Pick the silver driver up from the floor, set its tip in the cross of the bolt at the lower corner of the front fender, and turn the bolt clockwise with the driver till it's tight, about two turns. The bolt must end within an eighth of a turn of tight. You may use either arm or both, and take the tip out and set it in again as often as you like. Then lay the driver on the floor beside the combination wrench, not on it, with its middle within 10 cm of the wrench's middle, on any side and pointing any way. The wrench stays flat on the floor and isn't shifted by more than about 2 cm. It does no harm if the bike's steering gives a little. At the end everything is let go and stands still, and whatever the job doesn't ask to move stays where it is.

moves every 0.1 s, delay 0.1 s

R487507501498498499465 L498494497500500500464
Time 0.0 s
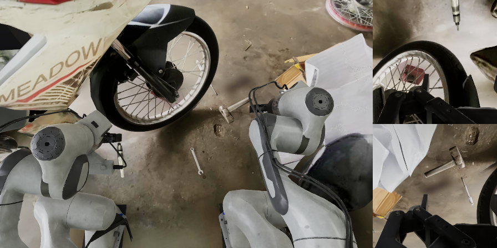C563 R578687364499588547400499499088e564640215 L429687334499589546400498501087e406672195

R474514503496496499465 L497489494501500500464
R461521504494494499468 L495483491501500500468
R465519504494496499478 L495483490501500500478
R463521504494496499487 L493480488501500500487
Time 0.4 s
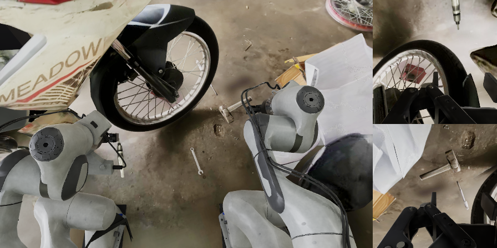C563 R570691365498590543400501494056e565638217 L429685334500589546400499501055e406672195

R462521504494497500500 L491479487
R457523504494496500500 L490478486e492508499
R465519504496498500500 L491481488e491506499
R464520504496498500500 L491481487501500502500
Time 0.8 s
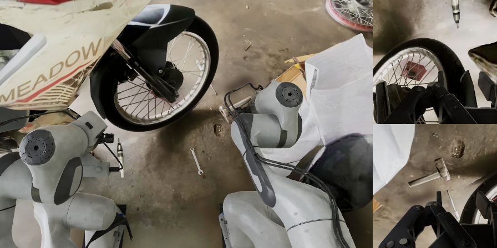C563 R561696365498593538401502490053e567635221 L428681332500588547400500501052e406674194

R462521505497498500500 L492480486
R457523505497498500500 L493478485
R465520504 L494481487
R464521504498499500500 L493481487501501501500e486504501
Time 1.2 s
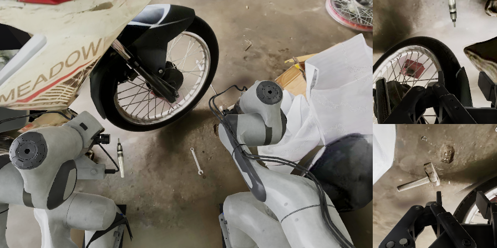C563 R551702366498594534401503486053e568631225 L427676329499588548400499500052e405675194

R463522503498499501500 L493481486e485504501
R458524503497499501500 L493479485
R465520502 L494482486
R464521502498500500500 L494481487501500500500
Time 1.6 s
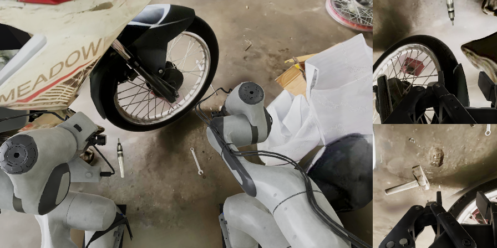C563 R539709366497595530401503483053e567627231 L425671326499587549400499501052e403676194

R462521503 L493481486
R456523503499500501500 L492479485
R464519502 L493482487e486501502
R463520502499500501500 L493481487501500501500e485501502
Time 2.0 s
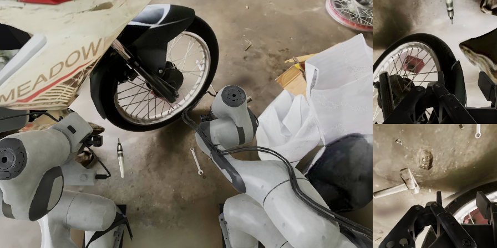C563 R529715366498596529402503482053e566623237 L424667324499586550400499501052e403676194

R461520502 L493481486
R456522502499500501500 L493480485
R463518501 L493483486
R462519501 L493482486500499500500
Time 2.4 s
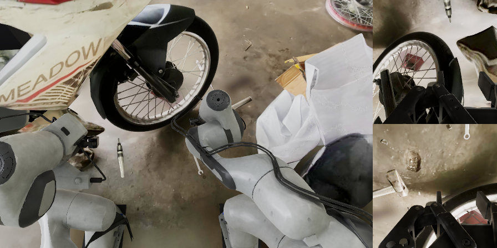C563 R519721365498596528402504480053e564620244 L423663321499586551400498502052e401677194

R460520501 L493481486
R455522501499502501500 L492479485501499500500
R462518500 L493482487e486499503
R462519500 L492482487e485498503
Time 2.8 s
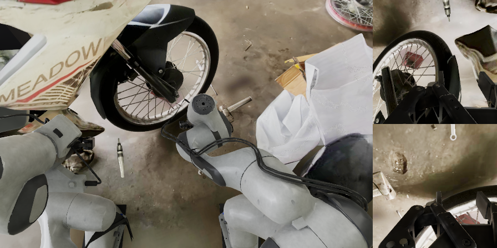C563 R508727365498596527402503480053e561618251 L422658319499585553400498501052e401677194

R462520501 L492481487
R459522501 L492480486500499500500
R468518502 L493482488
R466518501 L495487491
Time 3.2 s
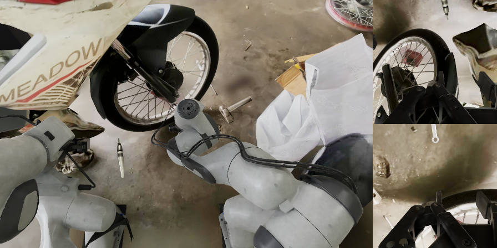C563 R499732363497596527402503480053e557616257 L420654316499584554400498502052e399677194

R465518501 L496492493
R460520499501501499500 L497495495
R466517499 L497496496e486496504
R464516496 L497496496e485496504
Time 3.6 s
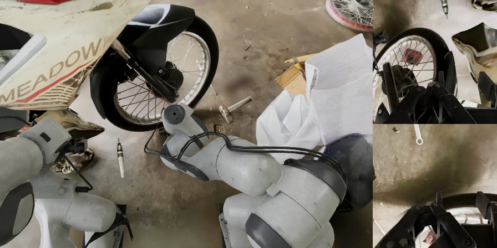C563 R488739361498596527402504480053e553616266 L420653315499584554400498502052e399677194

R462514494 L497496496
R458514491 L499496497
R465511492 L499497499
R464509490
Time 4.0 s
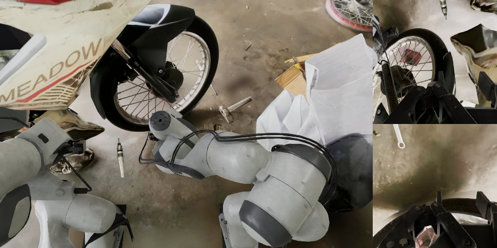C563 R477743357499596527402505480053e550616274 L419652314499584554400498501052e396676195

R462508489501501501500
R458507486
R466506488
R465506488500501501500 Le496501501
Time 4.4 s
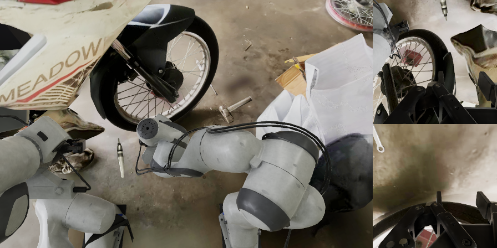C563 R466745352498596528402504479053e548616282 L419652315499585553400498501052e395675196

R463506489 Le495503501
R459507488501501501500
R465506489
R462507488
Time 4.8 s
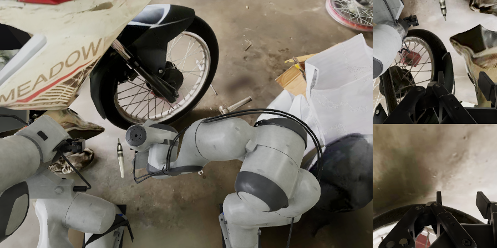C563 R457747349496595530402503478053e547618290 L419652315498585553400498500052e395675196

R460508489501501501500
R455509489
R464508492
R463510493501501500500
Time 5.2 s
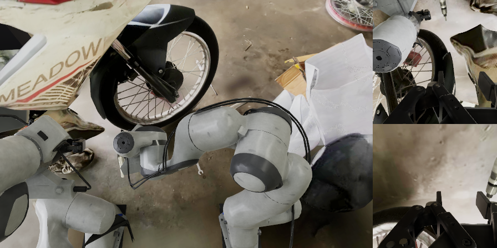C563 R444749344494595530403502477053e544622301 L419652315499585553400498501052e393675196

R461510494502501501500 Le494503501
R458511494503502501500 Le493503501
R465510495
R468509496
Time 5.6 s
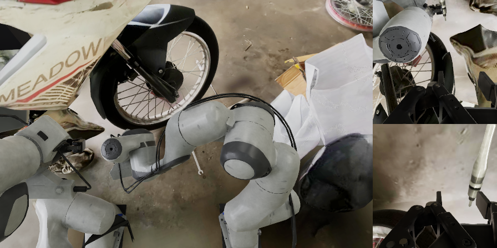C563 R435752341493595531403500476053e539626307 L419652315498585553400498500052e393675196

R472508498
R475507500502501500500
R479506500
R483505501503501500500
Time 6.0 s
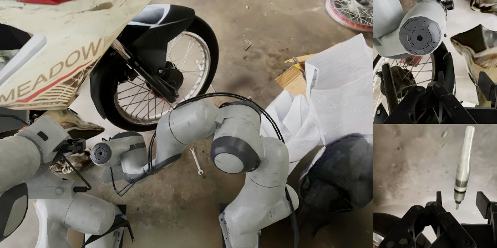C563 R427754338492595531403500476053e533631311 L419652314499585553400498501052e392675197

R486504502503502500500
R488503502503502500500 Le494502501
R490502502503502500500 Le494502501
R490502502503502500500
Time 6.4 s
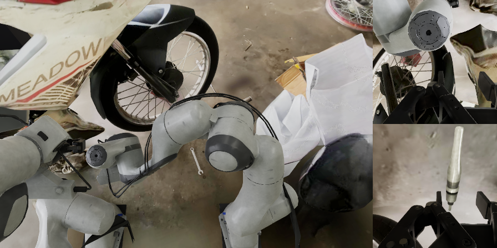C563 R422755337492595531403499476053e530633313 L419652315498585553400498500052e391675197

R491502502503502500500
R493502502503502499500
R496501503502502499500
R498500504
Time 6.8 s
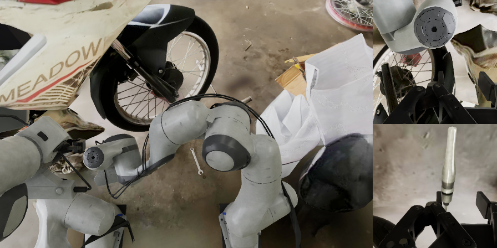C563 R420756337491594532403499476053e528634314 L419652314498585553400498500052e390675197

R500500505
R501500504
R501500504
R501500503
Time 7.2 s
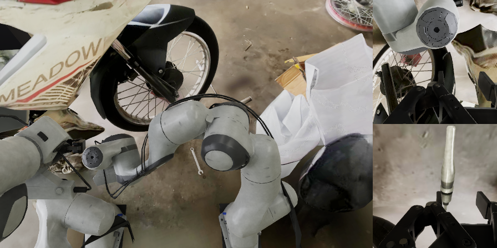C563 R419756337492594532403499477053e528635314 L419652314498585553400498500052e390675197

hold
hold
hold
hold
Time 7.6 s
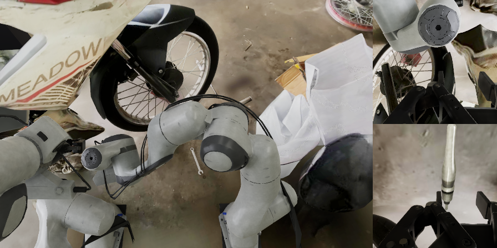C563 R419756338493594533402500478053e527635313 L419652314498585553400498500052e390675197

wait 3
R501510504
R501521508500499500500
R501531511
R499538511499498501500
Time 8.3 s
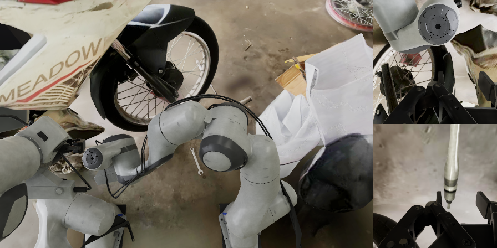C563 R421759341494593535402502478053e526637314 L419652314498585553400498500052e390675197

R495539509498498502500
R493535507498498502500
R492529505497499502500
R491519502498499502500
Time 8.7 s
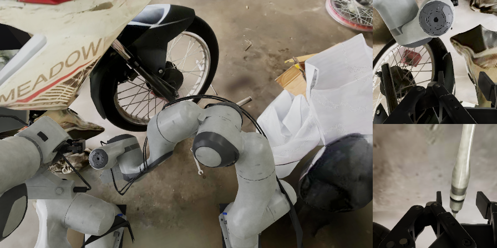C563 R422768344494593536403503477053e524640317 L419652314498585553400498500052e390675197

R491515501498499503500
R492513500498499503500
R493513500498499502500
R494513500
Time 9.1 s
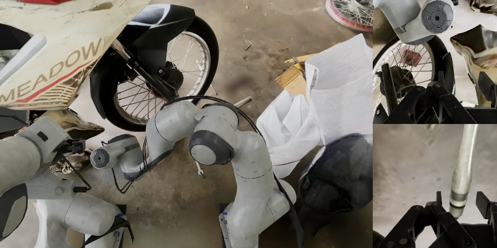C563 R421773346494593535403502477053e522644319 L419652314498585553400498500052e390675197

R494514500498499502500
R494514500498499502500
R494514500498499503500
R494511498498499503500
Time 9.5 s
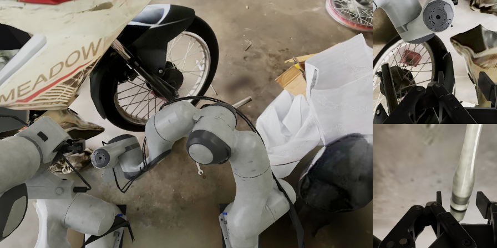C563 R421775346494593535403503477053e521645320 L419652314498585553400498500052e390675197

R494508497498500502500
R495505496
R495503496
R496503497
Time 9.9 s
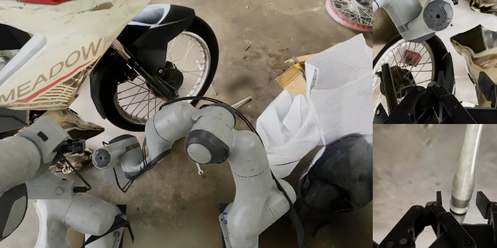C563 R420777347493593535403502477053e520646321 L419652314498585553400498500052e390675197

R497503497
R497504497
R498503497
R498502498
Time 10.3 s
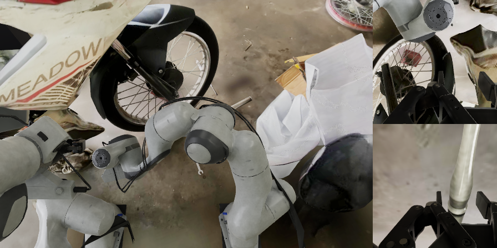C563 R419777346493594534403501476053e520647321 L419652314498585553400498500052e390675197

hold
hold
hold
hold
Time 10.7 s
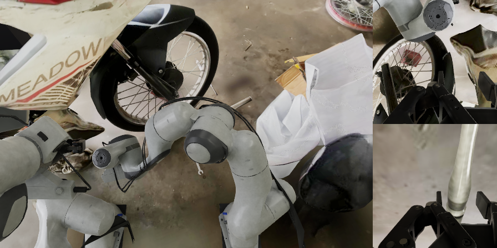C563 R419778346492594534403500476053e519647321 L419652314498585553400498500052e390675197

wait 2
R502500497
R503501494
R504502492
R505503493
R505505495
R505506497
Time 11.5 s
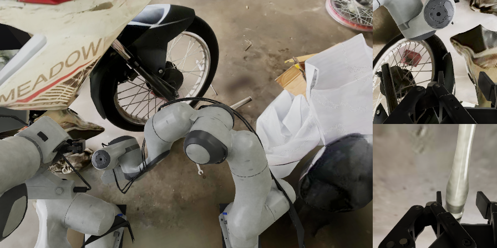C563 R419778344492594534403500477053e519647321 L419652314498585553400498500052e390675197

R505507498
R504508498
R503508498
R503508499
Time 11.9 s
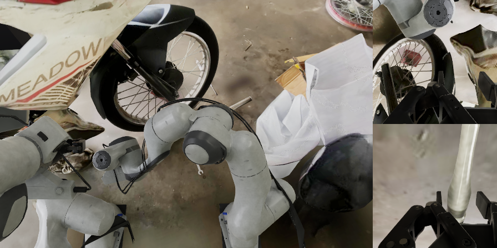C563 R419780344493594533403501477053e518648321 L419652314498585553400498500052e390675197

R502507499
R502508500
R502510500
R502510500
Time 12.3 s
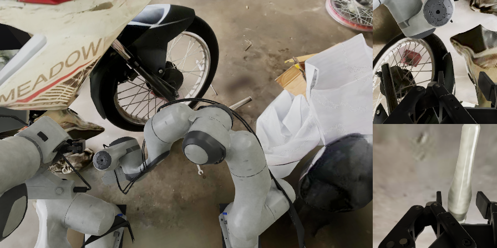C563 R419781344492594533403500477053e518648321 L419652314498585553400498500052e390675197

R502510500
R500500500500500500500
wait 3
R500499500500500500460
R500497500500500500460
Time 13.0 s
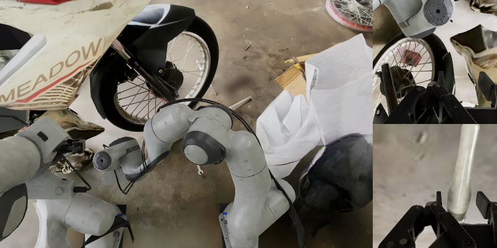C563 R419780344492594533403500477051e518648321 L419652314498585553400498500052e390675197

R501497499500500500460
R501498498500500500461
R502497497499500500470
R502497497499500500473
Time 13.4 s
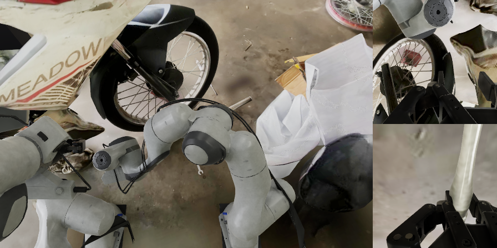C563 R419780345492594534403500477027e518648321 L419652314498585553400498500052e390675197

R502497497499500500473
R502497497499500500473
R502497497
R502497497
R502497497
R502497497
R502497498
R502497498
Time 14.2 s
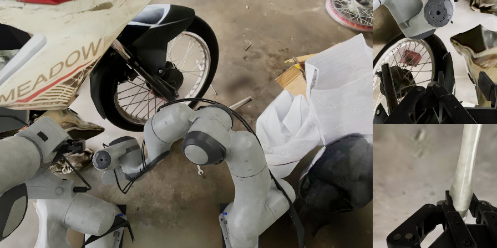C563 R419780344492594533402500478027e518648321 L419652314498585553400498500052e390675197

R502497498
R502497499
R502497500
R501497502
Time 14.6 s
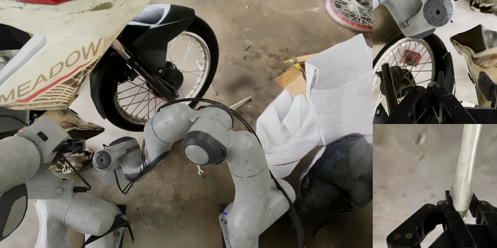C563 R419780343492594532402500478027e518648321 L419652314498585553400498500052e390675197

R500497503
R500497503
R499497503
R499497503
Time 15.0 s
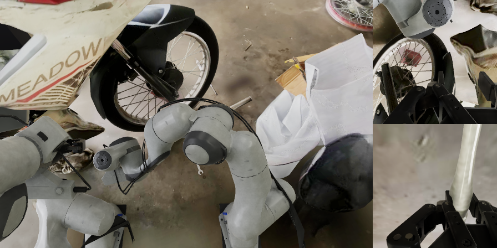C563 R420780343492594532403500477027e519646320 L419652314498585553400498500052e390675197

R509482497
R518467491
R531464488501495500490
R541466487502490500490
R542475490502489500490
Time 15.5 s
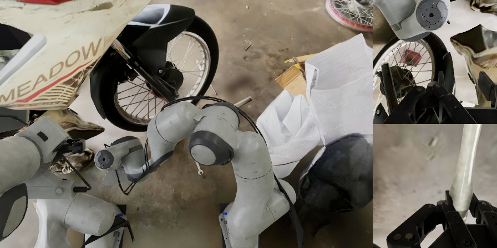C563 R424774341491594532403499475027e523642318 L419652314498585553400498500052e390675197

R547483491502488499490
R548487491501486500490
R542488492501487500490
R543488496502485501490
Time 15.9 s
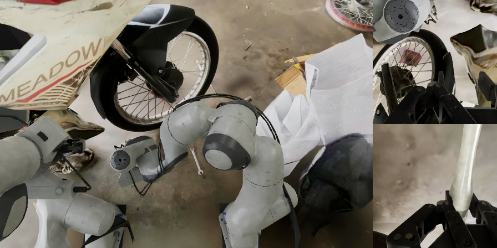C563 R437770338489595530407500463027e532632313 L419652314498585553400498500052e390675197

R543488499503483501490
R537488501503484502490
R538490505503482502490
R538491510503480502490
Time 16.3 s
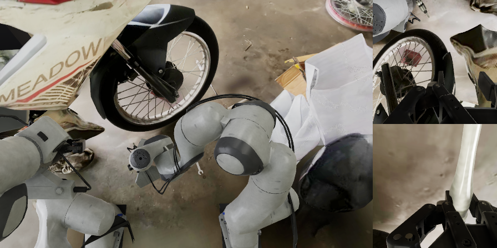C563 R451770337484595527413500450027e539627309 L419652314498585553400498500052e390675197

R531492511503483502490
R531495514503481502490
R529497514502480502490
R519496512502483502490
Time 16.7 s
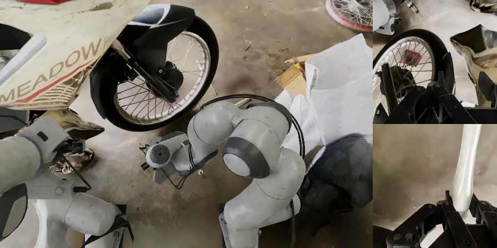C563 R465770340479595524426501433027e545624307 L419652314498585553400498500052e390675197

R514502511502489502490
R508506510502494503490
R504509509502497503490
R501510508501499503490
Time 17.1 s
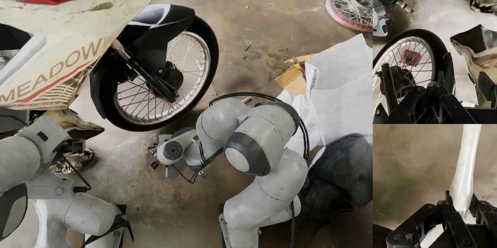C563 R472773342478595523432502426027e547624308 L419652314498585553400498500052e390675197

R496510508500500503490
R492509508499501504490
R490507509500501504490
R488507509500501504490
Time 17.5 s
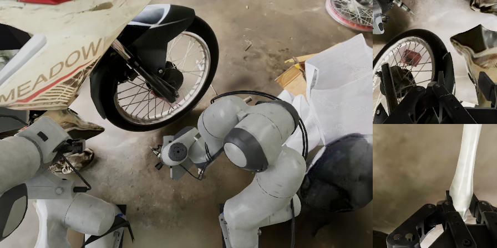C563 R476776342478595523433502426027e547625311 L419652314498585553400498500052e390675197

R487508509500501504490
R487509510500501504490
R487508510500501503490
R487505511500501503490
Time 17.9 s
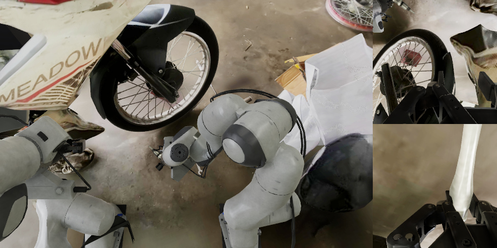C563 R476778342477595523433501426027e547626313 L419652314498585553400498500052e390675197

R487503511501501503490
R487501511501501502490
R488500511501501502490
R488500510501501502490
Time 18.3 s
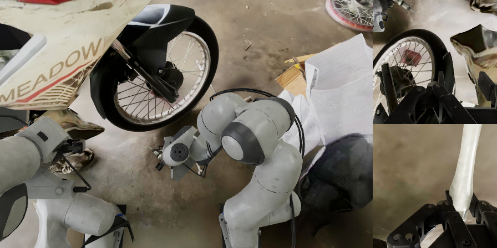C563 R475779342476595522433500426027e547627315 L419652314498585553400498500052e390675197

R490501508
R492502505
R495502502
R498501500
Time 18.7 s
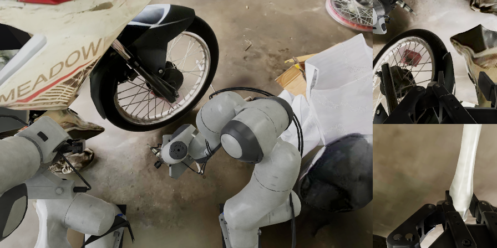C563 R473779345475594522432499426027e547628316 L419652314498585553400498500052e390675197

hold
hold
R502499500
R502499500
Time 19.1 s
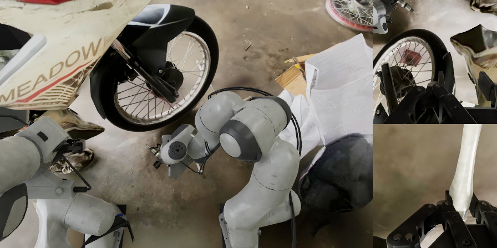C563 R472779344475594522432499426027e546629317 L419652314498585553400498500052e390675197

R502498500
R501498500
R501498500
R501498500
R501498500
R501498500
R501498500
R501498500
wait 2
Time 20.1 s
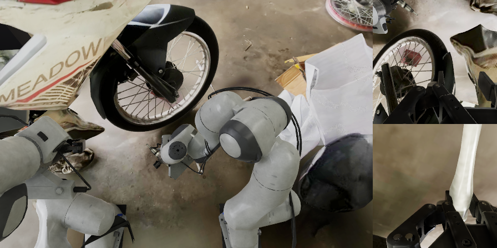C563 R472779345475594523432500426027e546629316 L419652314498585553400498500052e390675197

R502500498
R501500498
hold
hold
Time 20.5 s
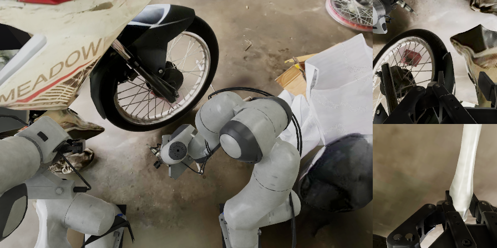C563 R473779344475594523432500426027e546628316 L419652314498585553400498500052e390675197

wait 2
R500502500
R500504500
R500504500
R500504500
R499504500
R499504500
R499504500
R499504500
R499504500
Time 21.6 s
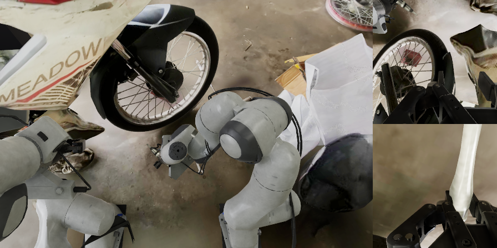C563 R473779344475594523432500427027e546628316 L419652314498585553400498500052e390675197

R499504500
R498503500
R498502500
R497501501
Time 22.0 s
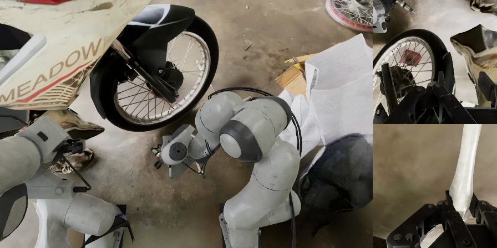C563 R473780344476594523432500426027e546629317 L419652314498585553400498500052e390675197

R497500502
R497500501
R498500501
hold
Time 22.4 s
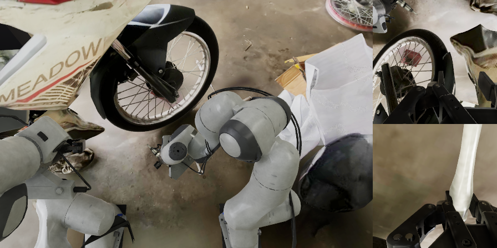C563 R473780345475594523432500426027e546629317 L419652314498585553400498500052e390675197

hold
hold
hold
R500500499500500500519
R500500499500500500519
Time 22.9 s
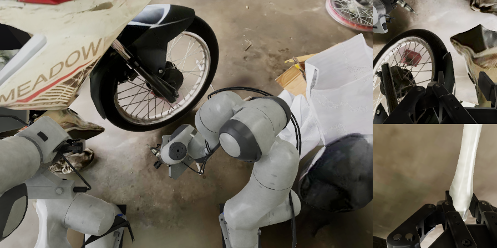C563 R472780345475594523432500426027e546629317 L419652314498585553400498500052e390675197

R500500499500500500519
R502501499500501500512
R500488502
R497474506
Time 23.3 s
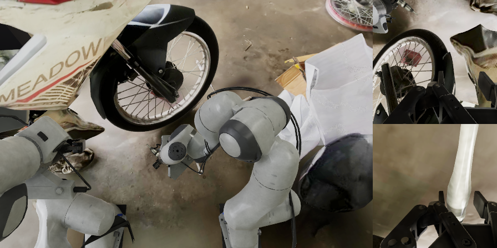C563 R471779345475594523432500427047e546628316 L419652314498585553400498500052e390675197

R495467507
R495458508505494497500 Le493501502
R497453506509490494500 Le493501502
R498455504510488493500
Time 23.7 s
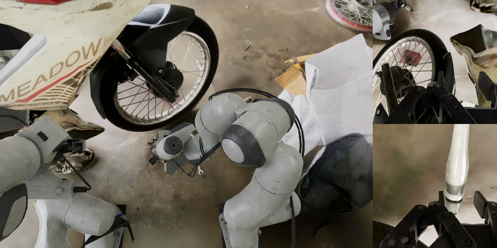C563 R466770348474594524433501426047e547625310 L419652314499585553400498501052e390675197

R501454506512487491500
R504454508513486490500
R507458509512487490500
R508456510513487490500
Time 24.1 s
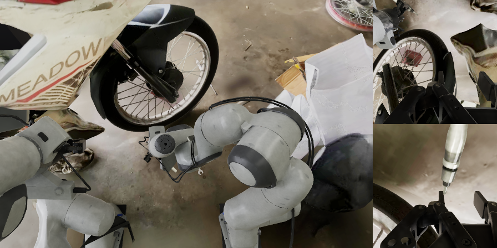C563 R461757350476592531444513418047e548619297 L419652315499585553400497502052e389675197

R508455510513486490500
R508457510512487491500
R509455509512486491500 Le493501502
R508453507513486492500 Le492500503
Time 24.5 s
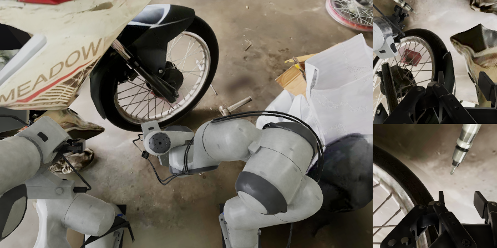C563 R460744353477590538456525414047e550616284 L419652315498585553400498500052e388675198

R509455505512486493500
R511454505512486494500 L508514498499496499500
R514454506511486494500 L514527497498492498500
R515454506511486495500 L520538495498489499500
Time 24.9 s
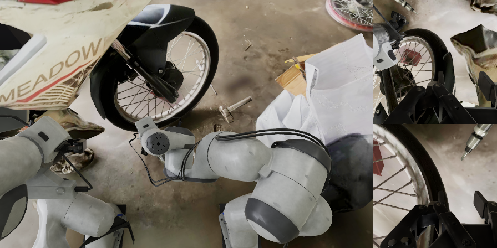C563 R459731354475586545470537412047e554615272 L420654315498585552400499498052e387675198

R517453504510486496500 L526543494498487498500
R519453503510485497500 L528545495499486498500
R521454501510485497500 L526544497500486497500e514521490
R524455500510485499500 L525544500500486497500e511518492
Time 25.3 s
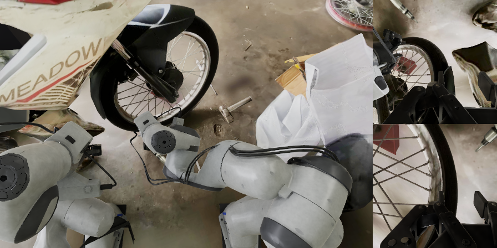C563 R460719356471582550481546413047e561615264 L427665313492588548401499487052e389677197

R525455499509484500500 L526544502500487497500
R526456499509484501500 L528544503500488496500
R528457499509484502500 L529543504500488496500
R529459498509484503500 L529543506500488496500e500499500
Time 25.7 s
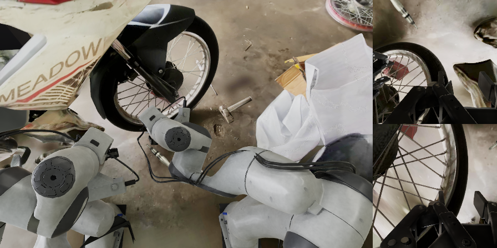C563 R466703358463576554495556417047e574617257 L435679314487589544404500472052e391679196

R530460497509483504500 L528543507499489496500e498492502
R532462497509483505500 L529543509498490496500
R533463497509483505500 L531544510496490496500
R533465497509484506500 L532544512496490496500
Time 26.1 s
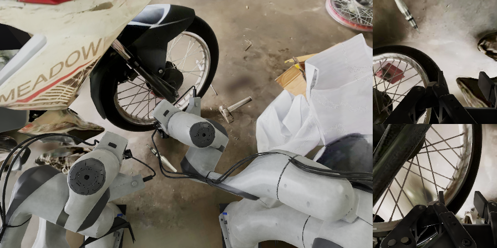C563 R474689360452569555504564423047e589621254 L442691316485590541408502462052e391677196

R534467498509484506500 L531544514495489497500e515461508
R534468498509483506500 L530544515494489497500e519456510
R535470499509483507500 L529544515494490497500
R535472499510483507500 L530544516493490496500
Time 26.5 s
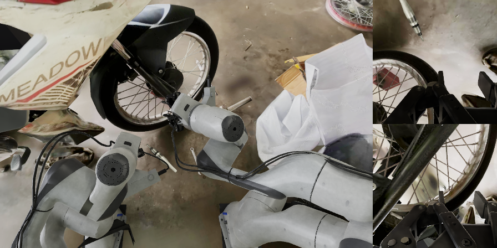C563 R482679361442561554509571430047e604627253 L448702319483591537412503453052e393670198

R535475499510483507500 L529544517492490496500
R535477499510483506500 L527544519492490496500
R534479499511483506500 L526544522491490497500
R533481499511483506500 L525545523491490496500
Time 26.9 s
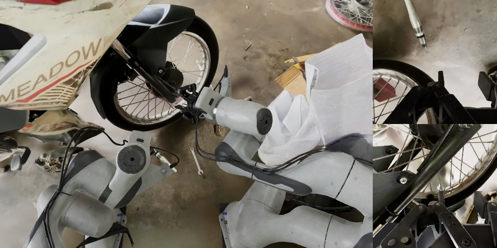C563 R494668365430550552513579440047e622641255 L456716323484594530416503446052e401655203

R532482499511483506500 L526545523491490496500e559445535
R531485498511483507500 L526544524490490495500e560445542
R531486498511483507500e548579519 L526543524490490495500
R530486498512484507500e543582520 L527541525489491495500
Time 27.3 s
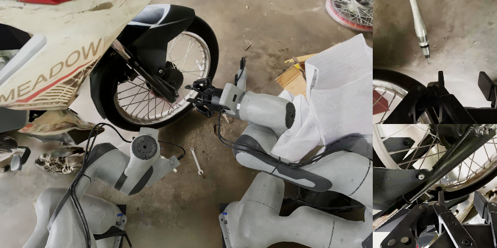C563 R504662367422540548514586451047e635657258 L461729329484596522421501439052e413642212

R529486498512484508500 L528542525489491493500
R528485498512483509500 L529543525488491492500
R526487498512484508500 L528541524489491491500
R518491498510487506500e514554512 L524532520491492492500
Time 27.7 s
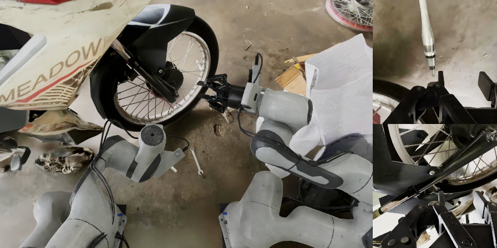C563 R514657368414529542513592462047e643676261 L466741334487598513425499434052e424629227

R509495497507490504500e507531507 L522527518492493492500
R501500497504493502500 L520523516494493492500
R498503498502494501500 L518520515495494493500
R497506499501495500500 L515517514496494493500
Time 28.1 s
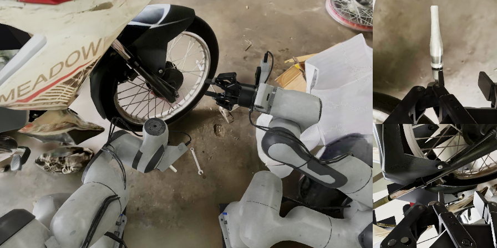C563 R517655367411523539511594468047e645685262 L471748337492600505428498430052e430622243

R497506500500496500500e499494499 L513514514497495494500
R497506500500496500500e498492498 L511511513497495494500
R497506501501497499500 L510509513498495495500
R498506502 L509508513498495495500e511497522
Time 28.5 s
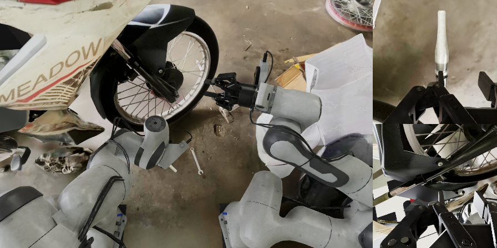C563 R516655367409522536511594468047e645685262 L473753338495600502430498429052e431619251

R499505502 L508508513499495496500e510498521
R500504502 L507507513499496496500
R501502502 L506504513500497496500
R502501502e498492494 L505502512500497496500
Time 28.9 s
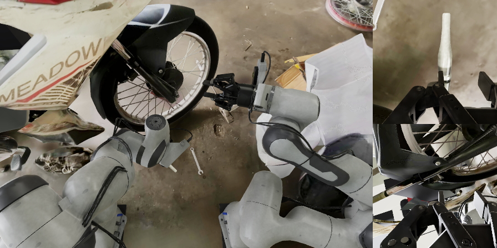C563 R516656367410524535513594469047e645683262 L474755339497600500431498427052e432618256

R502500502e498493494 L504500511500497497500
R502499501 L503499510501497498500
R501498500 L502498511501498498500
R499497499 L501498511501498498500
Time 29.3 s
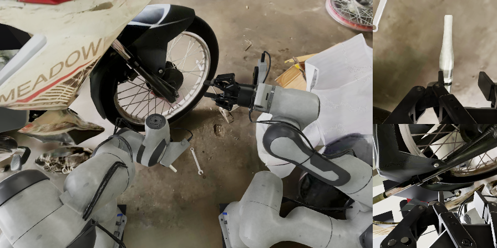C563 R517657368410524536513594469047e644682261 L475755340498600499432498427052e433618258

R498496498 L501498509501498498500
R498497498 L500499506
R499499499 L500500503
L500500500
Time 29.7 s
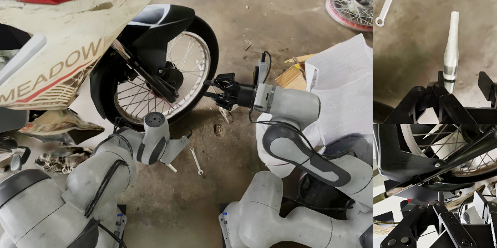C563 R516656367410524536512594469047e644682260 L475755342499600500434500425052e433618258

hold
hold
hold
hold
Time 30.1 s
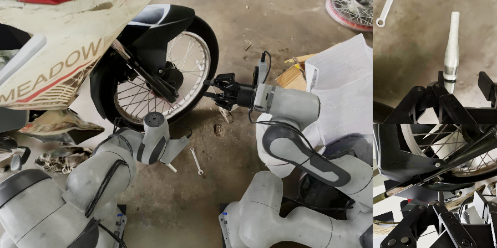C563 R516656367410524536512594469047e644681260 L475755342500600500433500426052e434618258

Le510505490
Le520510480
L498499501e529516471
L495497502e534522462
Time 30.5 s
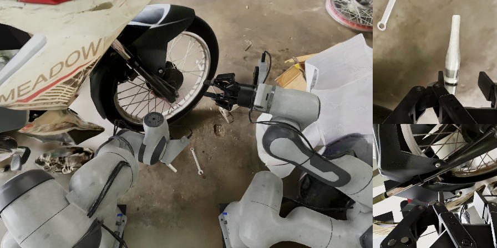C563 R516656367410524536512594469047e644681260 L477756342502600500433501426052e437620256

L494495501e536526458
L495496500e536529457
L497497500e536532459
Le529527470
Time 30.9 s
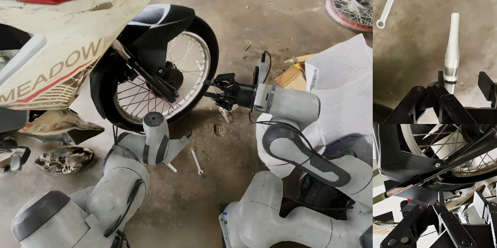C563 R516656367410524536512594469047e644681260 L475755342500600500433500426051e445626247

hold
hold
L504501500
L505502499498500497500
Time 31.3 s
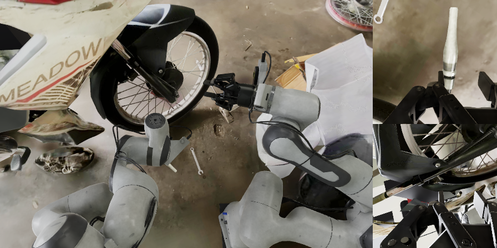C563 R516656367410524536512594469047e644681260 L474754342497600502433500426051e451632240

L505502498497500497500
L504502498498500498500
L504502497
L504502498
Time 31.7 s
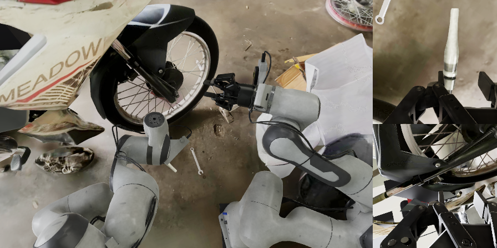C563 R516656367410524536512594469047e644681260 L475755342499600501433500426051e451632240

L502502498
L501501500
hold
hold
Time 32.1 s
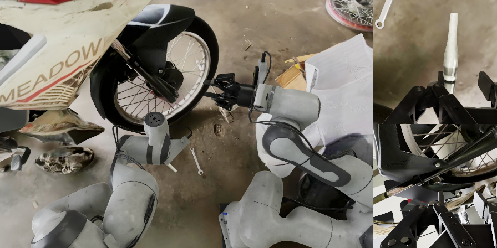C563 R516656367410524536512594469047e644681260 L476755341500600499433499426051e451631242

L499499502
L499499502
L499499502
L499499502
L499500502
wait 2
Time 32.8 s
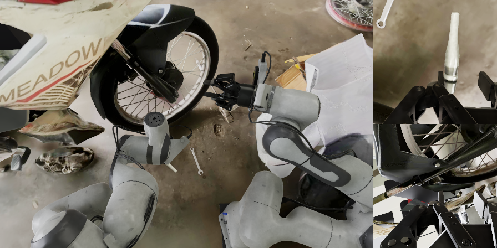C563 R516656367410524536512594469047e644681260 L476755342500600500433500426051e451631242

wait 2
L497512502
L496524504500501501500
L495535505
L496541504498502499500
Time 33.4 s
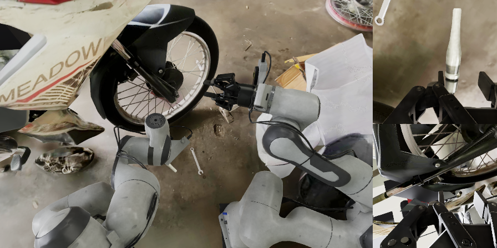C563 R516656367410524536512594469047e644681260 L475758343498600502432500426051e452631244

L499530502497502497500
L502527501497502496500
L505523501498501496500
L506523501498501496500
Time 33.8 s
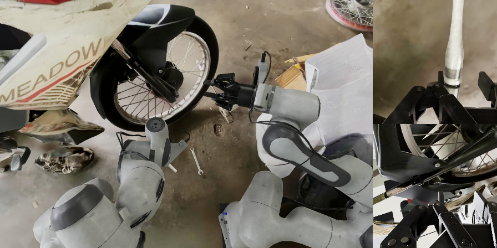C563 R516656367410524536512594469047e644681260 L472768344497600501432499427051e456630254

L506517500499501497500
L506514501
L506512501
L505512500
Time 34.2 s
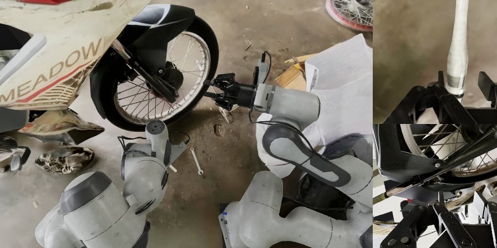C563 R516656367410524536512594469047e644681260 L473774344498600501431499427051e459630260

L504511500
L503510501
L503510501
L503510502
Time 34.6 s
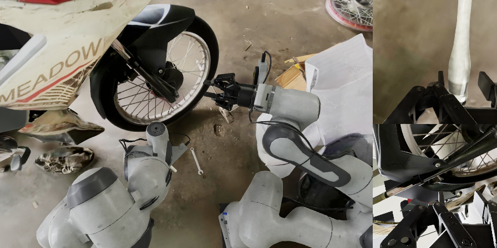C563 R516656367410523536512594469047e644682260 L473777344498600501431499427051e461631262

L502508502
L502505502
L501502503
L501501503
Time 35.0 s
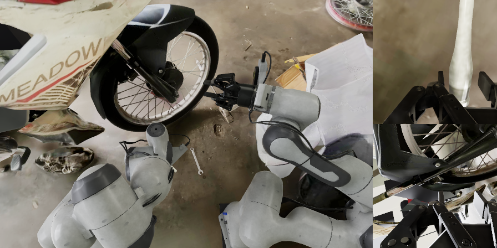C563 R516656367410523536512594469047e644682260 L474779344499600500431499427051e462631264

L501501503
L501501503
L500501502
L499501502
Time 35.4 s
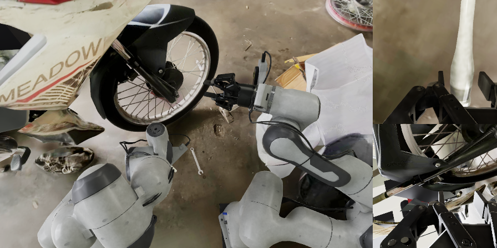C563 R516656367410523536512594469047e644682260 L474779344500600500431500427051e462631264

hold
hold
hold
hold
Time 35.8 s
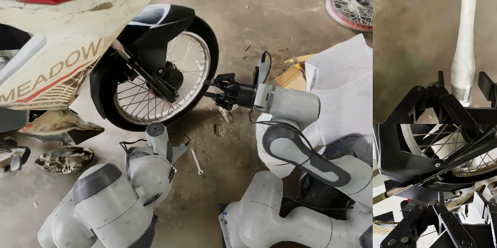C563 R516656367410523536512594469047e644682260 L474779345500600501431500428051e462632264

hold
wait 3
L501502499
L501505499
L500507499
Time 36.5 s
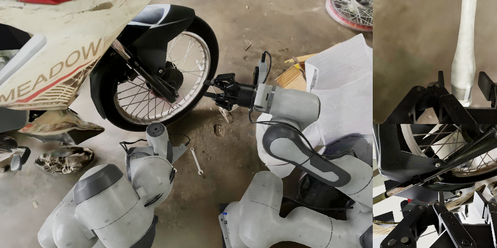C563 R516656367410523536512594469047e644682260 L474779345499600501431500428051e463632264

L500508501
L499508502
L499508503
L500500500
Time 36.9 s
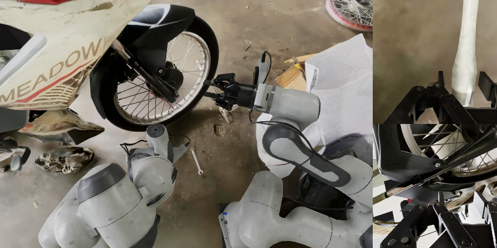C563 R516656367410523536512594469047e644682260 L474781344500600500431500427052e464633265

hold
L500499499
hold
L500498499500500500460
L500496499500500500460
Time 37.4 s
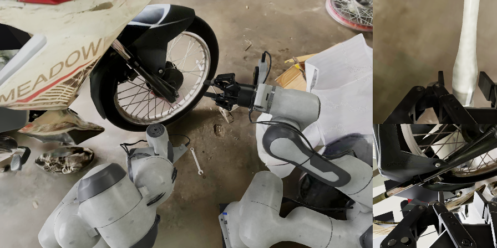C563 R516656367410523536512594469047e644682260 L474781345500600501431501427048e464633265

L499496498500500500460
L500500500
L500500500500500500510
L500505500500500500511
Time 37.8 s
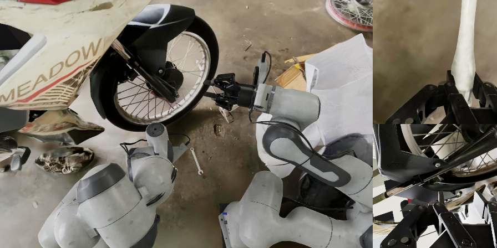C563 R516656367410523536512594469047e644682260 L474780345501600501431501427027e464633265

L500505500500500500511
L500505500e504503502
L498504499500500501461
L498504499500500501461
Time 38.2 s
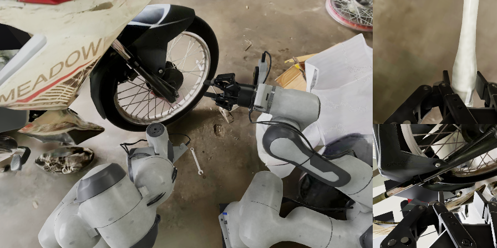C563 R516656367410523536512594469047e644682260 L475780346501600501432502427035e464633265

L500500500500500500500
L500500500500500500508
L500500500500500500508
L500500500500500500508
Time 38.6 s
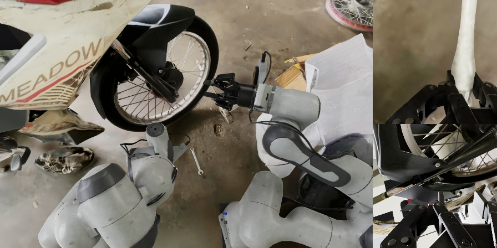C563 R516656367410523536512594469047e644682260 L475780346501600502432502427033e464633265

hold
hold
L500500500500500500464
L500499500500500500464
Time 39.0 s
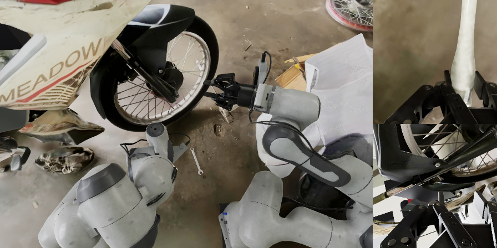C563 R516656367410523536512594469047e644682260 L475780346501600502432502427031e464633265

L500500500500500500468
L500500500500500500473
L500500500500500500472
L500500500500500500473
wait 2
L511481495501500499490
L523462491502499497490
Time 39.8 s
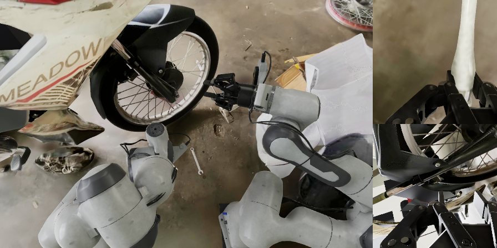C563 R516656367410524536512594469047e644682260 L475780346501600502431502427027e462632262

L540449487505498492490
L552445481506497487490
L554447478507496483490
L549448482508496482490
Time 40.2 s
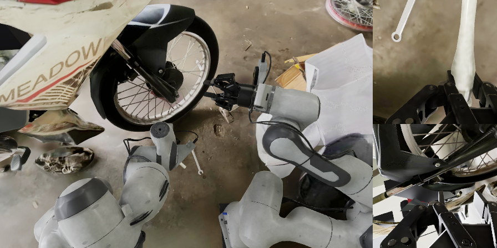C563 R516656367410524536512594469047e644682260 L488766345508599510432513428027e455628254

L542444488510495480490
L537440493510496479490
L528435499511497478490
L521430504512498478490
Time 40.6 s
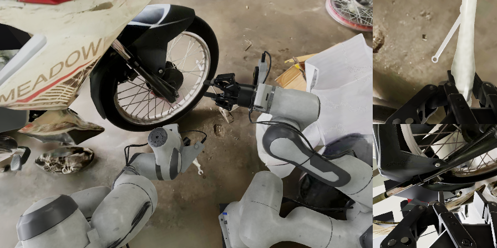C563 R516656367410524536512594469047e644682260 L505747342531593521439536429027e440625243

L512426509513500477490
L506423511514500477490
L500421511514501477490
L497420509513502477490
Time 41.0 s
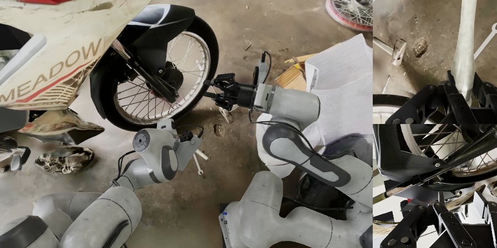C563 R516656367410524536512594469047e644682260 L509725346551580533451558435027e429626234

L494419506512503476490
L493418503512505475490
L494418498512505475490
L495418493512505475490
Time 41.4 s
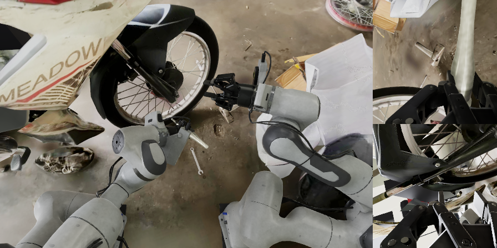C563 R516656367410524536512594469047e644682260 L509706349566564540463574444027e421631225

L499419486512505475490e464532463
L503421480512505475490e465533465
L499424486512504474490
L492427494512504474490
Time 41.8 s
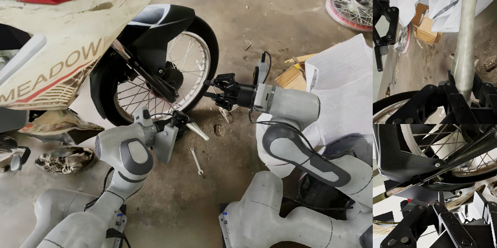C563 R516656367410524536512594469047e644682260 L509683348579541546481587455027e414638215

L481429508512503474490
L474430518512503474490
L468430526512502474490
L466430530512502474490
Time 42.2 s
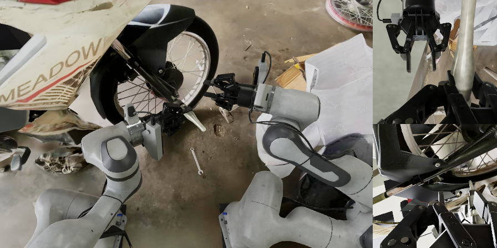C563 R516656367410524536512594469047e644682260 L504661351587512548505595468027e411642211

L475449522508502481490
L485469512505502488490
L495485504502502493490
L500491500500503495490
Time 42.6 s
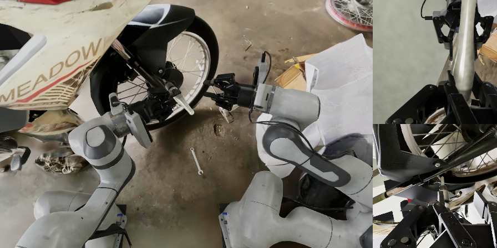C563 R516656367410524536512594469047e644682260 L497650356587497549517595475027e414642212

L501493500500503495490
L501493500500503496490
L500495501500502496490
L499497501
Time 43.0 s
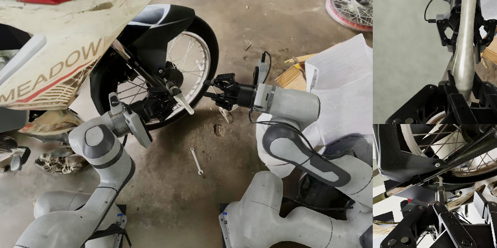C563 R516656367410524536512594469047e644682260 L498648356588494547519595476027e414641212

hold
hold
hold
hold
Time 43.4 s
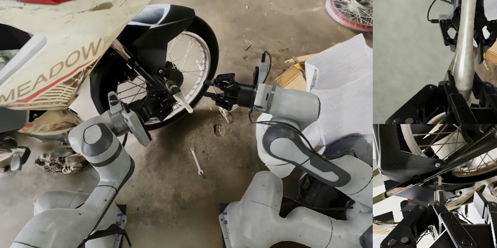C563 R516656367410524536512594469047e644682260 L497648356588493547521595475027e413640213

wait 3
L499501501501500501490
L497502504502500502490
L496502504
L495503507
L494504508502500503490
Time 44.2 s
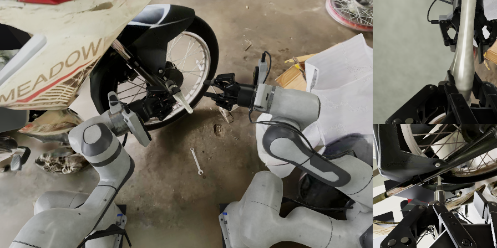C563 R516656367410524536512594469047e644682260 L497648357588493546520595477027e413640213

L495504508502500503490
L495505509501500503490
L495505510e502491509
L495505509e501491509
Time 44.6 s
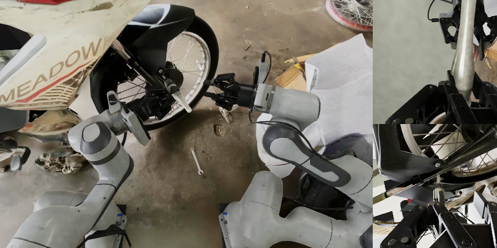C563 R516656367410524536512594469047e644682260 L496649358588492547520596479027e413639214

L497504507
L499503505
L501502502
L501501501
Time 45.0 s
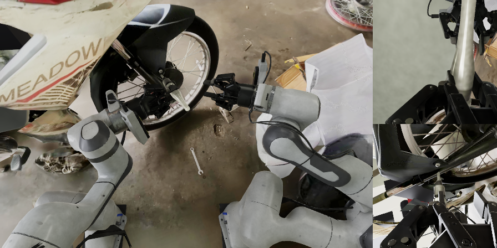C563 R516656367410524536512594469047e644682260 L495649360588492547520596479027e413638215

hold
hold
L501498502
L501498502
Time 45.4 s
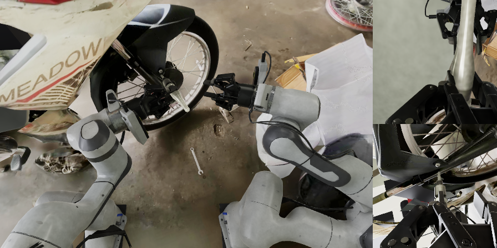C563 R516656367410524536512594469047e644682260 L495650359588494547518596479027e413637216

L501498502
L501499502
hold
hold
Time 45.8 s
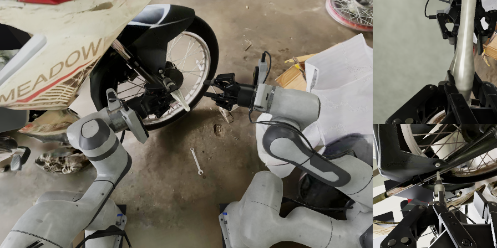C563 R516656367410524536512594469047e644682260 L495650360589494546517596479027e413637216

hold
hold
hold
R497492499503502493500
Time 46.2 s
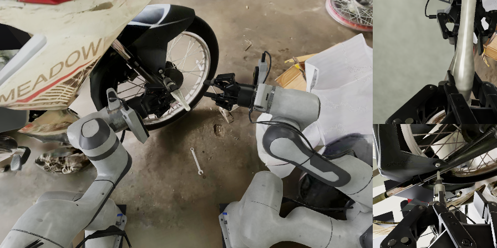C563 R516656367410524536512594469047e644681260 L495650360589494546518596478027e413637216

R494485498506505486500
R491478498508508480500
R490477500509510475500
R488481502509512472500
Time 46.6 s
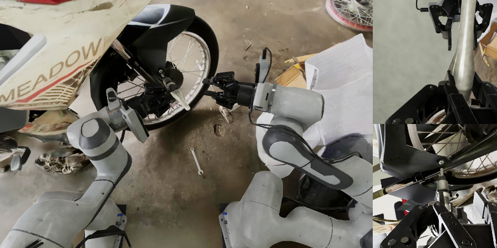C563 R515649364414531541522595476047e642675258 L495650360588494546518596478027e413637216

R488485505509513471500
R487488505509514471500
R486490504509514471500
R484492502509513472500
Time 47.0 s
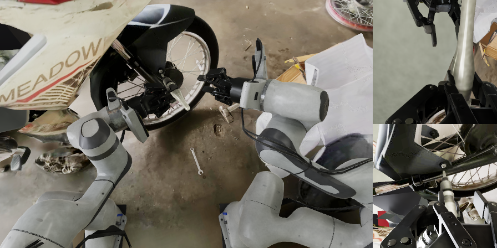C563 R512643363428545553543588483047e635660252 L495650360588494546518596478027e413637216

R482493500509513472500
R480493499509512472500
R479493499509512473500
R483497502506509480500
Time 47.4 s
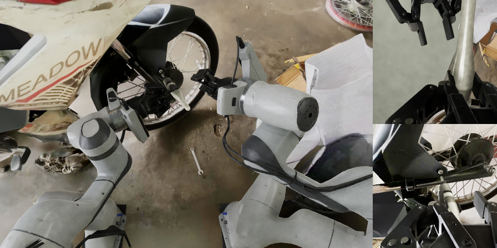C563 R508638360448554566563577487047e626649247 L495650360588494546518596478027e413637216

R487502505503506487500
R492507507500503493500
R494509507499502496500
R495509505499501497500
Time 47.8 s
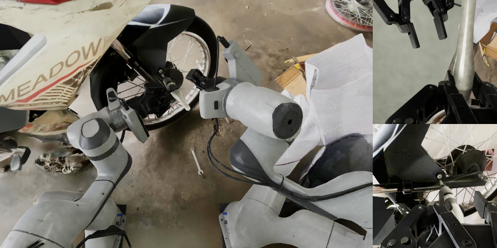C563 R506637360455556569568572486047e620644244 L495650360588494546518596478027e414637216

R495507503499501497500
R496505502
R496502500
R498500500
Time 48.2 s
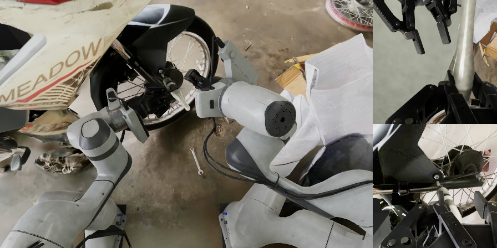C563 R505639361458558570571569485047e618642244 L495649360588494546518596478027e414637216

hold
R500499498
R499500498
R499500498
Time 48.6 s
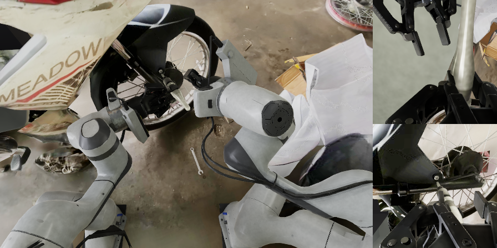C563 R505639361458558570571569485047e617641244 L495649360588494546518596478027e414637216

hold
hold
L500502502
L500503505
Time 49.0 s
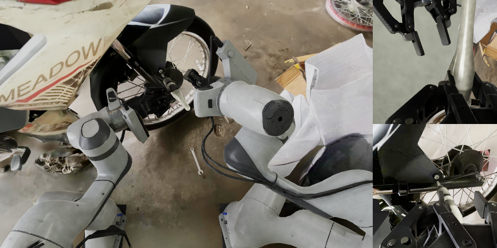C563 R505639361458558569570569484047e617641244 L495649360588494547518596478027e414637216

L500504505
L500504507
L499505508
L500504507
L501503506
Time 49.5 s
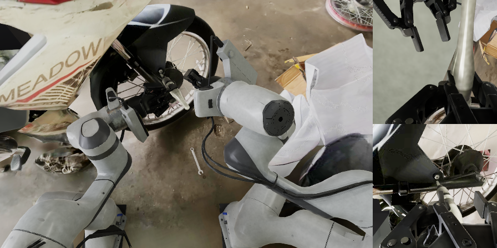C563 R505639361458558569570570484047e618641244 L494650361588495547518596478027e414636217

L502502504
L502501503
L503501503
L503501503
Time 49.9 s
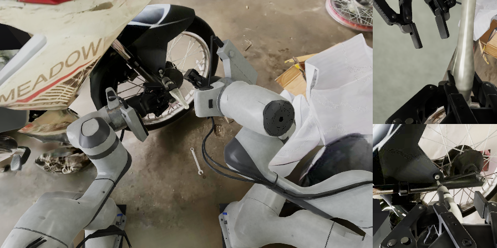C563 R505639361458558570570570484047e618641244 L494651362588495547518596477027e415636217

L502500503
L501500503
L500498503
L500497502
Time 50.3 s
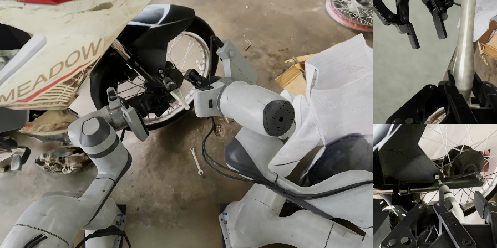C563 R505639361458558569570569485047e618641244 L495652362588495546517596478027e415635218

L499497501
L499498500
hold
hold
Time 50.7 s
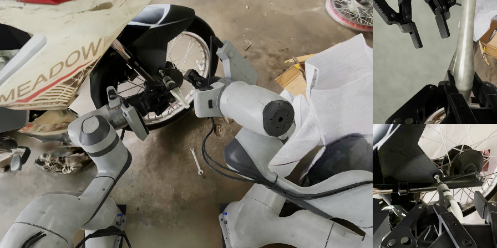C563 R505639361458558569570569485047e618641244 L495651363588494547518596478027e415634219

hold
L500501500
L500501501
L500501502
L499502503
L499502503
L499502504
L498502504
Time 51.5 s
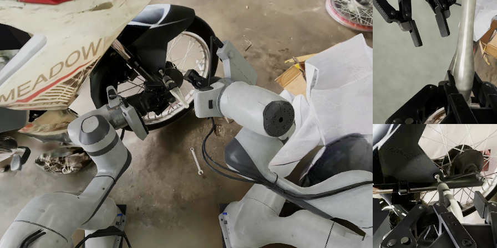C563 R505639361458558569570569485047e618641244 L494651363588494546518596478027e415634219

L498501505
L498501504e497496505
L498501504e497496505
L498501504
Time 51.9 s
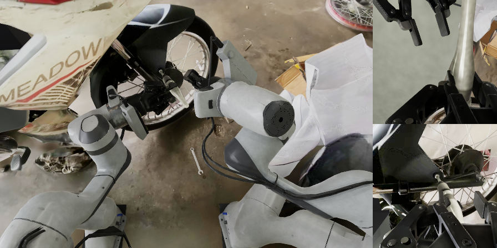C563 R504639361458558569570569485047e618641244 L494651363589494546518596478027e415633220

L498501504
L499501504
L499501504
L499501504
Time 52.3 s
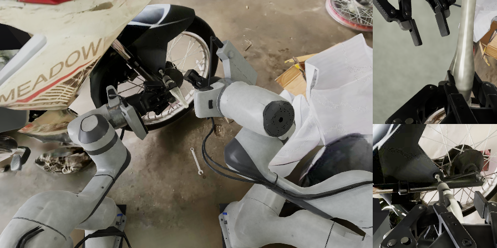C563 R504639361458558569570569485047e618641244 L494651363589494546518596478027e414633220

L499501504
L498501504
L499501503
L499501502
L499499503
L499497503
L499495504
L499493505
L499492505
L498490505
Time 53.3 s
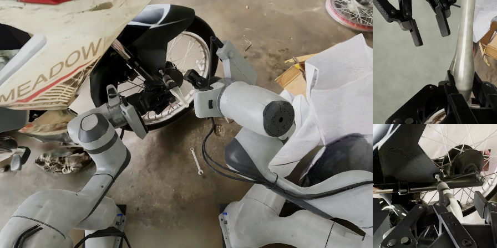C563 R504639361458558569570569485047e618641244 L495651364589494545517596478027e414633221

L498490506
L497493506
L497497505e496498502
L497500504e495499502
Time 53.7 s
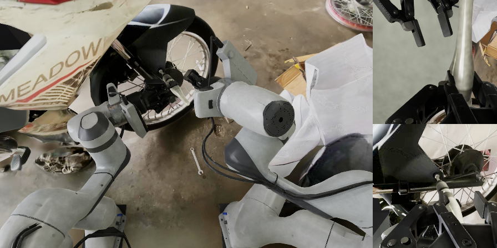C563 R505639361458558569570569485047e618641244 L495650364589494545517596479027e414632222

L497503503
L497505502
L498506502
L497506502
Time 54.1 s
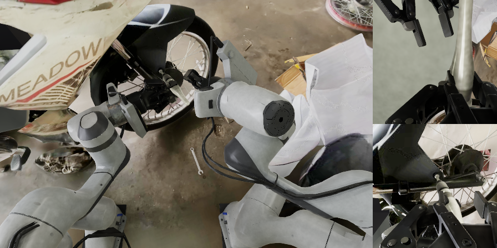C563 R505639361457558569570569485047e618641244 L495650364589494544518596479027e413632222

L497505502
L497505502
L498504500
L499503500
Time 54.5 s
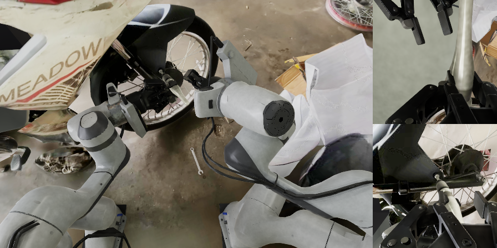C563 R505639361457558569570569485047e618641244 L494650365589494545517596479027e413631222

L499503500
L499503500
L498503500
L498503500
L498503499
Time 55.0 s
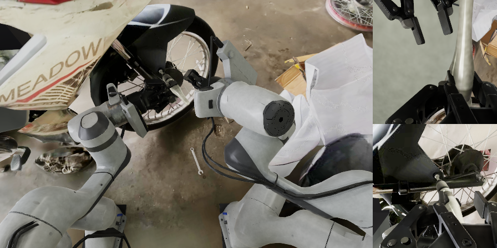C563 R505639361457558569570569485047e618641244 L494650365589494546518596479027e412631222

L498503499
L498503499
R502502496501504507500 L498503499
R503505493502507514500 L498503499
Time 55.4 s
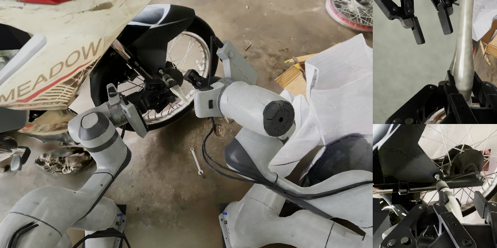C563 R504639361457558569570570485047e618642243 L494650365589494546518596479027e412632222

R505509490502511520500 L498503499
R509512487502514522500 L499503500
R511513486502516523500 L499503500
R511512485503517523500 L500502500
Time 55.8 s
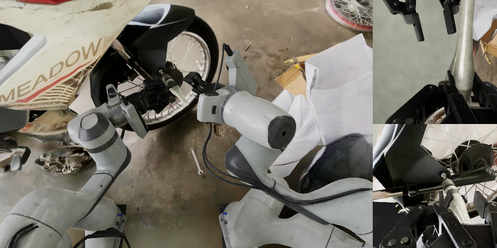C563 R503640359452549572555582481047e618645238 L494651365588494546518596479027e412632222

R510511486503517523500
R509511487503517522500
R504511486502515518500
R500511485501512513500
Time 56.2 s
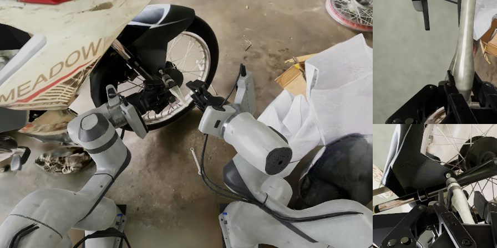C563 R504642355451537579531592476047e614651227 L494651364588494547518596479027e412632221

R498509488501509508500
R496506490501506505500
R495504493500505503500e494504492
R495503495500504502500e495501495
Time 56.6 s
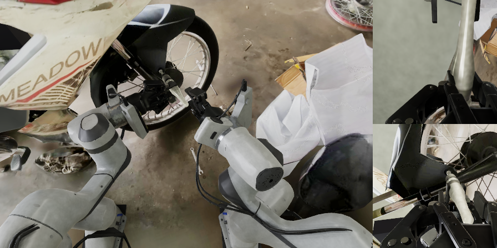C563 R502644351453532582522594476047e610655220 L494651364588494547518596479027e412632221

R494502496500504501500
R493502496500503500500
R492502495500503500500
R493502496500503500500
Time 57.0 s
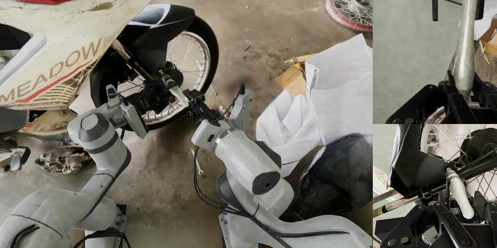C563 R501644349453532583520595475047e610655220 L494651364588494547518596478027e413632221

R495502498500503500500
R496502500500503499500
R498502501500503499500
R498502501500503499500
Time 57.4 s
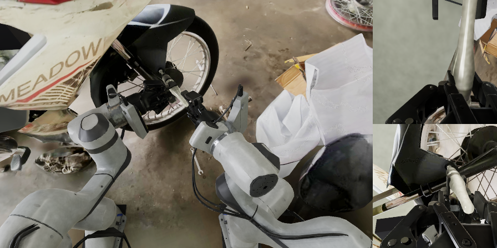C563 R500644349453531583520595475047e610655219 L494651364588494547518596478027e413632221

R498502501500503499500
R498502501500503499500
R499502502
R501501503
R503500503
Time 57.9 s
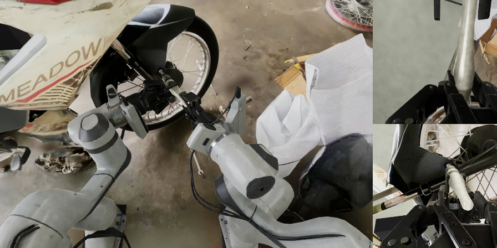C563 R498645348454532583520595475047e609655219 L494651364588494547518596478027e413632221

R503498503
R503498502
R502498501
hold
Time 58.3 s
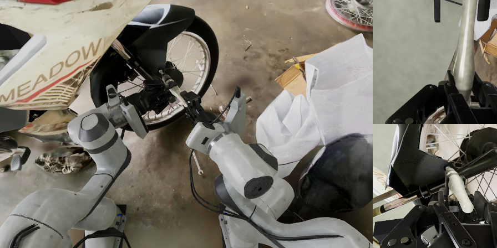C563 R499645349456532584520595475047e608654219 L494651364588494547518596478027e413632221

hold
hold
R500500500500500500460
R499500500500500500460
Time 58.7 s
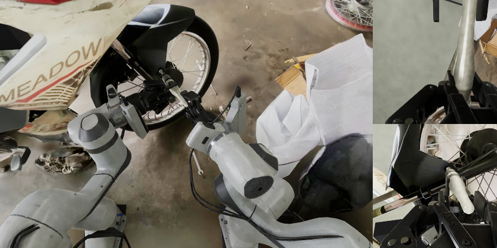C563 R499645349456532584520595475045e608654219 L494651364588494547518596478027e413632221

R500500500500500500460
R499499499500499501467
R499497499501499501476 L500502500
R499495499501499502481 L500503500
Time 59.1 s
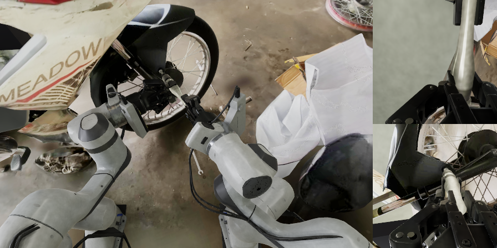C563 R499646349457533584521594474019e608654219 L494650365588494547519595477027e413632221

R499495499501499502481 L500503500
R499495499501499502481 L500503500
R499495499 L500503500
R499495499 L500503500
R499495499 L500503500
R499495499 L500503500
R498496501 L502503500502500502537
R497497502 L503504500502500502537
R497499504 L504504500503500502536
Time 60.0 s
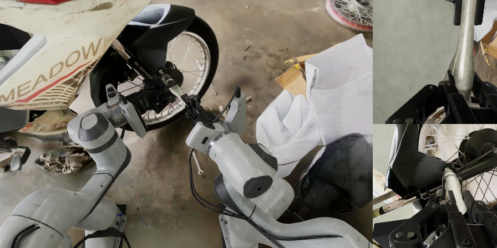C563 R499645349455531584519595475020e608654219 L493650365588494547520595476036e413632222

R498502506 L507503498503501502528
R499504506501499495490 L509500495504501502519
R500505506503498490490 L509498494504502502510
R500506506504497487490 L508497494504502502500
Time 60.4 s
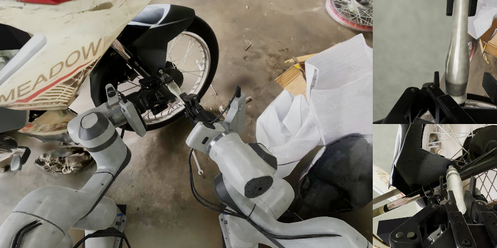C563 R498644349455530584520595477020e607654219 L493652366588494548520595475064e414631222

R500506506505496484490 L508497494505502502500
R501505506502498490490e506492511 L508497494505502502500
R501505506498500497490e505493510 L508497494504502502500
R501505506495502502490 L507497494503502501500e490499502
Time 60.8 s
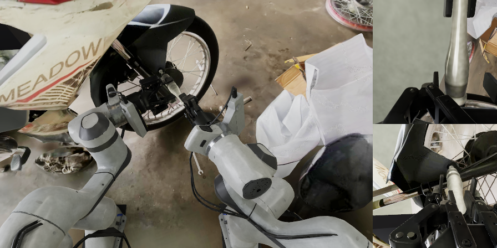C563 R498644349455529584526595481020e608654219 L493652366588494548519595477064e414631222

R501505506494503506490 L505497495e489498502
R500505506493504507490 L502498498
R500505506492505508490 L499499501
R500505505492505509490 L497500503
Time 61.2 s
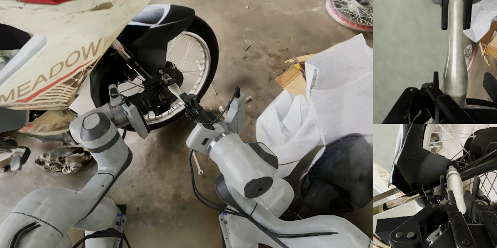C563 R498644349454529584518596476020e608654220 L496651364589494545518596479064e412631222

R500506505492505510490 L497501503
R499506505490507514490 L498501502
R499506505488508518490e491495497
R498506504484512527490e486496493
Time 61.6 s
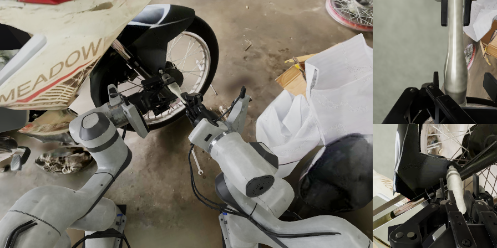C563 R499644350454530584502595467020e608654219 L495651365589494546518596478064e411631223

R498507504480514534490
R498507504474518545490
R498507504471521554490
R499508504468524559490 Le494499502
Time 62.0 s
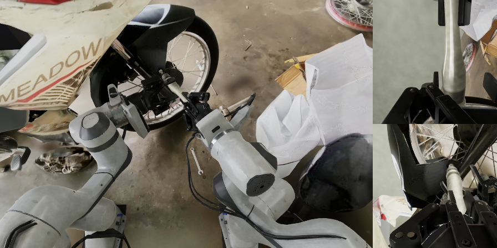C563 R498643350453530583457575449020e604654216 L495651365588494546518596479064e411631223

R500510503467525561490 Le494499502
R501512503466525561490 L501503499
R501515502465525561490 L501504499
R501516501465524562490 L501503500
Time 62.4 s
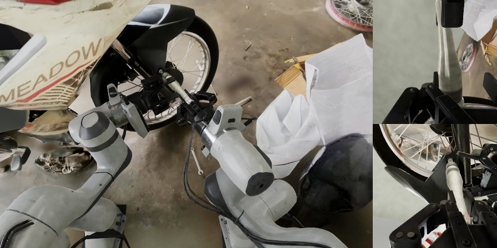C563 R498641351454528584414512450020e596655211 L495650365589494546518596478064e410631223

R500517500465524562490 L500502500
R500517500465524562490 L500503499
R499517500464524562490 L500504499
R498516499464523563490 L500505499
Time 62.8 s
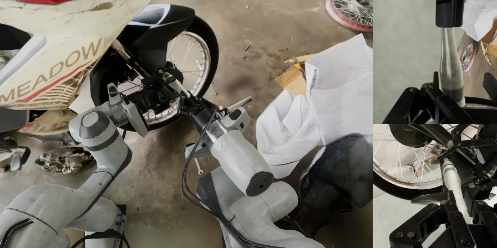C563 R499641351455528585423440479020e589658206 L495650365589494546518596479064e410630224

R496515498464523563490 L500504498
R493514497464522563490 L499502498
R492513497464522563490 L499500498e494501499
R492511498464522563490e462516486 L499498499e494501499
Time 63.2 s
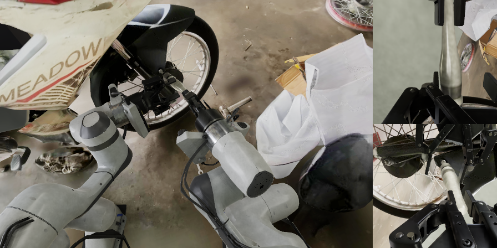C563 R501643351457528586478405520020e582662202 L495652365589495546517596478064e409630224

R490509497464522564490e458518486 L499497499
R488507497464522564490 L498497499
R488506497465522564490 L498497500
R489505498465523564490 L498498500
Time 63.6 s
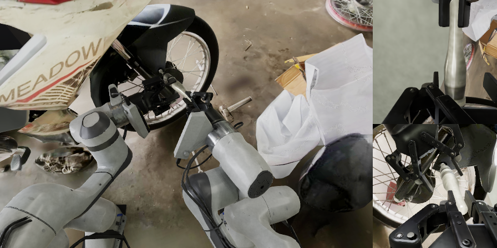C563 R501644351457529585538420547021e574667198 L495651365589494546517596478064e408630224

R491504499465523564490
R494505501475516545490
R496505501484510525490
R497507501491504511490
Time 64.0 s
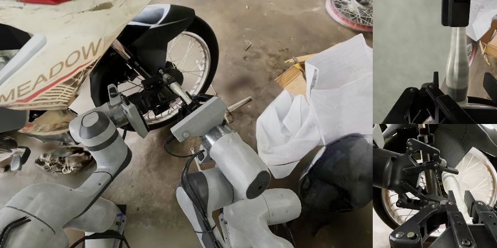C563 R499643350456530585582474551020e564672196 L495651365589494546518596478064e408630224

R497508501494502505490
R497508501496501502490
R497508501496500501490
R497508501497500500490
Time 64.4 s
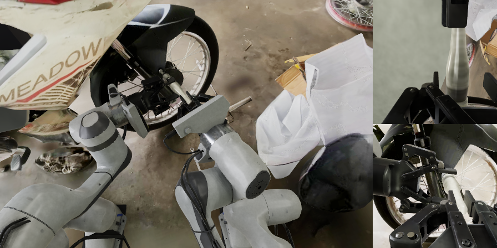C563 R499643351456530585584479551020e563673196 L495651365589494546518596479064e408630224

R497508500
R497508500
R497509500
R497509500 L500500500500500500460
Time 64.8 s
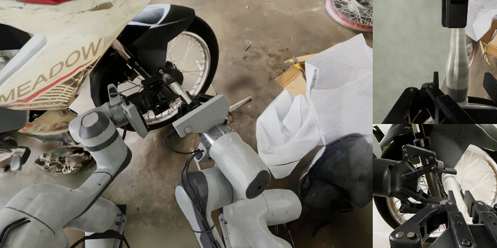C563 R499643351456530585584479550020e562673196 L495651365589494546518596479064e408630224

R497508500 L500500500500500500460
R497508500 L500500500500500500460
R497508501 L500501500500500500460
R497509501 L500500500500500500460
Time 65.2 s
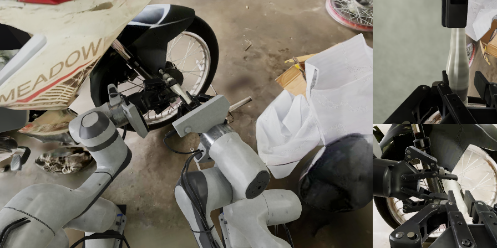C563 R499643350456530585584480550020e562673196 L495650365588493546518596479032e408630224

R497508501 L502504499499500501468
R497508501 L502505499499500501470
R497508501 L502505499499500501470
R497508501 L502505499499500501470
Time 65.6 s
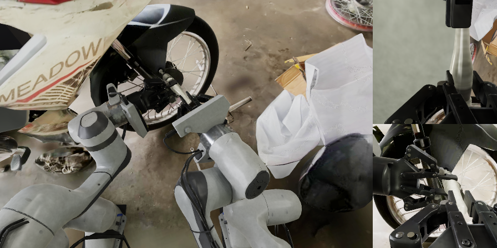C563 R499643350457530585584480550020e561674196 L494650365588493546518596479030e408630224

R497508501 L502505499
R497508501 L502505499
R497508501 L502505499
R497508501 L502505499
R497508501 L502505499
R498508500498499499540 L502505501
R498507499498499499540 L501505502
R499507498498499499540 L500506503
R499507496498499499540 L499499506499500499472
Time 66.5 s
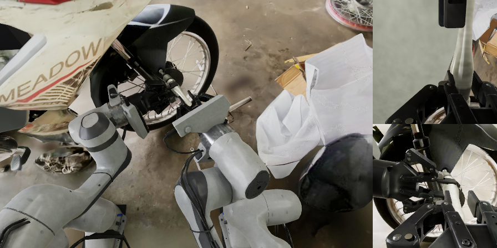C563 R500643351457530585584480550034e561674196 L495652364589495546517596479027e408630224

R498507496508491478532 L498496507499500498472
R498508495518484458523e531487503 L498495507499499498472
R497508496526478441514e542481506 L498495507
R497509496529474434506 L498495507
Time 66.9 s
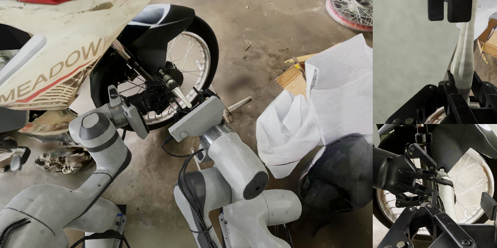C563 R500642351459530586574456550068e562673196 L495653364589496546516596479027e408630224

R496512497530471431500 L498495507
R496514499530470429500 L498495507
R496515500530470428500 L498495507e498495507
R497515501531470427500 L498495507e497495507
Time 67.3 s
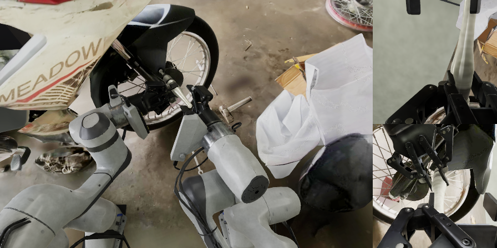C563 R499641349459529587515409538071e573668198 L495653364589496546516596479027e408630224

R501514504532471427500 L497494506
R505513506534472427500e535481516 L495494506
R508511508535473427500e530483515 L492494505
R510509510536473427500 L490495503
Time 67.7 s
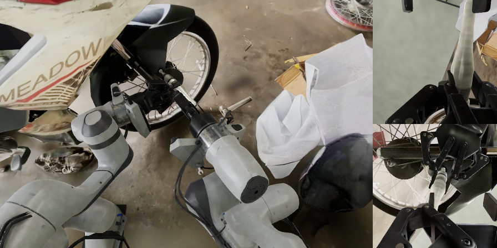C563 R496643347456531584444417501071e584663202 L497652365589496545516596477027e408629227

R512507511537474427500 L488496502
R513506512537473427500 L487498500
R513505513537473427500 L485501499
R514505513537473427500 L485502498
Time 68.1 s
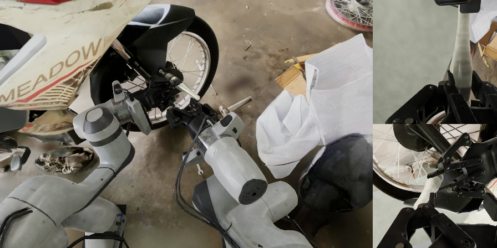C563 R495643346455531584412470464071e591660206 L498651367589495545517596477027e408627228

R500500500500500500500 L500500500500500500490
R500500500500500500500
R500501500498501503500
R499503499
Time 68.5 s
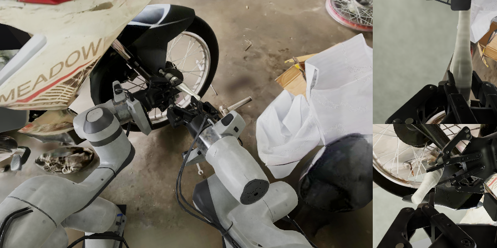C563 R496641346456530585411470464071e591660206 L498651367589495545517596476027e408627228

R498507499
R497509498499498498500
R497510498499498497500
R497510498499498497500
R500508492499498497500
R503505486499498497500
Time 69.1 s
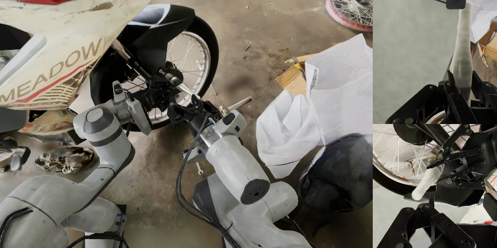C563 R496640347456529585411469465071e590661205 L498651367589495545517596476027e408627228

R506502480500498497500
R509498475
R512502480503496493500 L500500501
R514507487505494488500 L499500502
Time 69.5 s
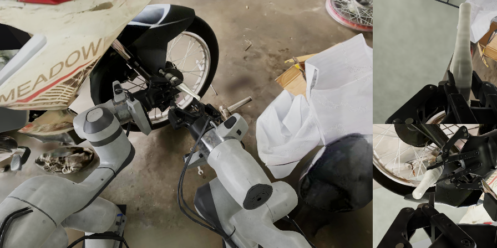C563 R498639342456530585411470465071e593665204 L498651367589495545517596476027e408627228

R516513494506493483500 L497500501
R517516499506493481500 L496500501
R513514499504494485500 L496500501
R508510498511489473500 L494499500
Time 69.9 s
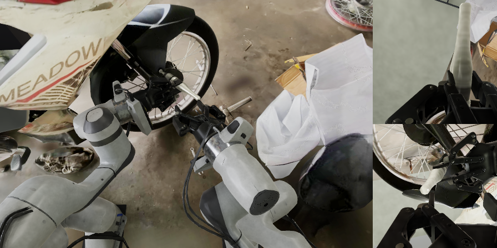C563 R501642342457531585410485459071e596668204 L498651367589495545517596476027e408627228

R505507498518484460500 L493499499
R504506498523480449500 L491499499
R502506498525477444500 L490498498
R500506498526476442500 L488498498
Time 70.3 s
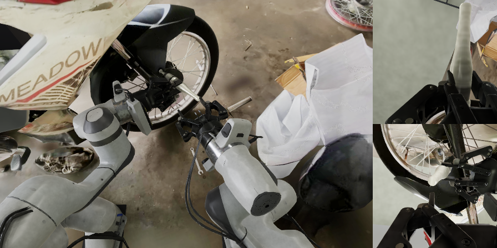C563 R503642341458530585420533449071e602668207 L498652367590496544516596477027e408627228

R499506499526476441500 L486497497
R498507500526476441500 L485496497
R498506501527477440500 L484496496
R498505501527477440500e538487536 L482495496e489508490
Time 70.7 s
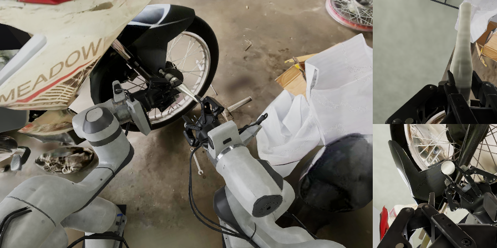C563 R503643341457530585466582454071e610667213 L498652366590497544515596477027e408627228

R498504501527477440500e539487539 L481495496e489508490
R497503501526477440500 L483495497
R496502501526477440500 L484495498
R496501502527477440500 L486495499
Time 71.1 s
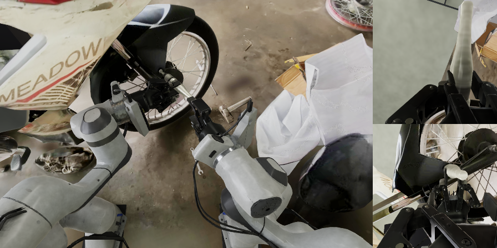C563 R504644340458530586527594480071e619666221 L497652366590497543515596477027e406628228

R497500502527477440500 L486495499
R497500503527477441500 L487494499
R497500502527477441500 L488495499
R496501502527477441500e531496552 L489495500
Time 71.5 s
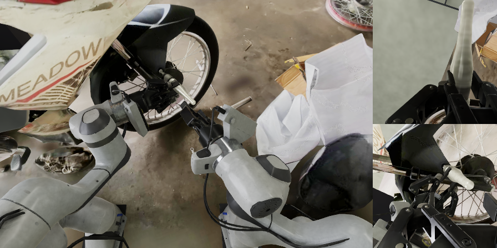C563 R504643340458530586576563516071e627665232 L496652365590496543515596476027e406628227

R496501502527477441500e529497553 L490495501
R496501502527477441500 L491495501
R496501502527477441500 L493495502
R497500502519483458500 L493495502
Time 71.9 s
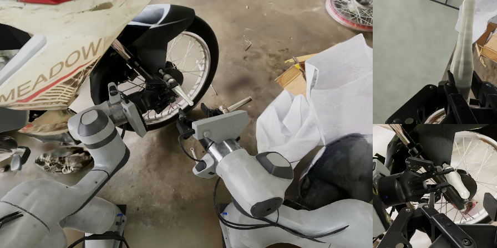C563 R504644340458530585590502544071e633665242 L495652365590496544516596476027e405629226

R497500502511489475500 L494495502e495501499
R498500503506494487500 L494495502e495501499
R500500504503497493500 L494495502
R500501504502498495500 L494495502
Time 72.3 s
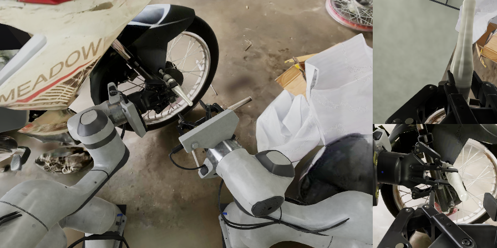C563 R503643340457531585585482550071e636665248 L495652365590496543516596476027e405629226

R500501504501498497500 L495496503
R499501503 L495496503
R498501501 L495496503
R498500500 L495496503
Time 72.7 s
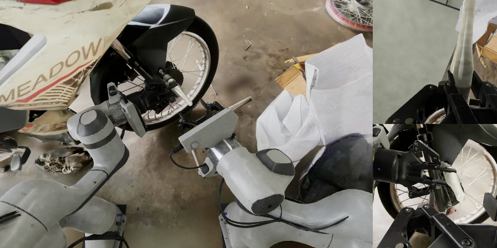C563 R503644341457531585584479551071e636665249 L495652365590496543516596476027e404629227

L495496503
L495496503
L495496503
L495496503
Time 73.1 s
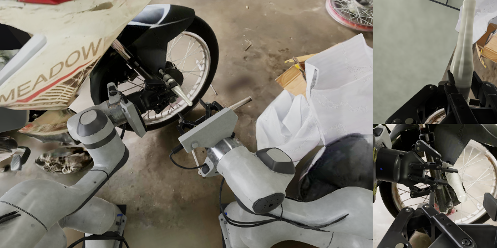C563 R503643341456531584583479551071e637665250 L495652365590496543516596476027e404629227

L495496503
R499504505501500501500 L495496503
R497508510503499501500 L495496503
R497509509 L495496503
R495512509502499503500 L495496503
R494511508501499504500 L495496503
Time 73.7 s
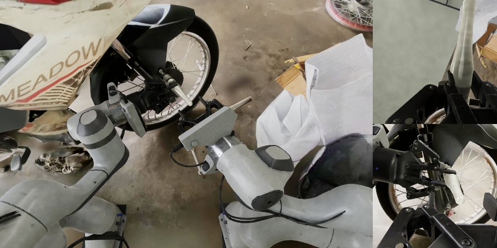C563 R503644344456529585582476551071e637664251 L495652365590496543516596476027e404629227

R494511508501499504500 L495496503
R495509506501500504500 L495496503
R495508505500500504500 L495496503
R494508506500500503500e495492496 L495496503
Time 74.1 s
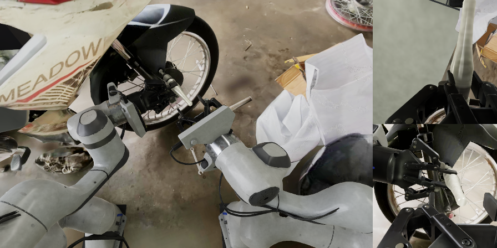C563 R502646346455527585582476551071e636663250 L495652365590496543516596476027e404629227

R493508507500500503500e494490497 L495496503
R492508507499499503500 L495496503
R492506505499499503500 L495496503
R494504502499499503500 L495496503
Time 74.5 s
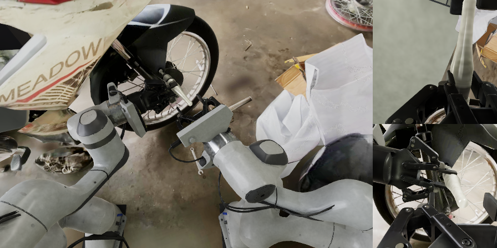C563 R501648348455527585582476551071e635661250 L495652365590496543516596476027e404629227

R495502500499500503500 L495496503
R496500500499500504500 L495496503
R496500499499500504500 L495496503
R497500499500500504500 L495496503
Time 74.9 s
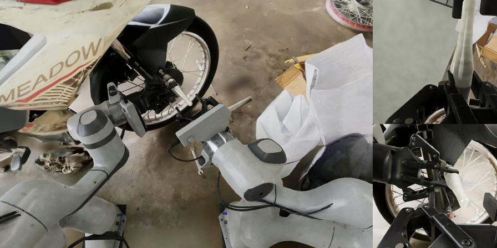C563 R501648349455527585582476551071e635660251 L495652365590496543516596476027e404629227

R498500500 L495496503
L495496503
L495496503
L495496503
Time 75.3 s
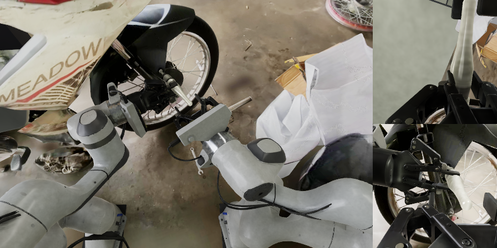C563 R500648349454526585583479551071e634660250 L495652365590496543516596476027e404629227

R500501498 L495496503
R500501498 L495496503
R500501498 L495496503
L495496503
L495496503
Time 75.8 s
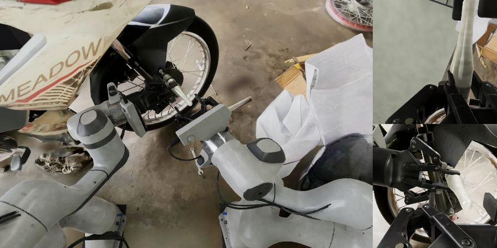C563 R500648349454526585583479551071e634659249 L495652365590496543516596476027e404629226

L495496503
L495496503
L495496503
L495496503
L495496503
R502497501500500500460 L495496503
R503494502500500500460 L495496503
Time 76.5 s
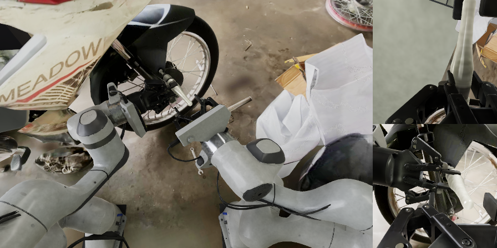C563 R500648349454526585583479551068e634660249 L495652365590496543516596476027e404629226

R502495502500500500460 L495496503
R502495502499500499460 L495496503
R502496502499500499460 L495496503
R501497503499500499461 L495496503
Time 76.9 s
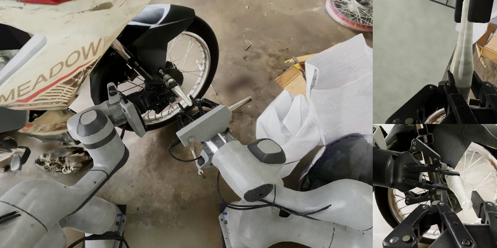C563 R500648349454525585583479551035e634660249 L495652364590496543516596476027e404629226

R500498502499499499471 L496496503
R499499502499499498480e502499508 L497496503
R499499502499499498480 L497496504
R499499502499499498480 L497496503
L497496503
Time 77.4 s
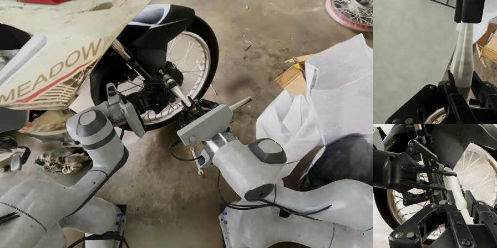C563 R501647349454525585583480551021e634660249 L494652364590495544517596476027e404629226

L498496503
L498496503
L498497503
R500501502 L498497503
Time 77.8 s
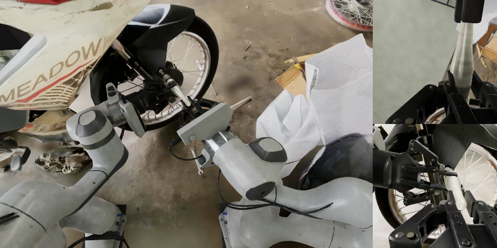C563 R500647349453526584583479552021e635660251 L494651364590495544517595475027e404629226

R501501502 L498497503
R501502502 L498497503
R499500503496503504490 L500497503501499501536
R498499504492505508490 L501498502501499501536
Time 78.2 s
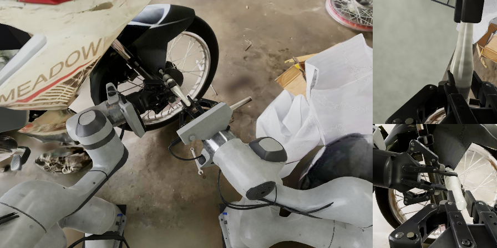C563 R500646349453527584583479552021e635660251 L494651364590495544517595475027e404629226

R496497506488507512490 L503498502501499501536
R494496506486509515481 L508498499502500501528
R494497505481514529481 L510498497502501501519
R495500505476518541481 L510498497502501501510
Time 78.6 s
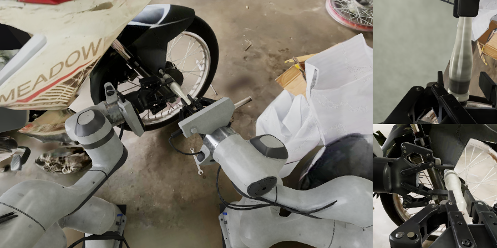C563 R500645349454531583587497549020e633658251 L492651366589495545518595475062e404629226

R495502505473521550490 L510498496
R496503504471522555490 L510498496
R497504504471523557490 L510498496
R497504504471523558490 L510499497
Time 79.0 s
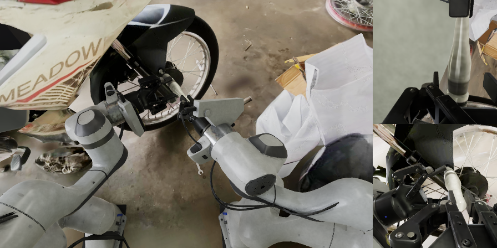C563 R500645349455532583585544529020e631655248 L493651365589495545517595475064e404629226

R496504504471523558490 L508500498
R496504504471523559490 L505501499
R496505504471523559490 L502501501e495498505
R496505503471523559490 Le494497505
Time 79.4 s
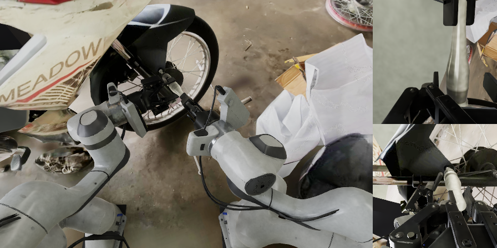C563 R500644349455533583543589488020e625654238 L495651364589495545517596477064e404629226

R496505503472523559490
R496505503472523559490
R496505503472523558490e469495469 L499500502
R496505503472523558490e470496471 L499500502
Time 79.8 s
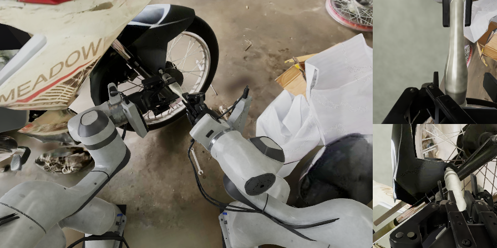C563 R499644349456533583485589457020e618653230 L495651365589496545516596477064e403629227

R496504503473522559490
R496504504473523559490
R497504504473523559490
R498506504473523558490
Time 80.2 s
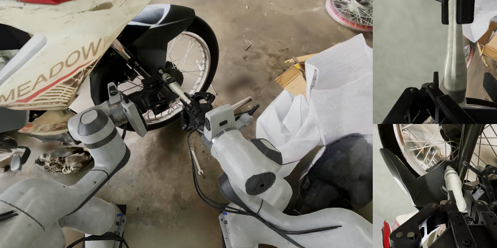C563 R499644349455533583433549444020e612653223 L495651365589495545517596477064e403629227

R498507503473523558490
R499508503473523558490
R499508503473523558490
R499509503473524558490 Le495500502
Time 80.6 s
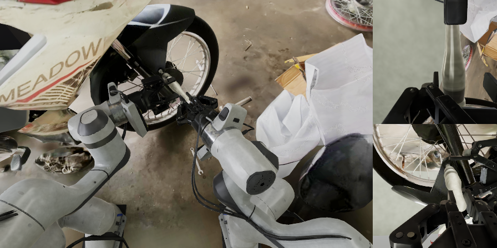C563 R499643350455533583412496454020e606654218 L495651365589495545517596477064e403629227

R499509503473524558490 Le494500502
R499509503473524558490
R500508503473524558490
R500508503473524558490
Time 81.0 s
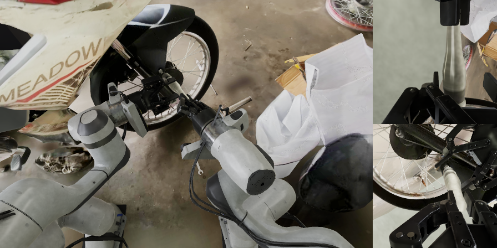C563 R498643349455533583428432488020e600655213 L495651365589495545517596477064e402629228

R500508504473524558490
R501507504473525558490
R502507505473525558490
R504507505473526557490
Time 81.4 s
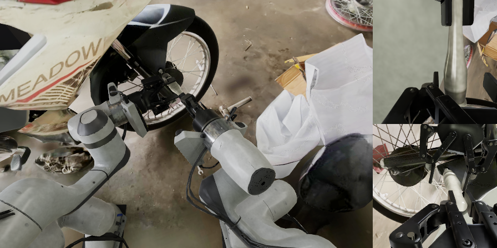C563 R498643349453533582476406525020e595657209 L495651365589495545517596477064e401629228

R505507506473526557490
R506507506472527557490
R506507506472527557490
R506506506472527557490
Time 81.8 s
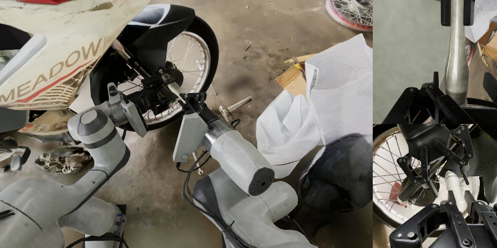C563 R497644349453533582534421551020e589659206 L495651365589495545517596477064e401629228

R506506506471527557490
R506506506471527557490e451521480 Le494499503
R506507506478520541490e458518483 Le494499503
R505507505486514524490
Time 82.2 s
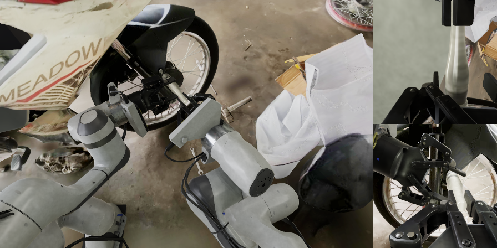C563 R498643349452531582573461557020e583662202 L495651365589495545517596477064e401628228

R505508505492510512490
R505508504495507507490
R505509504496506505490
R505509504497506504490
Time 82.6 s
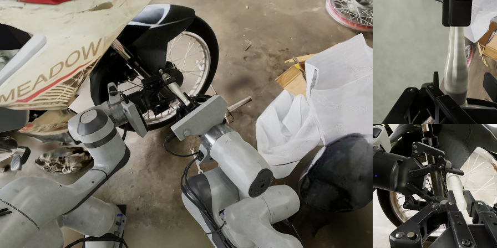C563 R498643349453531583580475555020e578664200 L495651365589495545517596477064e400628229

R505509504497506504490
R505509504497506503490
R505509504497506503490 L499500500500500500460
R505509504497506503490 L499499500500500500460
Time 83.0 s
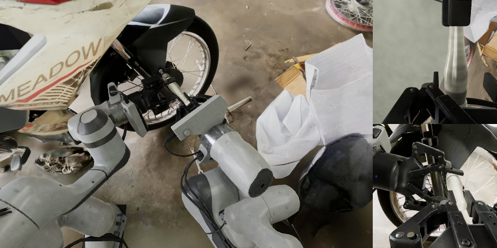C563 R498643349453531583580475555020e578664200 L495651365589495545517596477060e400628229

R505509504497506503490 L500499500500500500460
R505509504497506503490 L500500499500500499460
R505508504497506503490 L501502499499500500460
R505508504498506503490 L502506497499500500468
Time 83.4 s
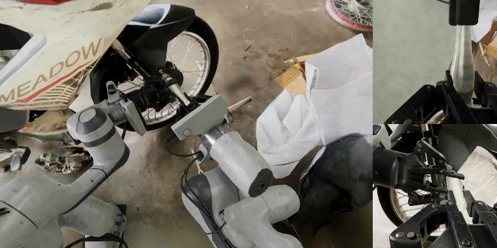C563 R498643349453531583580475555020e578664200 L495649365589494545517596477032e400628229

R505508504498506503490 L502506497499500500468
R505508505498506503490 L502506497499500500468
R505508505498506503490 L502506497
R505508505498506503490 L502506497
R504508505498505503490 L501506497
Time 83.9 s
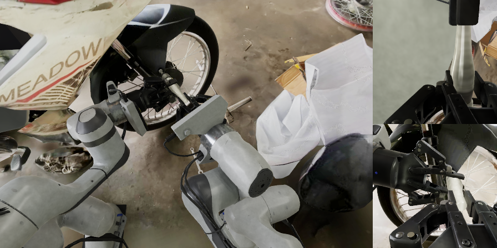C563 R498643349453531583580475555020e578664200 L495649365589494545518596477032e400628229

R504508504498505503490 L501506497
R504507504498505503490 L501506497
R504507504498505503490 L501506497
R505507503498505503540 L501506499
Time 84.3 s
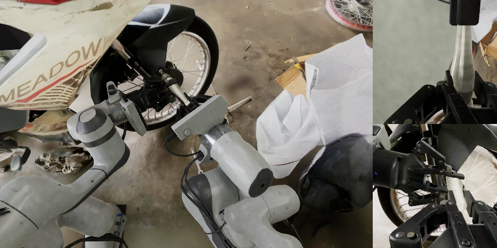C563 R498644349453531583580476555020e578664200 L495649365589494545518596477031e400628229

R506506501498505503540 L500507500
R510503493498505503540e480529487 L499507501
R514499486499506503540e478542483 L497497505500500500472
R519493480500506502532 L496493505500500498472
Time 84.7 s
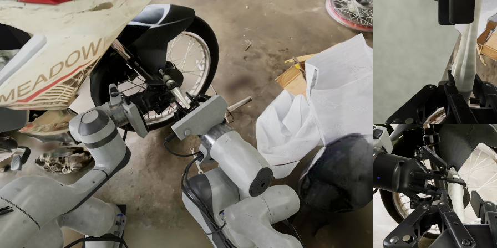C563 R497645348452534581580478556047e577667199 L495653365589496545516596477027e400628229

R522490477502507502523 L496493505500500498472
R520493483502507502514 L496493505
R519496491511499484506e495532491 L496493505
R517500498520492466500e509515497 L496493505
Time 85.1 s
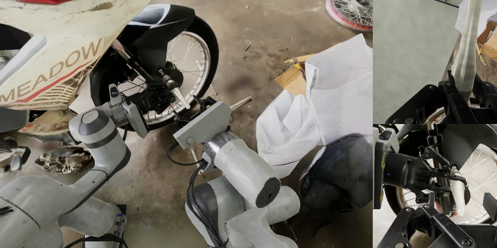C563 R499642342452533581578474556070e576675196 L495653365589496545516596477027e400628229

R516503503528486451500 L496493505
R514505504530483444500 L496493505
R510505503532480441500 L496493505
R507504504533478440500 L496493505
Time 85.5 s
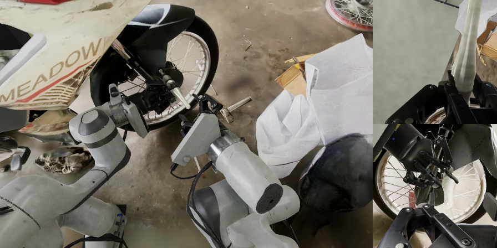C563 R502641341456533583537422551071e581675197 L495653365590496544516596477027e400628229

R505504505533478440500 L496494505
R505504506533477439500 L496494505e496498504
R504504506533478439500 L496494505e496498504
R504503505533477439500 L496494505
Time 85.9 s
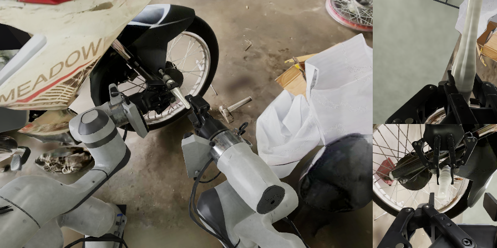C563 R502641341456533583469407521071e592672201 L495653365590496544516596476027e400628229

R503503505533477439500 L496494505
R502503504534477439500 L496495505
R501503503534476439500 L496495505
R500503503534476438500 L496495505
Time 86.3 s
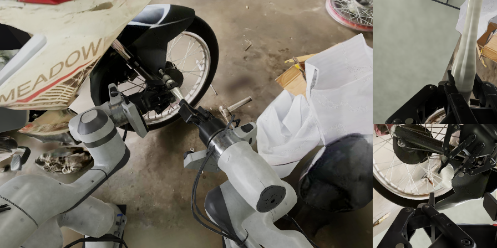C563 R503641342456533584419445479071e601668206 L495653365590495544517596476027e399628230

R500503502533476438500 L496495505
R499502502533476438500 L496495505
R496503506524483457500 L496495505
R494504510514490476500 L496495505
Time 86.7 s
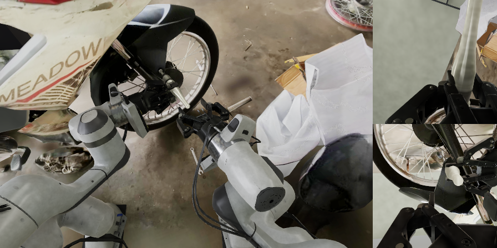C563 R503642342456533584412504453071e607665211 L495653365590495544517596476027e399628230

R493505513508496490500 L496495505
R493505514505499496500 L496495505
R495504514504500499500 L496495505
R498502512503501500500 L496495505
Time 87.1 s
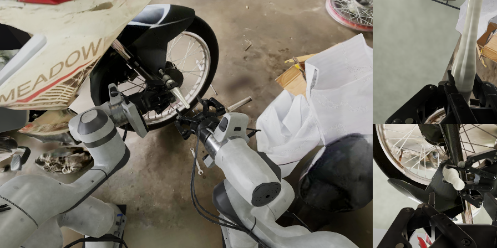C563 R500644344455534583418520447071e608661214 L495653365590495544517596476027e399628230

R500501511503501501500 L496495505e495498505
R500501511503501501500 L496495505e494498505
R499501511503501501500 L497495505
R499501511503502501500 L497495505
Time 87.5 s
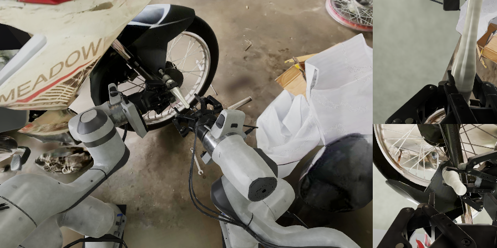C563 R499645347455534582418520446071e606658215 L495652365590495543517595475027e398628230

R500500509503502501500 L497496506
R502499507503502501500 L497496506
R502498505504502501500 L497496506
R502497503504502501500 L497496506
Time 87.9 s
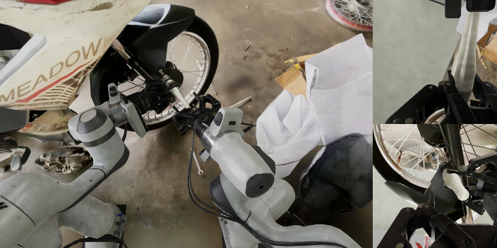C563 R499646348455534582418520447071e605656215 L495652365590495543518595475027e398627231

R502497503504502501500e498501498 L497496506
R503497502503502501500e498501498 L497496506
R502498502502502502500 L497496506
L497496506
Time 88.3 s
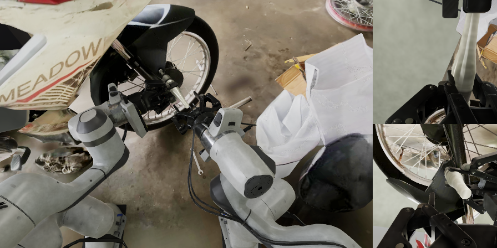C563 R499645349456532584418523448071e604656215 L495652365590495543518595475027e398627231

L497496506
R501502500 L497496506
R500503499 L497496506
R500502499 L497496506
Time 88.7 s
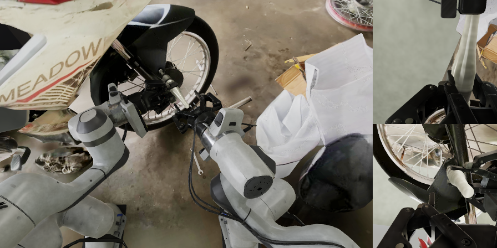C563 R499645349456531584417521449071e604656215 L495652365590495543518595475027e398627231

L497496506
L497496506
L497496506
L497496506
R500502498502499501500 L497496506
R501505497504499502500 L497496506
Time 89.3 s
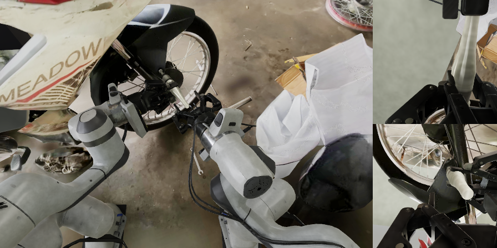C563 R499645349456531584417521449071e603656214 L495652365590495543518595475027e398627231

R502506497504500502500 L497496506
R505508498505500502500 L497496506
R505508497506501502500 L497496506
R505507497505501502500 L497496506
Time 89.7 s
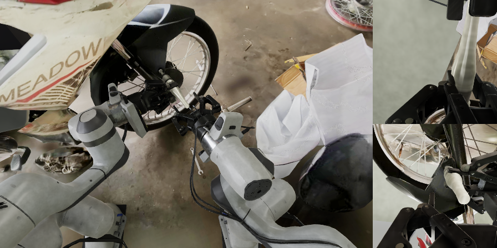C563 R499647349453527584417521448071e603657213 L495652365590495543518595475027e398627231

R505504498504502502500 L497496506
R504501498502502501500 L497496506
R503499498e500506497 L497496506
R502498499 L497496506
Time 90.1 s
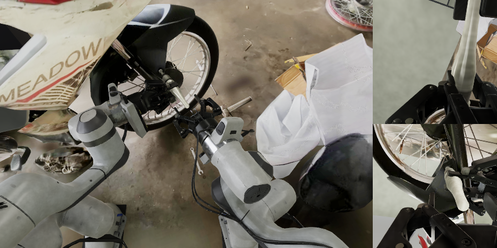C563 R499649348454524585417521449071e602659211 L495652365590495543518595475027e398627231

R502499499 L497496506
R502499500 L497496506
R502499500 L497496506
R502500500 L497496506
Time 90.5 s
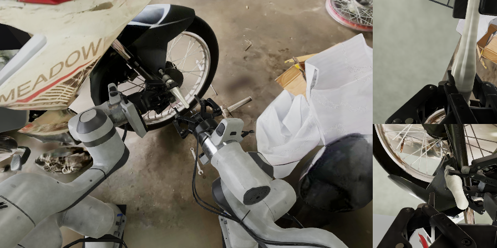C563 R499648348454523586417521449071e602660211 L495652365590495543518595475027e398627231

L497496506
R502501501 L497496506
L497496506
L497496506
R500500500500500500460 L497496506
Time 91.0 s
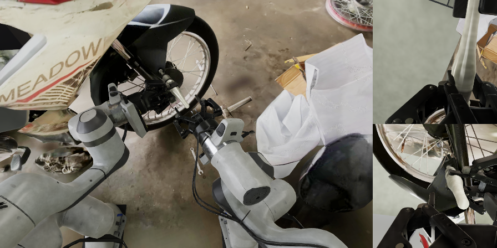C563 R500648348455523586416522450071e602660211 L495652365590495543518595475027e398627231

R500499500500500500460 L497496506
R500499500500500500460 L497496506
R500500500500500500460 L497496506
R500500500500500500460 L497496506
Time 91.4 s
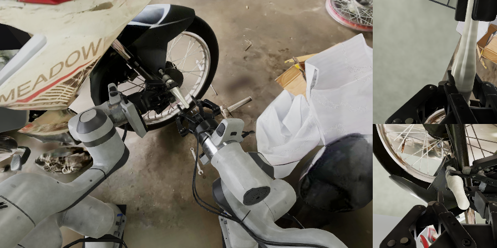C563 R500648348455523586416522450044e602660211 L495652365590495543518595475027e398627231

R500499500500500500461 L497496506
R500499500500500500471 L497496506
R501499501500500500480 L496496505
R501499501500500500479 L496496505
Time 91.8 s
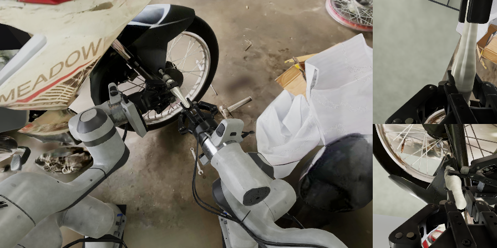C563 R499648348454523586416521450021e602660211 L495652365590495543517595475027e398627231

R501499501500500500480 L496496505
L496496505
L496496505
L496496505
L496496505
L496496505
L496496505
L496496505
L496496505
R500497503497501503490 L497496504501498501536
R499495505493503506490 L497496503501498501536
R498493506491503508490 L497496502501498501536
R495491506489504509481 L501496498502499501528
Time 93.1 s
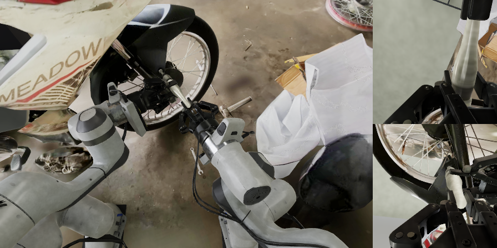C563 R500648348455525586415517451020e602660211 L494651366589494545519595475045e397627231

R493490506488504510481 L505499494502500502519
R492490507488504510481 L506500493502500502510
R492492506486506518490 L506500493
R492494505483508525490 L506500493
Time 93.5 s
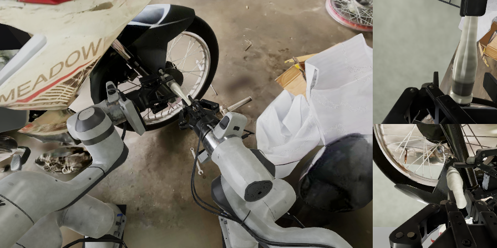C563 R500646349456529585412502453020e602658212 L493651367589494545519595475064e397627231

R492497505482511531490 L506500493
R492498504481512534490 L506500493
R491499503481513535490e483492496 L506500493
R491501502481514535490 L505499493
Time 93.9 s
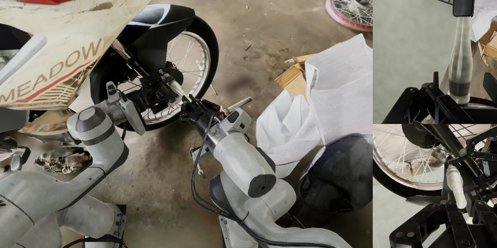C563 R501645350455530584412466466020e601658212 L494651366589495545517596476064e397627231

R490502502481514535490 L502498495
R490503501481514535490 L500498497e493502500
R489503501481513536490 L499499498e493501501
R489503500481513536490
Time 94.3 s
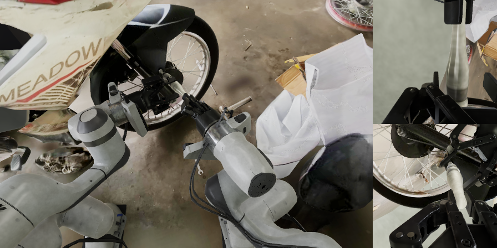C563 R501644350456531585425436484020e598658210 L495651365589496545516596477064e397628230

R489503500481513536490
R489504500481513536490 L497500501
R489504500481513536490 L498501501
R489504500481513536490
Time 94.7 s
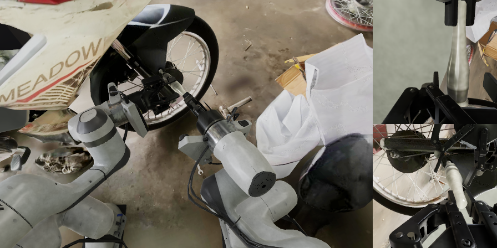C563 R501644351456531585452413507020e594659207 L495650365589495545517596477064e396628231

R489503500481513536490 L500502500
R489503500481513536490 L500502499
R489503500481514537490 L500502500
R489503500481514537490
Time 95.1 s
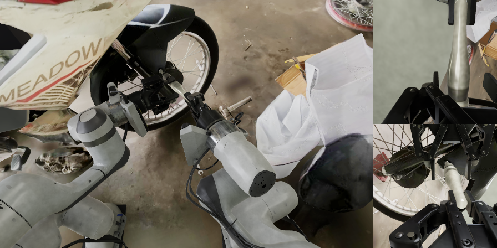C563 R501644351456531584492405531020e590661205 L495651365589495545517596477064e396628231

R489503500481514537490
R500500500500500500490
R500500500500500500480
R500500500501499498479
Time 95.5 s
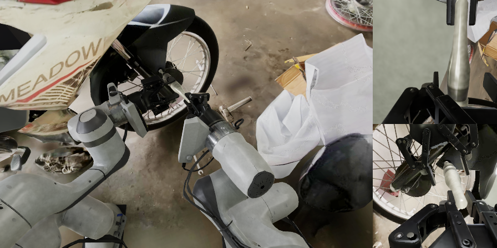C563 R502645350457532585509408539021e588662204 L495651365589495545517596477064e396628231

R499499500500499501479
hold
L500501502500500500460
L500501504500500500460
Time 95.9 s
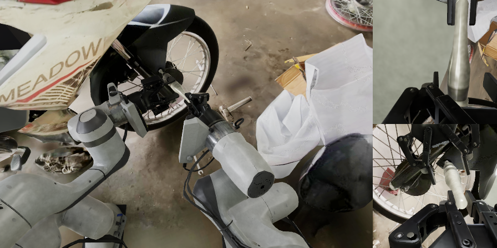C563 R502645351457532585509408539021e588662204 L495651365589495545517596477060e396628231

L500501504500500500460
L501501504500500500460
L501500503500500500460
R499499500 L502503502500500500468
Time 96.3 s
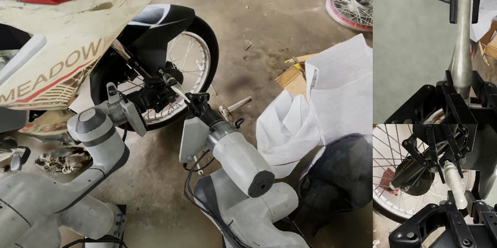C563 R502645351457532585509408539021e588662204 L494650365589494545518596477030e395628231

R498499499 L502504502499501501470
R498498499 L502504502499501500470
R498498499 L502504502499501500470
R498498499 L502504502
R498498499 L502504502
R498498499 L502504502
R498498499 L502504502
R498498499 L502504502
R498498499 L502504502
R498498499500500501530 L502504502
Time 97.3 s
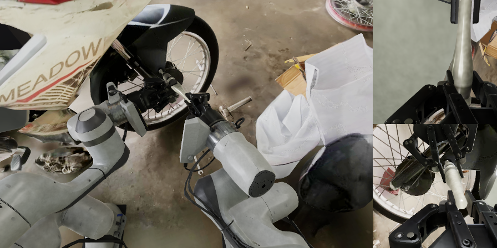C563 R502645351457532584509408539021e588662204 L494650365589494545518596477030e395628231

R498498499500500501530 L502504502
R498498499500500501529 L502504502
R498501499500500499521 L501503502
R511504505499500499513 L500501502500500501472
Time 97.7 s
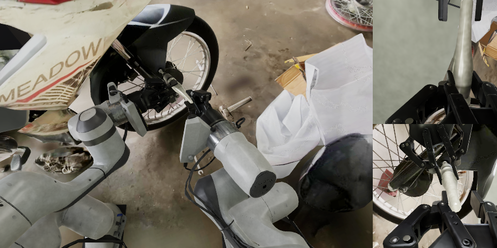C563 R502643350456529585511408538047e589662204 L495651365589494545517596477027e396627232

R525509512 L499500502499499500472
R536504519 L499499502499499500472
R543497525499501497500 L498499501
R545488528500501496500 L499497494
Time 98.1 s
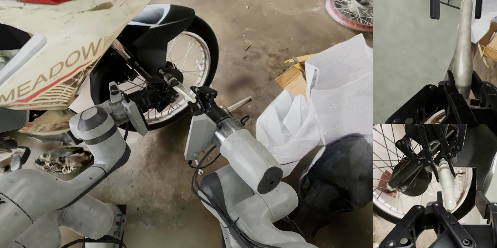C563 R506643353455530584512409539051e590661205 L496651366590494544517596477027e396627233

R545480530501502496500 L501496486
R542474531501502496500e489480508 L504495479
R540471531501502495500 L506493473
R532478529499502494500 L515501472498502501490
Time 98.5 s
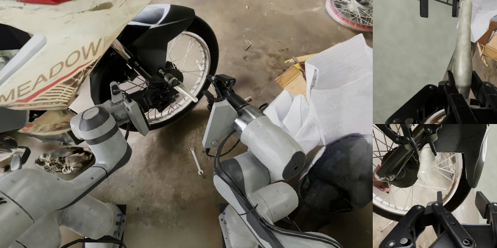C563 R519635361454527585514408537051e592658208 L497652365589496545516596477027e396626233

R526485526498501494500 L523510472496504503490
R522490523497500494500 L527515478495505503490
R515496517497500494500 L520506487496503502490
R515496515497500494500 L522507492496503503490
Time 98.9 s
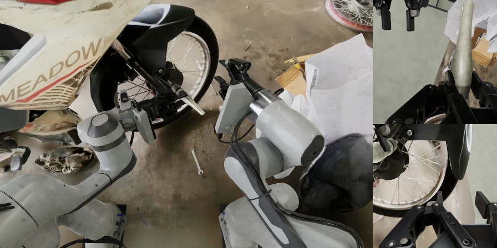C563 R526629367455527585514408536051e591653210 L504660359592503540509596473027e397626233

R516495515497500494500 L524509494495504504490
R520493517497500494500 L529512493494505505490
R516497514497500494500 L524503495496504503490
R517496515497500493500 L525505496495505505490
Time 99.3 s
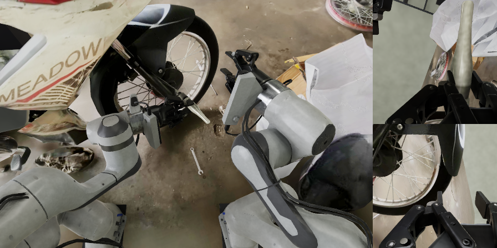C563 R531624371455526585515408536051e591649213 L510672357593511534501594466027e400623239

R517495516497500493500 L525508496494507508490
R519493517497500493500 L526511495493508509490
R515497513497500494500 L527515495492508511490
R509503509497500494500 L528518496492508512490
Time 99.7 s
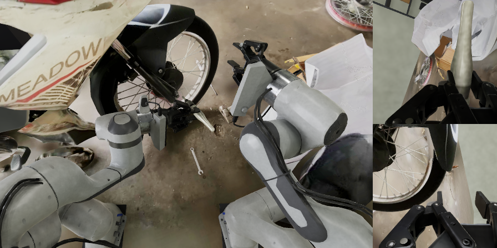C563 R535620374455526586515408536051e592646215 L515680355594521527491591461027e403620245

R503507504497499494500 L526516497492507512490
R500510502497499493500 L525517498492506513490
R500510500497499494500 L524519499493506515490
R501510500497499494500 L521512500494505513490
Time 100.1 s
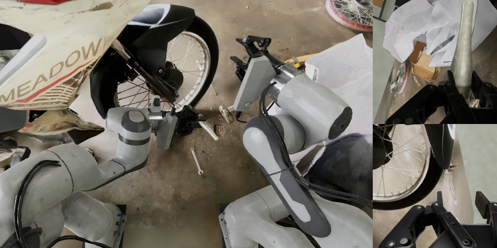C563 R536619376456527585514408537051e591644217 L521693352592536514474585454027e408617254

R502508500497500495500 L520514501494505513490
R502505501498500497500 L520516502494505515490
R502503501 L518511503496503513490
R501501501 L519514504497503515490
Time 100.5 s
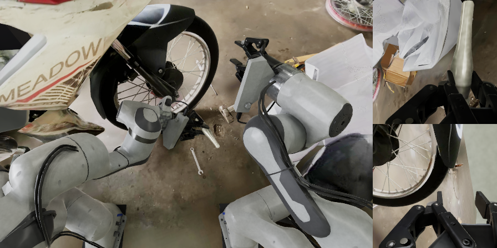C563 R536621376456531584510408539051e591644217 L525706349585553501454573450027e414615263

L519517504497503517490
L517509505498502514490
L517511507499502514490
L516515508499502516490
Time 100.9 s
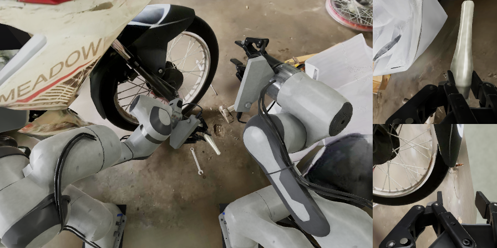C563 R536621376457532584509408539051e591644217 L527717347574567492439561450027e419615271

L514508509500501513490
L515512510501501515490
L516516511502501517490
L515508511503500513490
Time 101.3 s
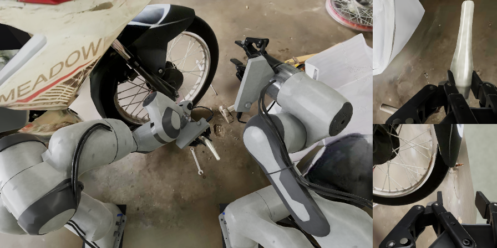C563 R536621376457532584509408539051e591644217 L528727345562578486428549452027e424615278

L517511512504500514490
L516515512505501517490
L515506513505500513490
L518510513506500513490
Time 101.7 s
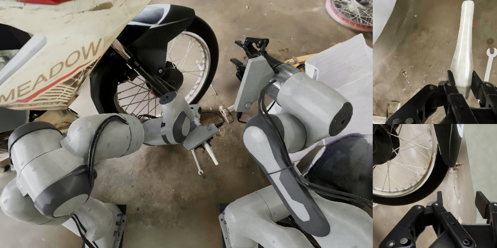C563 R536621376457532584509408539051e591644217 L528738344544588483417533456027e429617286

L518514514507501515490
L518507513506500511490
L521510512507501511490
L521511511507502510490
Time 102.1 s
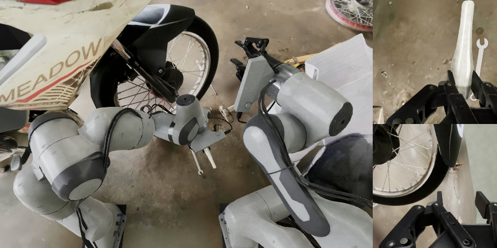C563 R536621376457532584509408539051e591644217 L528748345527595483410519460027e434620294

L520511511508502511490e515513523
L519501511506500507490e510509516
L518497512505500505490
L516493513505500504490
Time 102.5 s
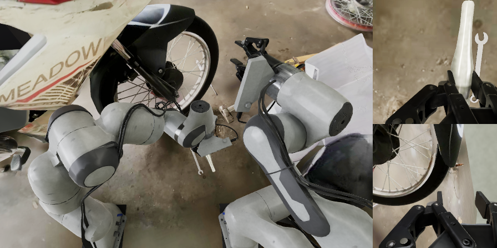C563 R536621376457532584509408539051e591644217 L529758344514598485407509465027e440625302

L514491512505500505490
L515490511505500505490
L515488510505499504490
L515487510506499503490
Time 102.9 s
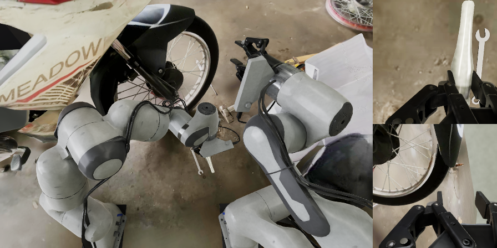C563 R536621376457532584509408539051e591644217 L530762345508599486405503468027e443628306

L514486511506499503490
L514485511506499503490
L514484511505499502490
L514481511505499501490
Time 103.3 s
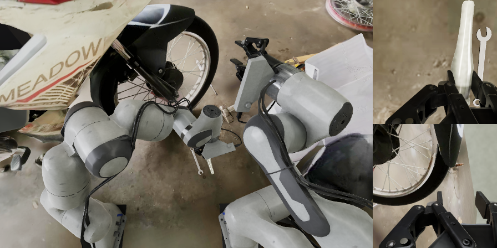C563 R536621376457532584509408539051e591644217 L530766345503599487405499469027e445630308

L513479511505498500490
L512477511505498499490
L512475511505498499490
L512475511505498499490
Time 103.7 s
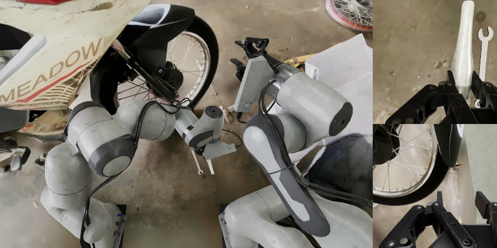C563 R536621376457532584509408539051e591644217 L530767345501599487405497470027e446631309

L512475511505498499490
L510477509505498499490
L505482505503499499490
L500488501
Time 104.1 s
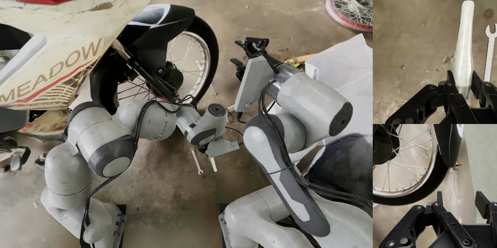C563 R536621376457531584509408539051e591644217 L534762348503599490405499468027e446630308

L496494499
L495499499
L496503498
L496504497
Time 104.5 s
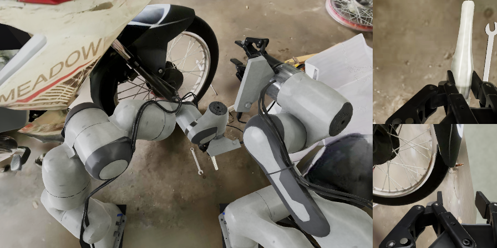C563 R536621376457531584509408539051e591644217 L534760348502600491405499468027e445629306

L498503497
L500501499
L501500500
L502499501
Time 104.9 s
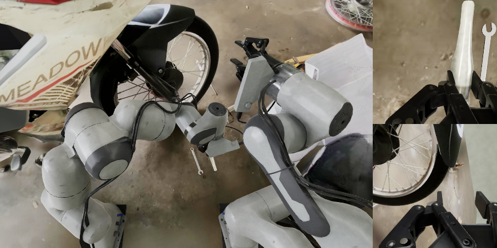C563 R536621376457531584510408539051e591644217 L533761348502600491405499468027e445629306

L502499501
L502499501
hold
hold
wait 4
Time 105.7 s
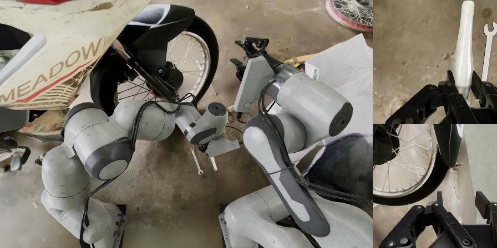C563 R536621376457531584510408539051e591644217 L533761348502600491405499468027e445629306

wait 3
L500508499
L500515498
L500522498
L501528498500501500490
L502531499
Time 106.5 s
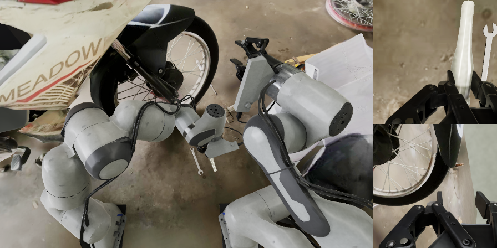C563 R536621376456531584510408539051e591644217 L533763347503600491405500468027e446629307

L503533501500502501490
L503526503
L503525504501502501490
L504523504502502501490
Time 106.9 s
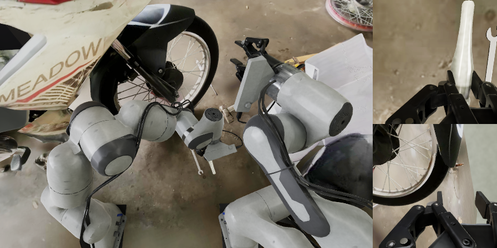C563 R536621376456531584510408539051e591644217 L532770346504599489405500468027e448632310

L505522504502502501490
L504518503502502501490
L504517503
L504517504
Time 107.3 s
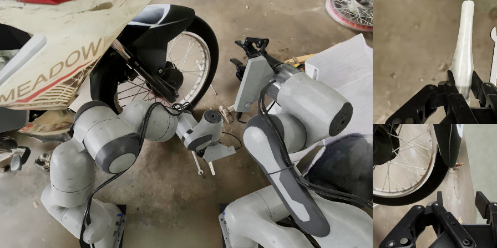C563 R536621376456531584510408539051e591644217 L532774346504599490405501468027e449634311

L504517504502502502490
L504518504
L504519504
L505516504
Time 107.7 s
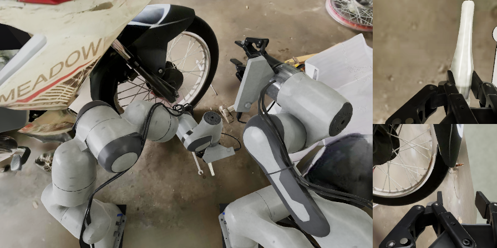C563 R536621376456532584510408539051e591644217 L532776346504599490405500469027e450635312

L505514504
L505514504
L505514504
L505513504
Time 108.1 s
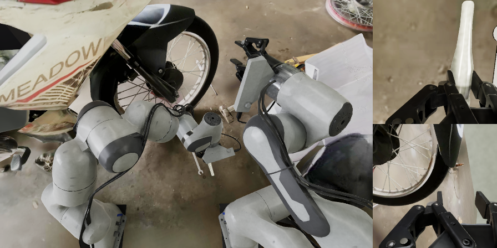C563 R536621376456532584510408539051e591644217 L532776346503600491404500470027e450635312

L504513503
L502513502
L501512501
L501512500
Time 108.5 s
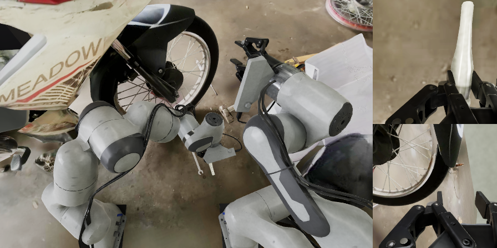C563 R536621376456532584510408539051e591644217 L533776347503600492404501471027e451635312

L501512500
L500512500499498501518
L500511500499498501519
L500511500499498501519
L500510500499499501511
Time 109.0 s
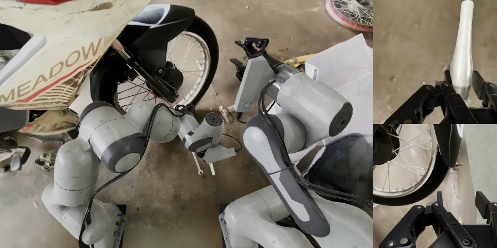C563 R536621376456531584510408539051e591644217 L533778347503600491405500470043e451636313

L500495500
L499480499
L498461499
L497445498
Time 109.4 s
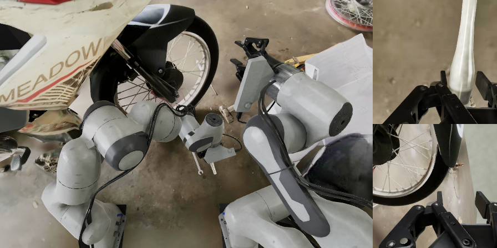C563 R536621376456531584510408539051e591644217 L535779348504600492405501470045e452637313

L494433495
L492426493
L489425492
L488427491
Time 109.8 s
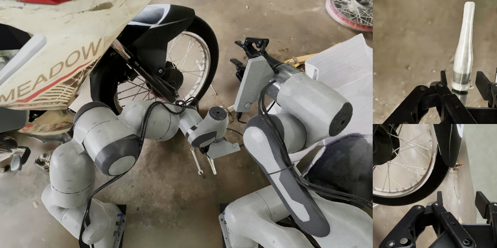C563 R536621376456531584510408539051e591644217 L536765349504600493405501469045e448632309

L487447490
L488466489497502501500
L488482489497502501500
L489491488496502501500
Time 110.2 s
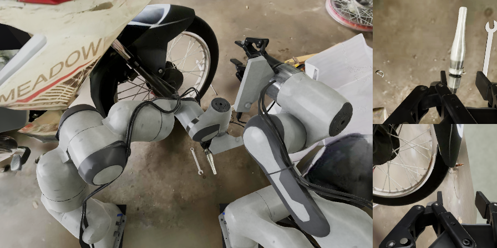C563 R536621376456531584510408539051e591644217 L536751350503600494405502468045e444627303

L489493489496502501500
L489493489496502501500
L490492491498502501500
L492492494
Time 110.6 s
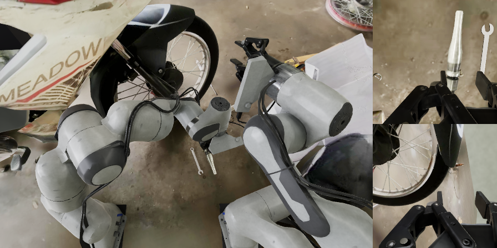C563 R536621376456531584510408539051e591644217 L535751348503600492405500468045e443626303

L494493496
L496495497
L498498499
hold
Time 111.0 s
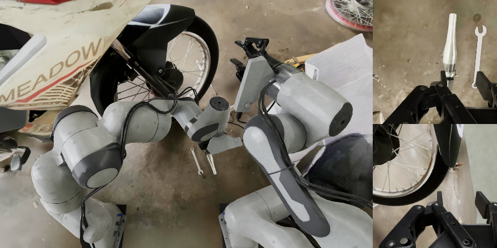C563 R536621376456531584510408539051e591644217 L533749346502600491405499470045e441625301

L501502501
L502502501
L502502502
L502502502
L502502502
L502502501
L502502501
L502502501
L503502501
L503502501
L503502501
L503501501
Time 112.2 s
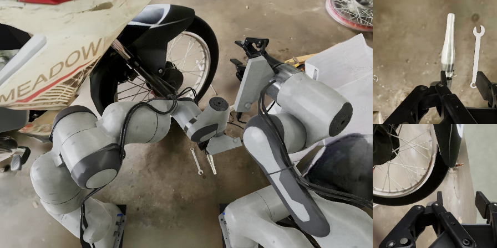C563 R536621376456531584510408539051e591644217 L533749346502600491405499470045e441625301

L503500502
L503499502
L503499502
L502500502
L502500501
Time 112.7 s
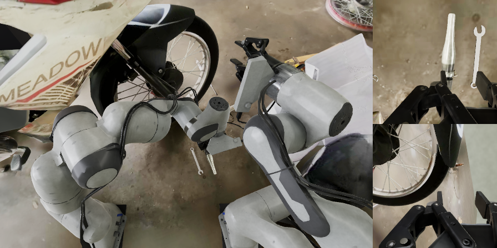C563 R536621376456531584510408539051e591644217 L533749346502600491405499469045e441625301

hold
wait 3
L501515501500502500500
L503529501
L504543501500504500500
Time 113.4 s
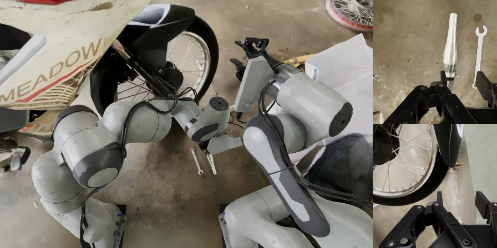C563 R536621376456531584510408539051e591644217 L534750347503600491405500470045e442626302

L504551502500505500500
L502539502500504500500
L501535503500503501500
L501529504501503501500
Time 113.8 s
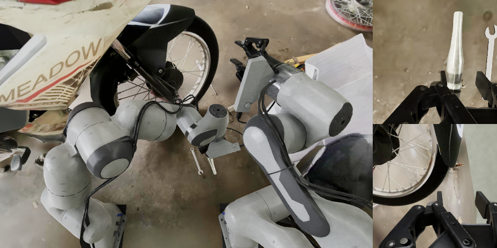C563 R536621376456531584510408539051e591644217 L535763346503599490404500472045e446630308

L502526504502503500500
L502518503
L501517503
L500514503
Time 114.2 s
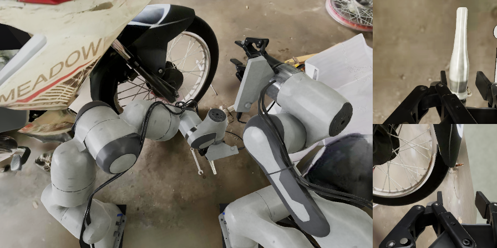C563 R536621376456531584510408539051e591644217 L535772346503599490403500474045e450634311

L500513504
L500512503
L500511503
L500511503
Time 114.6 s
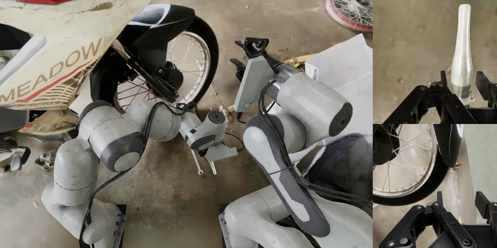C563 R536621376456531584510408539051e591644217 L535775347503599490403500475045e451636313

L500510503
L500510503
L499507503
L499504503
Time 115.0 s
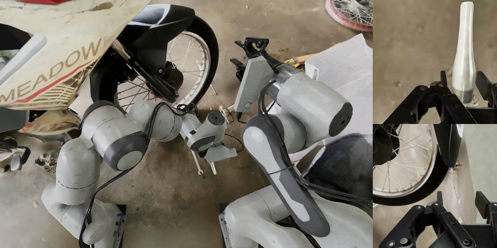C563 R536621376456531584510408539051e591644217 L535778347503599490403500475045e452638314

L499502503
L500500503
L500500502
hold
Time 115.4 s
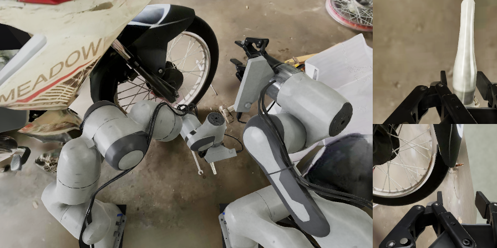C563 R536621376456531584510408539051e591644217 L535779347503600491403500476045e452638314

hold
hold
hold
hold
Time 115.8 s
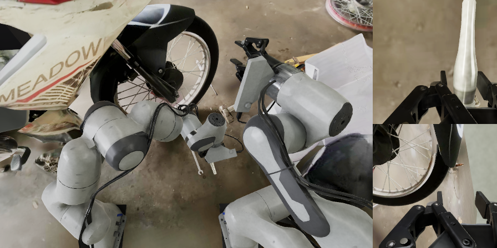C563 R536621376456531584510408539051e591644217 L535779347502600491403500475045e453638314

hold
L499499500500500500460
L499499500500500500460
L499499500500500500460
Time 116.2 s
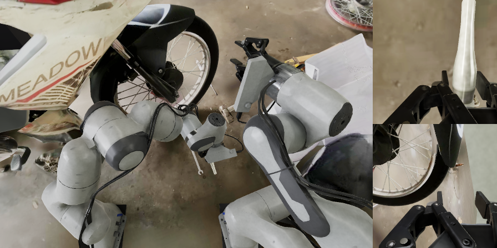C563 R536621376456531584510408539051e591644217 L535779347502600491403500475039e453638314

L500500500499500500463
L500499500499500500463
L500499500499500500463
hold
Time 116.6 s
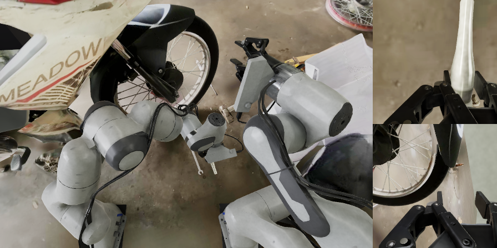C563 R536621376456531584510408539051e591644217 L535779347502600491403500475037e453638314

hold
hold
hold
hold
L500499500
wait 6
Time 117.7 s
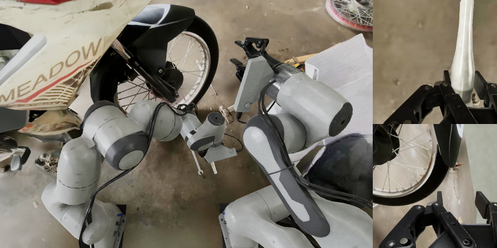C563 R536621376456531584510408539051e591644217 L535779348502600491403500474037e453638314

hold
hold
hold
hold
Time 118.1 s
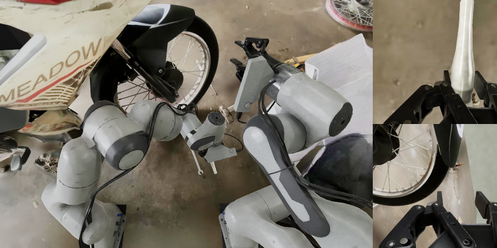C563 R536621376456531584510408539051e591644217 L535779348502600491403500475037e453638314

hold
hold
hold
hold
hold
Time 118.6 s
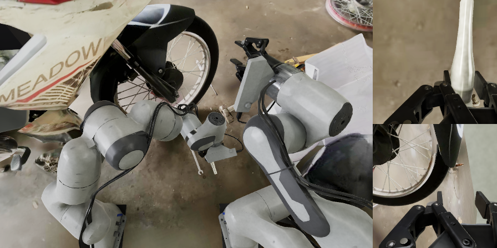C563 R536621376456531584510408539051e591644217 L535779347502600490403500475037e453638314

hold
L499499500
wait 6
L499493499
L500487497
L501487491501507500490
L501487486501514501490
L500490484501518501490
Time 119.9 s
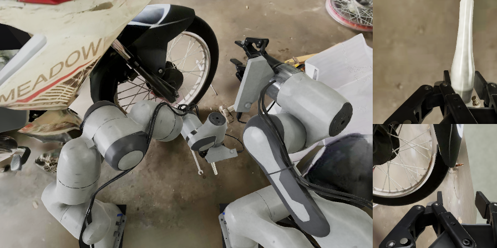C563 R536621376456531584510408539051e591644217 L536778346502599490403500478037e452638314

L498493485502519501490
L497496489502517501490
L495500494503512501490
L494503498503507501490
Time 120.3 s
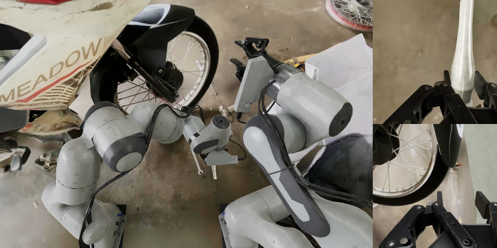C563 R536621376456531584510408539051e591644217 L538777341501599488400500494037e453637313

L493506500503504501490
L494508500502503501490
L496508500502502500490
L497507501502502500490
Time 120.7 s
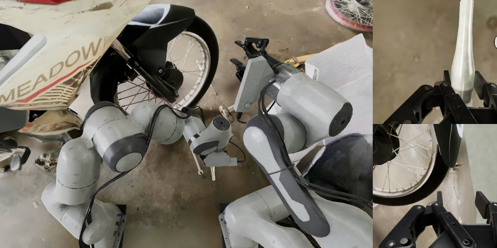C563 R536621376456531584510408539051e591644217 L537777339500599488400500497037e453637313

L498506502503502500490
L499504503503502500490
L499503503503502499490
L499503503503501499490
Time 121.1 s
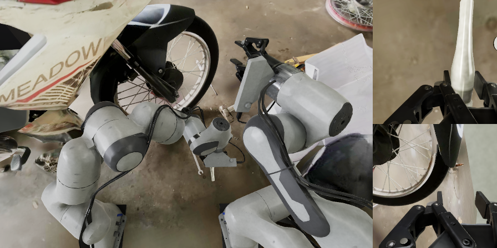C563 R536621376456531584510408539051e591644217 L537778339499599488400499498037e453638313

L499503503503501499490
L499503503
L500502502
L500502502
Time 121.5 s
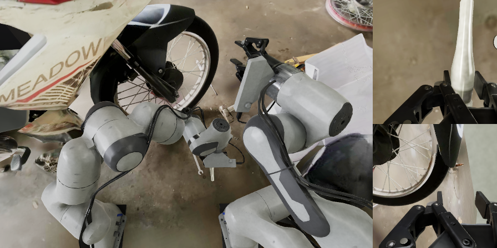C563 R536621376456531584510408539051e591644217 L537779339500599490400500500037e453638313

hold
hold
L500500501501499501519
L499500500500499501519
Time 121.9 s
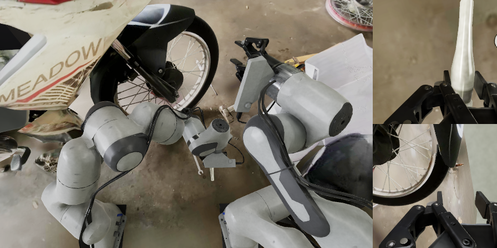C563 R536621376456531584510408539051e591644217 L537779340500600490400500499037e453638313

L499500500500499501519
L499500500500500501512
L499490500
L500480499
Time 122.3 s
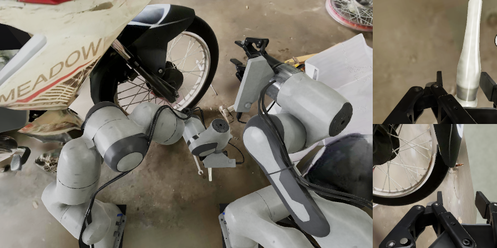C563 R536621376456531584510408539051e591644217 L537779340500600491400500499055e453637313

L500464499
L498451497
L496443494
L494439492497500502500
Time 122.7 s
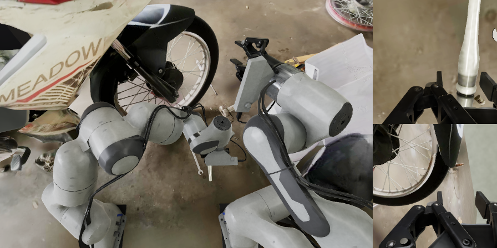C563 R536621376456531584510408539051e591644217 L538771342501600494400501498055e451634310

L493439492496501501500
L492440492496502501500
L492459493495502501500
L492476493495503502500
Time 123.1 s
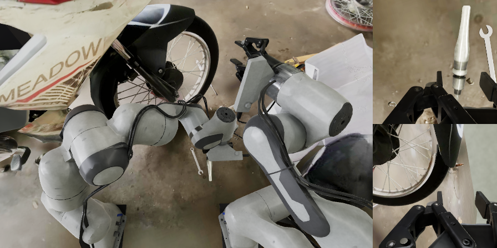C563 R536621376456531584510408539051e591644217 L538753342501600495400501497055e445627303

L494491492495503502500
L495500491494503501500
L496502491494503501500
L496502491494503501500
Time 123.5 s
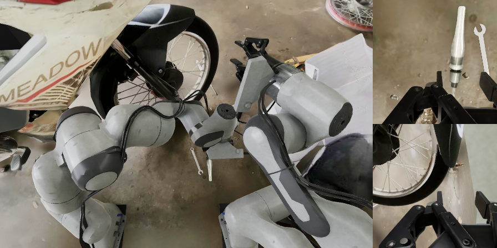C563 R536621376456531584510408539051e591644217 L537748342501600495400500497055e443625300

L497502494496502501500
L499502496497502500500
L501502498
L502502499
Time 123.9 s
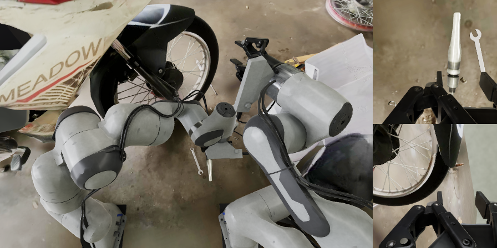C563 R536621376456531584510408539051e591644217 L536749340500600491400500499055e442625300

L502501500
hold
L502500501
L502499501
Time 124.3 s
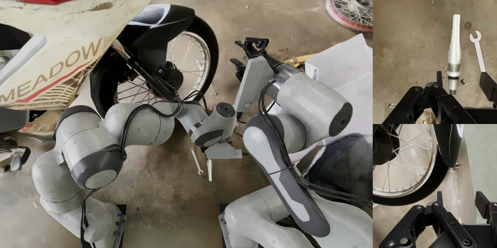C563 R536621376456531584510408539051e591644217 L536749340500600490400500499055e442625301

L502499501
L502499501
L502499501
hold
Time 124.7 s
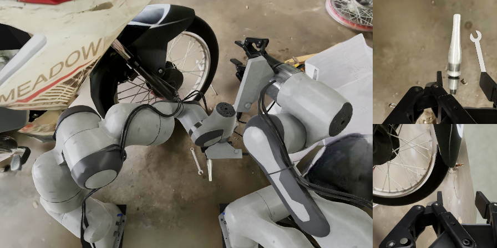C563 R536621376456531584510408539051e591644217 L536749340500600491400500499055e442625301

hold
hold
hold
hold
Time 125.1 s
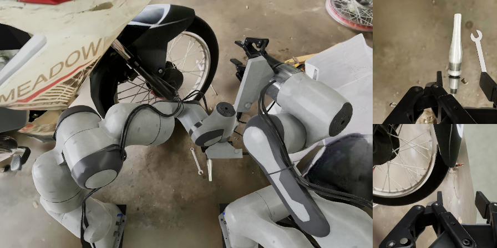C563 R536621376456531584510408539051e591644217 L537749340500600491400500499055e442625301

hold
hold
hold
hold
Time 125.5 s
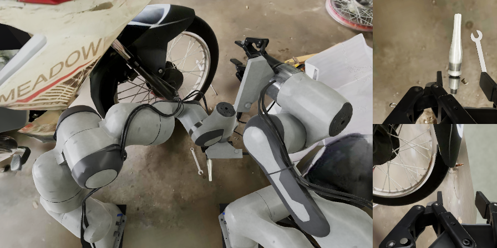C563 R536621376456531584510408539051e591644217 L537749340500600490400500499055e442625301

done
